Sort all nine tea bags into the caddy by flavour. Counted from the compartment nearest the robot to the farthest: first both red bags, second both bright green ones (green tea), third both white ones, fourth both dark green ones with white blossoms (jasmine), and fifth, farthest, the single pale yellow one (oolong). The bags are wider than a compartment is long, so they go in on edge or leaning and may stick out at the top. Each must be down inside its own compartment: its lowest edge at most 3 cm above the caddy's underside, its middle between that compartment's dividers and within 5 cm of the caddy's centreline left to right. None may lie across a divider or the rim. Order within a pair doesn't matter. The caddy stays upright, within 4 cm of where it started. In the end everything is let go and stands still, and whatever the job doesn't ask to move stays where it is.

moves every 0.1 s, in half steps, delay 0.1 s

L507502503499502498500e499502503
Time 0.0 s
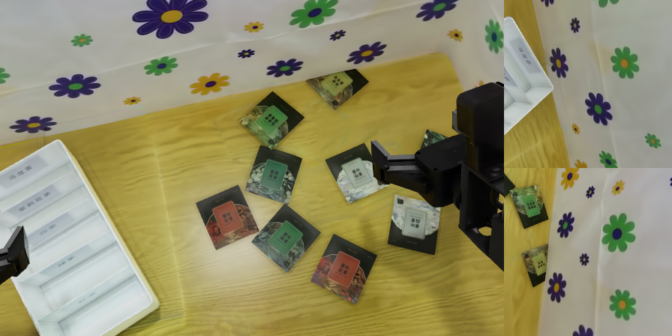C571 R551656319471558576594501535107e590649210 L418657289504558581600500495107e440645173

L524510509497510495500e497504511
L550520517497520490500e496508521
L573528522494528485500e494512529
L595532523491536482500e491514540
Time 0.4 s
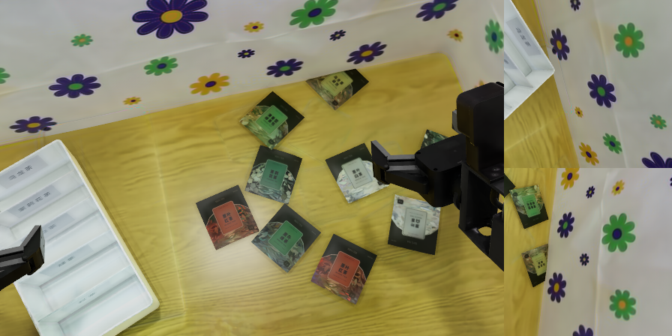C571 R551656319471558576594501535107e590649210 L426660291516560579599494485107e440646176

L609532519488542479500e489514548
L619532513485546479500e488514554
L621528505483548480500e489514556
L620526491481550483500e492512556
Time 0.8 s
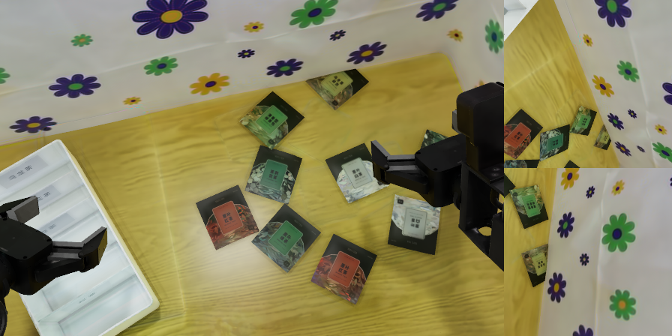C571 R551656319471558576594501535107e590649210 L449666293547562562587477457107e438649185

L613522482479548484500e491508555
L601518475480546486500e490506550
L584514469481542488500e492504545
L568512466482536492500e491502540
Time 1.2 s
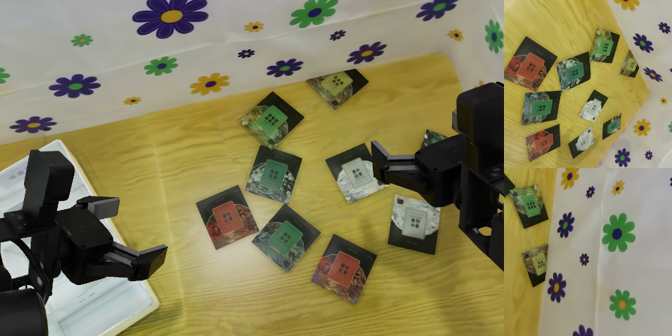C571 R551656319471558576594501535107e590649210 L471671288571562532564460435107e436651195

L553510471484530496500e493500535
L538506478488522495500e495500526
L521504488492512498500e498500515
L504502495e498500508
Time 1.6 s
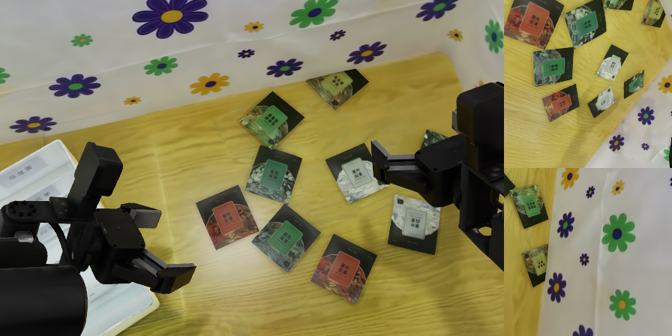C571 R551656319471558576594501535107e590649210 L481672283578561511549450429107e435651201

hold
hold
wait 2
R500518504497500499500e497500499
R503566512488502500500e490502494
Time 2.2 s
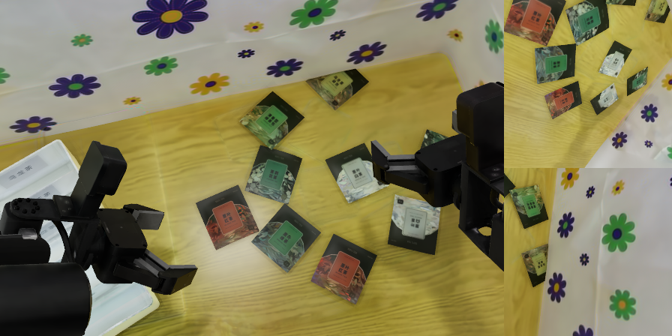C571 R551657319471558576594500535107e590649209 L481672282578562510549450428107e435651202

R495626512480500498500e480502491
R486668499475494494500e476502487
R473682474472488491500e475500485
R472660461473486490500e477500488
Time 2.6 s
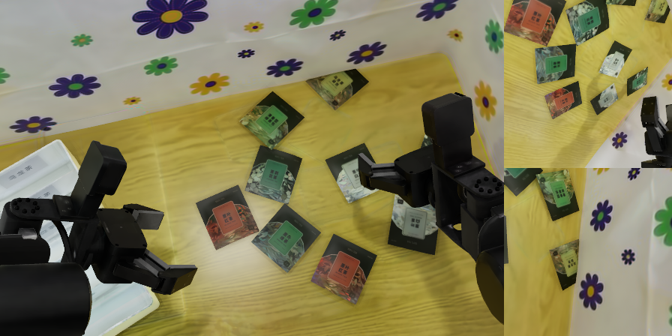C571 R551683321473569568593501537107e587650208 L481672282578562510549450428107e435651202

R475606466483488494500e486500492
R485544483493494497500e494500494
R494510494
R495500499
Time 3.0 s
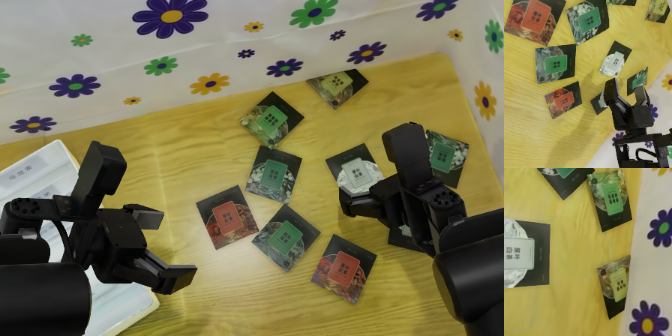C571 R548701316472576559591501542107e584650207 L481672282578562510549450428107e435651202

hold
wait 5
R497516514501500502495 L500500500500500500495
R490530527501502502495 L500500500500500500495
R490538534498504501491 L500500500500500500492
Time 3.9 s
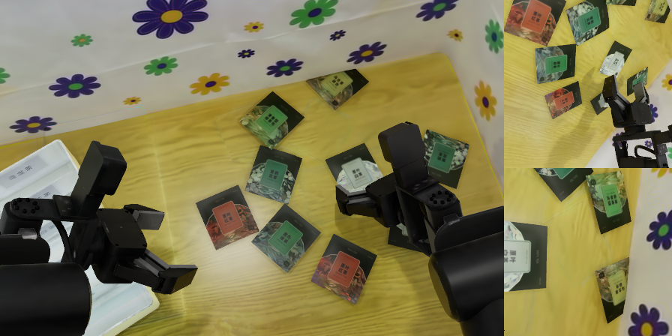C571 R547703317472576559591501542104e584650208 L481672282578562510549450428104e435651202

R489538539498504501494e511510547 L500500500500500500495e481492500
R491536531e526506543 L500500500500500500493e477490500
R501532525 L500498500503500501495
R498526513 L503498501502500499492
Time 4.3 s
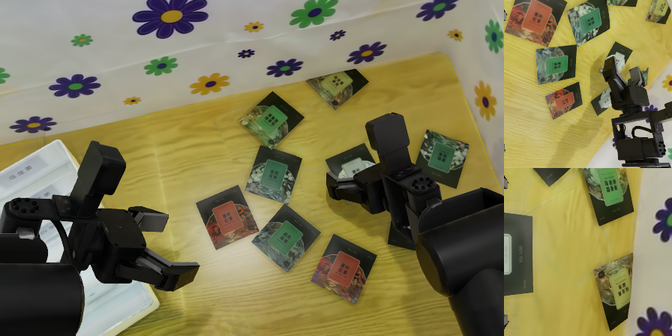C571 R545710323472576559592502540097e585652215 L481673282578562510549450429096e433650202

R501520506 L503500498500500500494
R503508498502500499485e533494508 L502500499500500500492
R505498492502500499484e541492506 L500500500500500500495
R509496492501500497476 L501500502500500500492e483492503
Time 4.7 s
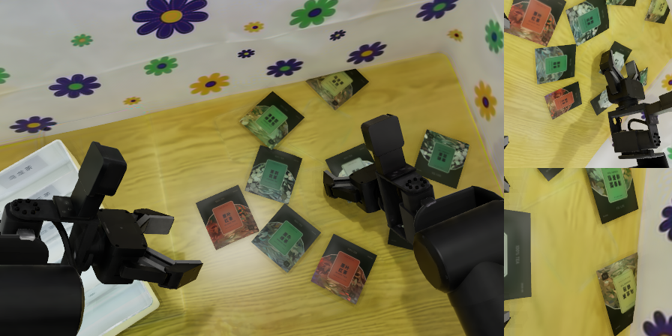C571 R544713324472575560592502540089e587652217 L481673282578562510549450428087e432650202

R505498492497500499484 L498500501500500500495e481492504
R503500493497500499491 L497498499501500502492
R502500496499500498492e527494510 L500500500500500500495
R503486498499500498492e532494511 L502500499499500498492
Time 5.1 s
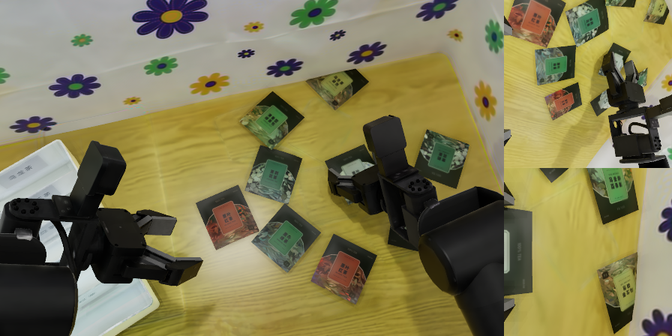C571 R544712323473576559592502540077e590651217 L481672283578562510549451428078e431649202

R504472500499498498492 L502502499499500498494
R491456493511496503490 L500502500500500500492
R485450486520494507490 L500502500500500500495
R470466462522492510490 L500500500500500500492
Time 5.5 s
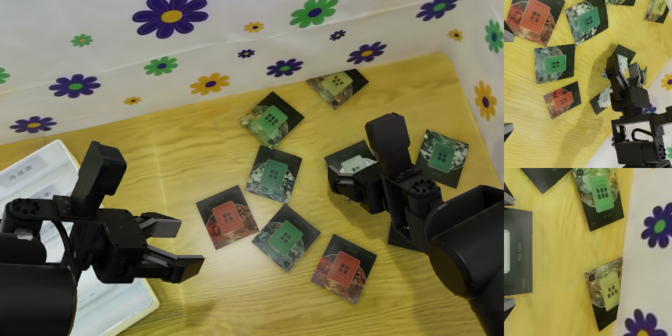C571 R543705323470572563591501542077e594649216 L481672282578561510549450428069e430649202

R459474450524490509490e540470446 L500500500500500500495
R468490454515492505490e538474466
R464490456516490507490 L500500500500500500495
R456484454522490510490 L500500500500500500495
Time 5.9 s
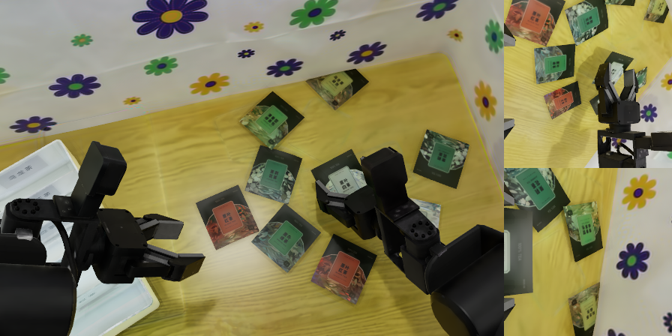C571 R535699316462559572588500547077e600645206 L481672282578561510549450428063e430649202

R466498455515492505490
R466498458515492505490 L500500500500500500494e489496502
R456488457521492508490 L500500500500500500495e489496502
R466500458513494506490
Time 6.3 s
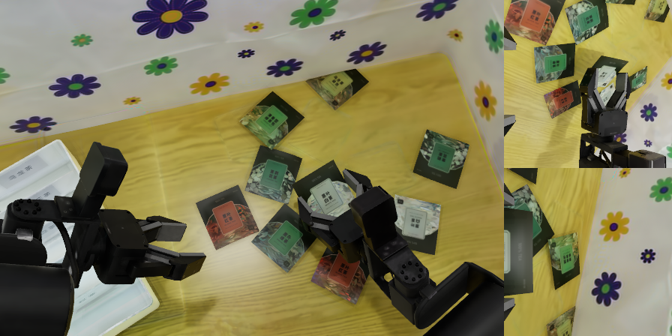C571 R527695308454544577585497552077e602642201 L481673282578561510548450428056e429649202

R463500457515492505490e510494497 L500498500500500500495
R454490458523492507490e505498501 L503498501500500500495
R463498461516492507490
R461496462516492507490 L500500500500500500494
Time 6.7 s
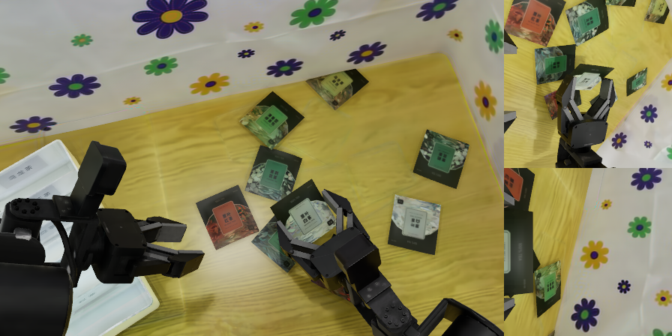C571 R518693300448531580583494556077e602641199 L481672283578562510549450428050e429648202

R453490460523490507490 L499500498500500500495
R461496465516492507490
R461496470516494507490 L500502500500500500495
R451488464522492510490 L500502500500500500495
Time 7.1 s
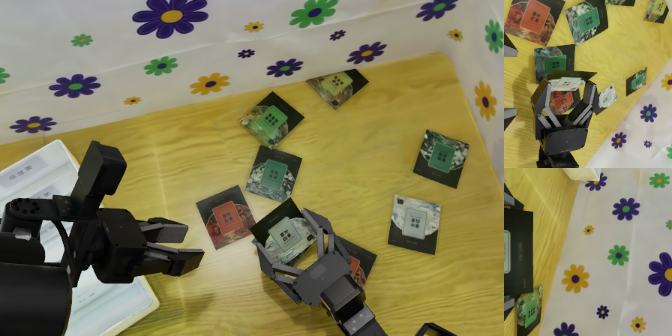C571 R510691292442516580580491560077e600642200 L481672283578562510549450428045e429648202

R458494469516492507490e488516523
R461494474516494507490e490516529 L500502500500500500494
R457486474520492507490 L500500500500500500495
R457492474517492506490
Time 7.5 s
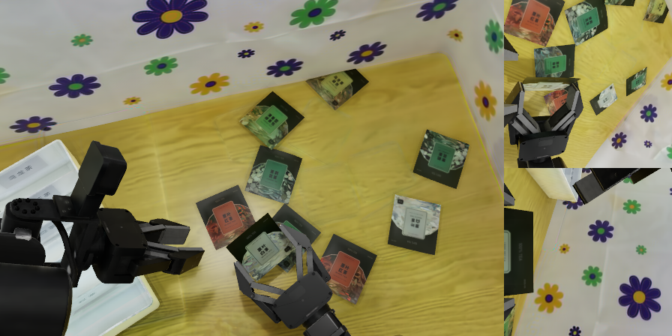C571 R501688286437501578577487562077e596645203 L481672283578562510549450428038e429648202

R476494487509496504490
R481494495507498503490 L500500500500500500495
R480488498509498504490e497510530 L500500500500500500495
R478488499509496504490e500512535
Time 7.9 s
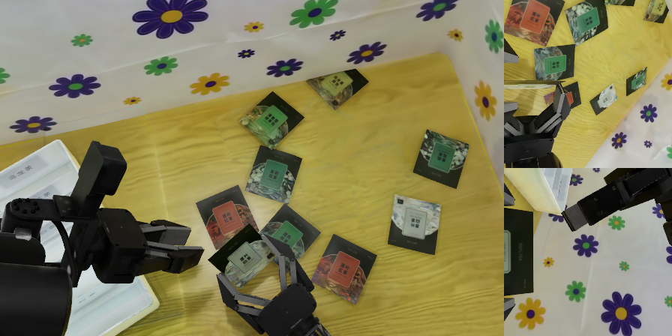C571 R495686283435493576576484563077e593647206 L481672283578562510549450428034e429648202

R483490499508496502490
R487494498507498503490
R490494499505498501490
R491496501504498500490
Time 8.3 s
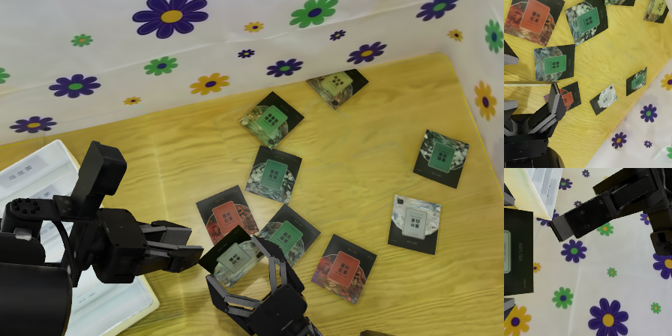C571 R492684282434487574575482564077e592649211 L481672283578562510549450428032e429648202

R491496501504500502490e503506524
R491494501504500502490e502506527
R490496499504496500490
hold
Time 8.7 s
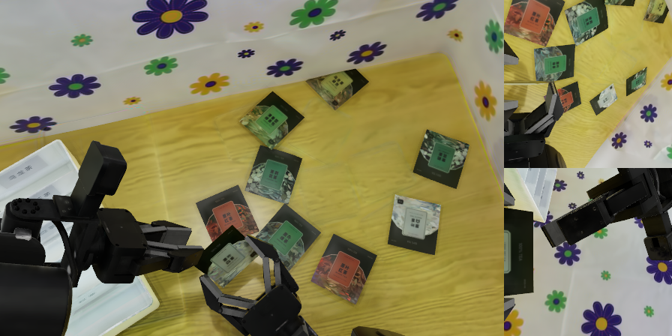C571 R489682282433484573574482564077e592650214 L481672283578562510549450428032e429648202

hold
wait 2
L514514501500500500494
L529526501500500500494
L537528499499502498487
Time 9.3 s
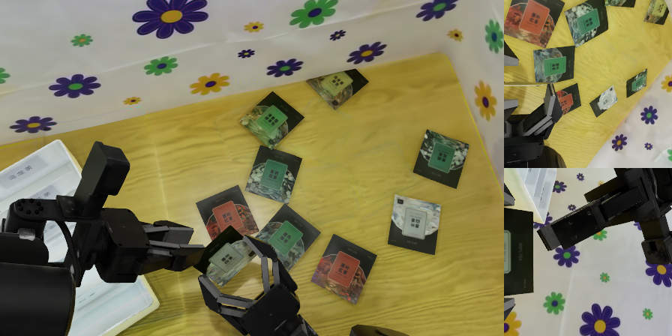C571 R489682282433484572574481565077e591650214 L482674283578562511549451428029e430649202

L535526500499500498490
L526520501500500500489
Re507502516 L521514499500502500494
Re509502518 L512508500500500500484
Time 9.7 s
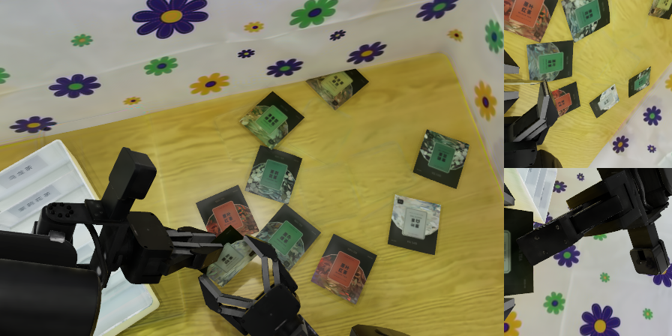C571 R489682282433484573574481564077e592650215 L488679283578562510549450428015e434651202

L507502500500500500486
R500500500500500500514 L504500500502500499495
R500500500500500500507 L506500499
R505500497500502500513 L502498499
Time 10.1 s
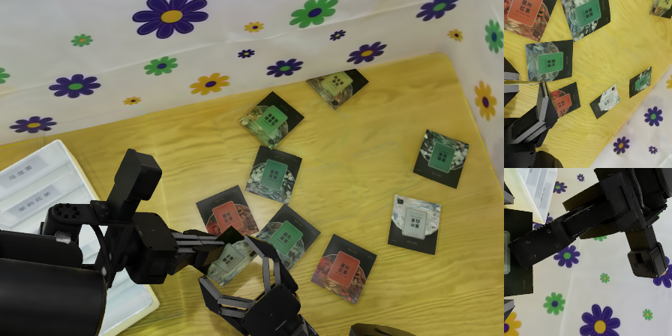C571 R489682282432484572574481565082e593650216 L489680283578562510549450428005e435651202

R509500492500502500508 L498494501
R525510487498502501506 L492488510
R541516487496502500500e528492504 L482482517501500502496
R559522502486512499500e536486490 L473478525507500508496
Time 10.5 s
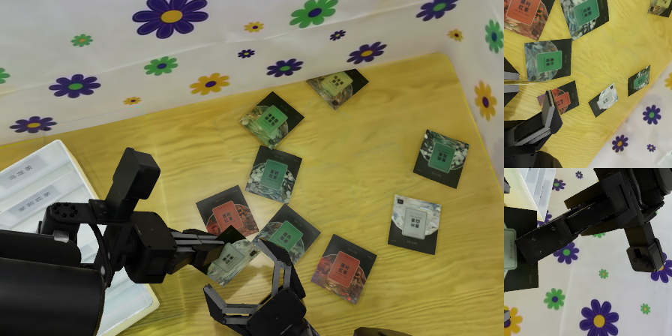C571 R493683281434484573575482563092e594649215 L488678284578561510549450428005e434651202

R567518511479520501500 L468476528510500513496
R549514508484516500500 L477480520509502511496
R550514517483516499500 L479480519509502511496
R563514528478522499500 L473480521510502513496e488494514
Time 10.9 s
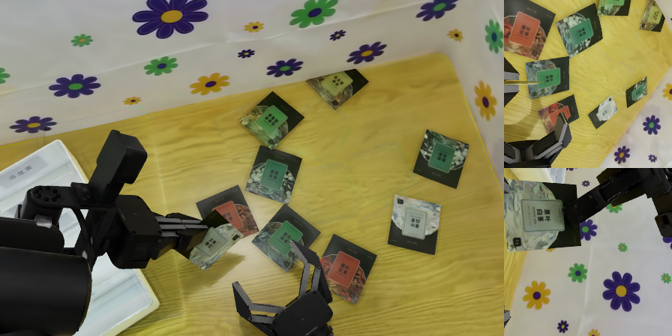C571 R504686283443493582582490557092e600647212 L483674288574566513552458426005e430649207

R551508519486516499500 L476482519508500509496e494496510
R549508520486516499500 L477486516510500508496
R560512530479522501500 L467484519512502512496
R548508522484516500500 L472486516509502511496
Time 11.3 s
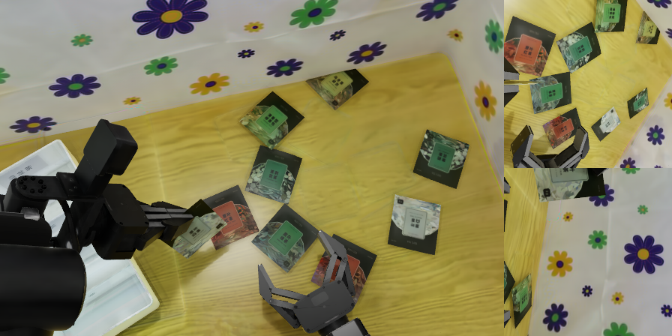C571 R515689288454505589589497546092e604643208 L477672292568571517554466423005e428648209

R548508522484516500500 L471486515509500511496
R560512530478522499500 L464486514510500513496
R547506524486516499500 L470488513508500509496
R547504524486516499500 L468490512511500510496
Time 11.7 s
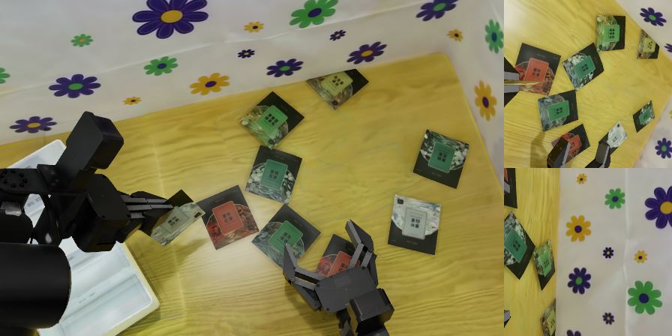C571 R525691293467517593594502534092e608641206 L471669294563575521557475422005e423645209

R561512531478522499500e511486484 L459492510513502513496
R545504525486516499500e505490485 L468494505508502509496
R545506525485516502500 L467496503506500510496
R558510531478522502500 L459496501510500513496
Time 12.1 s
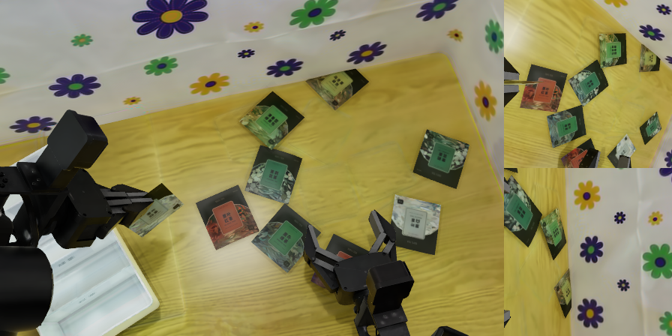C571 R535693298478529593598506521092e610638204 L464668296557578526558484420005e420643208

R546502526486516499500 L466496502508500509496
R544502527486516499500 L467498499508500509496
R558512531478522499500 L459498497510500513496
R545502529487516498500 L467500496506500510496
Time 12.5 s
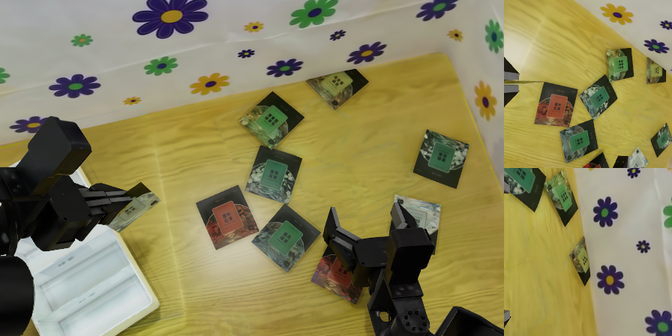C571 R545695303491542590599509506092e611637203 L456667296551580531559494419005e417641204

R545502529487514498500 L468500493508502509496
R559508532479520501500 L460500491510502513496
R546498531487516501500e495504503 L466502490506500510496
R544500532487516498500e490508506 L468500489509500511496e501498467
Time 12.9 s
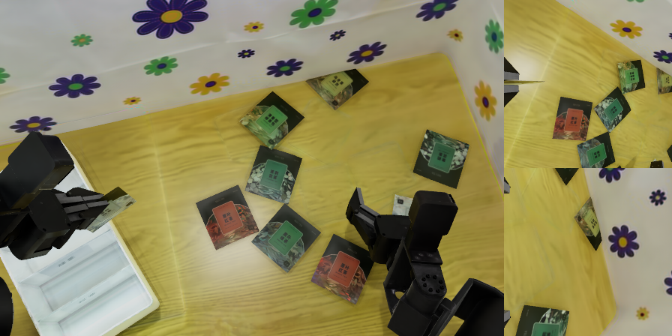C571 R556697309502553585599509492092e612638205 L449667295545582535558503419005e415639198

R556510532479522501500 L461500486510500513496e503496459
R544498532487516501500 L473502486507500508496
R543498530488516500500 L471502487508500509496
R546506526483518499500 L468500486509500511496
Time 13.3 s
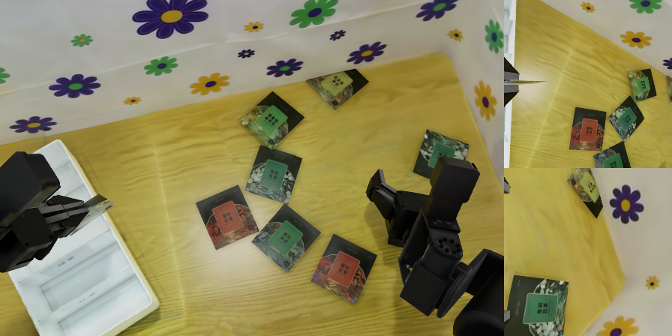C571 R565698314512564576598507479092e611639207 L443667293539583540558512419005e415638192

R546502531486516499500 L469500483506500510496
R527498521493510500500 L484500489503500505496
R523500514495508499500 L488500491502500503496
R522504513493508500500 L486500492
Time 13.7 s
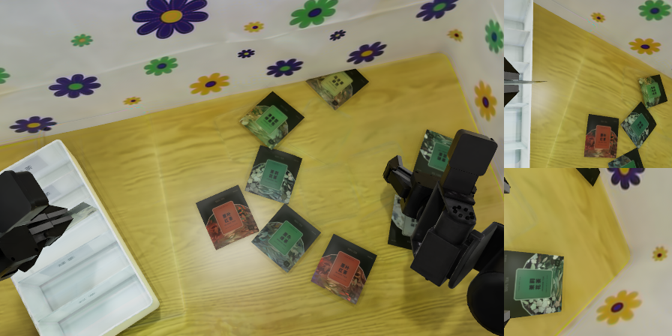C571 R572699318519570569595505469092e610641211 L438667291534583543557518420005e415637186

R525502515493508500500 L485500490502500503496
R519502512493508500500 L486500492
R515502510495506499500e488508507 L491500493
R511502507 L492500495501502502496
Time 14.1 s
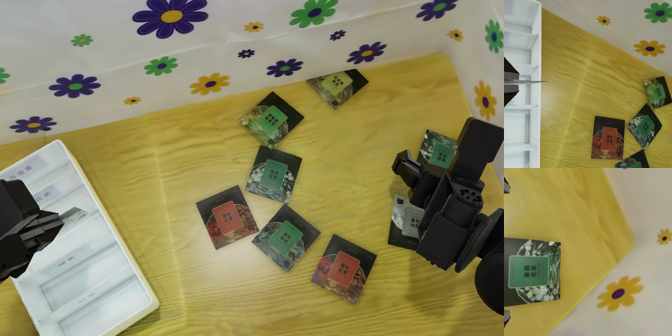C571 R577700320522574564593503464092e609643214 L435667289533584544557520420005e415636184

R511500507497504499500 L494500494
R511502507496504500500 L492500495
R510500508496504500500 L492502495501500502496
R510500506497504499500 L492502495
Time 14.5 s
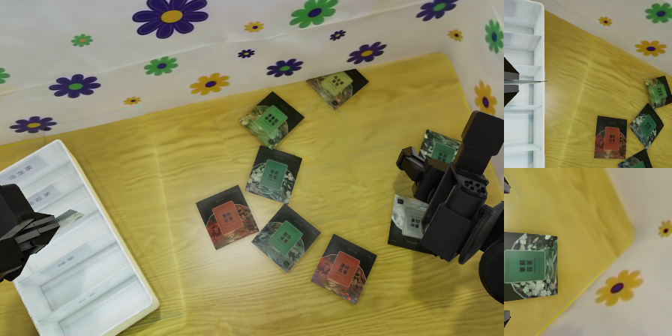C571 R579701321524575561592502462092e608643215 L434667288533584544556521420005e415635182

R505500504 L496502498
hold
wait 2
R512514516 L498530504
R522530529 L497558507
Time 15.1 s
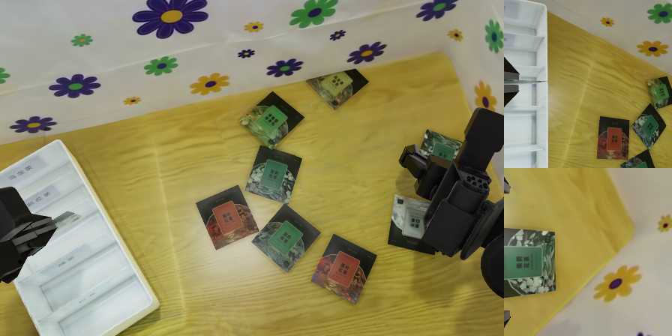C571 R580701322524576561592502461092e607644216 L433668288532583545556522420005e415635181

R528532535 L497574502
R528530535 L498574504
R521522527 L498554501
R517522520 L499546503
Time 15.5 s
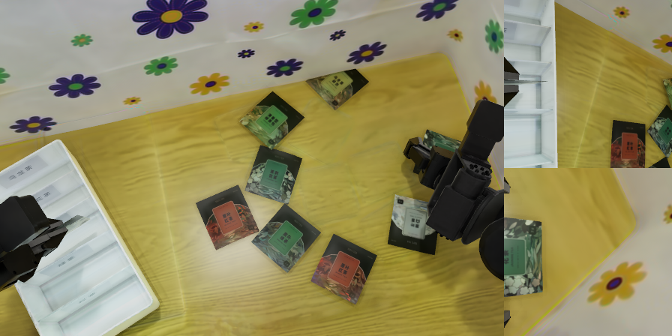C571 R584708328524576560592502461092e607645220 L432681289532583545556521420005e418637181

R514526520 L497550507
R509526511 L497542507
R503520505 L499528505
R495508496497498499489 L499514505503502501514
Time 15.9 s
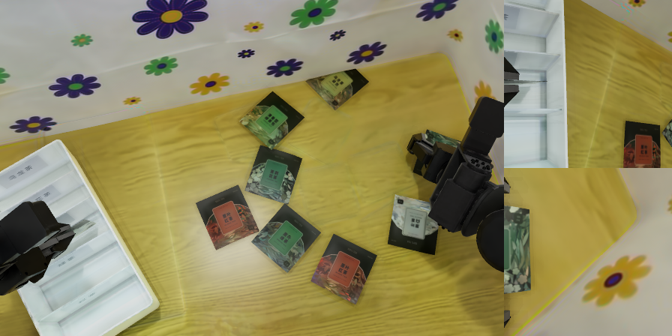C571 R587713331525576561592502460092e606646223 L431690290532584544556521420005e419638181

R492498491497498499489 L501506502502502499506
R493494492500500500479 L500500500
R496498493500500500485 L500496500
R497498495500500500491 L500474500
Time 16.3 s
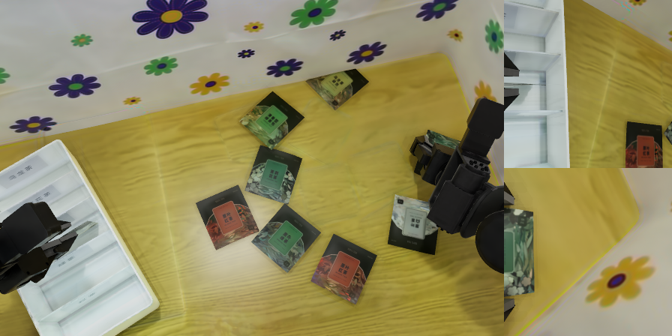C571 R587712330525576560592501460077e607645222 L431691291533583545555521419011e419638182

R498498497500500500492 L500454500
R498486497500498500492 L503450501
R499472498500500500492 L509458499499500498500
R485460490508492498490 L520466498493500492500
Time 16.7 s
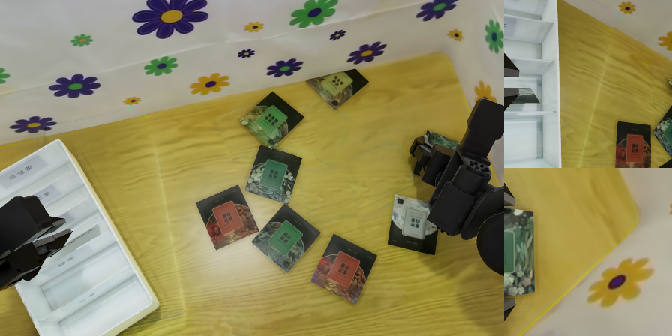C571 R586710329524576560592502460077e607645221 L432684290533583544556520420011e418638182

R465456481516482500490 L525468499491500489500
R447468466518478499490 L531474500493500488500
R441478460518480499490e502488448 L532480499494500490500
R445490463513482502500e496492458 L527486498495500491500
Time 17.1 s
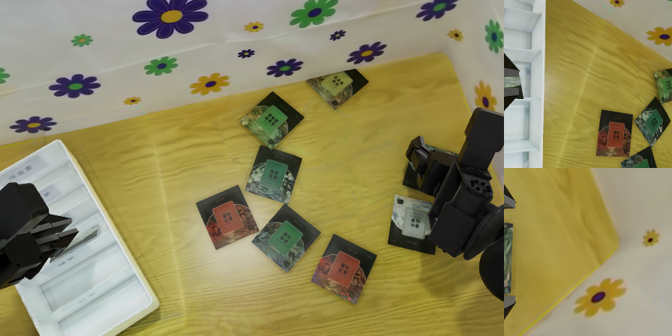C571 R579702326518567572596505471070e610642215 L437679289539583539558511419011e418638185

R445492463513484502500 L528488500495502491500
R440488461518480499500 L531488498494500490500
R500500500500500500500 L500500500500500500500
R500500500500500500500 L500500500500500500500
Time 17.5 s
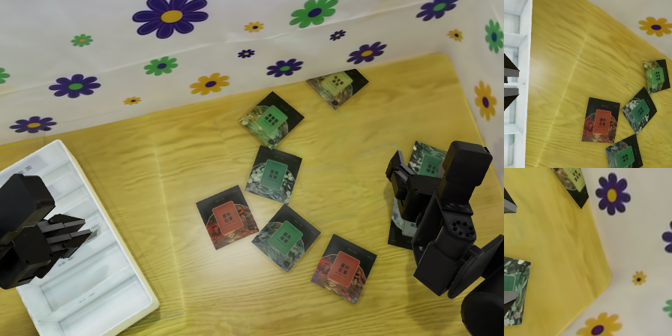C571 R570700320510561579598507482066e610640208 L441677289544582536558505419011e418639187

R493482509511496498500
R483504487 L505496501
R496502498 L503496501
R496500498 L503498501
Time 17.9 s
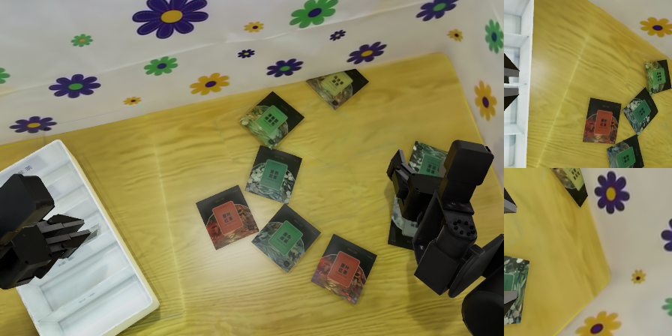C571 R570698321510559580598507482066e609641208 L441677289544583535558504419011e418639187

R496500498
R510506494491508501500e493504500
R536514479472528500500e475516501
R547506470462536502500e459524501
R529494478472524503500e464520503
R514490496489510502500e483510503
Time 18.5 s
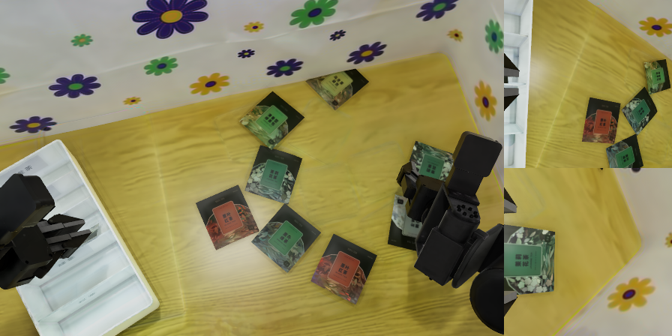C571 R576701315522574563594502465066e605643208 L441677289544583535558504419011e418639187

R504494502
R503496501
hold
hold
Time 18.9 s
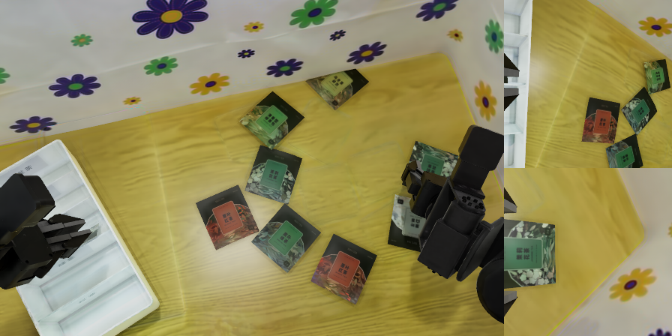C571 R577700315523576561593502463066e603644208 L441677289544583535558504419011e418639187

hold
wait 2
R507516516500500500516 L502496499
R514530531500500500516 L504492500498500497500
R518536543501502497525 L509490499497500495500
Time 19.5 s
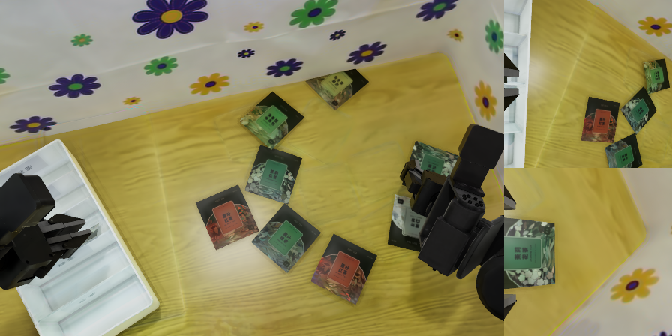C571 R577703316523576560593502463075e603644210 L442677288545582535558503419011e418639187

R520536546501502497517 L512490500495500496500
R512534535500500500510 L518492499494500494500
R508532525e506504526 L520492498496500493500
R502526515e507500519 L520494498496500493500
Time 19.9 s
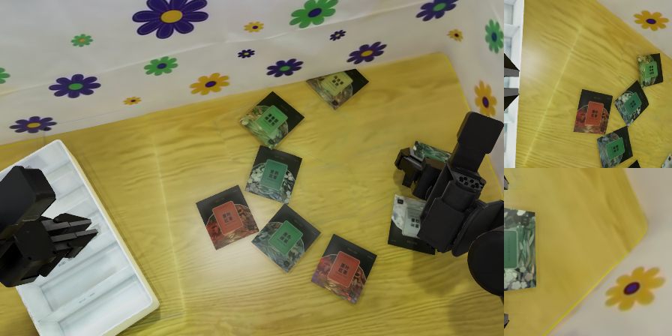C571 R581710324524576560592501461096e602647216 L445675288548582532558498419011e418640189

R500520507 L520496498496500493500
R497508499502498499485 L520496498496500493500
R496498493502498499485 L520496498494500494500
R493496492500498500476 L520498498495500496500
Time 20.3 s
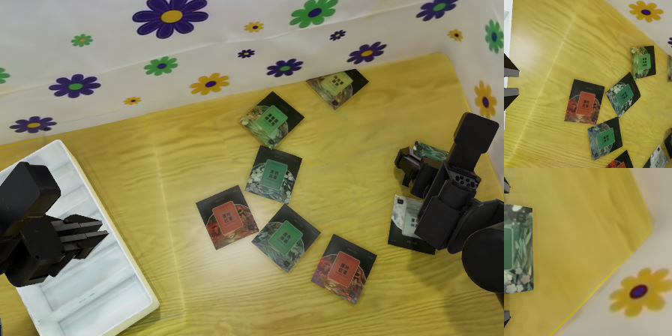C571 R581713325524576561592501462088e602647217 L449674287552580529558492419011e419641191

R497496495500500500485 L520498498497500495500
R498498497500500500491 L520498498496500493500
R498498497500500500492 L520498498494500494500
R499484498500500500492 L520498498494500494500
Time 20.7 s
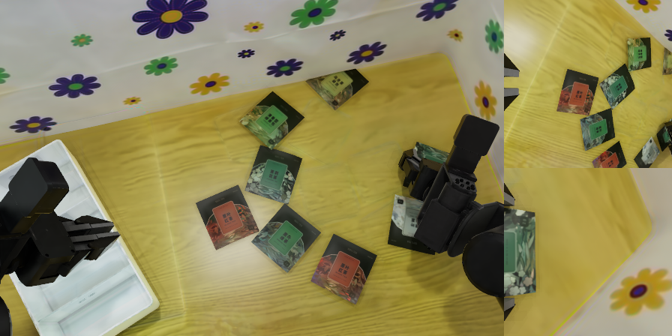C571 R581712324524576561592501462077e603646216 L453674287556579526558486420011e419642192

R497472499500498500493 L520498498496500493500
R485460495509490499490 L520498498496500493505
R473456486516484500490 L520500498496500493505
R452468470519480500490 L520500498496500493506
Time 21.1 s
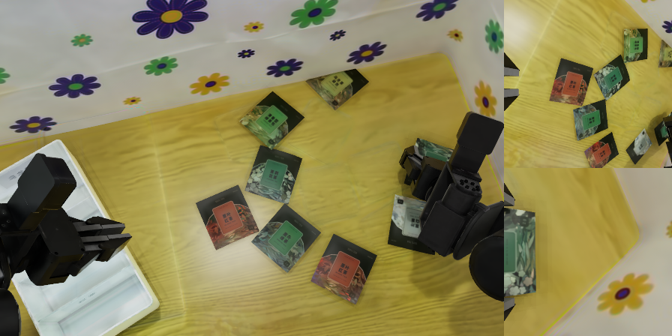C571 R579706323522573565594503466076e605645214 L457673286559577524557481420013e420643194

R439476464521478499490 L518500499494498494500
R450490467513482499490 L512500500
R450492467512482500490 L513500499498500497500
R441486468519480500490 L515500498497500495500
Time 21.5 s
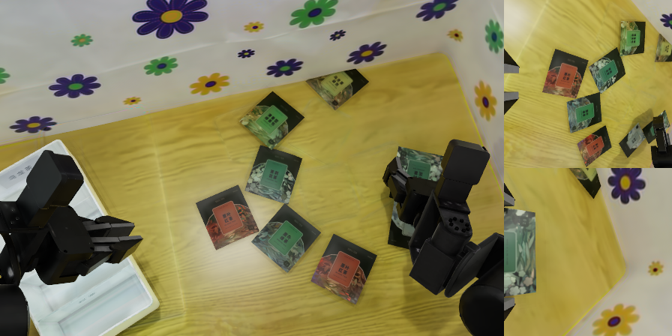C571 R569700318513563576598506479076e607641207 L461673286562575522557476421017e421644196

R448492468514484501490 L512500497
R449496465512484500490 L511500498496500498505
R440492466518480499490 L515500498495500496505
R448498468512482500490 L512498500
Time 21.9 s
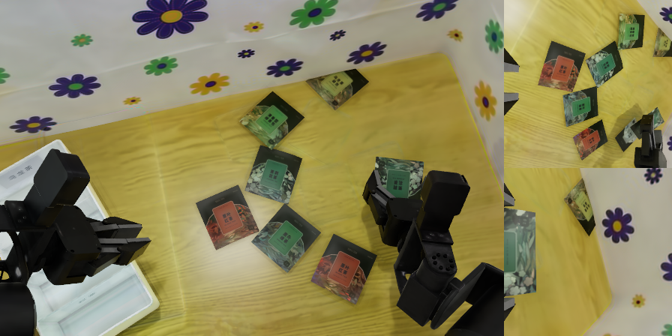C571 R559697313503552585599507492076e608639203 L463673285564574520556473422020e422644197

R450500467512482500490 L511500498497500495500
R441492468521480499490 L515500498497500495500
R450500467513484499490 L511502498496500498500
R448500468512484500490 L511502498495500496505
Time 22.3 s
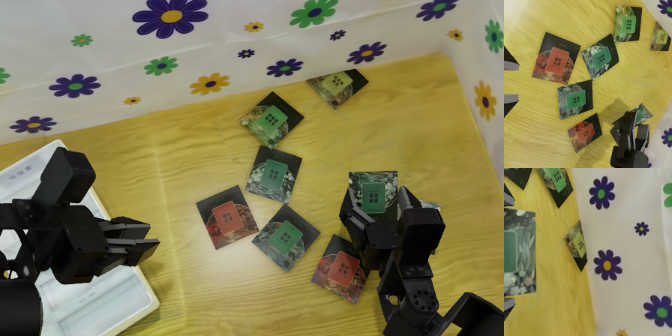C571 R548695307492542591600507505076e608638201 L466673285567572518555469422022e424645198

R438492467519478500490 L513500499497498495505
R448498471513482502490 L511502498498498497500
R449498472513484502490 L512502497495500496500e496498505
R438490470519480500490 L514502496494500494500e497498507
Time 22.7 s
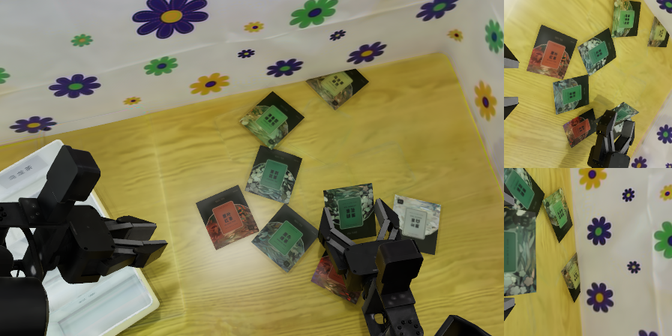C571 R538694302481532593598505518076e607639200 L469673284569570517554465423026e425646199

R448496471514484501490 L507502500
R449496472514484501490 L509502499496500498505
R438492470519480500490 L513502499495500496505
R448494475514482501490 L511502498
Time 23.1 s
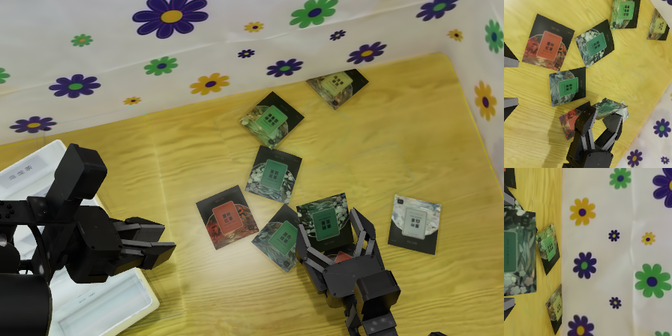C571 R527692296469519593595502531076e604640201 L472673284571569515552462424029e425646200

R448494475516482500490 L512502497498498497500
R438490470521480499490 L515500498497498495500
R447496473513484499490 L512500497495500496500
R447494478514484501490 L512502497495500496500
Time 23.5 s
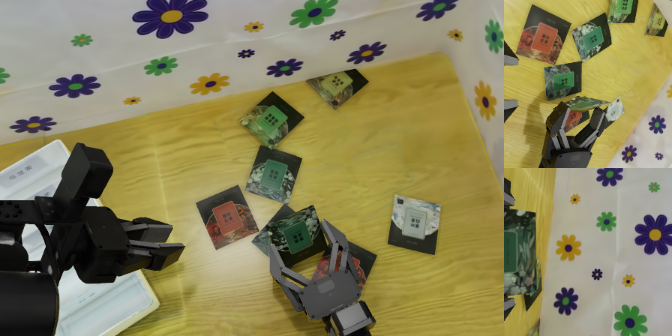C571 R516690291458508590590497542076e601643204 L475672283573567514552458425031e426647200

R437488472519480500490 L513502499497500495500
R446492476514482501490 L511502498
R448490480514484501490 L510502497495500496500
R446488479516482500490 L512502497495500496500
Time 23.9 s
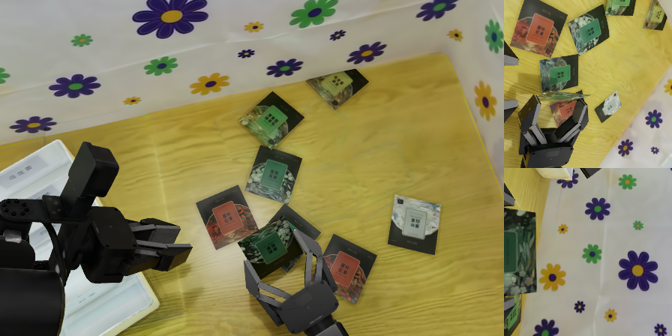C571 R505688286447498585585491552076e597646207 L477672283575565512550455426031e427648201

R449488481514484501490e487514533 L511500498496498498500
R470494488510490501490e495510526 L504500500
R473492493509490499490 L504500500499500498500
R474490495509490499490 L505500501
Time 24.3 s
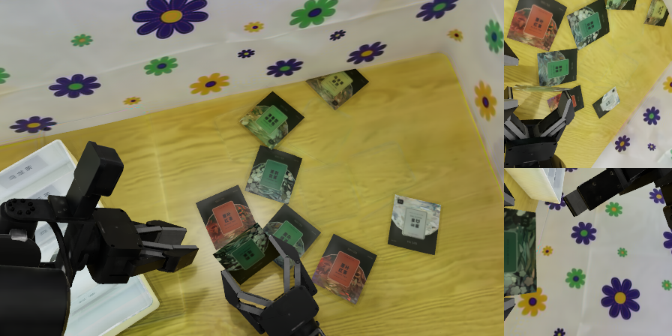C571 R497686283440491580580486558076e595649212 L479672283577563511549453427031e428648202

R474488495507490500490 L504502500499500498500
R478490494507492500490 L504502500
R481492495504494500490 L502502499497500499500
R484494496504496500490 L502502499
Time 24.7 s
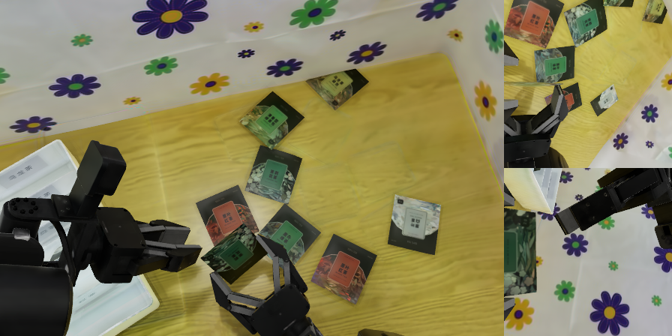C571 R493684283436487576577483562076e594649214 L481672283577562510549452427031e429648202

R485494495504494500490e501504521
R486494497503494501490e503504524 L500504500499498498500
R486496497504494500490 L502502499
R488496495504496500490
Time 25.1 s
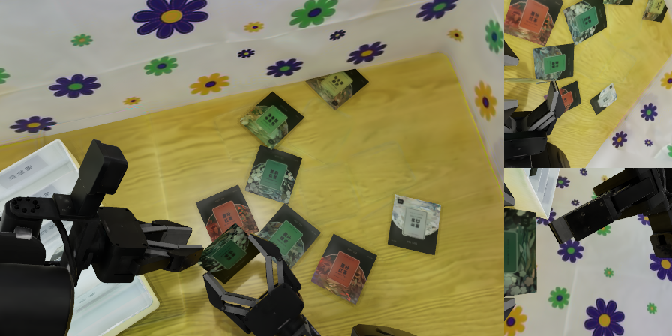C571 R491683283434485574575481563076e594650217 L481672283578562510548451428031e429649203

R493498497
R495498496
R495498496
R495498496
R498500497
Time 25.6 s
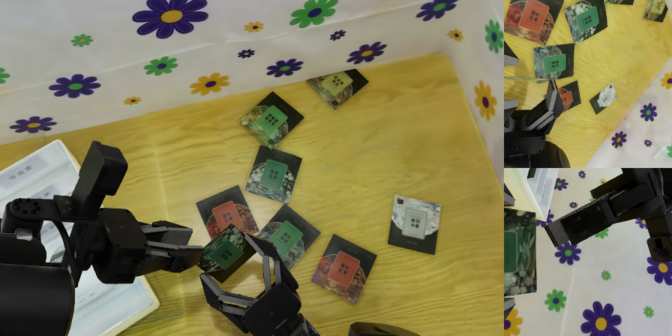C571 R490683282433484573574480564076e593650218 L481672282578562510548451428031e430649202

R499500498
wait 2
L514514503498502501495
L527526507498502501495
L534530506499502498488
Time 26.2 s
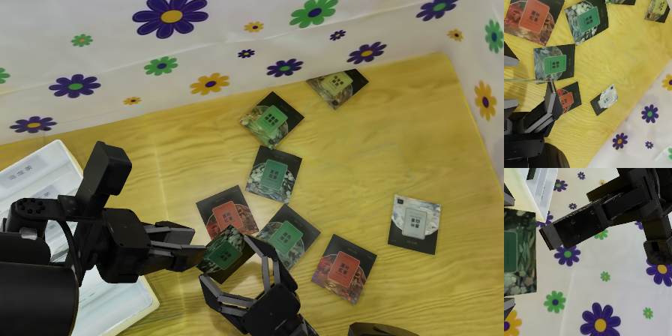C571 R489683282433484573574480564076e593650218 L483674283578562510549450428028e430649203

L531526505499502498490
L524522502498500501489
L519514500500500500494
L510508501500500500484
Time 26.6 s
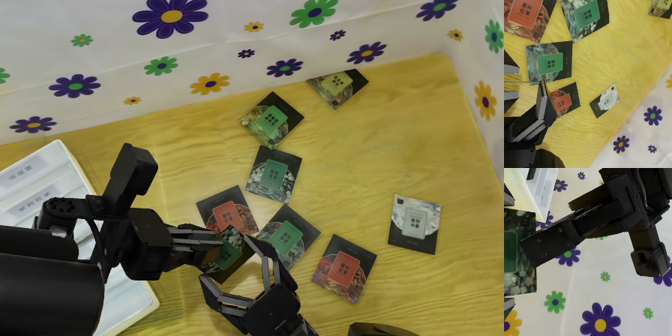C571 R489683282433484573574480564076e593650218 L488678284578562510548450428015e434651203

L504506500500502500486
R500500500500500500514e505500513 L504504500500502500495
R500500500500500500508e505500513 L503502498
R502500496500498500514 L500500500
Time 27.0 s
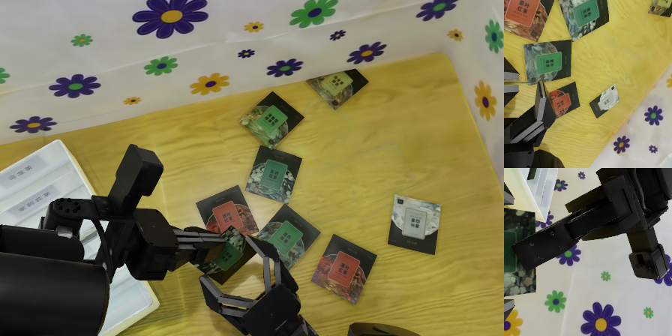C571 R489683282433484573574480564082e594650219 L489679284578562509548450428005e435651203

R508502490500500500508 L496498500
R511502491500502500510 L481486518502500503496
R511502491498500501506 L465474535507500508496
R509502492498500501507 L453470546511500514496
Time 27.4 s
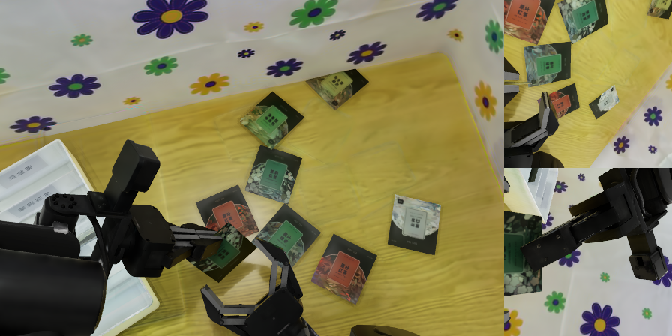C571 R490683281433484572574480564095e594650218 L487677286577563510549452427005e433650205

R508504493 L447472548513500518496
R506502494 L447472548516502519496
R506502494 L445476544516502519496
R506502494 L441480542516502519496e473482521
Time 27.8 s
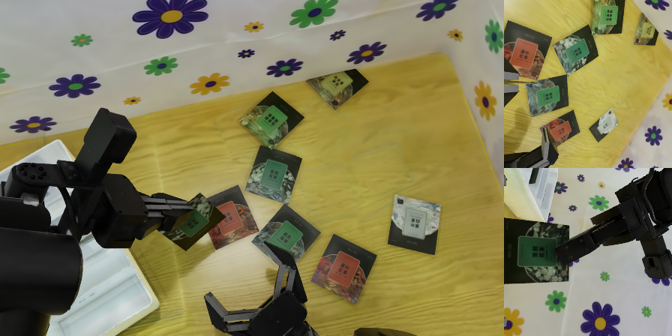C571 R492683279433484572574481564100e595650218 L477672295569570516553465423005e426647212

R504502495 L440482540514502520496
R503500498 L436486533513500518496
L432488531516500519496
L429490529516500519496
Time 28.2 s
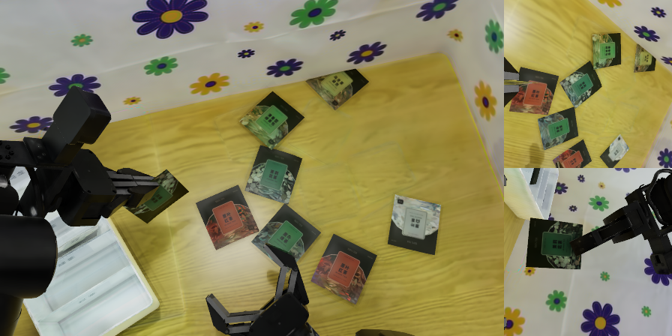C571 R492683279433484572574481564100e596650218 L465668303560577523556481419005e421643215

L426492521514500520496
L423496515514500520496
L426500509513500518496
L425502498513500518496
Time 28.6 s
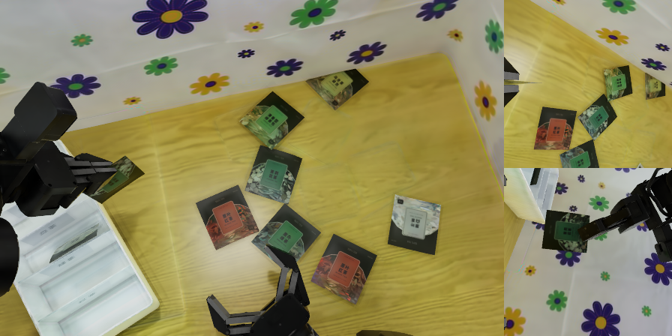C571 R492683279433484572574481564100e596649218 L450666307549581532557498418005e415639211

L424502489514500520496
L429504486513500518496
L457502491506500510496
L467502487504500507496
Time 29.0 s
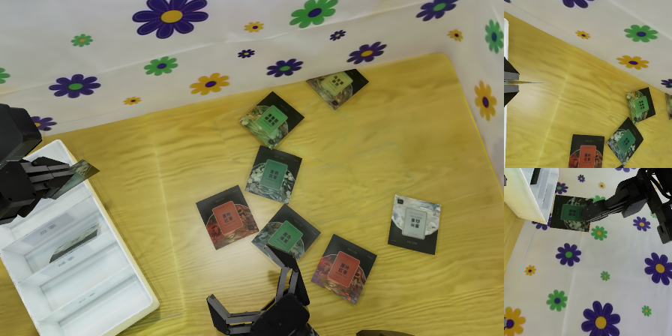C571 R492683279433484572574481564100e596649218 L436667306539583540556513418005e411636203

L467502484506500506496
L468502482503500505496
L475502485503500505496
L479500489
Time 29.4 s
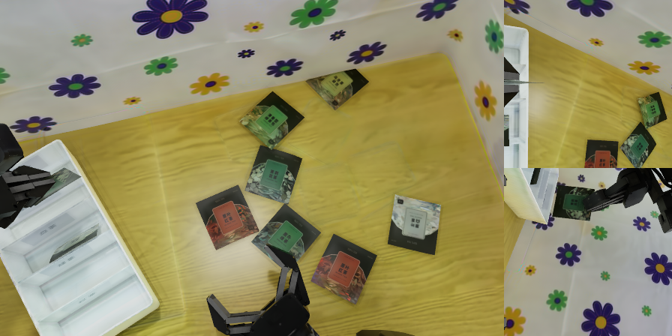C571 R492683279433484573574481564100e596649218 L430667303536583542556517419005e410635198

L483500491502500503496
L487500494
L490500494
L490500494502502503496
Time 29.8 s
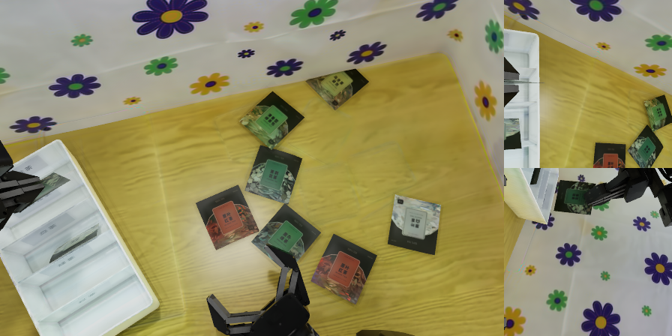C571 R492683279433484573574481564100e596649218 L427667302534583544556519419005e410634195

L487500494
L487502494
L491500496
L496502498
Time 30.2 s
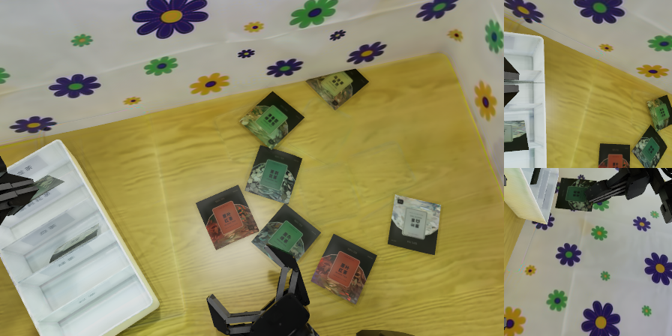C571 R492683279433484573574481564100e596649218 L425667301534583544555521419005e410634194

hold
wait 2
R499502503501500497500e501500497
R500506507500500493500e503498493
R500512516496498486500e507494484
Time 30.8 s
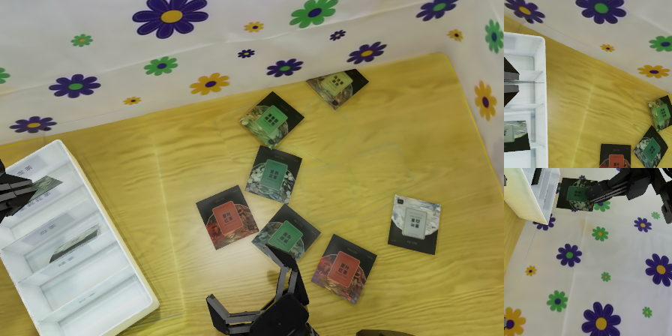C571 R492684279433485572574480565100e596649217 L425667301533583544555521419005e410634194

R505518525493498481500e512490477
R516524535490498476500e516488472
R527532537487496470500e519484465
R542536540483498468500e523480461
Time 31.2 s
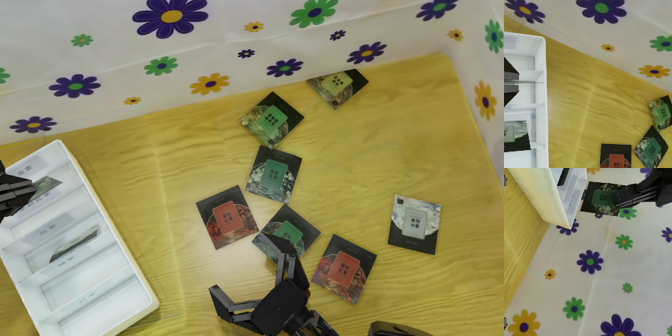C571 R493689284429501570567472569100e599647213 L425667301533583544555521419005e409634194

R558540535477498465500e524476458
R573540529471496466500e526472457
R588538520467496468500e526470457
R600534508465496469500e527468459
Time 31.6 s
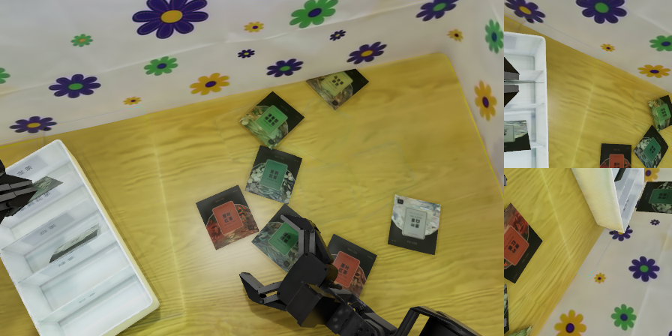C571 R504698289429532563556471578100e603643205 L425667301533583544555521419005e409634194

R606524495463498473500e527466459
R605514484463498478500e524466462
R600504473464498479500e523466465
R592494466466500483500e521466469
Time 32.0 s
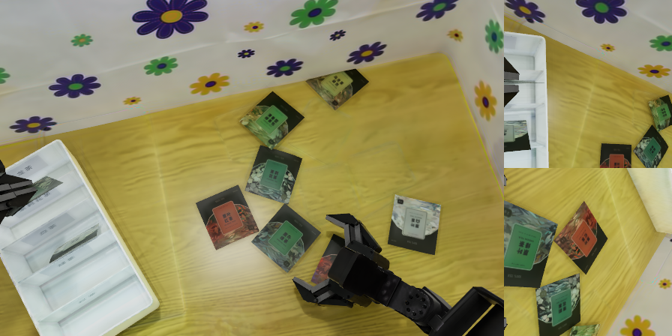C571 R525704286436561547548484586100e608636197 L425667301533583544555521419005e409634194

R577486466470500488500e519470473
R562486468474500492500e516474479
R547486477483502494500e511480484
R529492485491502496500e507486489
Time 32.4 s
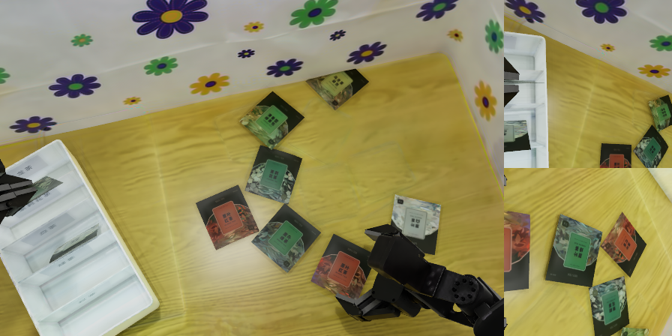C571 R539702279441574532547499588100e612631193 L425667301533583544555521419005e409634194

R513496495e504494495
R506500499
R504500500
R504500500
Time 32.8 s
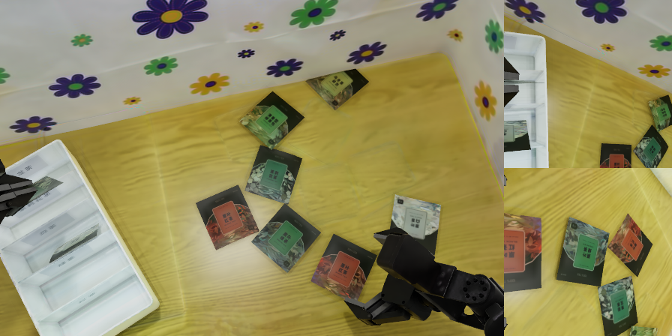C571 R541701278442576530547501588100e612630192 L425667301533583544555521419005e410634194

R504500500
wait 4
R486520508 L498528504
R471540515 L496556505
R464546514 L496572505500498500496
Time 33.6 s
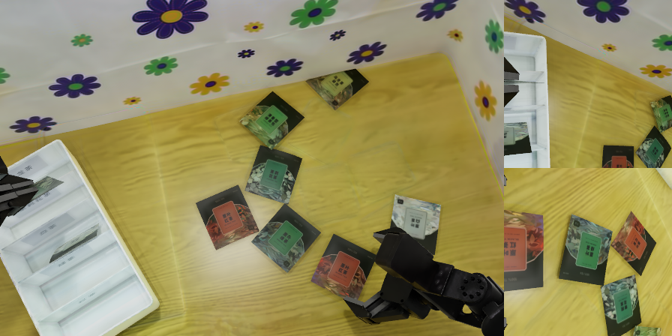C571 R540704278443576530548501588100e612631193 L425670301533583544554522419005e410634194

R468542512 L497574507
R477530509 L498554504
R485524506 L498546504
R490524503 L495548508
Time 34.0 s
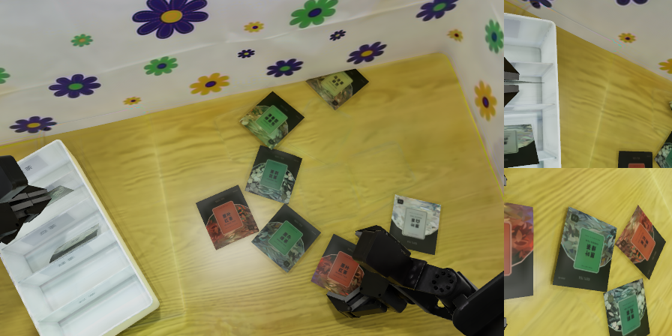C571 R536711281443576530548501588100e608636197 L424683302533583544555522419005e413637193

R497514499500500500491 L497540507
R501500495500500500491 L497526507
R502494496501500502480 L498512508501500502514
R505494497500500500485 L500504504500500500506
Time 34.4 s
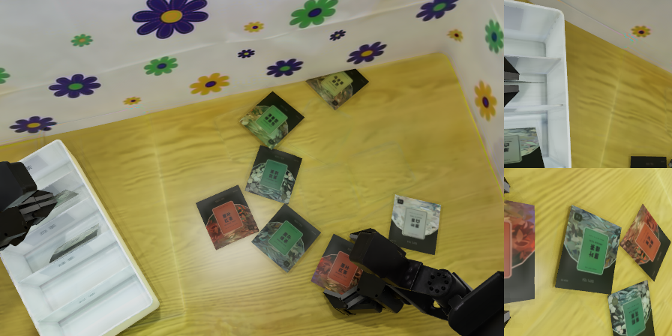C571 R535713280442576530547501588090e608637197 L423691303533584544555521419006e414638194

R504496500500500500490 L500496504
R500496500500500500492 L500494504
R500484500500500500492 L500472504
R500472500500500500492 L499450503
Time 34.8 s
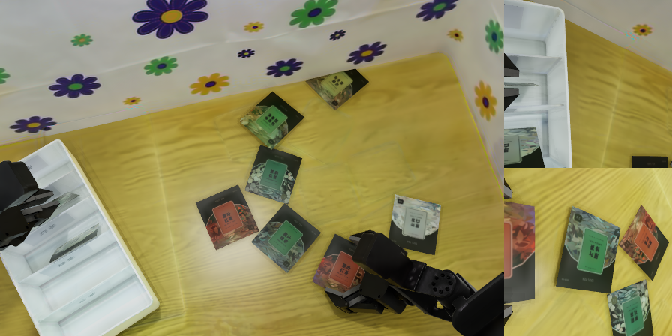C571 R536712280442576530548502588086e608636196 L423690303533584543554521419011e414638194

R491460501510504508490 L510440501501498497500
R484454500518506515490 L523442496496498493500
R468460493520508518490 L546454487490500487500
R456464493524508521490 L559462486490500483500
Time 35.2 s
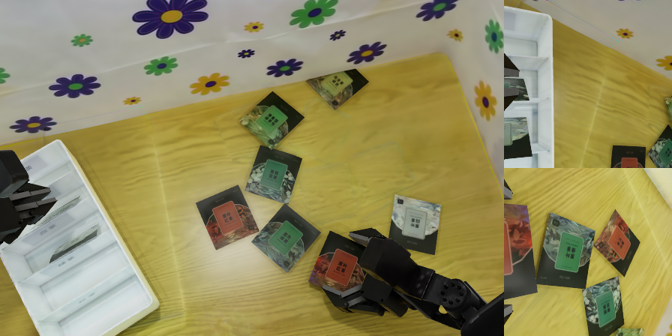C571 R533703281438568538550497587082e608633192 L427681301536584540556515419011e413637195

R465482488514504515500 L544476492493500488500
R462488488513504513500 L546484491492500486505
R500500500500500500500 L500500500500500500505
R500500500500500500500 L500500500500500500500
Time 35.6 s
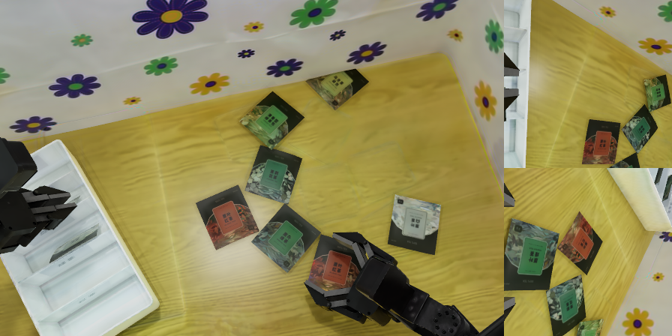C571 R527699280433558547553493584075e606631187 L435677299544583535557505418013e414638196

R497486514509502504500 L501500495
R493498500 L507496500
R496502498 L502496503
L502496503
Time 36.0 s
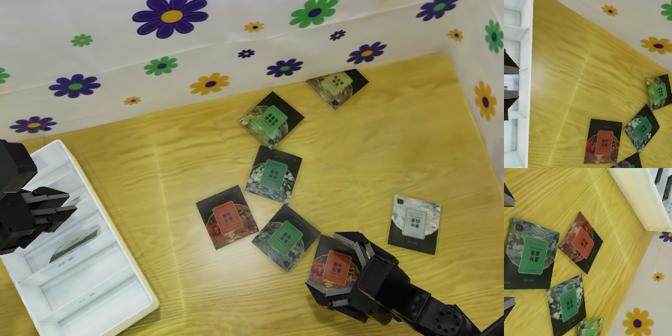C571 R527698281433556548553491584075e606631187 L435678298544583534557504418015e413638196

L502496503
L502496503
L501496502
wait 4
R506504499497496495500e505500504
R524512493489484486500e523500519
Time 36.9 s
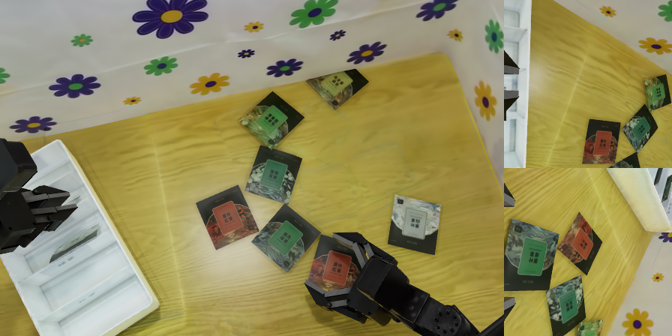C571 R527699280433557548553492584075e607631188 L435677298544583535557504418015e414638196

R550514491481472479500e543498537
R570506496478470476500e551496546
R570498500481476476500e545494545
R550492505488486484500e531496533
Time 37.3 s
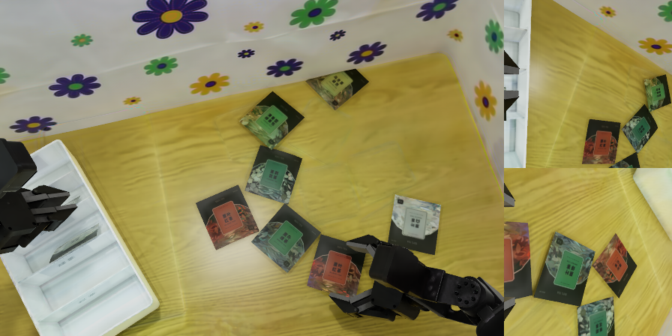C571 R536701276435572524535500594075e613631194 L435677298544583535557504418015e414638196

R523494507496496493500e514498515
R509496507
R504498502
R504500502
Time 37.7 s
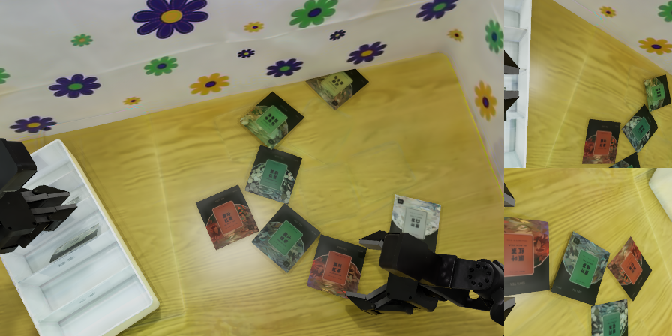C571 R540701277437576519531502595075e616630197 L435677298544583535557504418015e414638196

R504500502
R504500502
R504500502
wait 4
R487516505500500500514
R471532510500500500514
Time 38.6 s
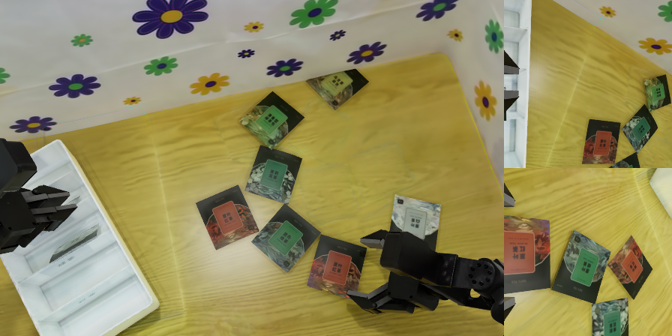C571 R541701278438576520532501595077e616631198 L435677298544583535557504418015e414638196

R461540509500500500522
R463536508500498500515
R471526506498498501509
R479522503
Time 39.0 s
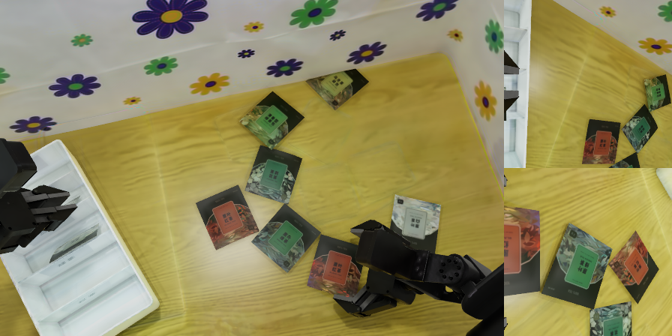C571 R535708280438576519531501595101e612636201 L435677298544583535557504418015e414638196

R482524501
R484522500
R488512500
R492510498
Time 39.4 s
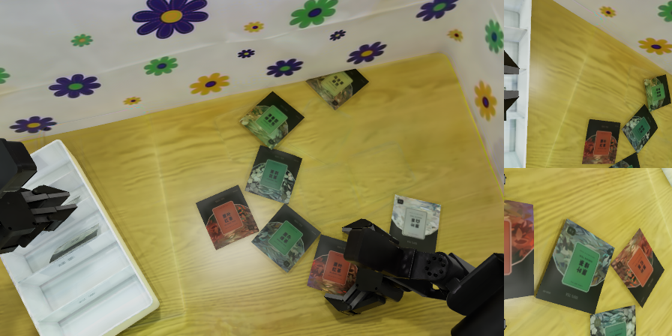C571 R533712281438576519531501595102e610638203 L435677298544583535557504418015e414638196

R493512497
R493512497
R496506498500500500494
R498502497500500500494
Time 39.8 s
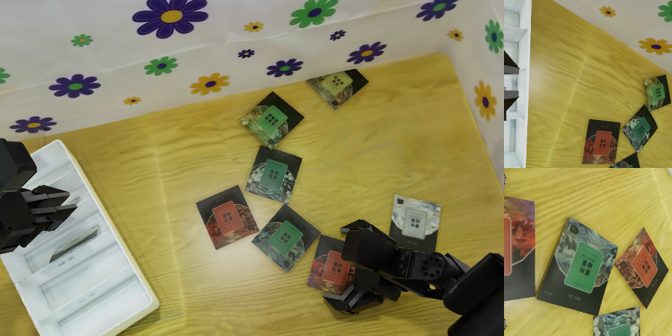C571 R532714281438576519531501595101e610639204 L435677298544583535557504418015e414638196

R500498493500500500489
R503496493498500501492
R504498495498500501483
R505500497500500500487
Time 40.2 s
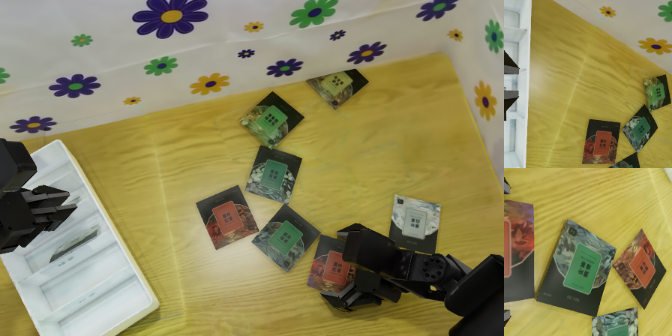C571 R532713281438576519531502595089e610638203 L435677298544583535557504418015e414638196

R505502497500500500491
R505502497499500498492
R502504496499500498492
R501504497
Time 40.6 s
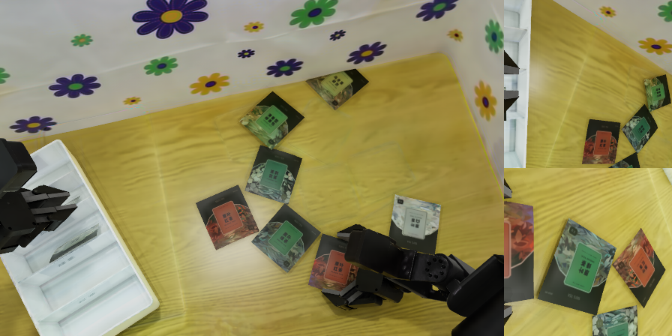C571 R533713281438576520532501595087e610638203 L435677298544583535557504418015e414638196

R501502497
R501502497
R501502497
R501502497
R501502497
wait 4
R501492497 L508494498498500497494
R501482497 L514486496496500493494
R491466501510502508490 L528486493493500492500
R484454507517508518490 L542488489491500489500
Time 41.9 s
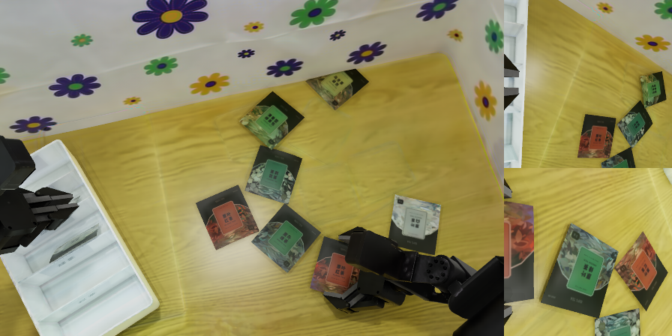C571 R533711279438576520531501595087e610637202 L437675297546582533558500418009e414638197

R473454502519512521490 L550492486492500486500
R461454500523512523490 L549494485492500486500
R452458498523512526490 L549496485490500487507
R451466496520514525490 L549496485490500487507
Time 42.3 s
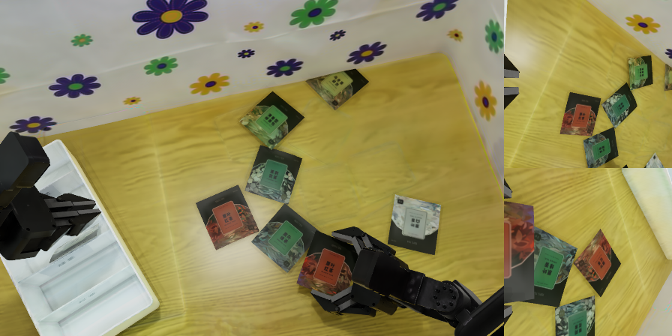C571 R526702280430562535539492592087e609634194 L447674294554580528558489419010e416640199

R446470495520514525490 L549498485490500487509
R443472494522512524490 L549498485490500487505
R442474497522512524490e482512501 L551498484489500486507
R442472500523512526490e484518512 L549498485491500485505
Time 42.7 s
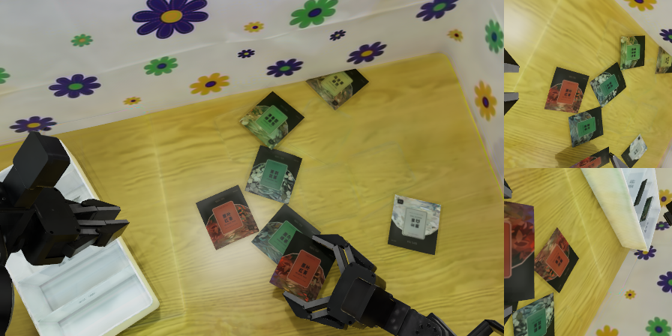C571 R516697279425542551549485586086e603634189 L456673291561576522557477421019e419642200

R442472500524510525490 L549500485492500486507
R443474501522512524490 L549500485490500487505
R440472505522512524490 L551500484489500486507
R442470509523512526490e472538542 L549498485490500487505
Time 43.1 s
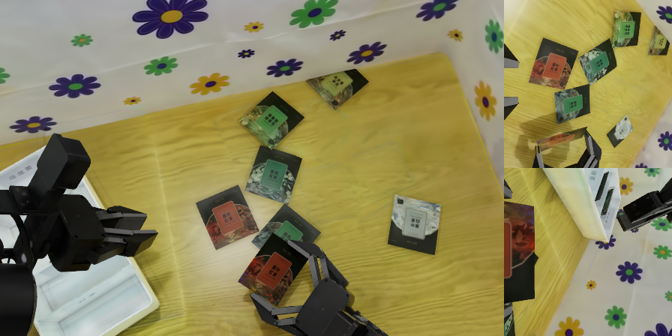C571 R505692279424520562559481578086e598638191 L466673288569571517554466423027e422645201

R465482507515506517490e499526545 L529498490494502494500
R469484507513502513490 L525498492496502493500
R467474511515508517490 L530500492495500491500
R464474510515508517490 L532500488492500491500
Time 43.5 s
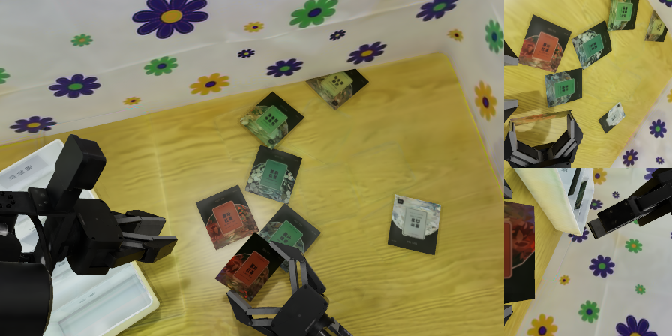C571 R497689279427504568566480572086e594643198 L473673286573567514552459425031e425646202

R477482509509504511490e499518538 L518500491495500496500
R484484512507504508490e509516543 L515500494498500497500
R483482510510502508490 L516500495497500495500
R483480510508504509490 L516502493
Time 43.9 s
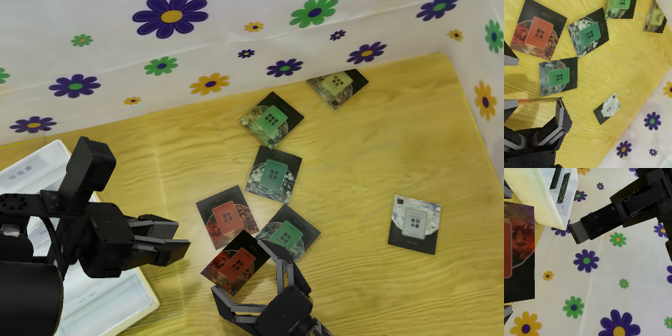C571 R493686280429495571570480569086e591647203 L477672285576564512550455426031e427648203

R487484510505504509490 L513502495496500498500
R489482509505504509490e500510531 L511502496
R490484511507504508490e505510536 L510500497498500497500
R488484507508500505490 L510500497
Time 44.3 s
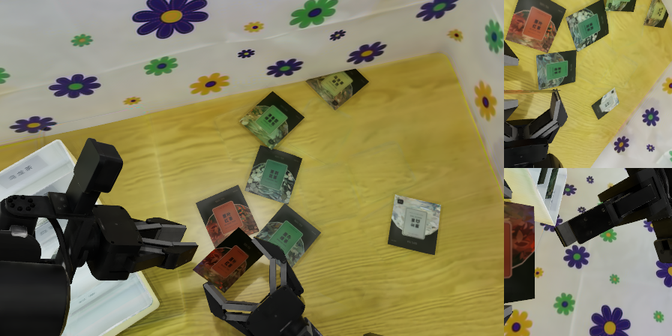C571 R491685281432489572573480566086e590649207 L479672284577563511549452427031e429648203

R488484507506502506490 L510502497498500497500
R493486509504502507490 L507502496
R495488508e502504520 L504502495
R500490507e506504518 L502504496
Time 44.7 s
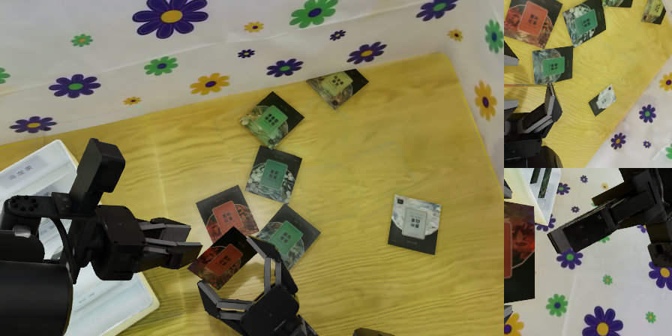C571 R489684282432485572574480565086e589650210 L481672283578562511548451428031e430649203

R499492505 L503502498
R499492505 L502502499
R501492506
R500492504
R500494504
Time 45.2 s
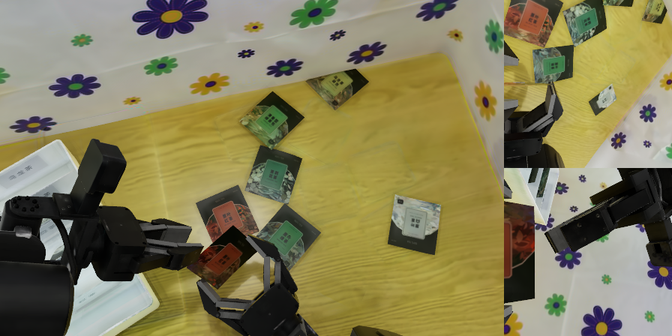C571 R489683282432485572573480565086e589650212 L481672283578561510548451428031e430649203

R499496503
hold
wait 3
L514512501498500501495
L528524500498500501495
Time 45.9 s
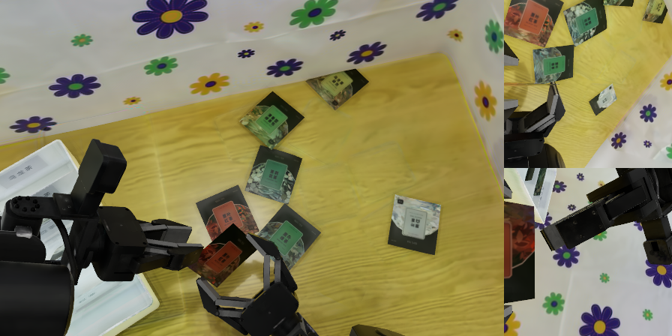C571 R489682282433484572574481565086e589650212 L481673283578562510549450428030e430649203

L535526500499500498488
Re509502515 L532526499499500498490
Re511502519 L525520499500500500490
L518514499500500500494
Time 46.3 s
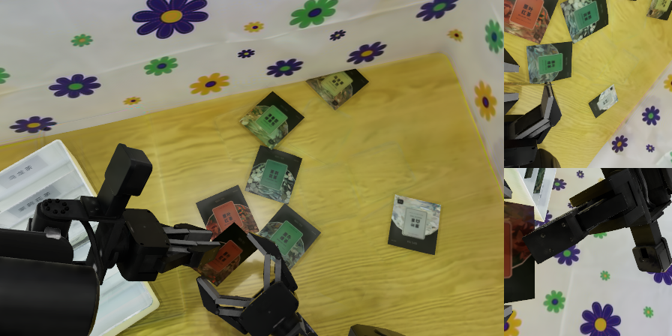C571 R489682283433484573574481564086e590650213 L487678284578562510549450428018e434651203

L509508499500500500484
L504504500500500500486
R502502499500500500514 L503502501500500500494
R502502499500500500507e511500519
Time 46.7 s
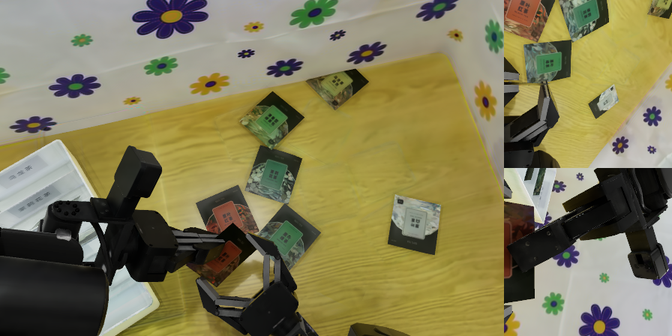C571 R489682282433484572574481565087e591650214 L489679284578562510549450428005e436651202

R504502495500500500514e515500517 L499498498
R507502491500500500508 L497496499
R522506487497502499506 L491486501501500502496
R535512481495504499500 L485476502502500503496
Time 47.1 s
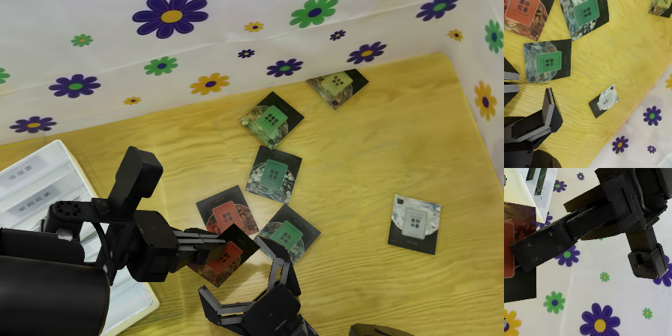C571 R490683281433484572574481564101e593650215 L489679283578562510549450428005e435651203

R552516490486514499500 L479468503508500509496
R563516497477522500500 L477466500513500513496
R568516501474524499500 L475468494514502515496
R568516504473524497500 L472472489512502516496
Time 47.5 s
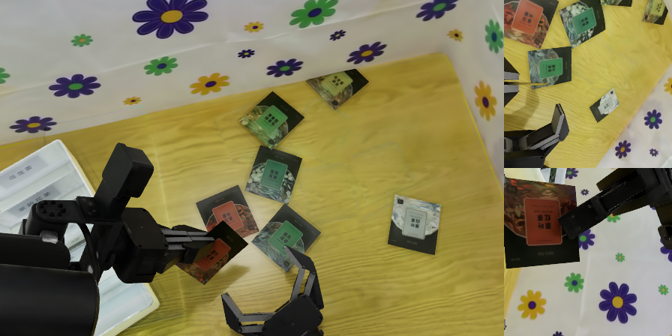C571 R500686280441494580580488558102e598646209 L485673283574566514552458426005e431649203

R566516510473524497500 L469480483512500516496e484490477
R566514510474524499500 L469484479512500516496e488492468
R567512511474524499500 L470490473511502514496
R567512511473524497500 L469492474513502513496
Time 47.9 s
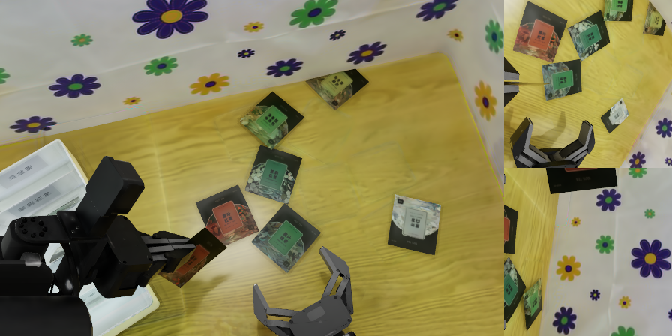C571 R513689282455511589589497545102e604641202 L479669280565573519556471423005e427647198

R565512512475524496500 L467496476512500516496
R564512513476524498500 L466498474512500516496
R565510515474524499500 L468498473511502514496
R565510515474524499500 L468500473511500514496
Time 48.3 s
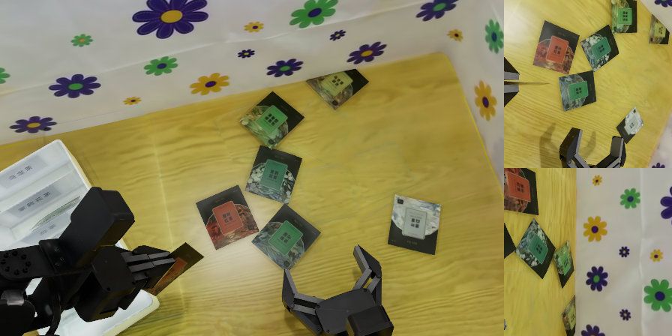C571 R527692285471529591596503529102e608636197 L472668276557578526558484420005e424644189

R565510515476524498500 L466500474512500516496
R565510515475524496500 L468500473509500515496
R565510515475524496500e502484480 L468500473509500515496e514480438
R563508516476522498500e498488480 L468500473511500514496e521480434
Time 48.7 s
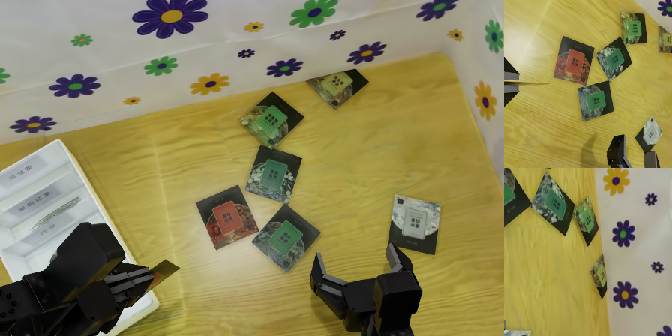C571 R540695288487547587599506511102e610633193 L465668271548581533559498419005e423639178

R565510515476524498495 L469502472510500513496
R566508517476524498495 L466502474511500514496
R538502510486514499500 L480502482506500510496
R534500510489512497500 L483502482504500507496
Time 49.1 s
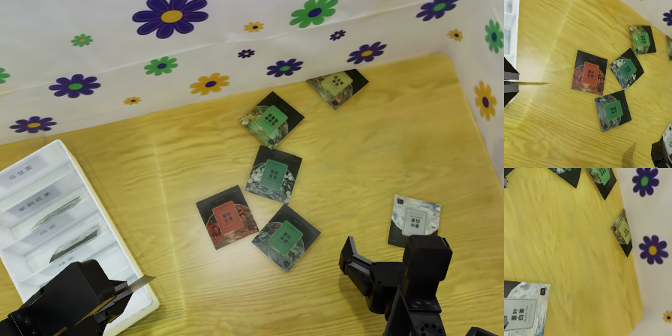C571 R552697290500562579600506495098e610631191 L459669266540583539558510419005e427634165

R538510505483516499500 L480498486508500509496e523484461
R538504512486516499500 L479500484506498510496e528484460
R522500510493508500500 L489498490
R518498508495506499500 L489498490502500503496
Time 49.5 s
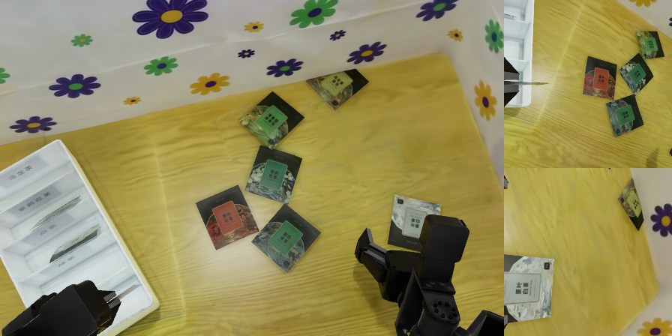C571 R559699291507569572599504485097e609632191 L456669264535584543558517420005e430631159

R520504502492508498500 L488498491
R519502505493508500500 L488500491501500502496
R515502505495506499500 L487498494e521496485
R513500506496506498500 L489500493502500503496e524500486
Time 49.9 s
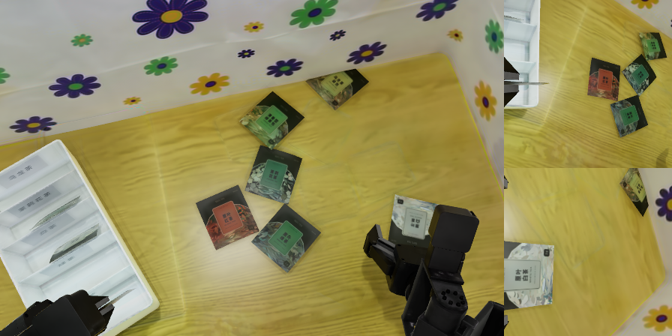C571 R563699292511573568598503481097e609632191 L454669262534583543557519420005e432629156

R509500504496506500500 L490500494
R509500504496504500500 L491502493
R511500503495504499500 L492500495
R511500503495504499500 L492500495501500502496
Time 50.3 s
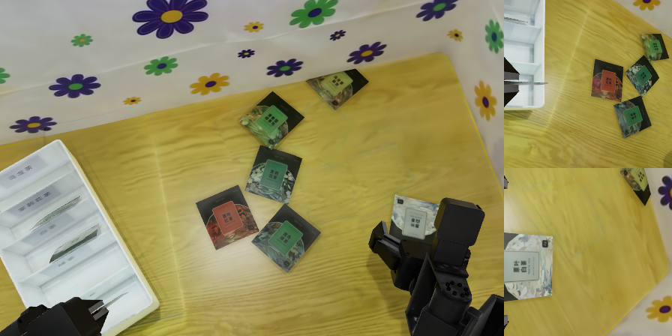C571 R565700292513575565597502477097e608633192 L452669261533583544557520420005e435629153

R505500504 L495500496e515500494
Le514502496
hold
hold
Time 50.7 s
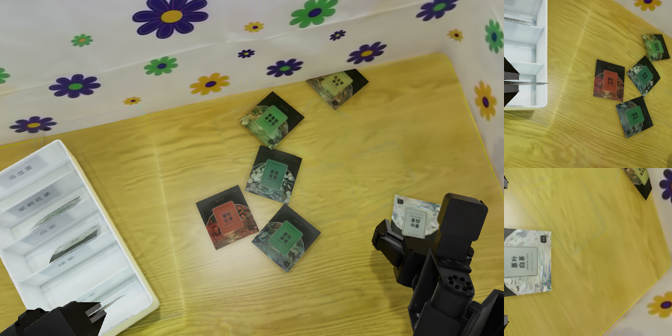C571 R566700293514576564597502476097e608634192 L451669261532583545557521420005e437628152

hold
hold
hold
hold
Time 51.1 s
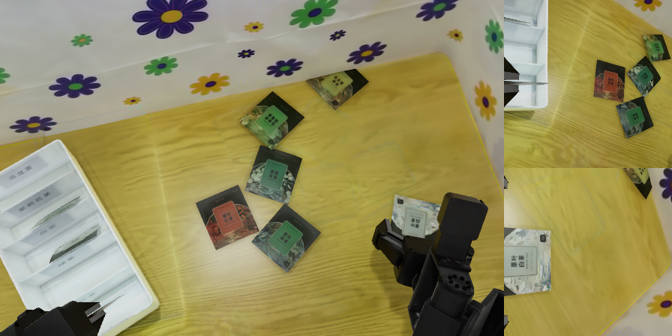C571 R566700293515576563597501476097e608634193 L451669261532583545557521420005e437629152

R505516513 L498528504
R514534527 L495558508
R519538535 L496574505
R521534536 L497572507
R517522529 L499554503
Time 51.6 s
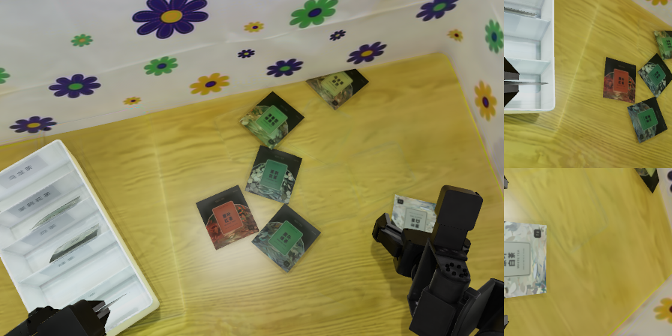C571 R568706297514577563597501476097e607636196 L450680262532584545556522420005e437629153

R513522522 L500546504
R511528522 L498550508
R508526514 L497542507
R504518507 L500528504
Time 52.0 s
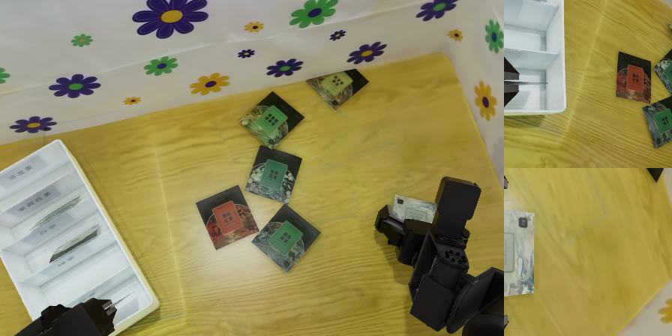C571 R571712301515576563597501476097e606639200 L449690263532584545557521420005e438631154

R499510498501502502489 L502514503500500500514
R497502495503502501489 L501506502500500500506
R496498493500500500485 L501500502
R496498489498498501491 L501496502
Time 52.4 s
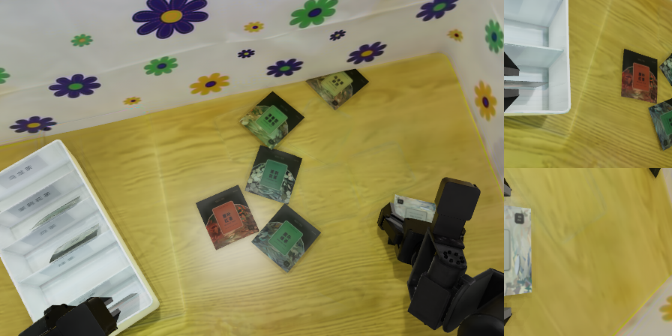C571 R571713302516575564597501475087e606639200 L449693263532584544557521420012e438632155

R497500490498500501483 L501474502
R498502492497500499487 L501452502
R498502492498500501491 L502452503501500497500
R498502492498498501492 L505462504498500497500
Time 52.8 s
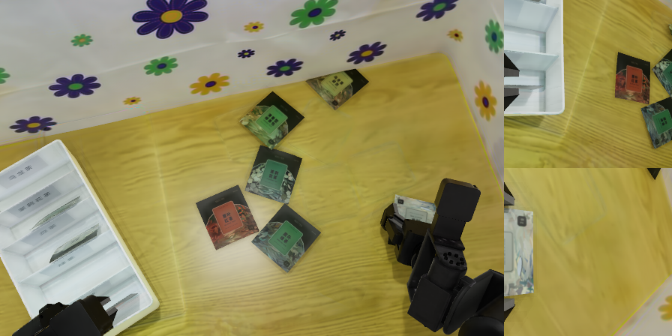C571 R571712301516575564597501475077e606639199 L449687263532584544557520420011e437632155

R499488494498500501492e513494502 L509468507495500491500
R500474496500500500492 L514468512493500488500
R484460496509490499490 L515472517493500488500
R472458491516484500490 L524474521493500488500
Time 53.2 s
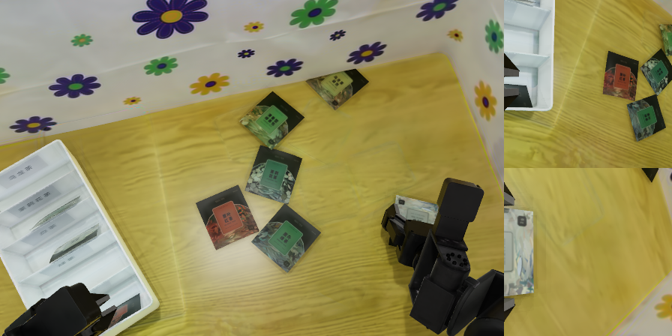C571 R570709301515575565597502476077e608637199 L451682264538584539558511420011e436634158

R452464482522480501490 L526480520493500488500
R438470474524478502490 L526482520493502488500
R453486476514484503490 L515490514496500493500
R454492478513484502490 L516492516496500493506e505520527
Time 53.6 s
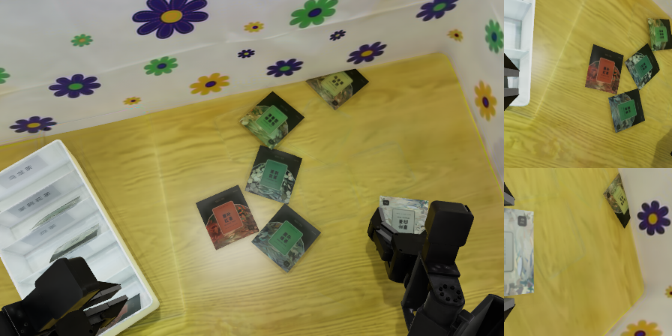C571 R561701298505564577599505490077e610634195 L456678267545582534559502419011e434638165

R442482481522480501490 L523492514493500488506e504524535
R453492479513484502490 L518492515497500490505
R454494478513484502490 L517494513495500491500
R440486482522480501490e487502489 L524494513491500489500
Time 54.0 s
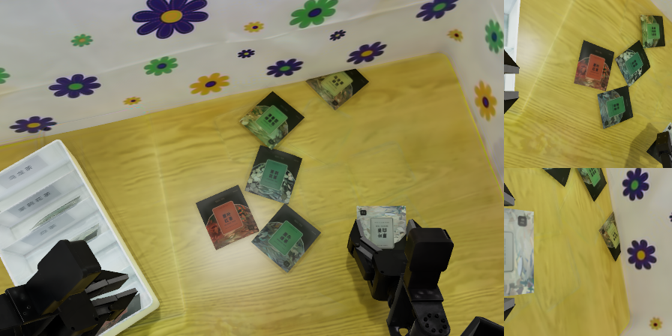C571 R551698295495554584600506502077e610633194 L459677269550581531559494419016e434641171

R454496481514486501490e485504490 L517494513495500491500
R454494481515486502490 L517496513495500491506
R438486481523480503490 L523496514491500489506
R453496484513486502490 L520496514495500491500
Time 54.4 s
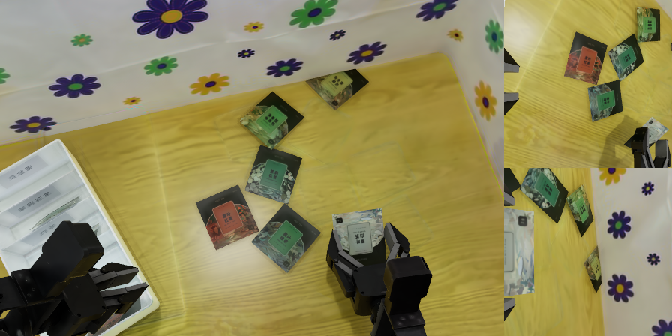C571 R541695292484541590599505516077e608634193 L463676271556579527559486420020e433644176

R451494485514486501490 L518496515496500493500
R437484484524480502490 L524496513491500489500e481504535
R451494485515484502490 L519496512495500491500e479500527
R452494486514484501490 L513496513494500494506
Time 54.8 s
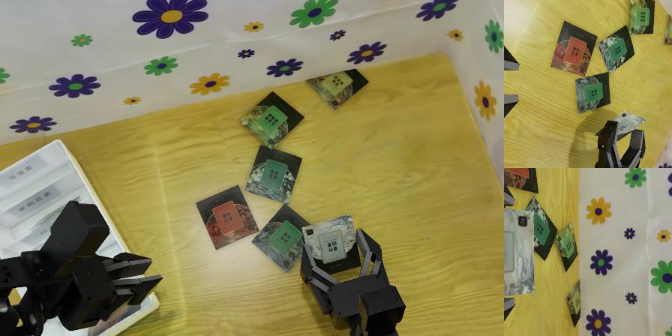C571 R530694289473529592596503528077e606636195 L467676274561576523557478421022e431646183

R437486484522480501490 L522498513491500489506
R452492486515486502490e480514505 L517496513496502493500
R453492488515486502490 L519496512495500491500
R440488485522480501490 L523496514491500489500
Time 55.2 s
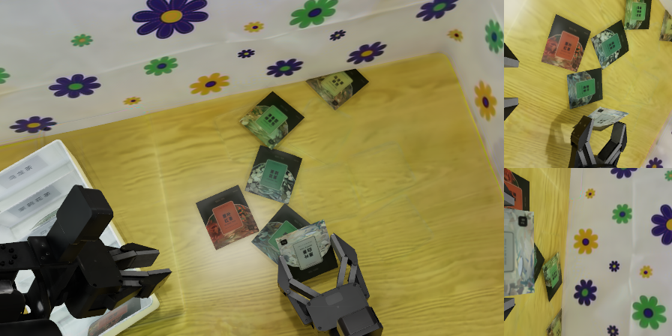C571 R520692286462518591592499539077e603640197 L470675276565573520556471422028e430647188

R454492490515486502490 L517496513495500491500e489500525
R453490491515486502490 L517496513495500491500e489500525
R436486487522480501490 L519496512492500491500
R450490490517484501490 L518496510493500492500
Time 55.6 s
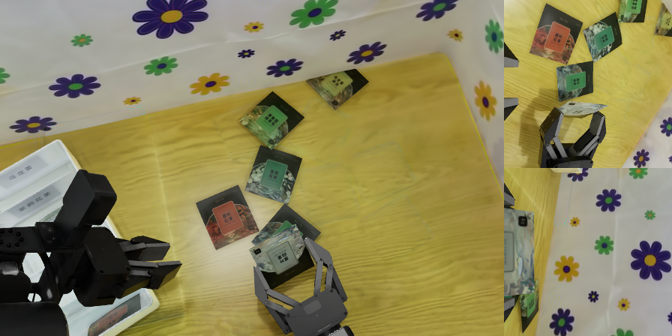C571 R509689283451505587587494549077e599643201 L474675278570569516554463424028e430648193

R456490493515486502490 L518494510496500493500
R451486492517484501490 L519494512495500491500
R452486494517486501490 L518494510493500492500
R472490496510492501490e497512530 L511496507495500496500e491498517
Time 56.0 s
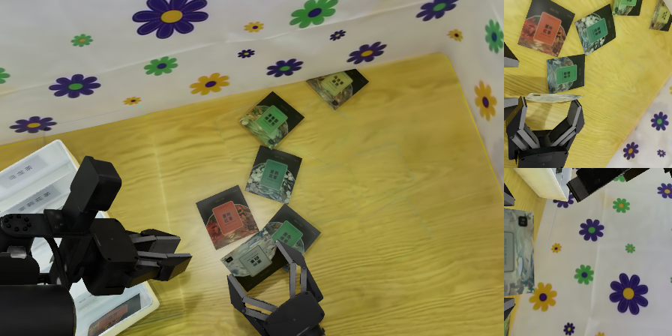C571 R499687282442494581581488557077e595647206 L477674280574566513552457426028e431649197

R477490500507492500490e501508530 L510496506497500495500
R475488501509490499490 L506498506498500497500
R478488502508492502490 L509498507497500495500
R481490500507494503490 L508496505
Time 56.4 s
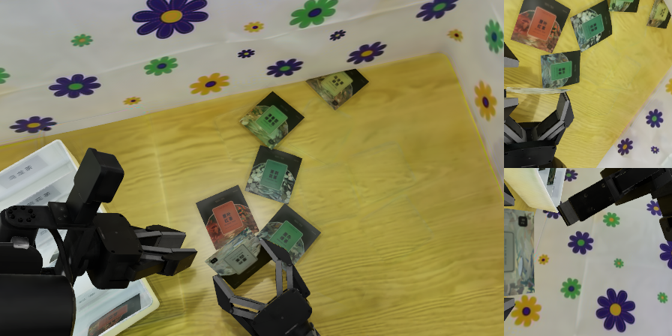C571 R494685282437489577578484561077e594649211 L479673282576564512550454427028e430649200

R483490499505494501490 L507498503
R486492499504494500490 L507498503498500497500
R487492498504496500490e503504521 L507498503e492496510
R488492500505496501490e503504524 L505498504e490496511
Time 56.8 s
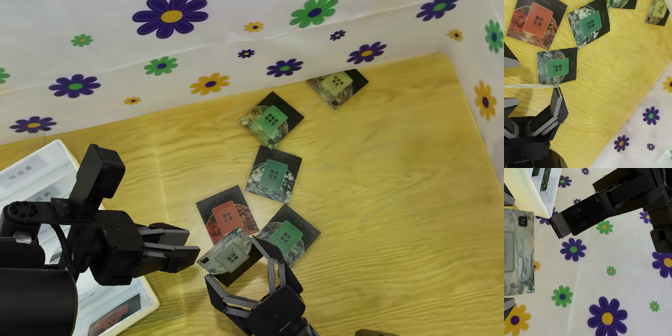C571 R491684282435486575576482563077e593650214 L480673282577562511549451428028e431649201

R488494500505494501490 L501498502497500499500
R490496499 L503498501
R493496497
R496496498
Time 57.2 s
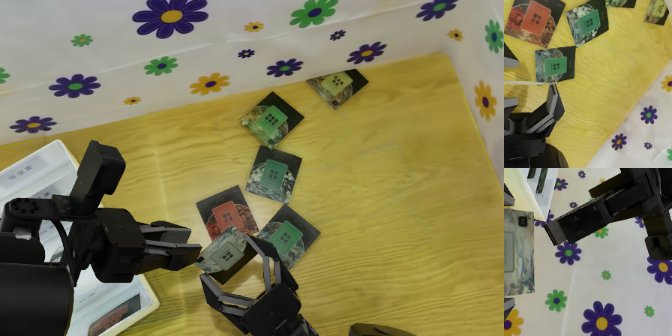C571 R490683282434484573575481564077e593650217 L481673283578562510549450428028e430649202

hold
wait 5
L515512502
L530526503500502500500
L536528502500504500489
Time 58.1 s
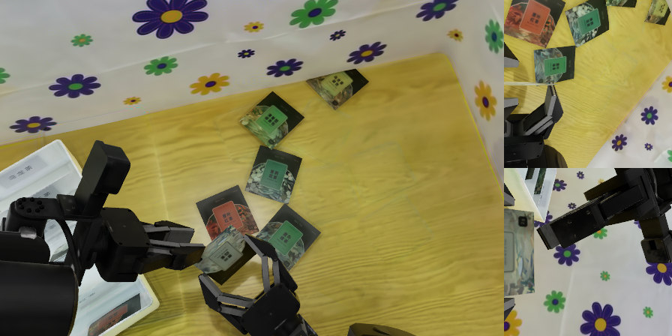C571 R489682282433484573574481564076e592650217 L483674283578562510549450429028e431649203

L534526503500502500489
L525520504500500500489
L517514501500500500494
Re506500515 L510508501500500500484
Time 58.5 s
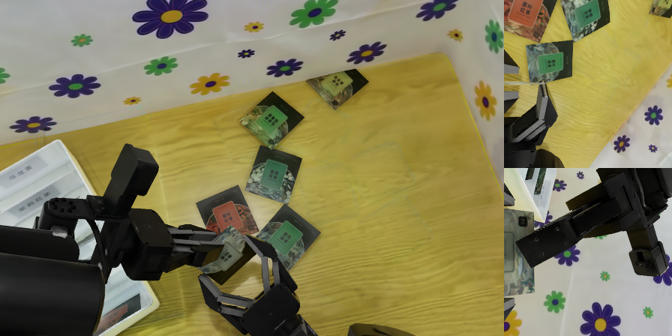C571 R489682282433484573574481564076e593650217 L488679284578562509548450428015e434651203

Re506500515 L507504500500500500486
R500498500502498499514 L503502501500500500495
R500498500502500499508
R505500497500500500513 L500500500
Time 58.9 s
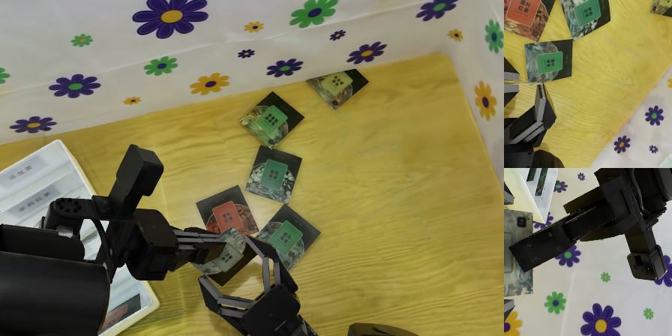C571 R489682282433484572574481564082e593650218 L489680284578562509548450428005e435651203

R510504494500500500508 L497498499
R522512494497500499506 L486486511504500502496
R533520497493500497500 L477476523506500506496
R538524524484502489500 L463468536510500513496
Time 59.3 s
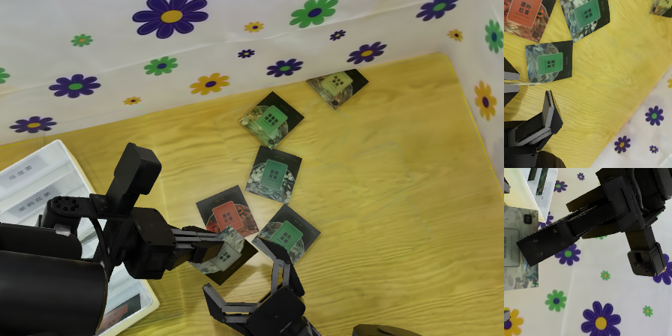C571 R492683281433485572574481565092e595650218 L488678285577563509549451428005e434650204

R538522552476502484500 L455466538515500517496
R526508540485502490500 L467474527513500513496e483492519
R523508542485502490500 L465478523511502514496
R522518557476502484500 L456476528514502515496
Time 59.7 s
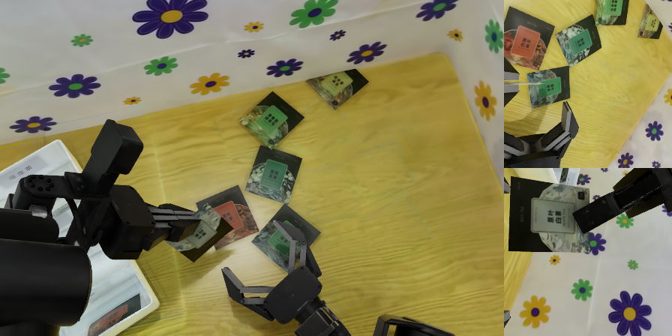C571 R498688289433501574573484567092e602647218 L480673291571569514553462424005e429648209

R519506547486502488500 L463480524512500512496
R516502546485500490500 L458484520511500514496
R520514560477500486500 L445482521515500517496
R517500553487502489500 L456484517513500513496
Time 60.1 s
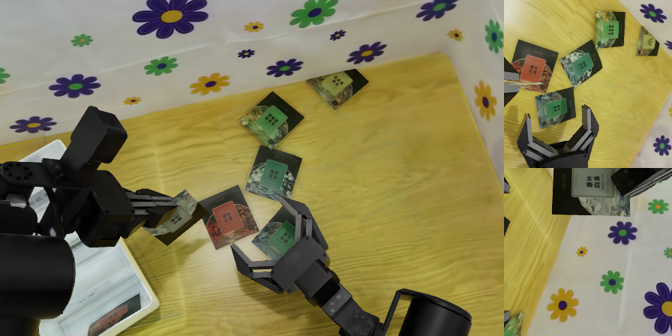C571 R501692298434520572572488569092e606645221 L471669296563575520556473421005e424645211

R514500550487502489505 L453490511511500514496
R515512561477502486505 L441490510515502517496
R514498555487502489500 L453492507510500513496
R513498553487502489500 L453496500510500513496
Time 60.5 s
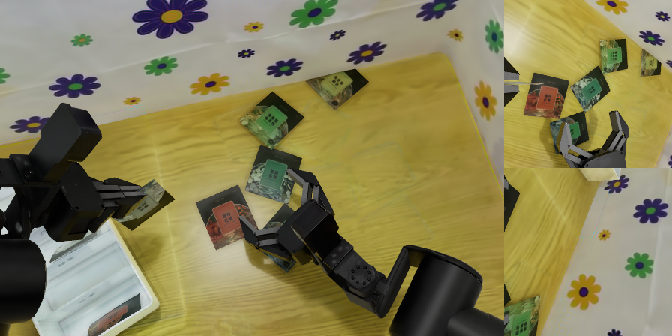C571 R504694309437535569571491569097e608645226 L461667298556579526557486419005e418642209

R517514560477500486500 L440496496515500517496
R512498556487502489500 L451498496510500513496
R513496557488502488500e481508535 L453500491510500513496
R513510562477502486500e470510548 L441500486513500518496
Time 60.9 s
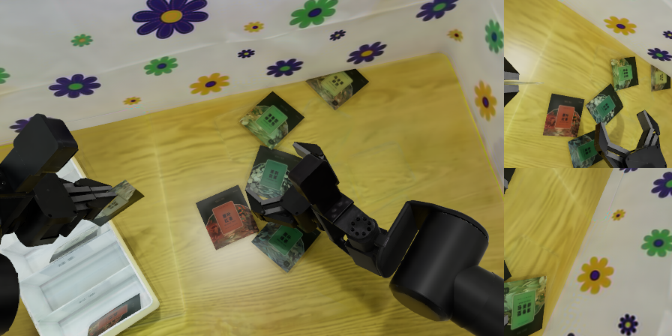C571 R507696318441550564571494570097e606646234 L451666298548581533558499418005e415640203

R512498556487502489500 L454502485508500514496
R511496554489502490505 L459502482509500511496
R514510547481502488505 L454500481511500514496
R512500556487502489500 L455502480508500514496
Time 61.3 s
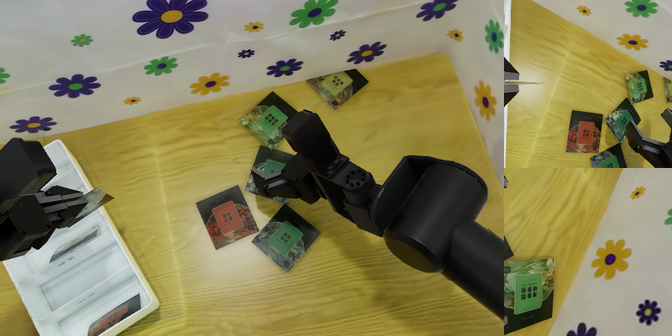C571 R510699328446563556571498570099e602647242 L442666296540583539557511419005e413637195

R507498535494500494500 L474500488504500507496
R506500526494500494500 L478500487505500504496
R510506524491500493500 L478500487505500504496
R507500528492502495500 L480502486502500503496
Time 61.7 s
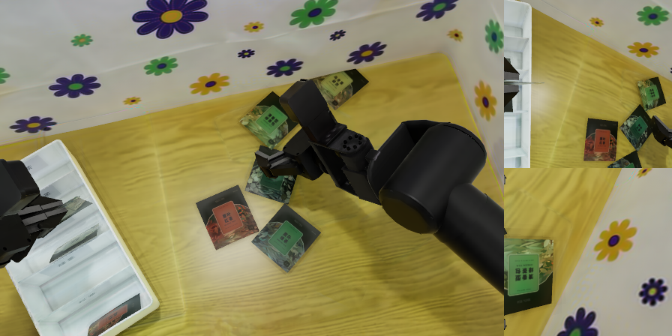C571 R512700334450569552571499570102e598647250 L436667293535583542556517419005e413636189

R506502522492502495500 L485500490
R504500519495500496500 L486500492502500503496
R506500518497500495500 L486500492
R505502513495500496500 L489500493
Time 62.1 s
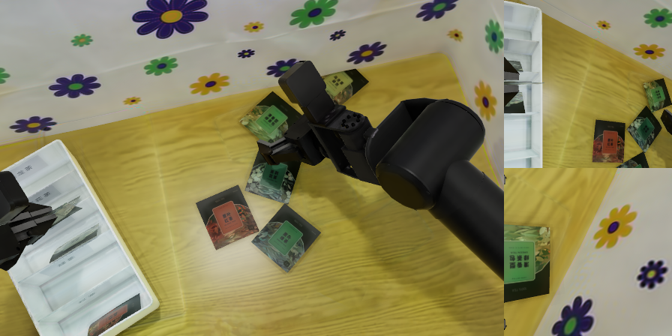C571 R513700338452573549572501570102e596646254 L433667291534583543556519419005e413635185

R503502510 L491498493502500503496
R505502513498500497500 L491500493
R504502511497500495500 L491500493
R501498506 L493500497
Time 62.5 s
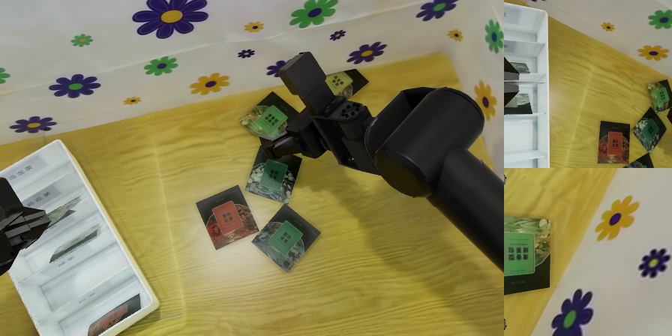C571 R514701341454575547572501570102e595646257 L431667290533584544555521419005e413634184

hold
hold
hold
R489518509 L497528502
R479534519 L496556505
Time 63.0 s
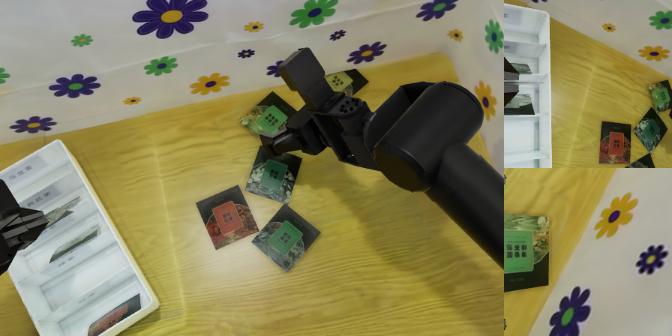C571 R514701342454576546572501570102e593645259 L430667290532583545555522419005e413634183

R473540521500496500500 L498574504
R472540524 L498574504
R482528517 L499552503
R487524510 L499544503
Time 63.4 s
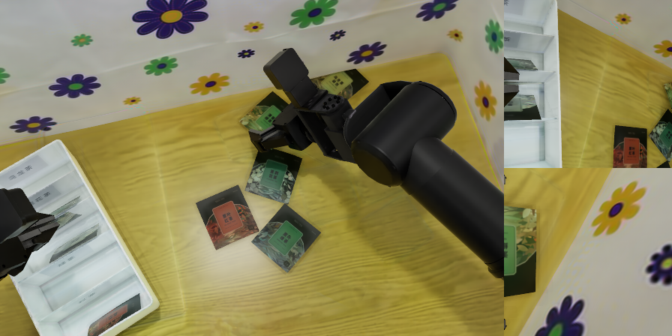C571 R509709346453576546571501571102e588645262 L429680291532584544555521419005e416636183

R488530512 L497546507
R491530505 L496540505
R497522502 L499528505
R500510500500498500494 L499514505503500501514
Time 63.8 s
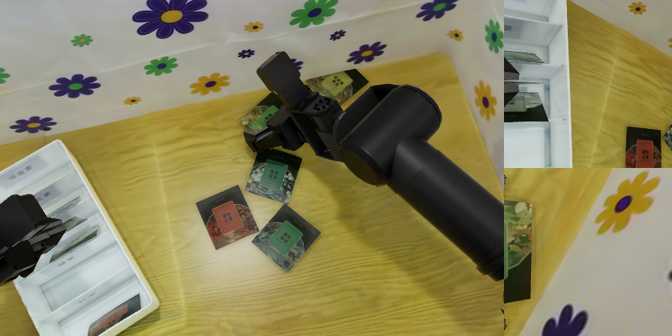C571 R507714348453576546571501571102e585645263 L429689292533584544555521419005e417637183

R502504496500498500494 L501506502503500501506
R505498497500500500489 L500500500
R509498495499500498492 L500496500
R509498495499500498483 L500474500
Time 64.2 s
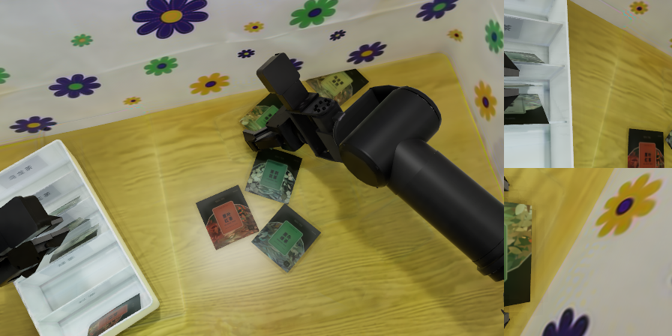C571 R507714347452575545570502571093e585645263 L429690292532583545555522420011e417638183

R510500497499500498487 L500454500
R508502498499500498491 L507448500499500498500
R509502499499500498492 L515452498497500495500
R507488500499502498492 L530456499493500488500
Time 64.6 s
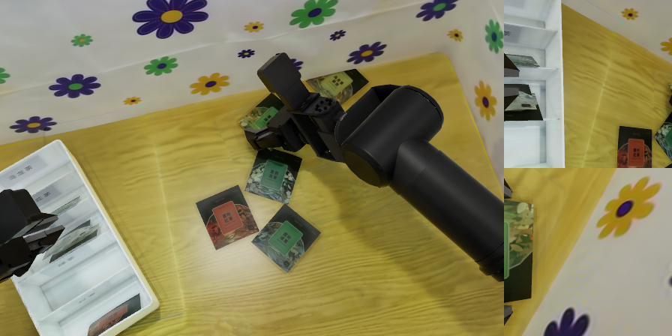C571 R507713347452576545570502572086e586645263 L430682292534584543556519419011e416637184

R507474500 L540464497489500486500
R501458486511500507490 L551474495488500484500
R498450469522500513490 L555480495488502484500
R496466442522500513490 L552486497491502485507
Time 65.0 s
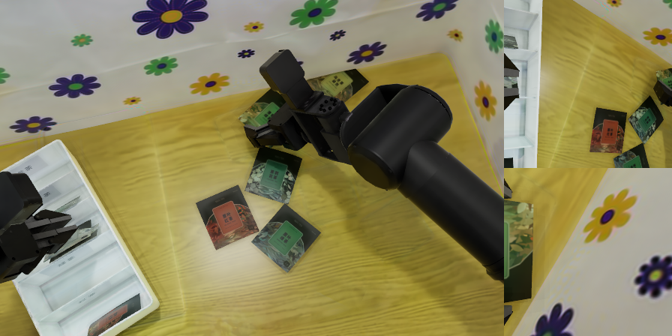C571 R507706345450572549570500571086e589646260 L438677290542583536558506419011e416638187

R492474432523498514490 L547490497492500486507
R495484438519498512490 L539492495493500488500
R495490433516498511490 L539492495493500488505
R490486429519500512490 L542494496490500487500
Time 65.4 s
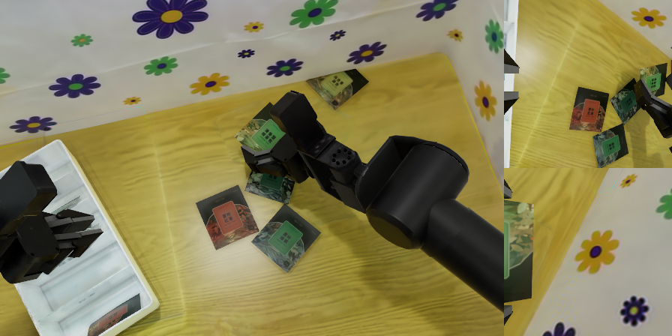C571 R505699334443557559570496571086e598648246 L446675289550581531558494419017e417640191

R491494433516500511490 L539494495491500489500
R487496431516498511490 L539494495493500488500
R490492429522498513490 L544496495492500486500
R489496430516498511490 L539496495493500488500
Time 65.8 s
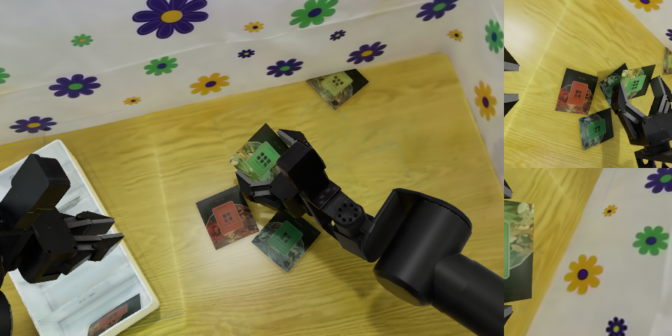C571 R502695322439541567571491570086e602648235 L454675287557578525558483420020e419642194

R491502431515498510490 L539496495494502490508
R487492431520498514490 L544496495491500489508
R490500432515498510490 L539494495491500489505
R486498434515500510490 L539494495493502488505
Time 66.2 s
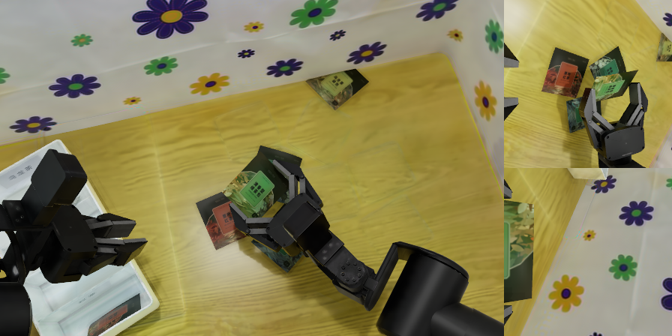C571 R500692309435525571571488569086e604647226 L462675286563575520556473422027e422644196

R482490431520500514490 L541496494492500486500
R483496433517498513490 L536498495491500489500
R483496436516498511490e479506468 L537496496491500489500
R480490440516498511490e474506471 L537494496493500488500
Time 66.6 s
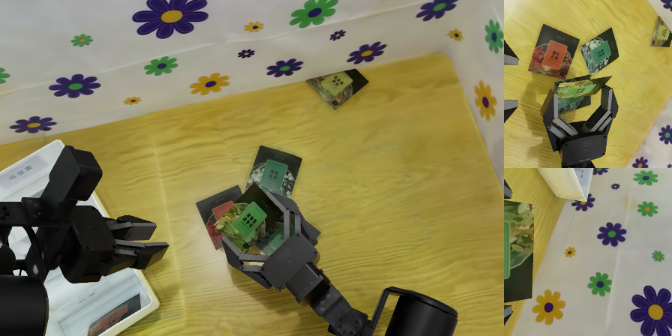C571 R496689297433508574572484568086e602648221 L470674285570570516554464424031e424646199

R484494446513500511490 L535496496493500488500
R491498466509500507490 L521498497494500494500
R487494475508500505490 L518498499495500496500
R483486480510500506490 L520496498496500493500
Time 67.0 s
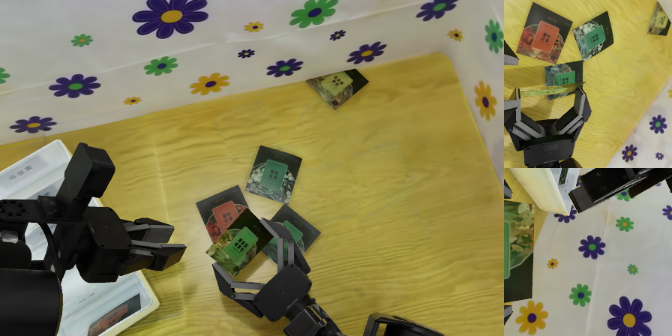C571 R494687288433497574573482566086e597649217 L475674284574566513551457426032e427647201

R483486482509498507490 L520496498496500493500
R487488487506498506490 L515496498
R489492490506500506490 L511496498498500497500
R491492489505500504490 L509496499
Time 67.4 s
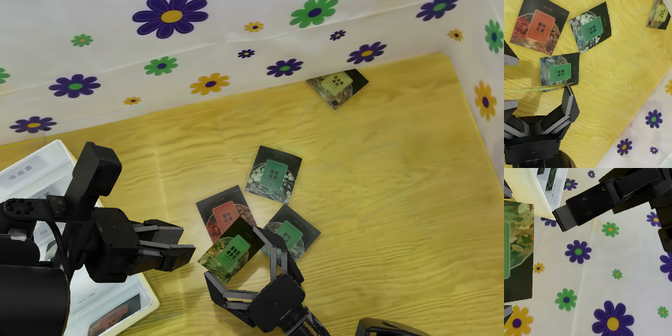C571 R491684285432489573573481565086e595650217 L478673283576564511550453427032e429648202

R492494491504500502490 L509496499498500497500
R493494492504500502490 L509498499
R492494491504500502490 L509498499498500497500
R493492492504500502490 L509498499
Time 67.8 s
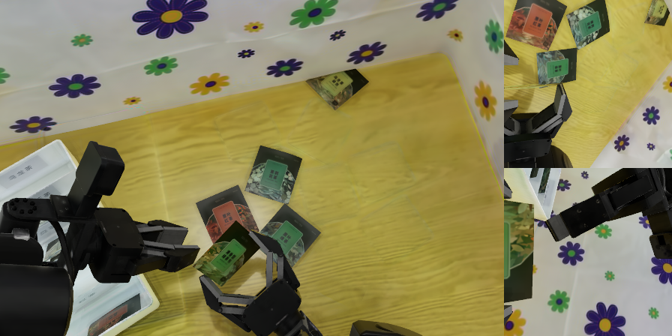C571 R490683283433486573574481564086e593650217 L480673283577563510549451428032e429649202

R494496494e502502515 L505498501
Re502502515
hold
hold
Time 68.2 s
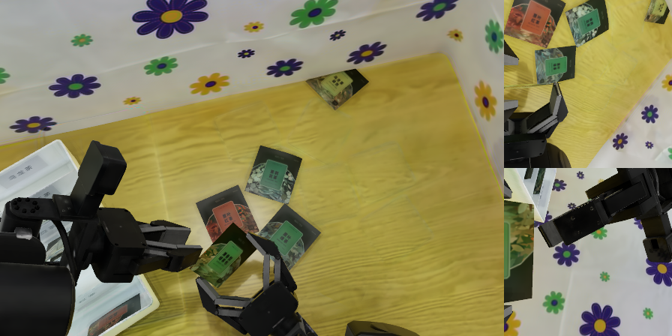C571 R489682283433484573574481564086e593651218 L481673283578562510549451428032e430649202

hold
L516510500497496502494
L532522499494490501494
L538522498496492500487
L536522497496496500490
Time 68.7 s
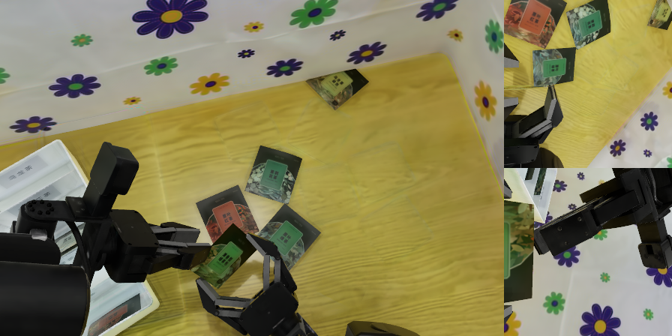C571 R489682282433484573574481564086e593651219 L484676283577563512553449432025e433650203

L527518498498500501490
L518516499500500500494
L509508499500500500484
Re504500511 L506506499500500500486
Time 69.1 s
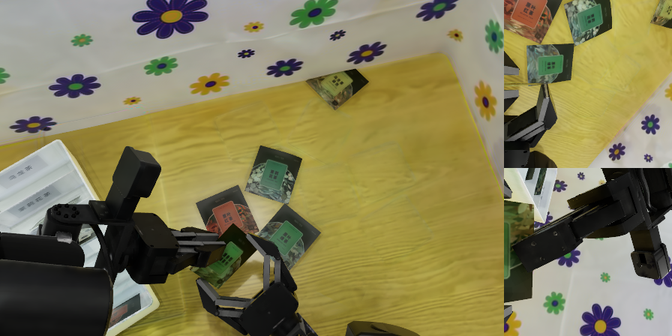C571 R489682282433484573574481564086e593651219 L489679283576564512553449432010e437652203

R500500500500500500514e505500513 L502502499500500500495
R499498498501498502507 L500502500
R503498493501498502513 L499500498
R507502491500500500508 L496498498
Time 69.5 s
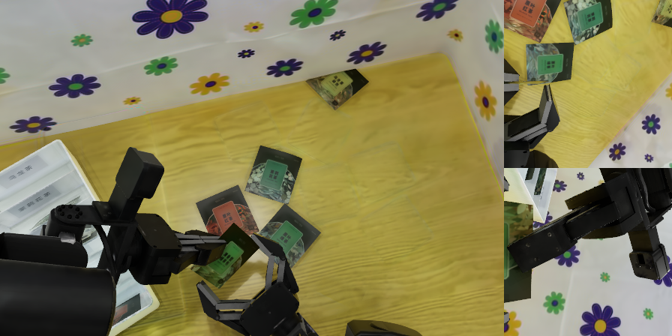C571 R489682282433484572574481564095e594650220 L490679283576564512553449432003e437652203

R519508489498500497506 L487488505501500502498
R528512488494498494500 L480478514503500505498
R534520506484494484500 L470468520510502513498
R535522523480490477500 L464464521515504517498
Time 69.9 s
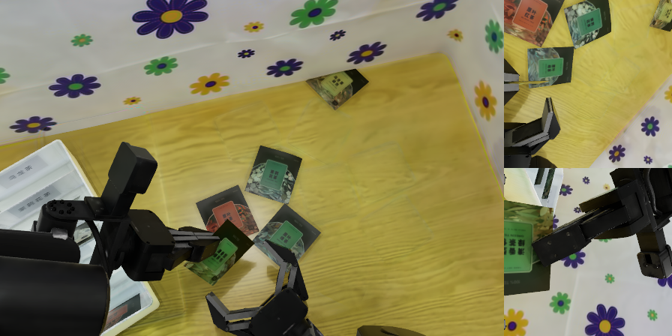C571 R492685281431490571572480567102e598649219 L487677285574565513555451432003e435651204

R535512535480490477500 L457468518516504519498e472488512
R529510541478490476500 L454472513516504519498e474488504
R524506544478490476500 L456480505516504519498
R521506548480492477500 L450482502516504519498
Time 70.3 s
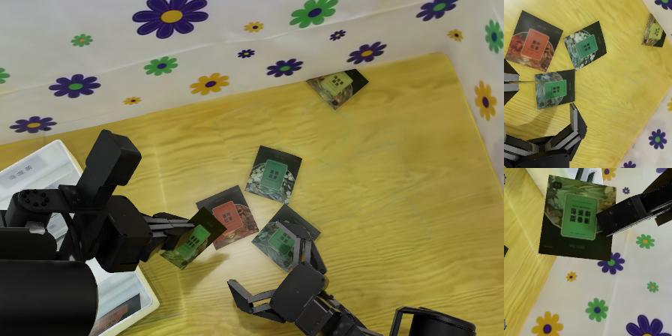C571 R498690287426516565562480576102e610643222 L478671288566573519559466426002e429648206

R520504549481492476500 L447488497516502519498
R518504550481490476500 L445494493516502519498
R517502553481490476500 L447498485516504519498
R517502555481490476500 L446498483516502519498
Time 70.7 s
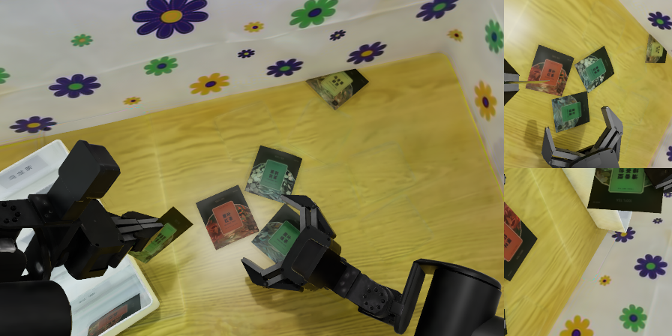C571 R503694295426540554552484584102e615640229 L467669287556578526560483422002e423645200

R514500555481490476500 L448500480513502518498
R517502555483490475500e486504555 L449502477513502518498
R515500556484490477500e480506561 L450502474514502520498
R512500556482492478500 L449502472514502520498
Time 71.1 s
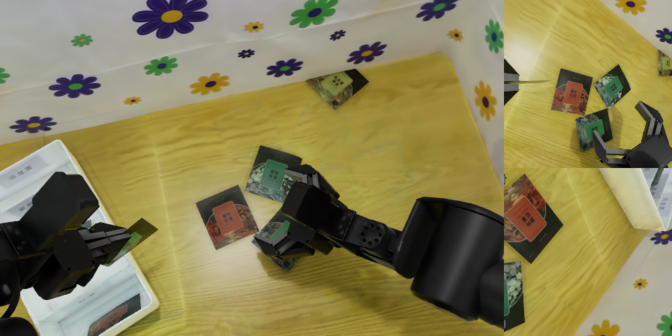C571 R507697304432562539542489590102e614640240 L457668284546582534560500420002e420641189

R514500555482492478500 L454502474513502518498
R511500549486492480500 L460504475511502514498
R506500538489494486500 L469502479507502512498
R504502526491494489500 L475502482504500507498
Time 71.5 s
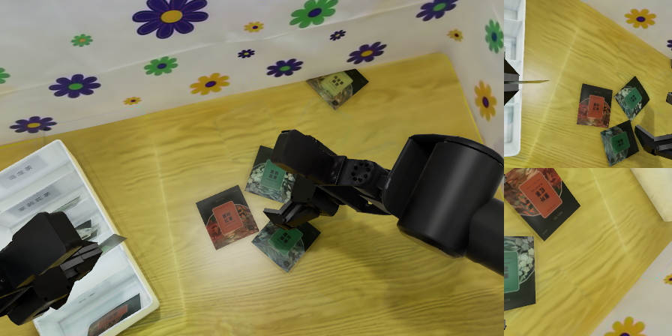C571 R510698313440576526536496593102e609640253 L448669279537583541558515420002e420637177

R505504520494496490500 L483500487505502504498e514496473
R505504516495496491500 L484500489
R503504510496496493500 L485500490502500503498
R503504510496498493500 L489500493
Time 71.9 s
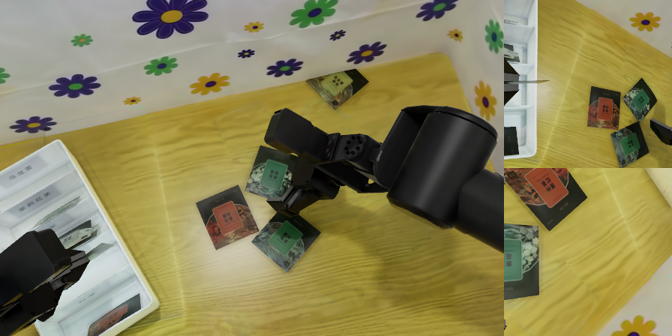C571 R511699316445581520533499594102e606639260 L444669277534583543556519420002e422635171

R502502508497498495500 L491500493
R501502509497498495500 L491500493502500503498
R504504507497498495500 L490500494
R501502506498498497500 L494498494
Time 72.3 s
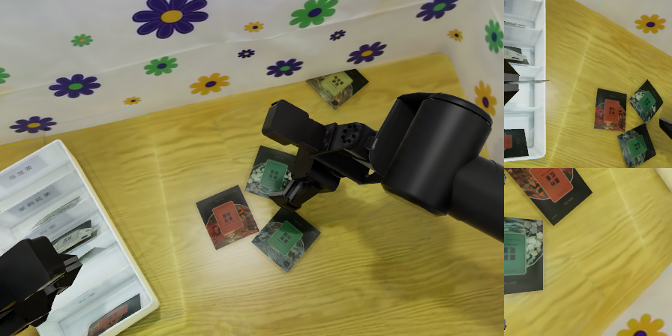C571 R512700318447583517532501595102e605638263 L442669276533584544556521420002e423634169

R502502503 L496498498
hold
hold
hold
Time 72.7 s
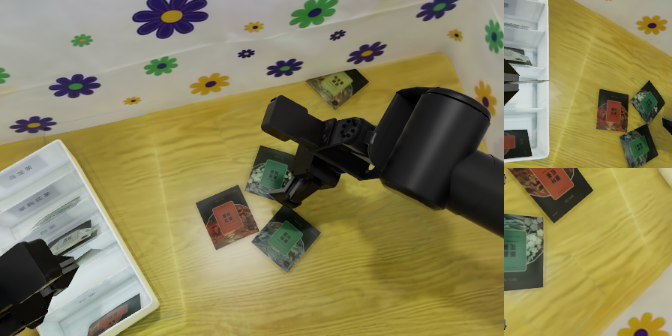C571 R512700318448584516531501595102e604638264 L441669275532584544556521420002e423634168

hold
hold
hold
R493520504 L499530503
R484540505 L498558504
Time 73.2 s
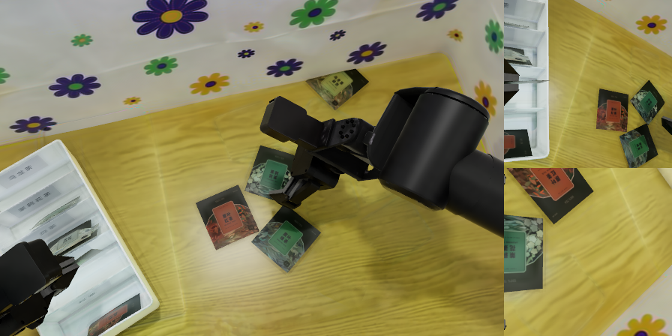C571 R512701319448584516531501595102e604638265 L441669275532583545556522420002e423634168

R476546503 L497574502
R477542504 L498576504
R481530504 L498556504
R486528504 L498546504
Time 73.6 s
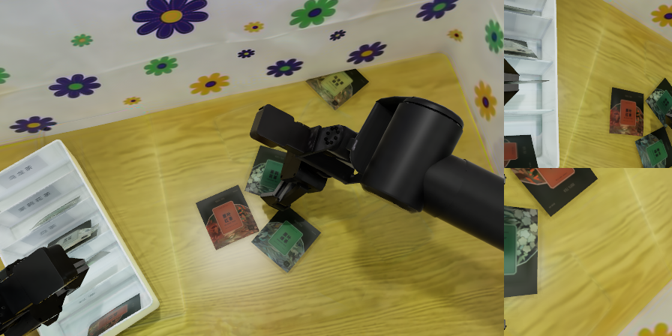C571 R509709320449584516531501595102e600640265 L441683276532584545556521420002e425635168

R488530503500502500500 L495548508
R491526501 L496544505
R492520498 L498532504
R498510497500500500494 L500516504501500502514
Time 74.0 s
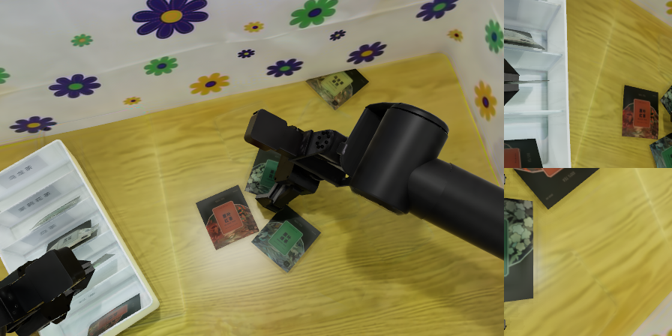C571 R507715321449585517532501595102e597641265 L440692277532584544556521420002e426636168

R500504496500498500494 L499506503500500500508
R502496496500498500488 L499498503502500499505
R507496496500500500491 L499496503
R508498498500500500482 L500476500
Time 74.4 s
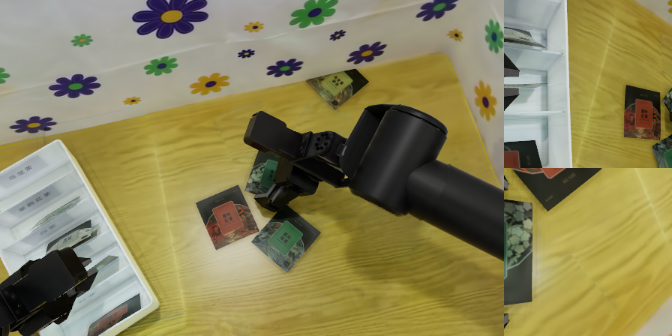C571 R507714320448584516531501595094e597641265 L440693277533583545556521420011e426636169

R509500499499502498486 L500454500
R508502502499502498490 L502450503499500498500
R508502502499502498492 L507458503495500496500
R507488500500500500492 L516462507493500492500
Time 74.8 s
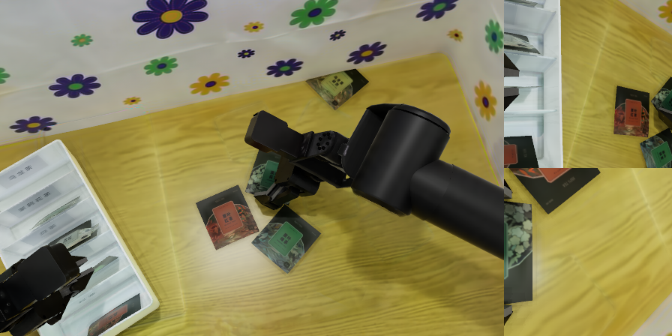C571 R507714320448584516531501595086e598641264 L441686277534584543557519420011e426636169

R505474501500500500492 L524464509492500486500
R498462497507504508490 L531472509491500485500
R493456492515508514490 L534476510490500487500
R492460470519510521490 L538480510489502486505
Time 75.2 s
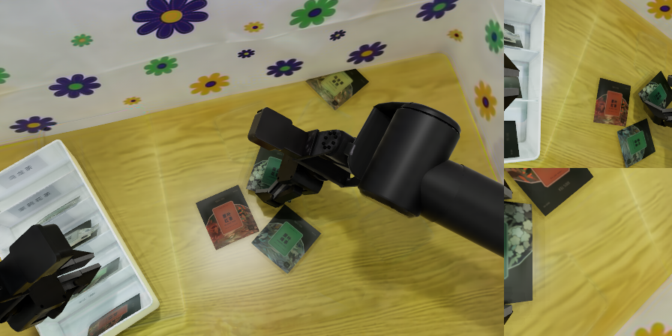C571 R507708319447582520533499594086e601641262 L446680277542583537558507419011e424638174

R488462456522512524490 L539484511491502485505
R491472445519512524490e533514406 L539488511491500485507
R488474444519512524490 L540490509488498484505
R486478441519512524490 L540492509489500486506
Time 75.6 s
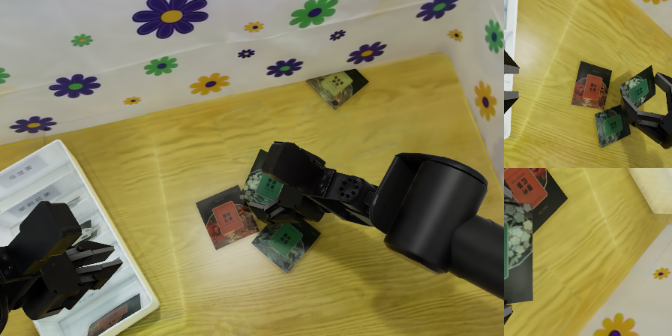C571 R505700312436567538542489590086e608643247 L454677279551580530558493419017e424641181

R486480441520512523490 L541494510489500486500
R486484441520512523490 L543494509488500484506
R483488436519510524490 L541494510488500484505
R483490436518510522490 L540494509489500486506
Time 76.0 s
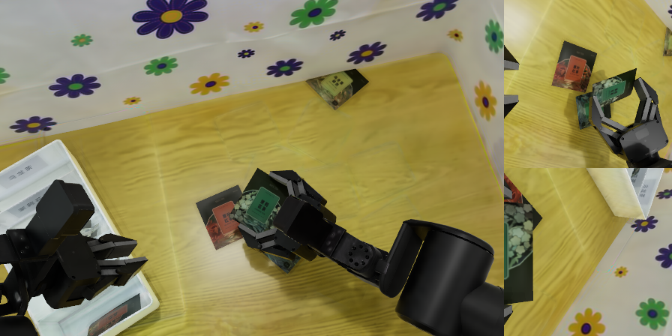C571 R501695302431547554553482583086e611643231 L462676280560576523557479420024e425644188

R478488436518510522490 L540494509489500486500
R475486438519510524490 L542494508488500484505
R477486442519510524490 L540494509488498484500
R485496463508506514490 L523496507493498492500
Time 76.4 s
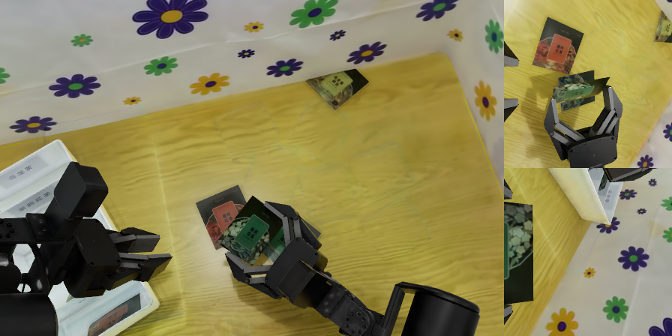C571 R497690291429525566563479575086e609644221 L471675281569571517554465423030e427647194

R484494470506504510490 L519496505494500494500
R480480475514508515490 L524496505492500491500
R479488468511506514490e470510473 L525496506494500490500
R488496479507504508490 L515498505497500495500
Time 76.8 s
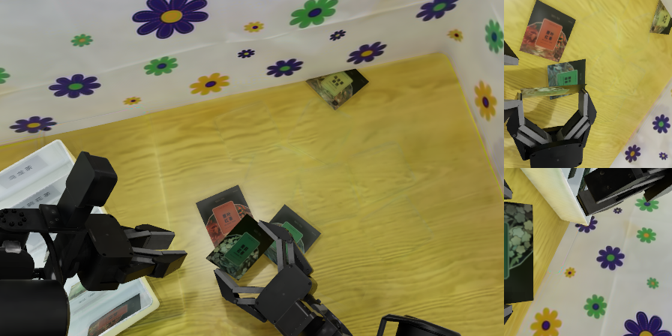C571 R494688285430512571568480570086e605645217 L476674282573567513552458425031e429648198

R490492492506504506490 L511496503495500496500e493498511
R487486498507504508490 L513496502495500496500e491496512
R485486498505504509490 L508498505498500497500
R487488498504502507490 L507498503498500497500
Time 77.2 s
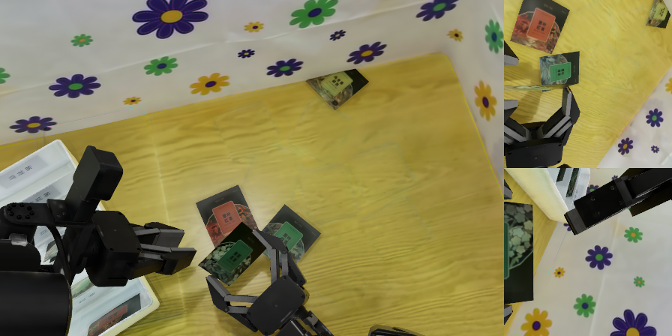C571 R492686284432506573571480567086e601647215 L479673282576564511550454427031e429648200

R489490497506502506490 L507498503496500498500
R490490499506502506490 L508498502
R489490497504502507490 L508498502498500497500
R490488499506502506490 L508498502
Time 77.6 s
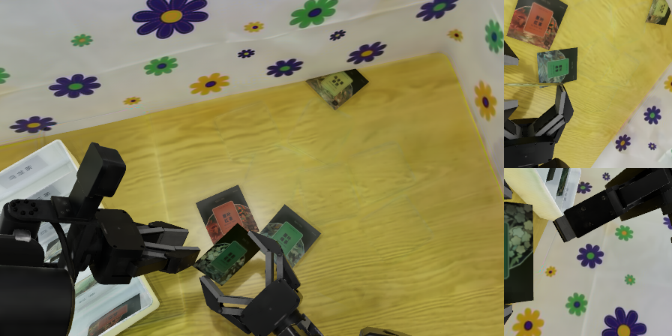C571 R490684283433501575573480565086e599648215 L480673282577563510549452427031e429649202

R492492498 L504498502
R495496499
R497496499
R497496499
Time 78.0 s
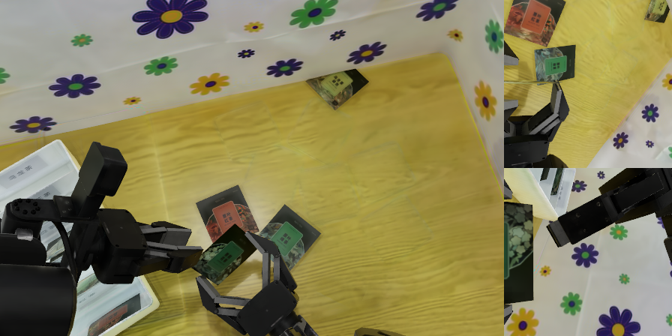C571 R489683283434498575574480565085e597648215 L481673282578562510548451428031e430649202

R498496501
R498496501
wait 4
L515514502497500499495
L530526503497500499495
L534530503497500499487
L532528502498500501490
L525524499498502501490
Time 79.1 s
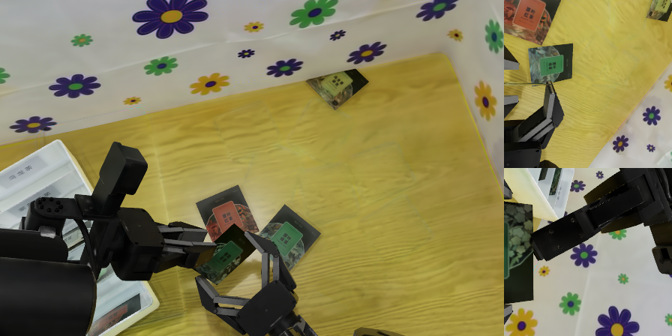C571 R489683283434498575574480565085e597648215 L486677284577562510549450428021e434650203

L520516498499502498494
L509510499499500498483
L503506498500500500486
R502500499500500500514 L502506499500500500495
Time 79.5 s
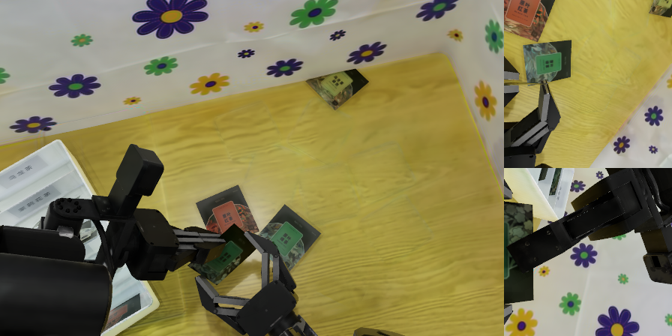C571 R489683283434498575574480565085e597648215 L489679284578562509548450428005e436651203

R502500499500500500508 L503504498
R504500495500500500514 L501502497
R508502490500500500508 L496500498
R517510485495500496506 L482490513502500503496
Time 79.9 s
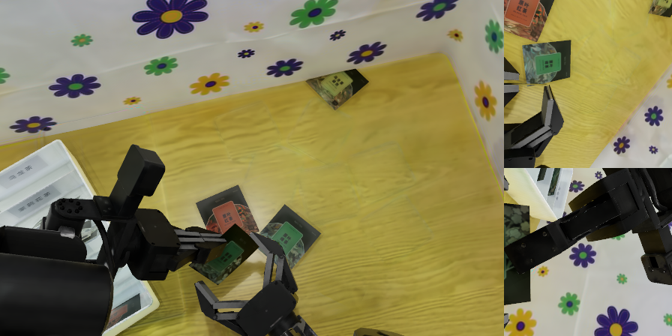C571 R489683283434497575574481565098e598648215 L490680284578562509548450428005e436651204

R520516483490500494500 L466480529504500507496
R527520486485500490500 L454474544510500513496
R530522492480500486500 L448474550512500516496
R526518494481500488500 L455478541511502514496
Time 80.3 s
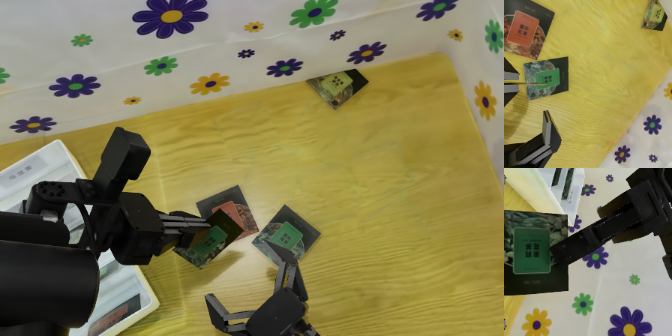C571 R493686280434507574573482566102e602646212 L483676290574566512551457426005e431649208

R527516498481500488500 L451482539512502516496
R530520503480498486500 L445482540515500517496
R528514504484498489500 L450484537514500515496
R528514509483500487500 L443488534512500516496
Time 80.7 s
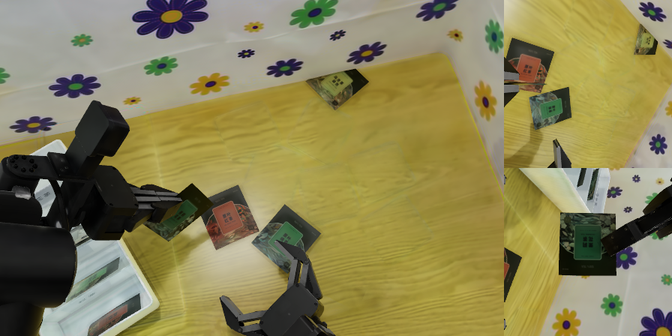C571 R498689280434523572570486570102e608642211 L473672298566573518555470422005e425646213

R529516510480500486500 L436490533513500518496
R528510511484500489500 L438490530512500516496
R526512512483500487500 L437492523512500516496
R527514514480498486500 L429494521515500517496
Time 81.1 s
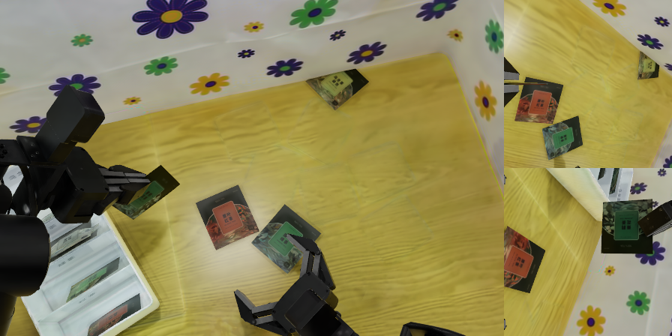C571 R503693281437539567569489572102e612640211 L462669304558578525557484419005e420642214

R525510515484498489500 L434498518512500516496
R526510517484500489500 L434502507509500515496
R527512519481500488500 L428502503512500516496
R524508521484500489500 L433504500512500516496
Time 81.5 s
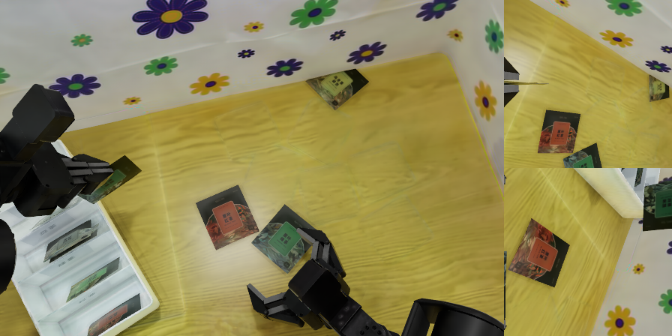C571 R508696283440553559567494574102e614639213 L448668307549581532557498418005e415639211

R526508520484500489500 L434504490512500516496
R525510518483500487500 L432504484512500516496
R523506519487500489500 L439504483510500513496
R511500514492500495500 L463504489504500507496
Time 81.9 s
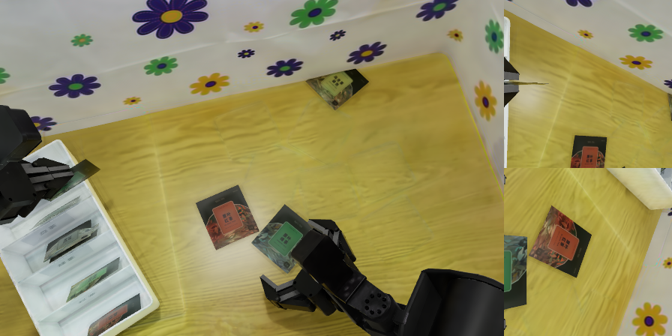C571 R513698286445566551567498575102e613640216 L435668306539583540556513418005e411637203

R511504510494500494500 L471504487503498505496
R513506506491500493500 L470502485503500505496
R512504509492500495500 L472502484503500505496
R510504508493500497500 L476500487
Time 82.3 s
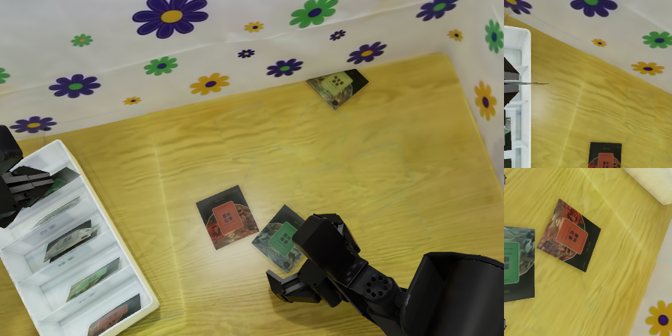C571 R515699287448571547566499575102e612641218 L429669304536583542555518419005e410635198

R509504507495500496500 L481500488502500503496
R508502505495500496500e490506499 L484500493
R505502504e491506496 L487500494
R507502503496500498500 L487502494501500502496
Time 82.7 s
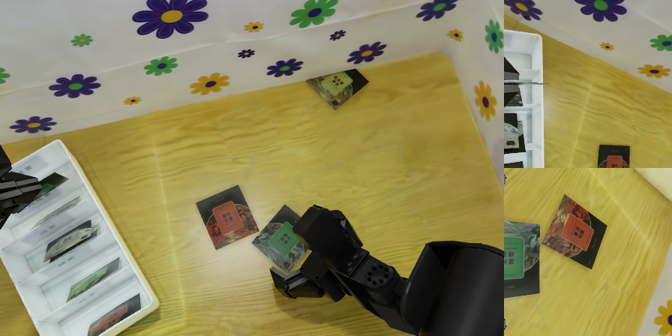C571 R516700288449574544566501575102e611642219 L426669302534583544555520419005e410634195

R507504500 L486502492
R505502504499500498500 L486502492501500502496
R504502502496500498500 L488502495
R505502501 L493502497
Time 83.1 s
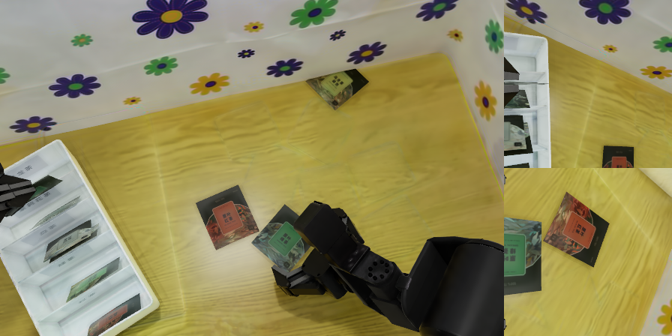C571 R517701288450576542566501576102e610643220 L424669301533583545555521419005e410634193

R502498503 L496502498
hold
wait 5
R492518510 L497528502
R482534517 L494556506
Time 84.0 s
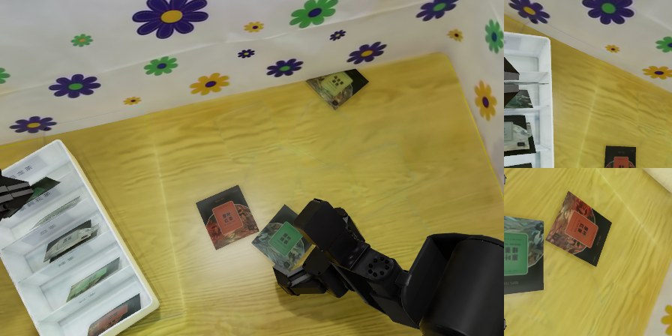C571 R517701289450576542566501575102e609644220 L423670301533583545555522419005e410634193

R478540518500500500500 L498574504
R477540516 L499576505
R483528510 L499554503
R488526507 L500542504
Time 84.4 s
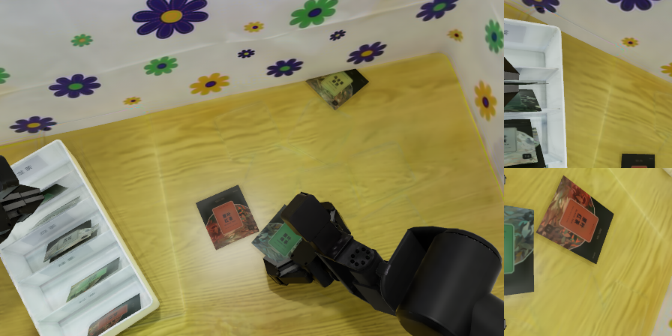C571 R514708293451576542566501575102e606646223 L422683302533583545555522419005e412636193

R488530507 L498544508
R492528502 L499540505
R495520499 L500528504
R498512497500500500494 L500514504501500502514
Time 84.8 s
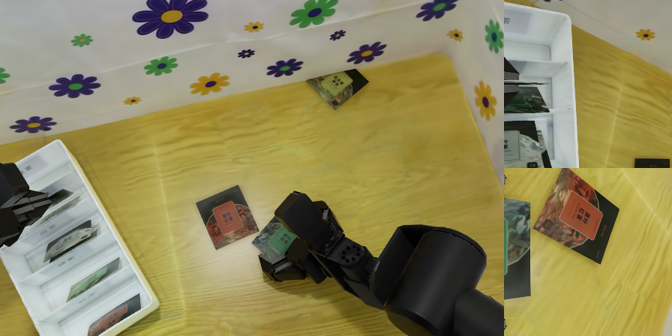C571 R512713295451576542566501575102e604647225 L421691303533583544555521419005e414637194

R500506493500500500494 L502506503500500500506
R502500492500500500489 L504500502
R504498491500500500492 L505496501
R507498491500500500483 L505474501
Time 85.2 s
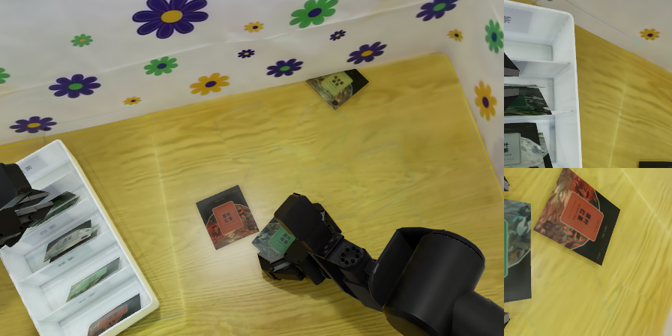C571 R512714294450576543566501575093e604647224 L420692303533583544555522419011e414638194

R509500495499500498487 L504452502
R507502496499500498491 L509446499499500498500
R505502497499500498492 L519450496498500497500
R505488497499500498492 L538458489492500491500
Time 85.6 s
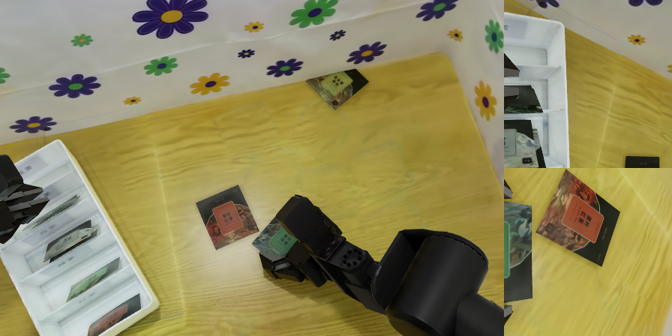C571 R512713293450576542566502575086e604647224 L422684303534584543555520419011e413637194

R504474500 L551464484489500486500
R500466500511500507490 L561472485490500483500
R498466497522500513490 L565480484487500482500
R492470479523500514490 L569484482487500482506
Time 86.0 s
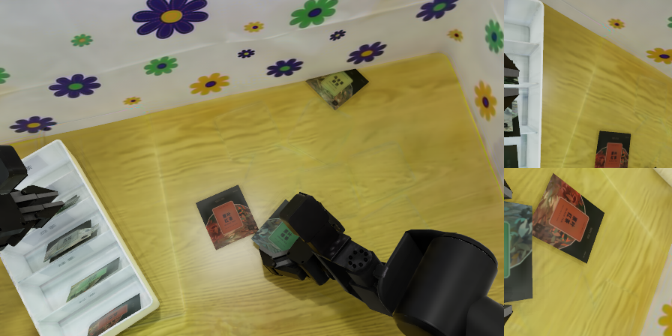C571 R512707294448571547567499574086e606645222 L432679299542583536558506419011e413637195

R483466471525500518490 L570486484489500481506
R478470467527498519490 L569490482489500481508
R476478463527498519490 L566490482487500482505
R472482461526498520490e496492463 L568490481487502482507
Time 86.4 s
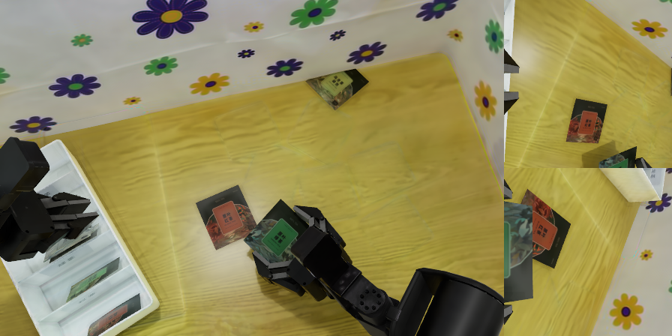C571 R508698292440551561568493573086e611642215 L445677294552580529558491419018e416640197

R471486459525498518490e487500466 L569490482487502482505
R466486462526500520490 L568492481487500482507
R463484466526500520490 L568492481489500481505
R463484469526500520490 L568492481489500481507
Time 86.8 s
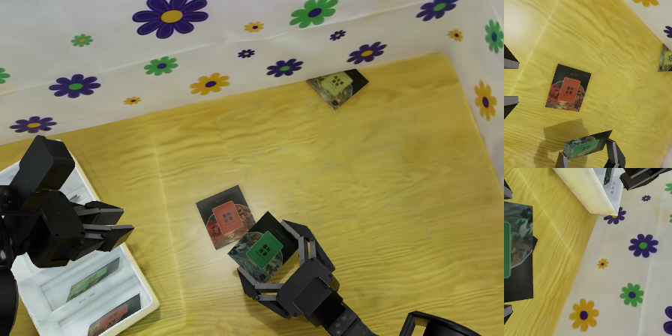C571 R502692286434528570570487571086e608642210 L458676290562575521556475421026e419643200

R461480474528500520490 L568490481487500482505
R475494482515498510490 L542492489493500488500
R478494490512498509490 L537492492494500490500
R474482492519500512490 L541492487491500489500
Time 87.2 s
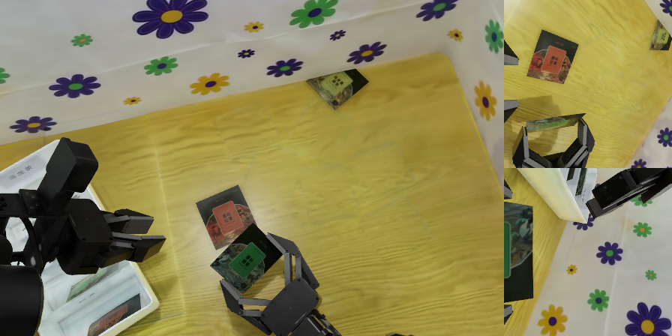C571 R496689283432508573572484568086e602645210 L468675287570570516554463424032e423645201

R473486490516500511490 L544492488493502488500
R484494493509498507490 L525494495496500493500
R486494497508498505490 L520494495497500495500
R486490499509500507490 L523492496497500495500
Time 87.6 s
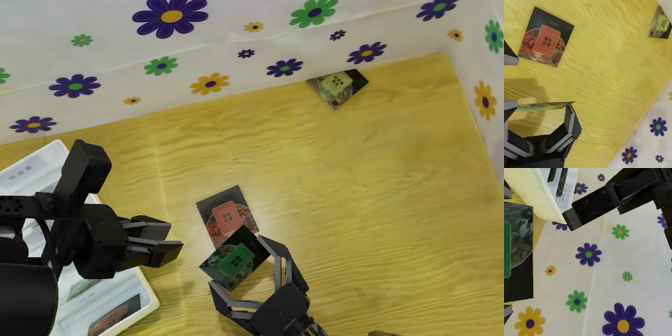C571 R493686282432497574573482566086e597648212 L474675285574566513552456426032e426647202

R486490499509498507490 L525492495496500493500
R488494500508498505490 L521492497499502494500
R490496499507500503490 L517494497500502496500
R491494496505500504490 L516494495498500497500
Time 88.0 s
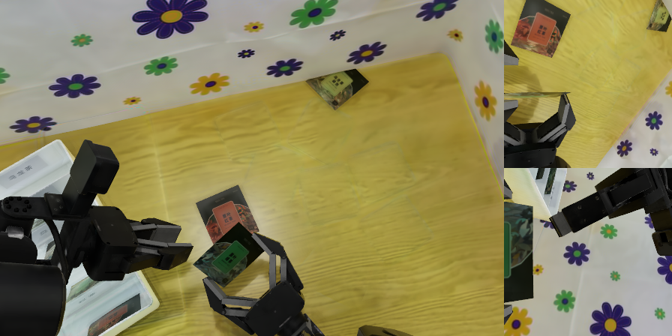C571 R491684283433490573574481565086e594649214 L477674284576564511550453427032e428648202

R491494496505498504490 L516494495
R492494498505498504490e496506521 L515494498498500497500
R492496498505498504490e496506521 L513494499498500497500
R494498494 L509496499
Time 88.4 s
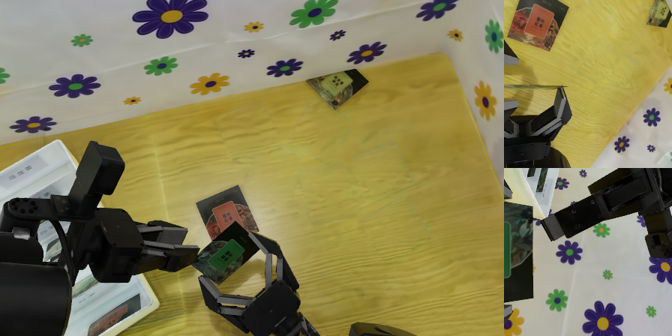C571 R489682283433485573575481564086e593650216 L480673283577563510550451429032e429648202

R497502495 L506496499
R497500495 L504496500
R497500495 L504496500
R497500495 L504496500
L504498500
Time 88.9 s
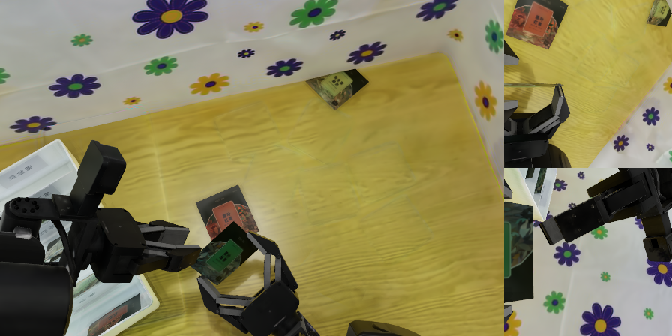C571 R489682283433484572574481564086e592651217 L480673283577563510550450429032e429648203

hold
hold
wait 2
L515510502502502499494
L530524503500502500494
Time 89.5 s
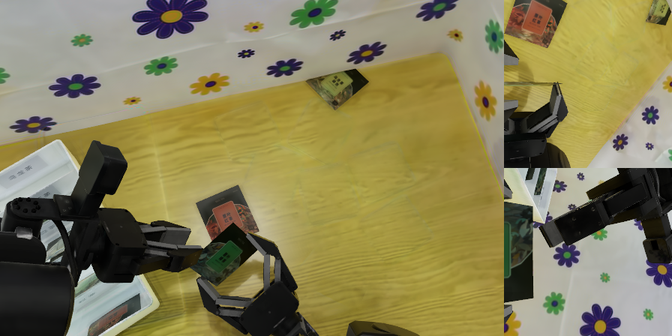C571 R489682283433484572574481565086e592651217 L481673283578562510549450428031e430649203

L533530501497500499487
L532528502499500498490
L523522500500500500490
L517518497498500501494
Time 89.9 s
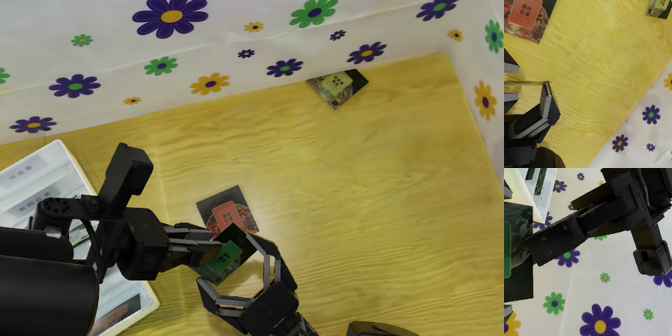C571 R489682283433484572574481565086e592651218 L488678284578562510548450428017e434650203

L509512499498500501484
Re505500513 L504508500498500501486
R500500500500500500514e506500515 L502504499500500500495
R500500500500500500508
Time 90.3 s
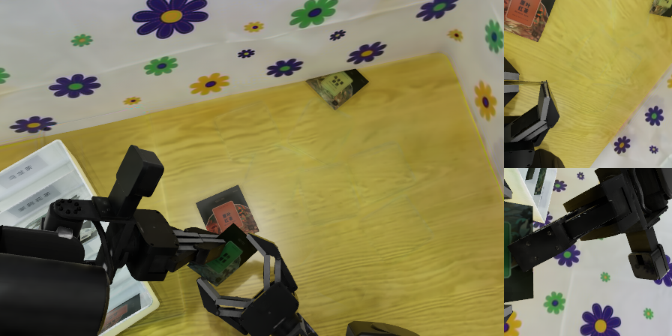C571 R489682283433484572574481564087e593651218 L489679284578562509548450428005e435651203

R506500494500500500514 L499502498
R509502492500500500508 L495500499
R513504490500502500506 L482486509502500503496
R513506490 L470472520505500509496
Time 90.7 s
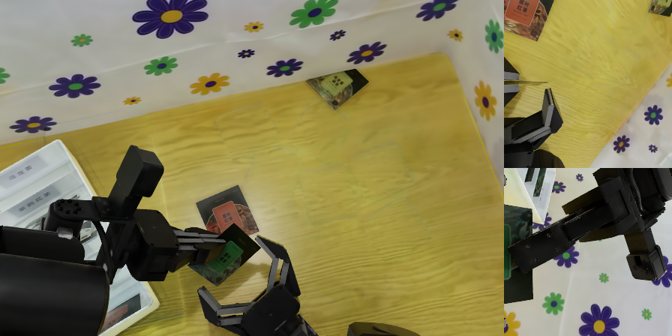C571 R489682281433483572574481565101e594650218 L489679284578562509548450428005e434651203

R511506491 L452462529515500517496
R510504494 L444462527519500524496
R509504495 L457474518513500518496e477488509
R507502496 L453480511515500517496e478488494
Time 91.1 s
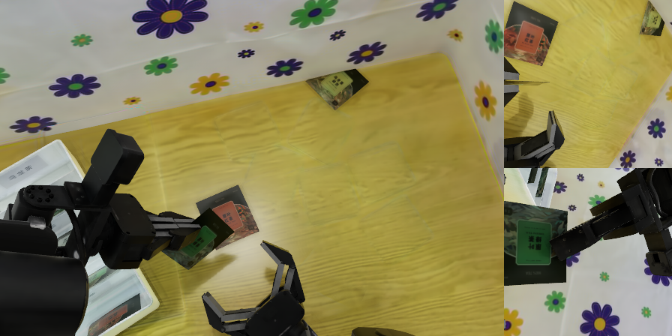C571 R491683280433484573574481564102e594650218 L480672288570570515553463424005e428648206

R507502496 L440484505517502520496
R506502499 L448488503513500518496
R504502500 L449494496513500518496
L436496487517500520496
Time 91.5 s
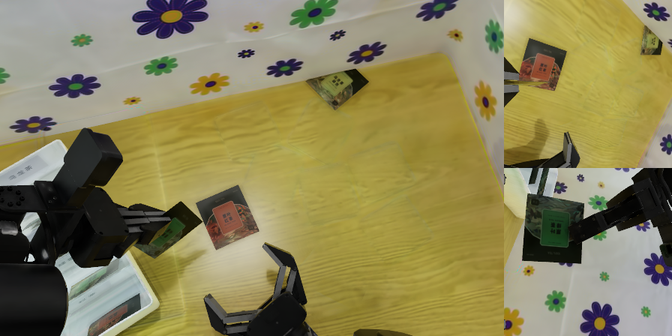C571 R491683279433484573574481564102e595650217 L470669290561576522556478420005e422645204

R503502501 L446498488512500516496
R503502501 L448502482512500516496
Re507500512 L436502478516500523496
Re507500512 L450504479510498517496
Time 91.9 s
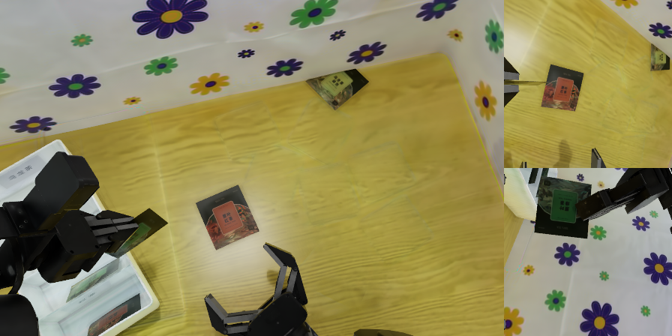C571 R492683279433484573575481564102e595650218 L458668287551580531558495419005e418641195

L453504476512500516496e503486442
L448504475514500520496
L450504471510498517496
L460502475507500512496
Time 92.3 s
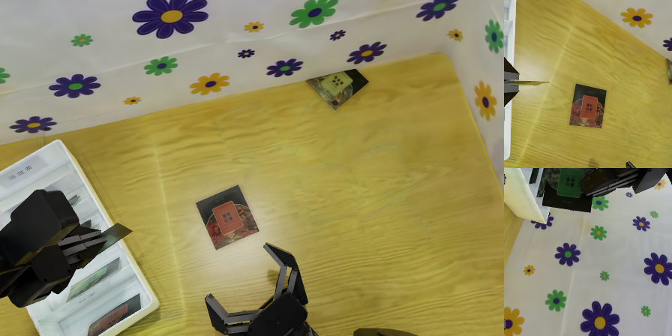C571 R492683279433484573574481564102e596650219 L449669283540583539558510419005e418638183

L467502480505500509496
L475504485504500507496
L480502486
L484502489502500503496
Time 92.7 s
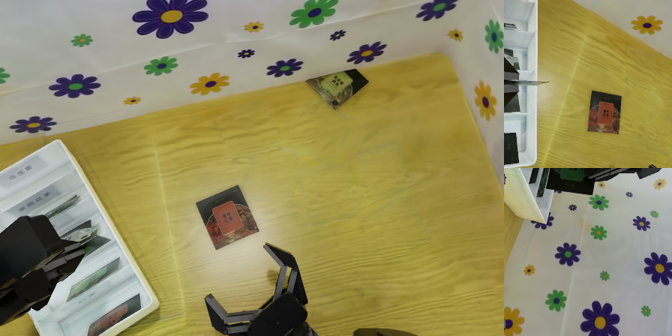C571 R492683279433484573574481564102e596650219 L443669279536583542556517419005e419635175

L486502492502498503496
L489502493502498503496
L489500493
L489500493504500502496
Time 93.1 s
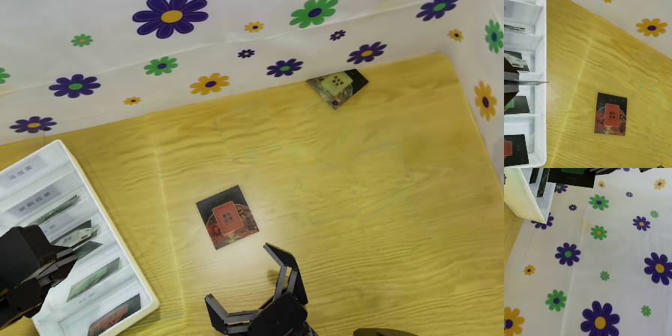C571 R492683279433484573574481564102e596650219 L440669278534584543556519420005e420634172

L489500493
L491502493
L495502499
hold
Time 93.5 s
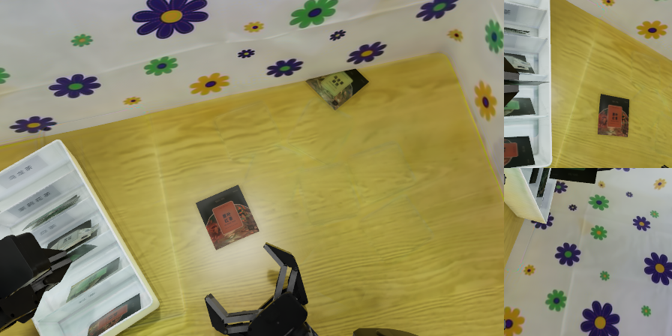C571 R492683279433484573574481564102e596650219 L439669277533583545556521420005e421633170

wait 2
R498502504501498497500e501500502
R493504516503498493500e499502505
R488508538506498487500e493504511
R483512561509496480500e486506515
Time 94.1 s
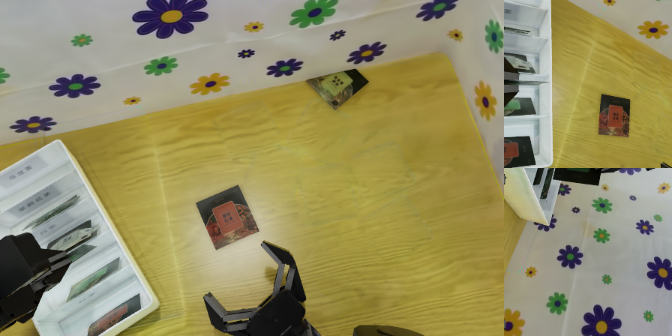C571 R490684281431486571572477565102e595650220 L439669277533583545556521420005e421633170

R481514581512496477500e482508520
R485518600510500471500e478510525
R491524617507502465500e477510528
R503524631503502466500e473510530
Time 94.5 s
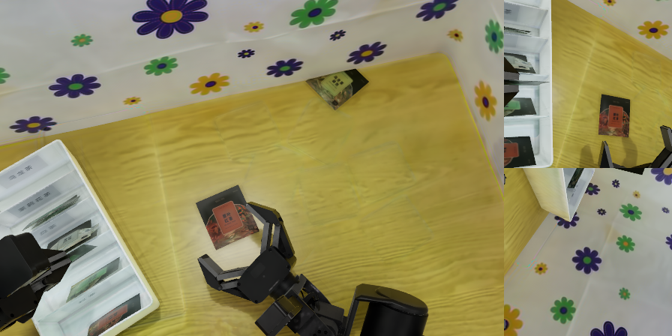C571 R487690297427497568563459566102e592651224 L438669277533583545556521420005e421633170

R520526644499504463500e471508534
R540526653494510462500e470508536
R558522656487514463500e470506539
R577518649482516466500e470504539
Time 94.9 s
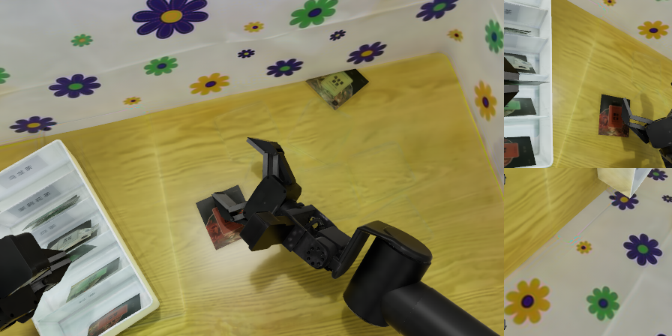C571 R492698325431521569551445567102e587653231 L438669277533583545556521420005e421633170

R594514639476520472500e470502539
R606510623471522478500e470502539
R611504604466524485500e469500537
R613500584463526492500e470498536
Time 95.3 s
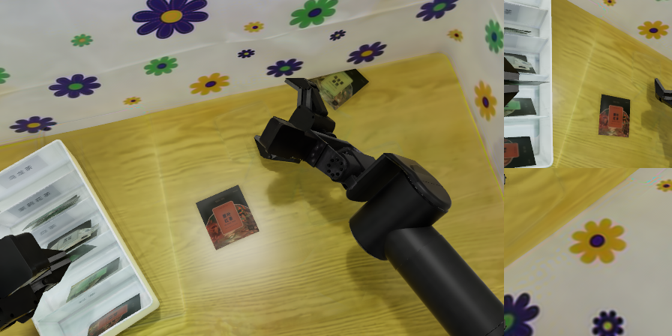C571 R511703351447549569548450572102e581653239 L438669277533583545556521420005e421633170

R607496562462526499500e472498535
R597490542464526505500e474496531
R584488524465526512500e475496529
R568486513467524515500e478496525
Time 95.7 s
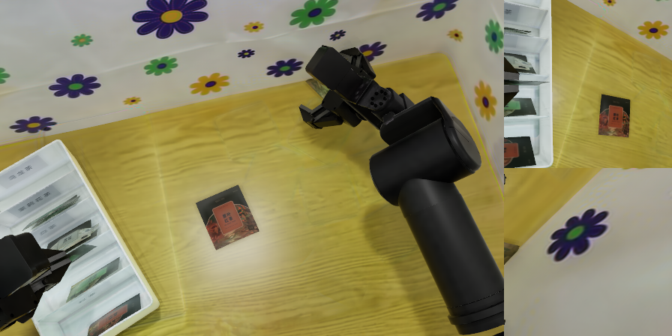C571 R532704360459568560560471574102e576653245 L438669277533583545556521420005e421633170

R556486504471520517500e479494524
R542484501475518517500e483496519
R531488498479514515500e486496515
R518488499487510513500e490496511
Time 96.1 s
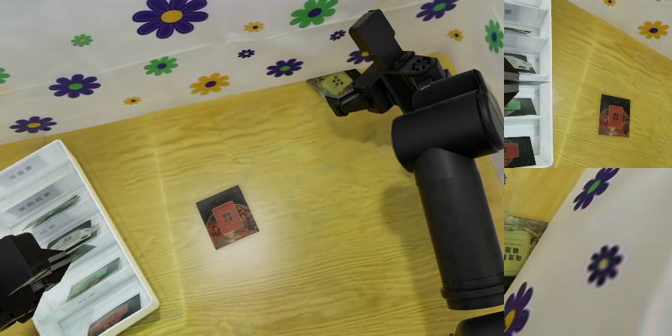C571 R543702360458576550572494569102e572652250 L438669277533583545556521420005e421633170

R511494498493508509500e493498504
R503498498e496500500
hold
hold
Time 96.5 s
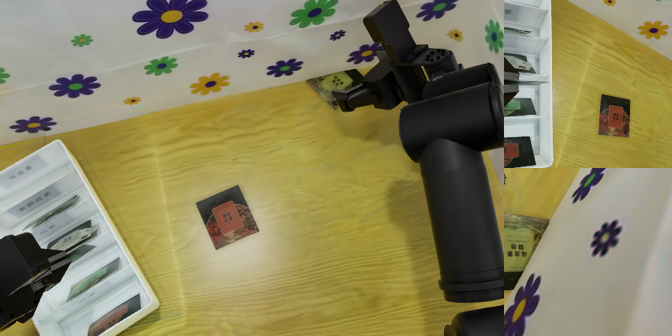C571 R545701360456576548575501567102e571652251 L438669277533583545556521420005e421633169

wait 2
R494524506 L497528502
R487546513 L496556505499500503496
R486554511498502501500 L499574503
R488548512498504501500e517494518 L500574504
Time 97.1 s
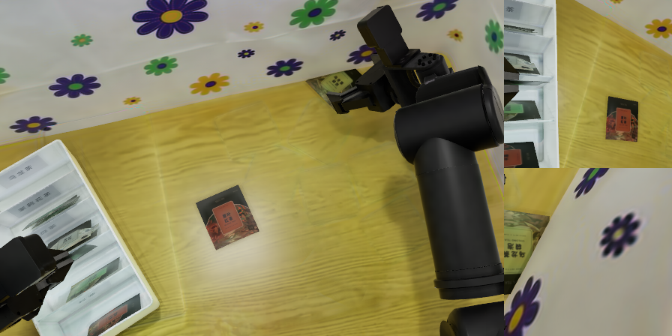C571 R543707361456576548575501566102e570651252 L437676278532583545556522420005e422633169

R492532507e528496516 L499550503
R501526502 L498542504
R498524501 L498546508
R500518500 L499540505
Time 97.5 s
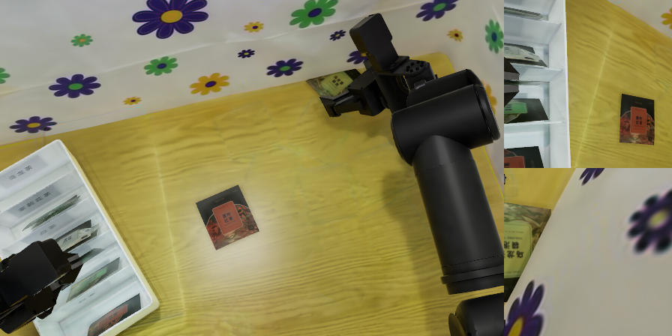C571 R542713363457576549576502565102e573650255 L437687279532584545556522420005e423635170

R502508499e533496504 L499528505
R503498498502500499488e541496503 L500514504502500499514
R510496494501498495488 L501506502502500499506
R502496492499498498479 L503500501
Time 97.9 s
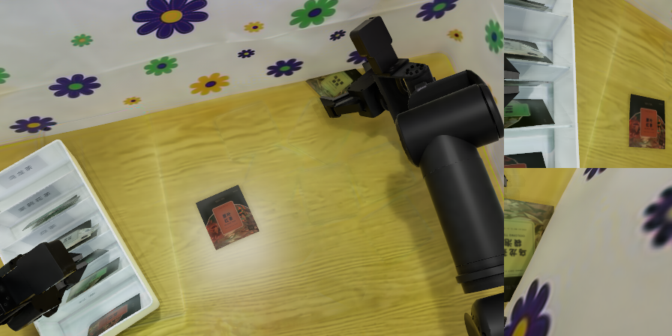C571 R542714363457575549576502564096e577650255 L436692280532584545556522420009e423636171

R502500492499498498485 L502496499
R503502493499500498491e529496501 L503474501
R504502495499500498492e534494506 L503454501
R505488497501498497492 L505450501499500498500
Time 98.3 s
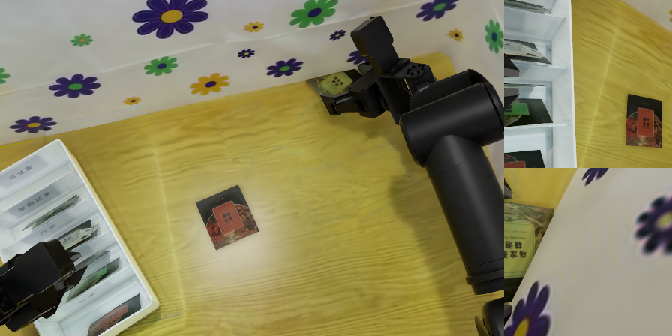C571 R542713362457575549577502564086e580650255 L436689279532584545556521420011e423635171

R501474497499498498492 L510456501495500496500
R489462478508498505490 L519460505494500490500
R479456461517498509490 L528462509492500486500
R474472441518498510490e532514421 L530472508492500486500
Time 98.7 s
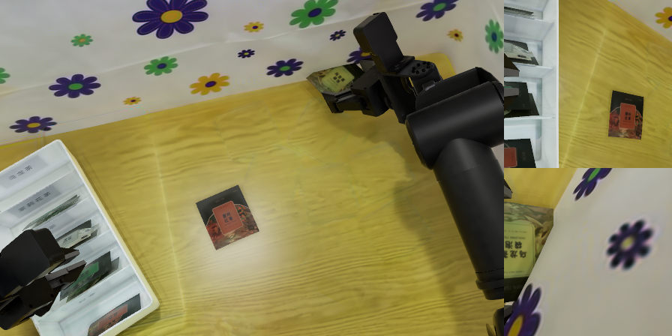C571 R541706360455573552576501565086e583650251 L439682279537584540557514419011e422636173

R470480434518498510490e535508421 L533480508493502488500
R476490435516496507490 L529486506494500490500
R470494434514496508490 L529486506494500490505
R467494433515498510490 L534488506493500488505
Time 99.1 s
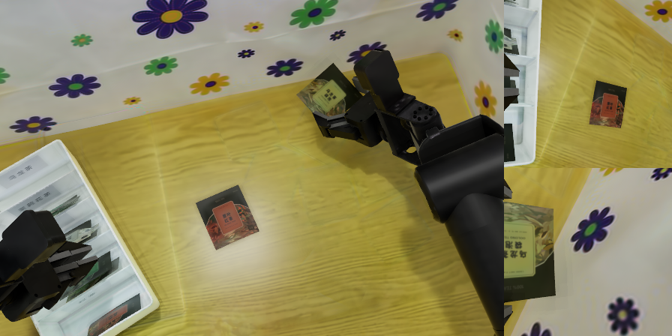C571 R535701348449562560575497566086e588652236 L445678280543583535558504419011e421638178

R469494437515498510490e525494436 L532490507494502490500
R468496435515498510490e533488443 L534490506494502490505
R468496431516496507490 L534492506491500489500
R466500432512496509490 L531492505493500488500
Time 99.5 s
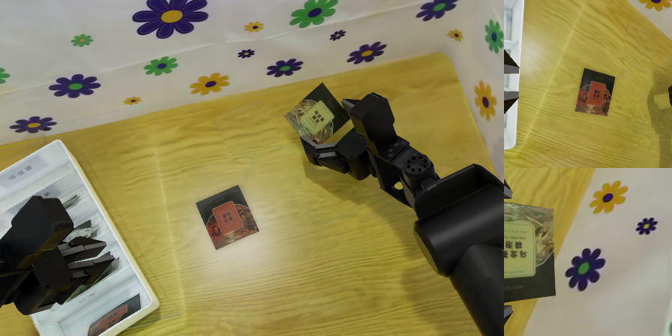C571 R529698337445550567575494566086e592651223 L451677280550581530558494419017e421639182

R466500434513496511490 L531492505494500490500
R465498433515496510490e525484460 L533496504491500489500
R467502433512498509490e531484470 L534494506493500488500
R466502432514496508490 L531494505493500488507
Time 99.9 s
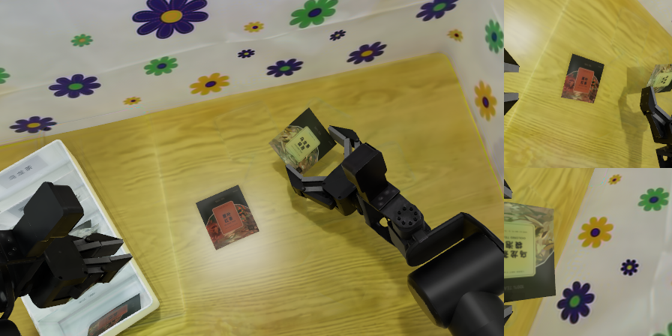C571 R522696325441537571574492566086e594649213 L457676281556579526558485420019e421642187

R463500429515496510490 L533496504491500489507
R465504433512496509490 L531496505492500491505
R464502435512496509490e511492487 L533496504494500490505
R463498434515498510490e510494494 L533496504493500488500
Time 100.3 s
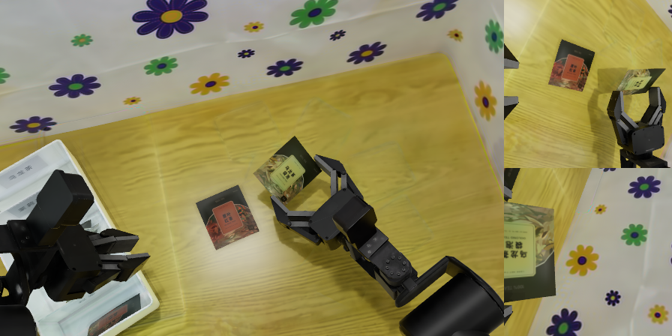C571 R515695313437524574574489566086e595647207 L463676281562576521557476421026e423644191

R464500435514496508490 L531496505493500488500
R463502434514496508490 L531494505491500489500
R461496435515496510490 L533494504491500489500
R460498437513496511490e495504508 L531494505494500490500
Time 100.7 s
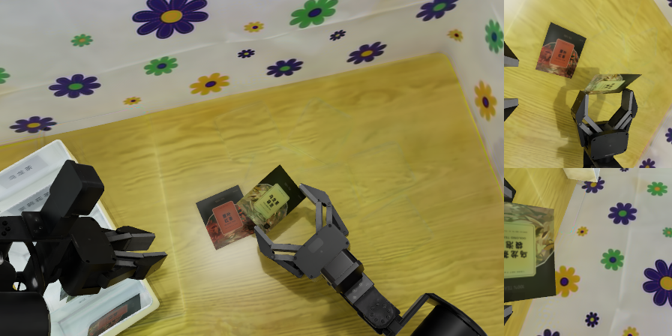C571 R508693301435510575574485566086e595647205 L469675282567572517555467423029e425646195

R461496442513498511490e495508515 L531494505493500488500
R458494441514496508490 L531494505491500489500
R461494446514496508490 L528494504492500491500
R475496466509496507490 L520494502496500493500
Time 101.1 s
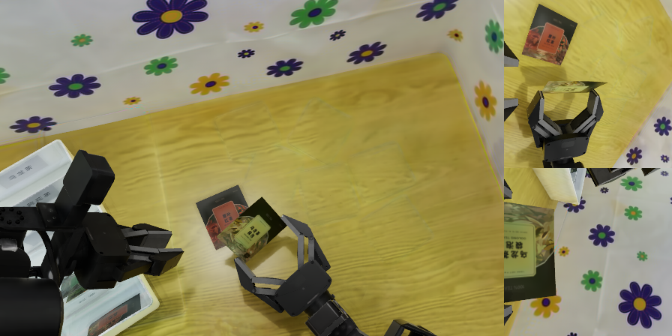C571 R501691289434497575574483565086e593648207 L475674282573567513552458426029e427647199

R478494478506498506490e498506520 L517496501497500495500
R475488482508500505490e500508523 L517496501496500493500
R473488479509496504490 L515494502496500493500
R480490482507496503490 L511494503
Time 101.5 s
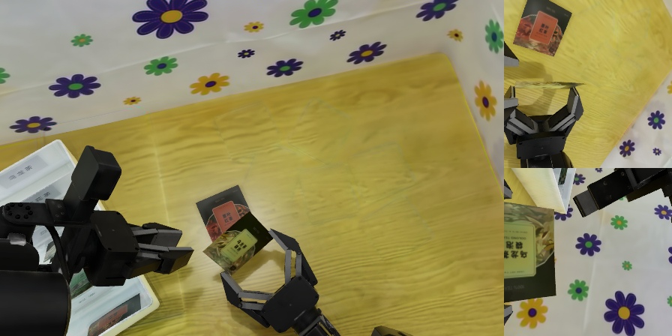C571 R496689285434490574574482564086e591649209 L478674282575565512551454427029e429648200

R483494487504498502490 L511496503498500497500
R487494489e501504518 L510496501
R488494491504498502490e506504522 L509496499498500497500
R488494488504496502490 L510496501
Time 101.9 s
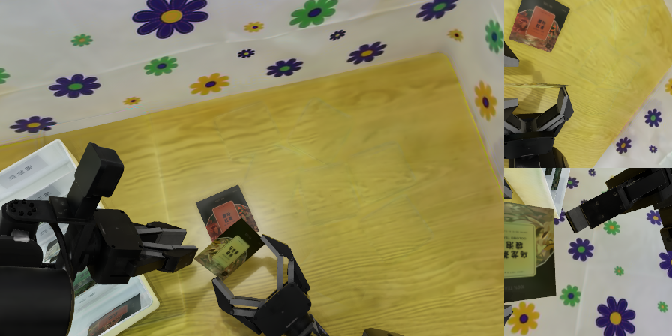C571 R494688283434487574574481564086e590650211 L479673282577563511550452428029e429649201

R489496490504498502490 L508496502e494498506
R489496490 L508496502498502497500e492496507
R491496493 L503498501
R494498494e506502518
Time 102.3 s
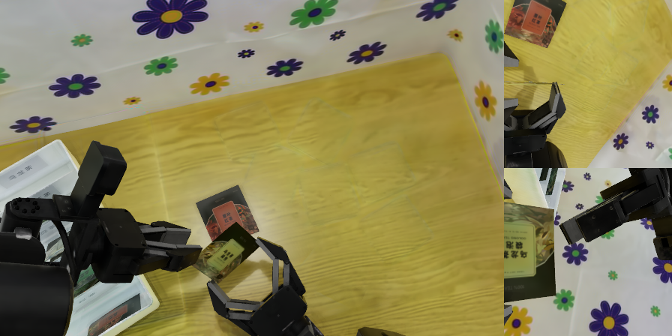C571 R492687282433485573574481564086e589650213 L481673283578562510549450428029e429648202

R497500495e507502516
R497498495
hold
hold
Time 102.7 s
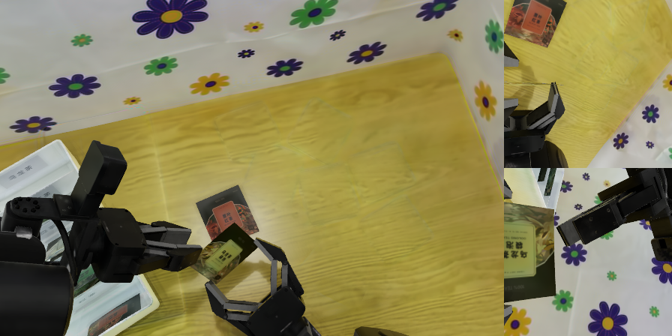C571 R491687281433485573574481564086e590651214 L481673283578562509548450428029e429649203

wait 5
L514510501
L530522503
L538526501500500500488
Re505502516 L535524500499500498488
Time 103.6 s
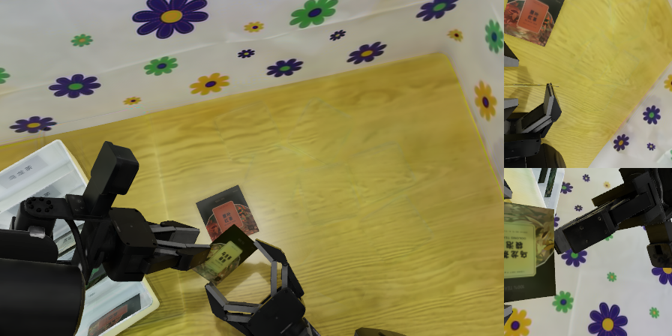C571 R491687281433485572574481565086e591650214 L484676283578562510549450428027e431649203

Re506502518 L528518500499500498488
L519514500500500500494
L512508500500500500484
L506506499500500500486
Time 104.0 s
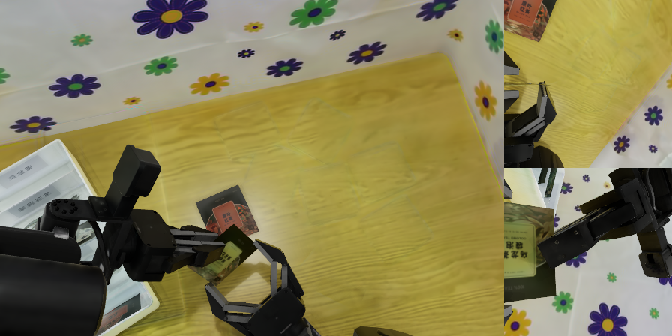C571 R491687281433485572574481565086e591651216 L489679283578562509548450428010e434651203

R501500502501500502514 L503504501500500500494
R501500502501500502508 L503502501
R505502497500500500514 L500500500
R508504490500500500508e512498512 L497496499
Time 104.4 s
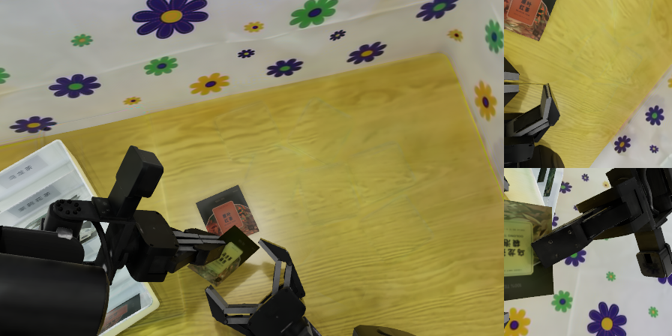C571 R492687281433484572574481565095e592651217 L489680283578562509548450428005e435651203

R512504486500496496506e528492509 L487490513
R514502485497490490500 L478486525503500501496e496498521
R518506494493484484500 L463480540508498509496e488494530
R519512500490478476500 L459476548513500513496
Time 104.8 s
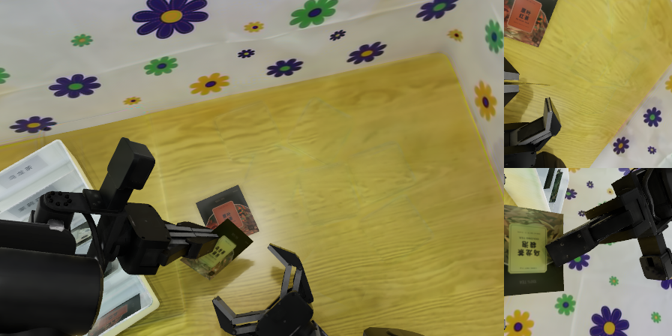C571 R494688279429490569570479569102e598649218 L486678286577563510549451428005e433650206

R516508516491478473500 L454476551514502515496
R509506523492478475500 L451480550512500516496
R504504526492478475500 L448482550512500516496
R503506528494478474500 L447482548514502515496
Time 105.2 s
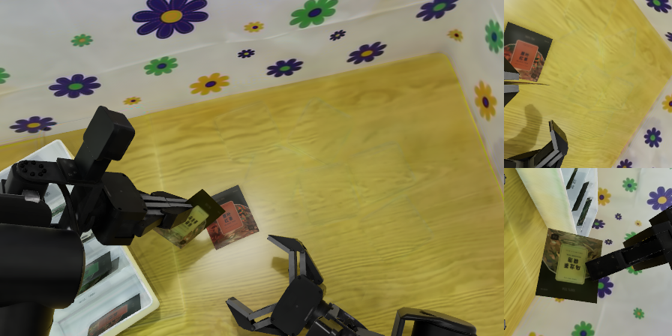C571 R495691280418510556552473581102e609644221 L476673296570570515553463424005e428647213

R501502530494476474500 L446484546515502517496
R500504531492476475500 L445486544513500518496
R499500533492478475500 L441490542512500516496
R499502533494478474500 L440490540514500515496
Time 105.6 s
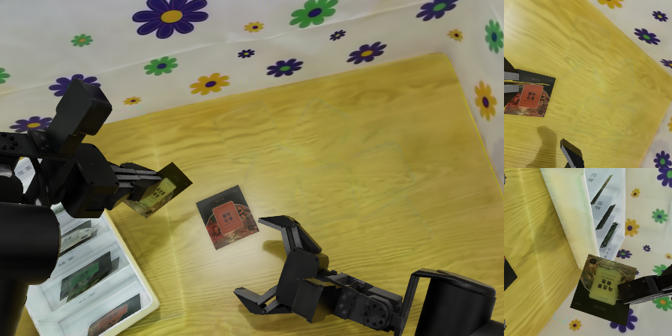C571 R495694284413532538530472591102e615641229 L466670305562576522556477420005e422644217

R497500534495478475500 L434492537514500515496
R497502534495478475500 L434492534512500516496
R496502533492478475500 L431496529512500516496
R495504531492476475500 L430496528512500516496
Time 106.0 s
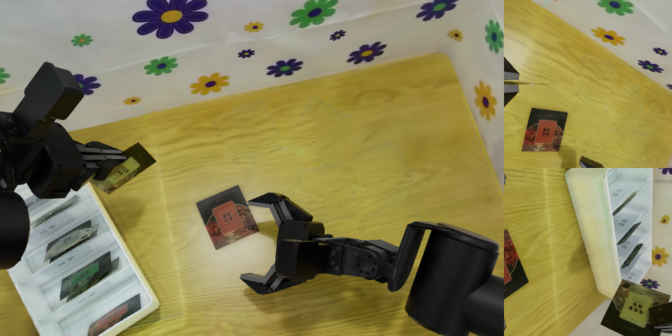C571 R495696289416551520508475597102e614640240 L453669313553580528557491418005e418640218

R493502532495476475500 L428498520512500516496
R493502532494478474500 L428498515515500517496
R493504532492478475500 L426502505512500516496
R492504533492476475500 L426504497511500514496
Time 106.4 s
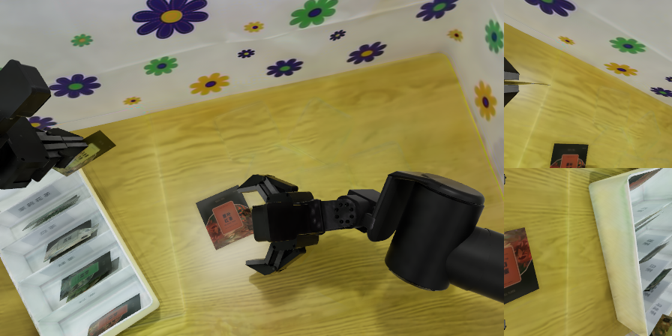C571 R495698293426568501487484598102e609640253 L439668317544582536556506418005e413637216

R495506531493478476500 L433504493511498514496
R494502529496482481500e461496549 L443504487507498512496
R497504523497486483500e466496537 L457504486506500510496
R497502514499494491500 L474502492505500504496
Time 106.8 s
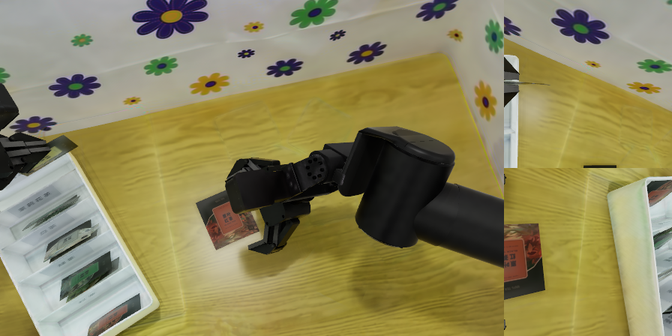C571 R495699298439578486470493595102e602639264 L426669315536584542556517419005e410635210

R498502513500494493500 L482502490501500502496
R501506509497492490500 L479500489502500503496
R498504513498494492500 L479500489
R498504513499494494500 L483500491
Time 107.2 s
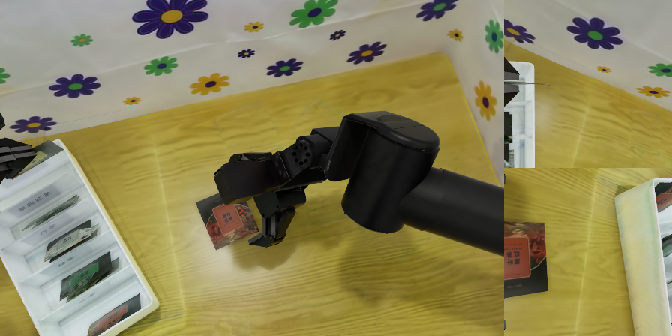C571 R495699299445581482465497594102e598638269 L422669314534584543555520419005e409634207

R501504509499496494500 L487500494
R498502508500496496500 L487502494501500502496
R499502505500496496500 L489502493
R500502507500496496500 L489502493
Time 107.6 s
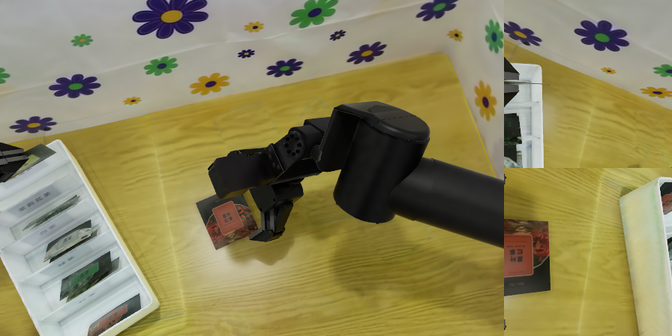C571 R495700300449583479462500592102e596637271 L420669312533583544555521419005e408633205

R500502507500496496500 L487502494
R500502507 L491500496
R499502505 L496500498
hold
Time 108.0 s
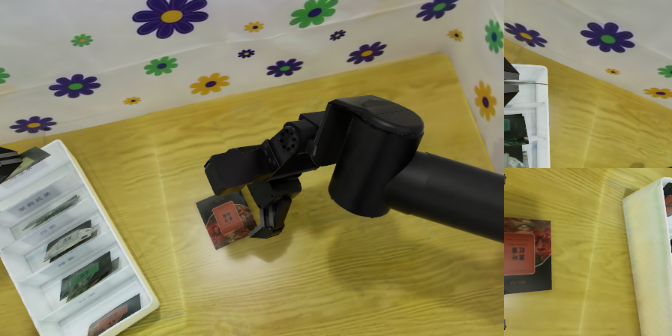C571 R495700301451584477460502592102e594637273 L418669312533583544555521419005e408633204

hold
hold
R488520495 L497528502501500502496
R476538491 L494558506
R473544486 L498578504
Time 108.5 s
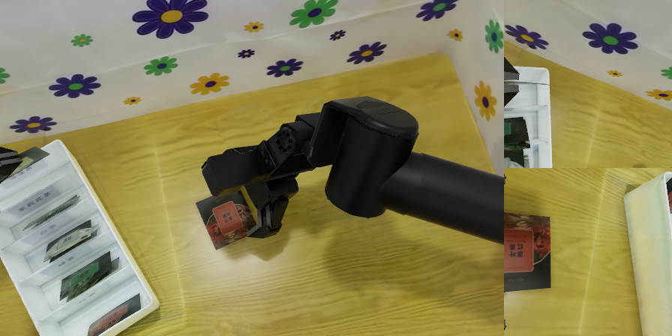C571 R493702301451584478460501592102e593637273 L417672312532583545554523419005e408633204

R476544487 L498576504
R482532490 L499556503
R488530491 L499548505
R488534495 L496548509
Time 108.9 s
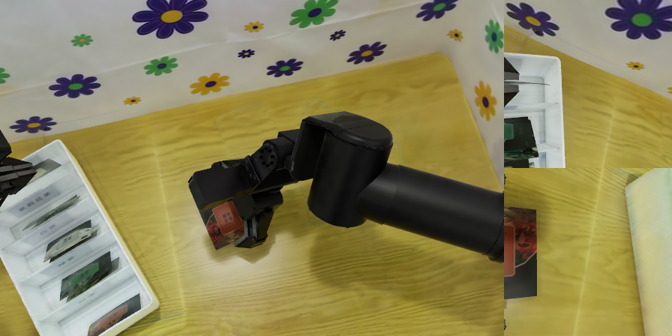C571 R488710299451584478460501592102e587640272 L416685313532584544555522419005e411636204

R492532495 L499542505
R498524497 L499530505
R502512499 L500514504500500500514
R503506498 L501506502500500500506
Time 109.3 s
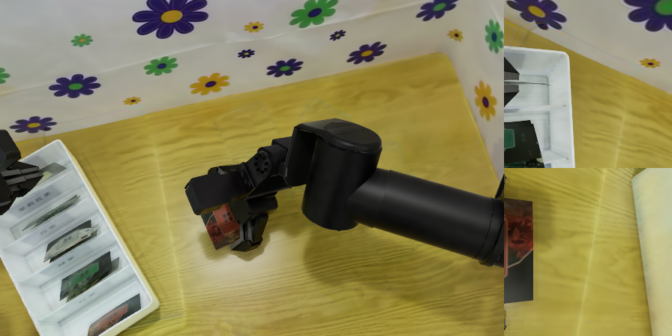C571 R487715298451584477460501592102e585641271 L415693314532584544555522419006e412637206

R504498500500500500488 L502500503
R507496503500500500488 L502498503
R507496503500500500479 L503476501
R508496505502502499485 L503454501
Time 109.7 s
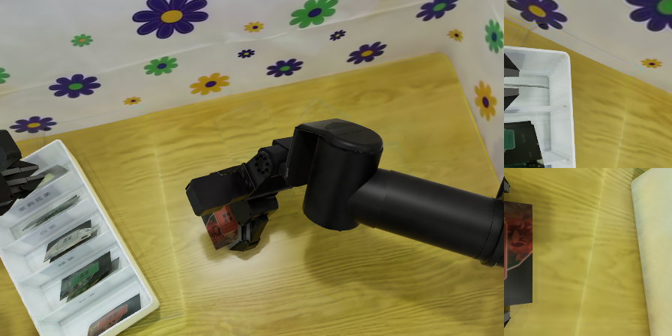C571 R487714298451584477459501591091e585641271 L416692314532584544555521419011e412637206

R509500507502502499489 L504448500
R500500500500500500492 L500500500
R500500500500500500492 L500500500
R500500500500500500492 L502496496
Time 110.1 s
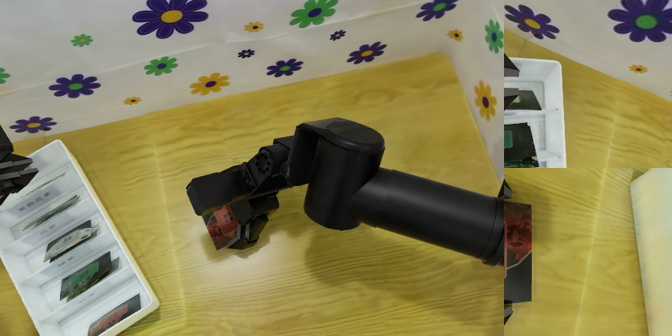C571 R487714298451584477459501591086e586641271 L416687314532584544555522419011e411636206

L502490503
hold
hold
R501490502 L500476500
R501480502 L500454500
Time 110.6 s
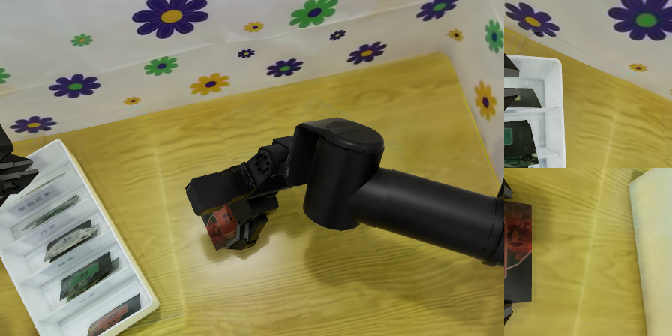C571 R487713298451584477459501591086e586641271 L416686314533584544555521419011e411636205

R501476502504508507490 L507446500500500500500
R502476503506516515490 L516452495499500498500
R506478494507522519490 L534462487496500493500
R507476491509526523490 L546472480492500486500
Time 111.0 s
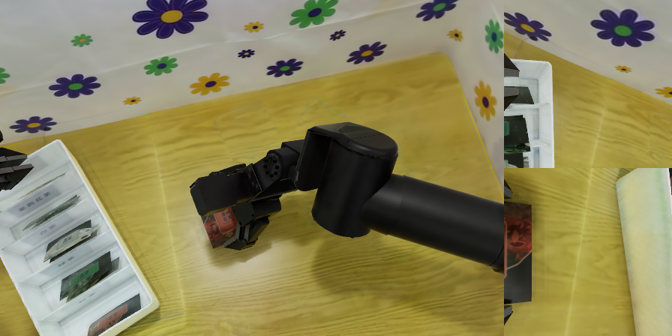C571 R487708298443581484466495594086e591641268 L418676313534584543555519419011e409635205

R507476484507524524490 L556482476489500486500
R509478483506524522490 L556488476489498486500
R510478482507524524490 L560492476491500485500
R510480478507524524490 L561496473489500486500
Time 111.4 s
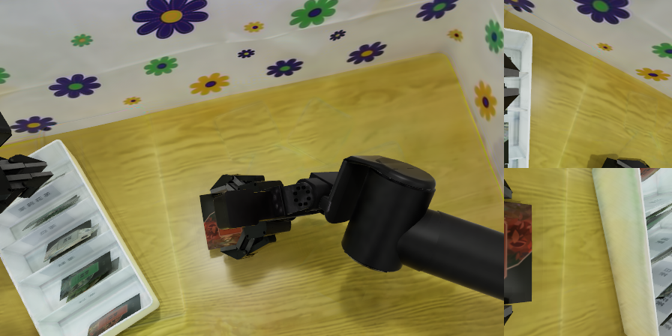C571 R487703296429570501485484598086e599644256 L429673308542583537558507419011e411636205

R512484477508526521490 L561498473488500484507
R510482478509524523490 L561500473488500484507
R512484477507524524490 L559502474489500486508
R513488476506524522490 L561500473489502486505
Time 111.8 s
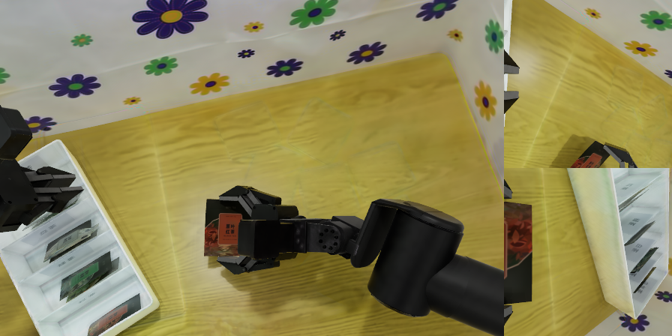C571 R488698293419556520506475597086e606645242 L440672302551581530558493419017e413638205

R512488474506524522490 L562500470488500484506
R512486477508524521490 L561502473490500483500
R512488477508524521490 L561502473491500485505
R511488475506524522490e496500435 L560502471489500486500
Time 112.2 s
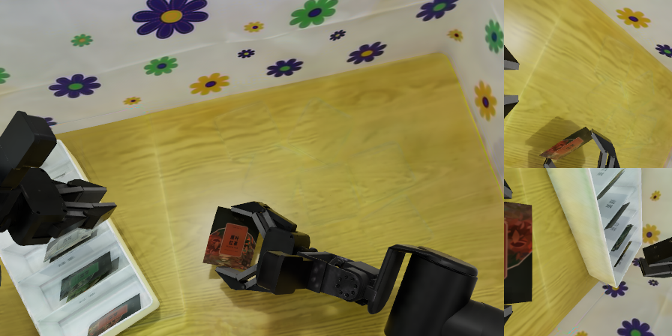C571 R490694288416540538528472592086e609644230 L452673297559577524557481420024e417641205

R509490476506524522490e491502438 L562502470488500484506
R507488477506526522490 L560502471488500484500
R506486478508526521490 L561500473488500484500
R503484477509524523490 L561500473489500486500
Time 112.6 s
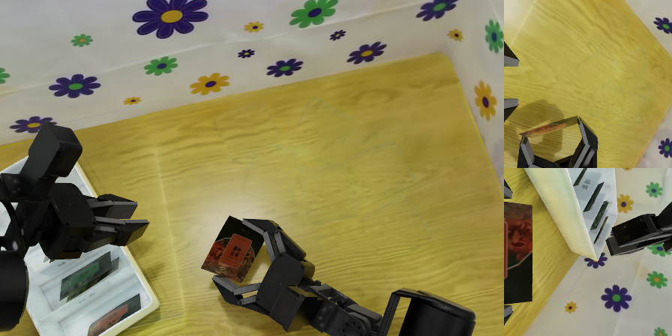C571 R491690285420522555549472583086e607645219 L463673291567572518555468423030e421644204

R496486481506520522490 L555500474490500487500
R494490490505518516490 L547498477490500487500
R494488494503514512490 L538498482494500490500
R496494493502508508490 L524500490497502495500
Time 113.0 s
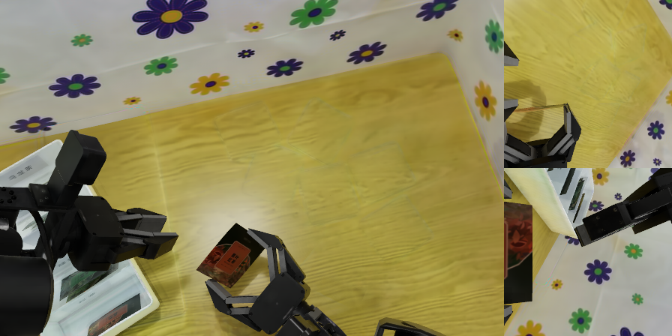C571 R490686283427508567564476573086e602646213 L473673287573567514552457426030e425646204

R496496498501506506490 L520500490497502495500
R496496500501508506490 L520498490497500495500
R495494503502508508490 L520498490497500495500
R494496501501506506490 L516498493497500495500
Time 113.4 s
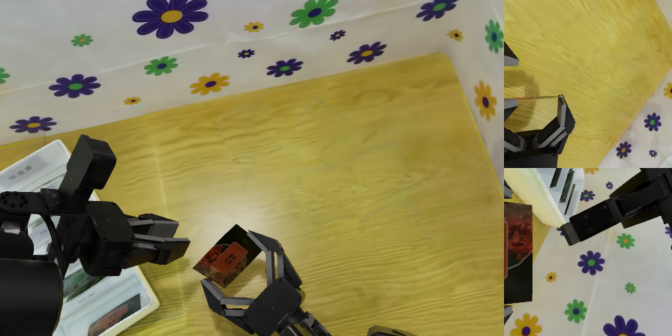C571 R490684283430503572570478569086e599647212 L477673285576564512550454427030e427647203

R497498502502504503490 L515498494
R496496500503504505490 L515498494498500497500
R497496502503504505490 L513498495
R497496502500504504490 L513498495498500497500
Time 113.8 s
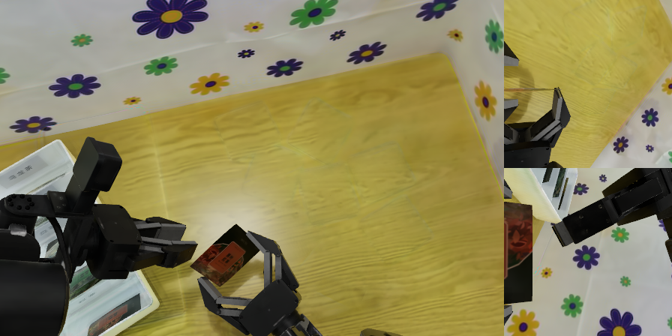C571 R489683283433499574573480566086e597648212 L479672284577563511550452428030e428648203

R497498502499504503490 L511500496
L508500498
L505500497
hold
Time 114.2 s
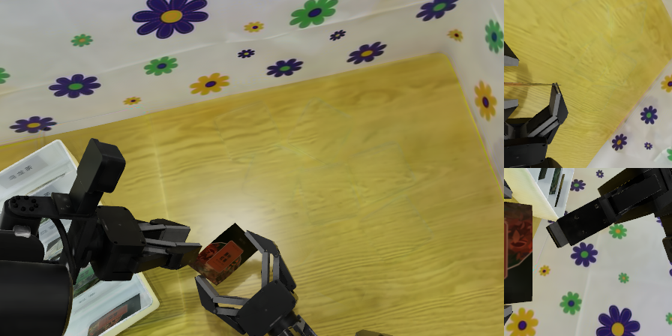C571 R489683283434498575574481564086e595648211 L481672283578562510549451428030e429649203

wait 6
L515514502498500501500
L530526503497502502500
L534530503496502500487
L533528504498502501487
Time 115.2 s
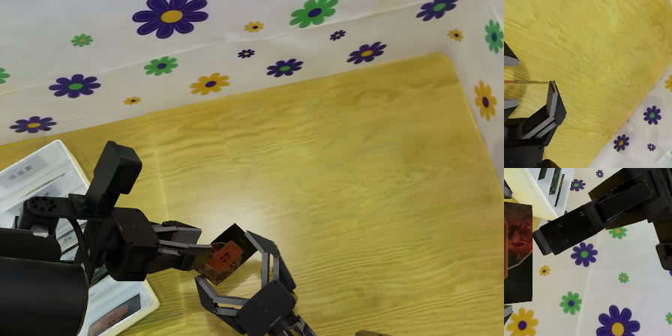C571 R488683283434498575574481564086e595648211 L485676283577563509549450429028e431650204

L525520504500502500487
L518514503500500500494
L507508503500500500484
Re505502513 L503504501500500500486
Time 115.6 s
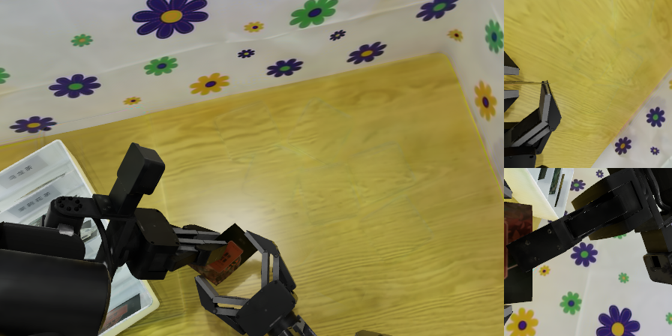C571 R488683283434498575574481564086e595648211 L489679284577563509549450429010e435651204

R502500499500500500514e506502515 L501502502500500500495
R500498500502500499508 L501502502
R504500495502500499513 L498500501
R509502492500500500507 L496498500
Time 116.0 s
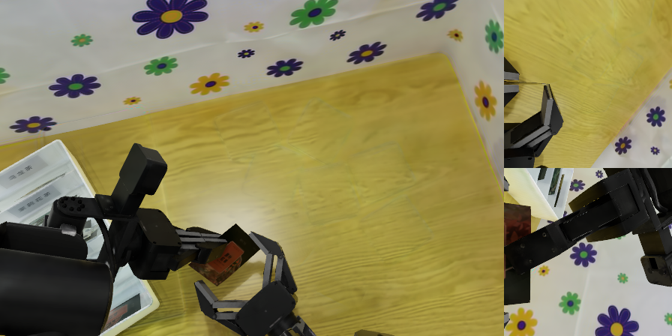C571 R489683283434498575574481564095e596648212 L490680284577563508549450429005e435651204

R511500491500500500506 L486480504505500504496
R512500488 L475464508508500509496
R510500489 L459454506515500517496
R508502490 L448452498522502524496e461482493
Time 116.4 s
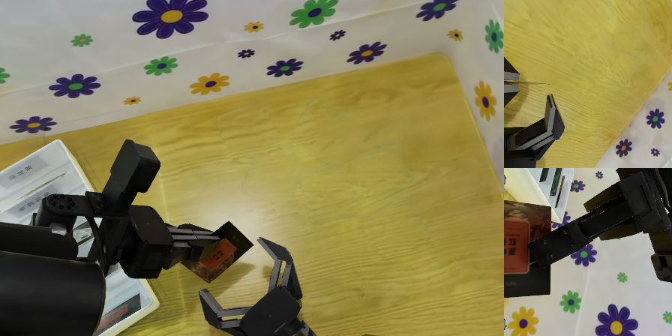C571 R490683281434498575574481564102e597648212 L486675284574566511551455427005e432650205

R506500494 L466470497514502515496
R505500497 L466484483511500514496
R505500497 L444488473516500523496
R505500497 L461490481512500516496
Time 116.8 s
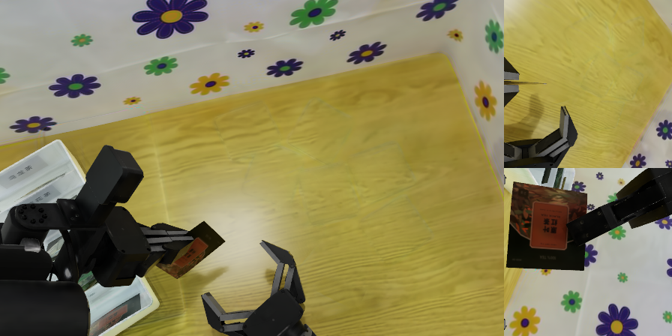C571 R491683280434498575574481564102e598647211 L477670283564574519556471422005e426647201

R503500498 L461496477511500514496
L446498467518502522496
L461498474512500516496
L462502471511500514496e504486437
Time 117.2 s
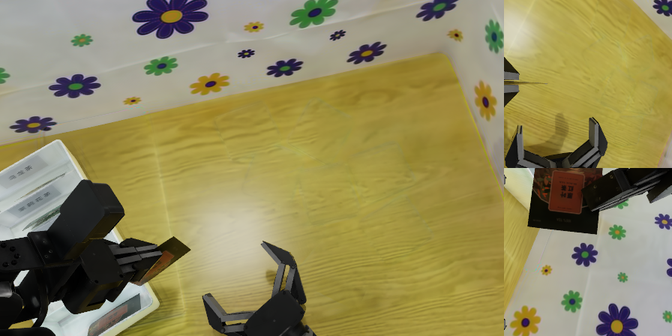C571 R491683280434498575574481564102e598647211 L468668278554580527558487420005e421642190

L446500467518500522496e510476411
L464504470510500513496
L466504471508500514496
L459502473513500518496
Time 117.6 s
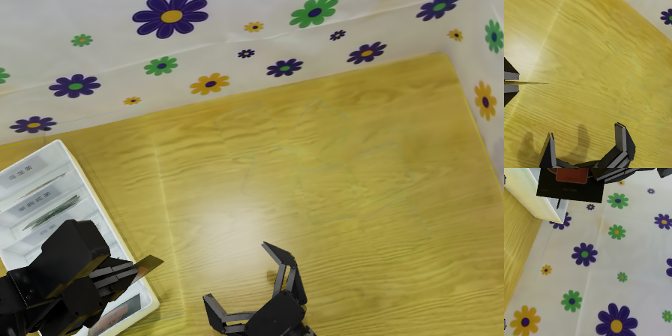C571 R491683280434498575574481564102e599647211 L460668273545582534559502419005e422638177

L461502470512500516496
L467502476509498511496
L472502480504500507496
L476500484503500505496
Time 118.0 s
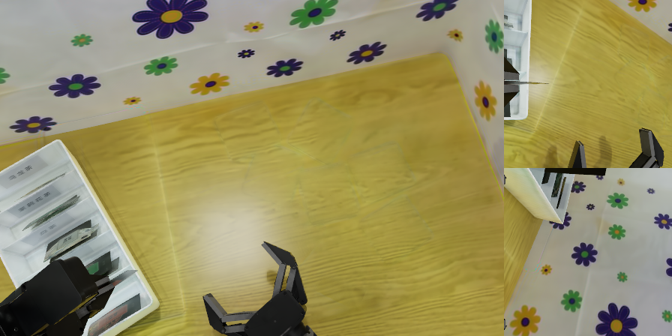C571 R491683280434498575574481564102e599647212 L453668268537583541558514419005e425633165

L478500487503498505496e521492473
L484502489503500505496e522496478
L489502493
L489502493501498502496
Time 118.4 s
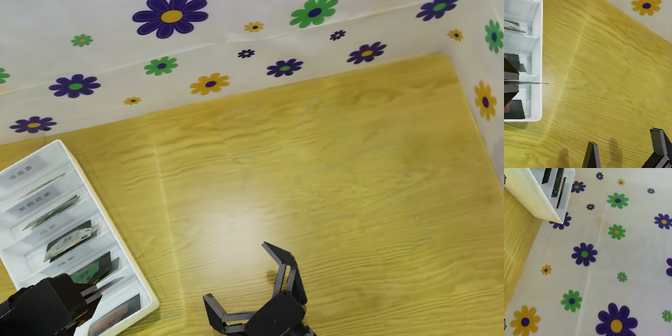C571 R491683280434498575574481564102e599647212 L449668266534583543557518420005e428631160

L489502493502498503496
L490500492
L491500493502500503496
L493498497
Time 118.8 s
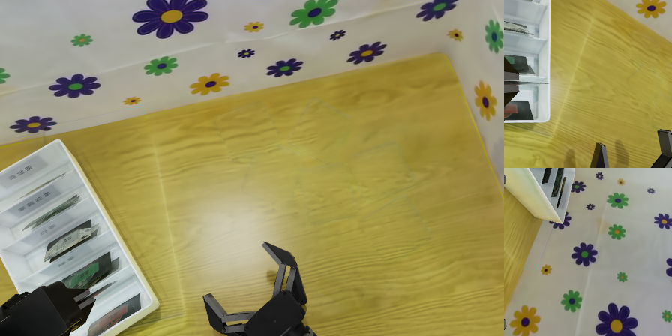C571 R491683280434498575574481564102e599647212 L447669265532584544557520420005e430629157

Le511504498
Le510506501
hold
hold
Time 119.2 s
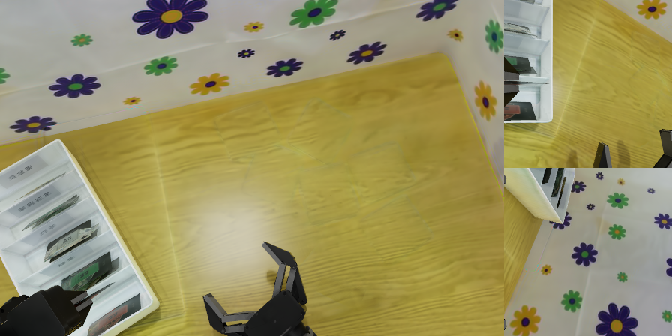C571 R491683280434498575574481564102e599647212 L447669264532584545557521420005e432629156

hold
L498528504
L497558507
L498574504
L498574504
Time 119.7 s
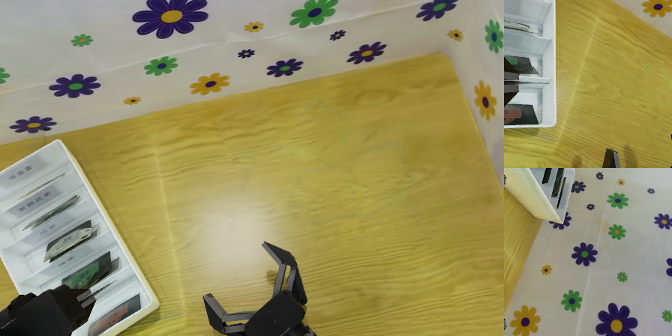C571 R491683280434498575574481564102e599647212 L446676265531583545557522421005e432630156

L499552503
L499542503
L497546507
L498542504
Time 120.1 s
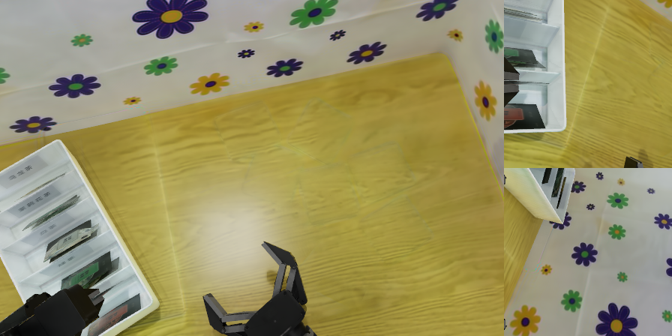C571 R491683280434498575574481564102e599647212 L445687266531584545557522420005e433631157

L499530503
L501516502499500498514
L500506500499500498506
L503500501
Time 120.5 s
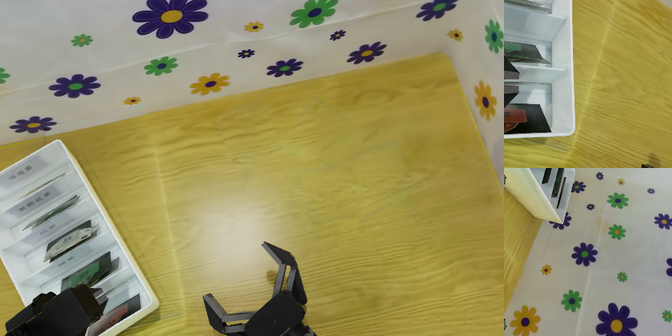C571 R491683280434498575574481564102e599647212 L445692267532584545557521420009e433632158

L502498499
L500476500
L500454500
L502440496501500502504
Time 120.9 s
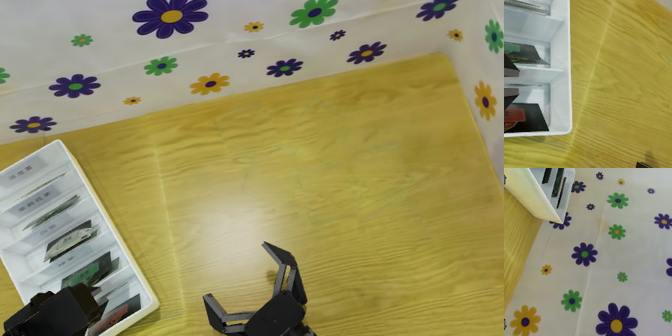C571 R491683280434498575574481564102e599647212 L445689267532584544557520420011e433632158

L506436490
L509432488502502499518
L508430486502502499516
L504458491501500502510
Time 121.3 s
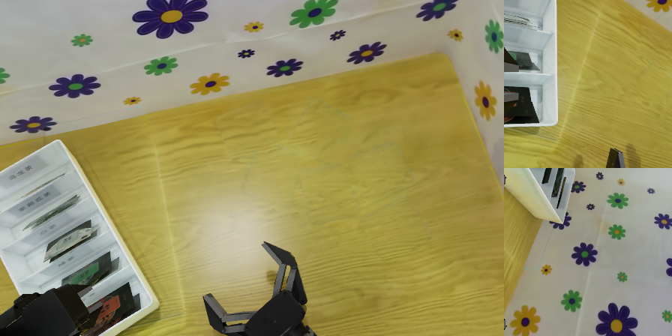C571 R491683280434498575574481564102e599647212 L447676265533583544556520420023e433630156

L501488497e508502498
Le509504499
hold
hold
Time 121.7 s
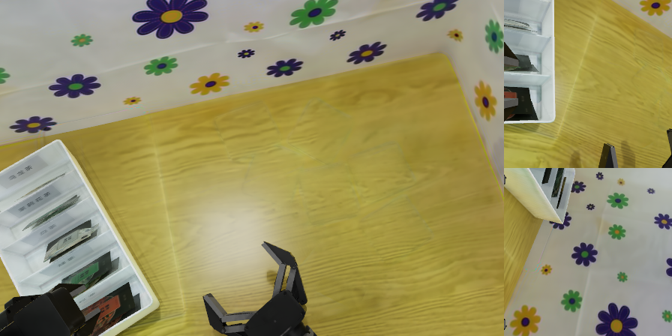C571 R491683280434498575574481564102e599647212 L447672264532583545556521420029e433630155

hold
hold
hold
hold
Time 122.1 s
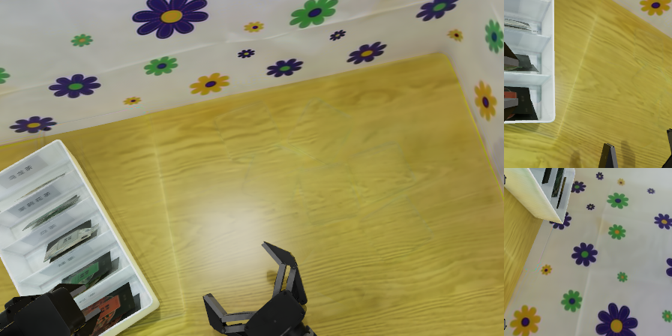C571 R491683280434498575574481564102e599647212 L447673264532583545556521420029e433630155

hold
hold
hold
hold
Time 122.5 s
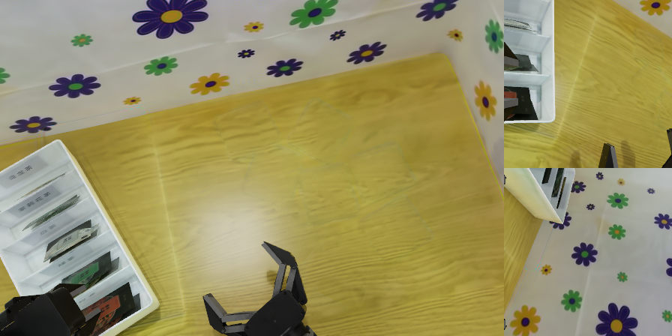C571 R491683280434498575574481564102e599647212 L447673264532583545556521420029e433630155

hold
hold
hold
hold
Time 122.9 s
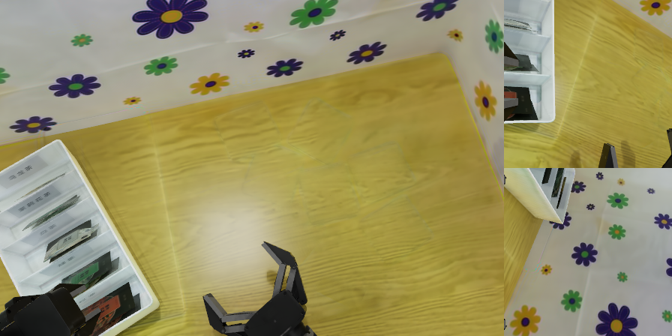C571 R491683280434498575574481564102e599647212 L447673264532583545556521420029e433630155

done
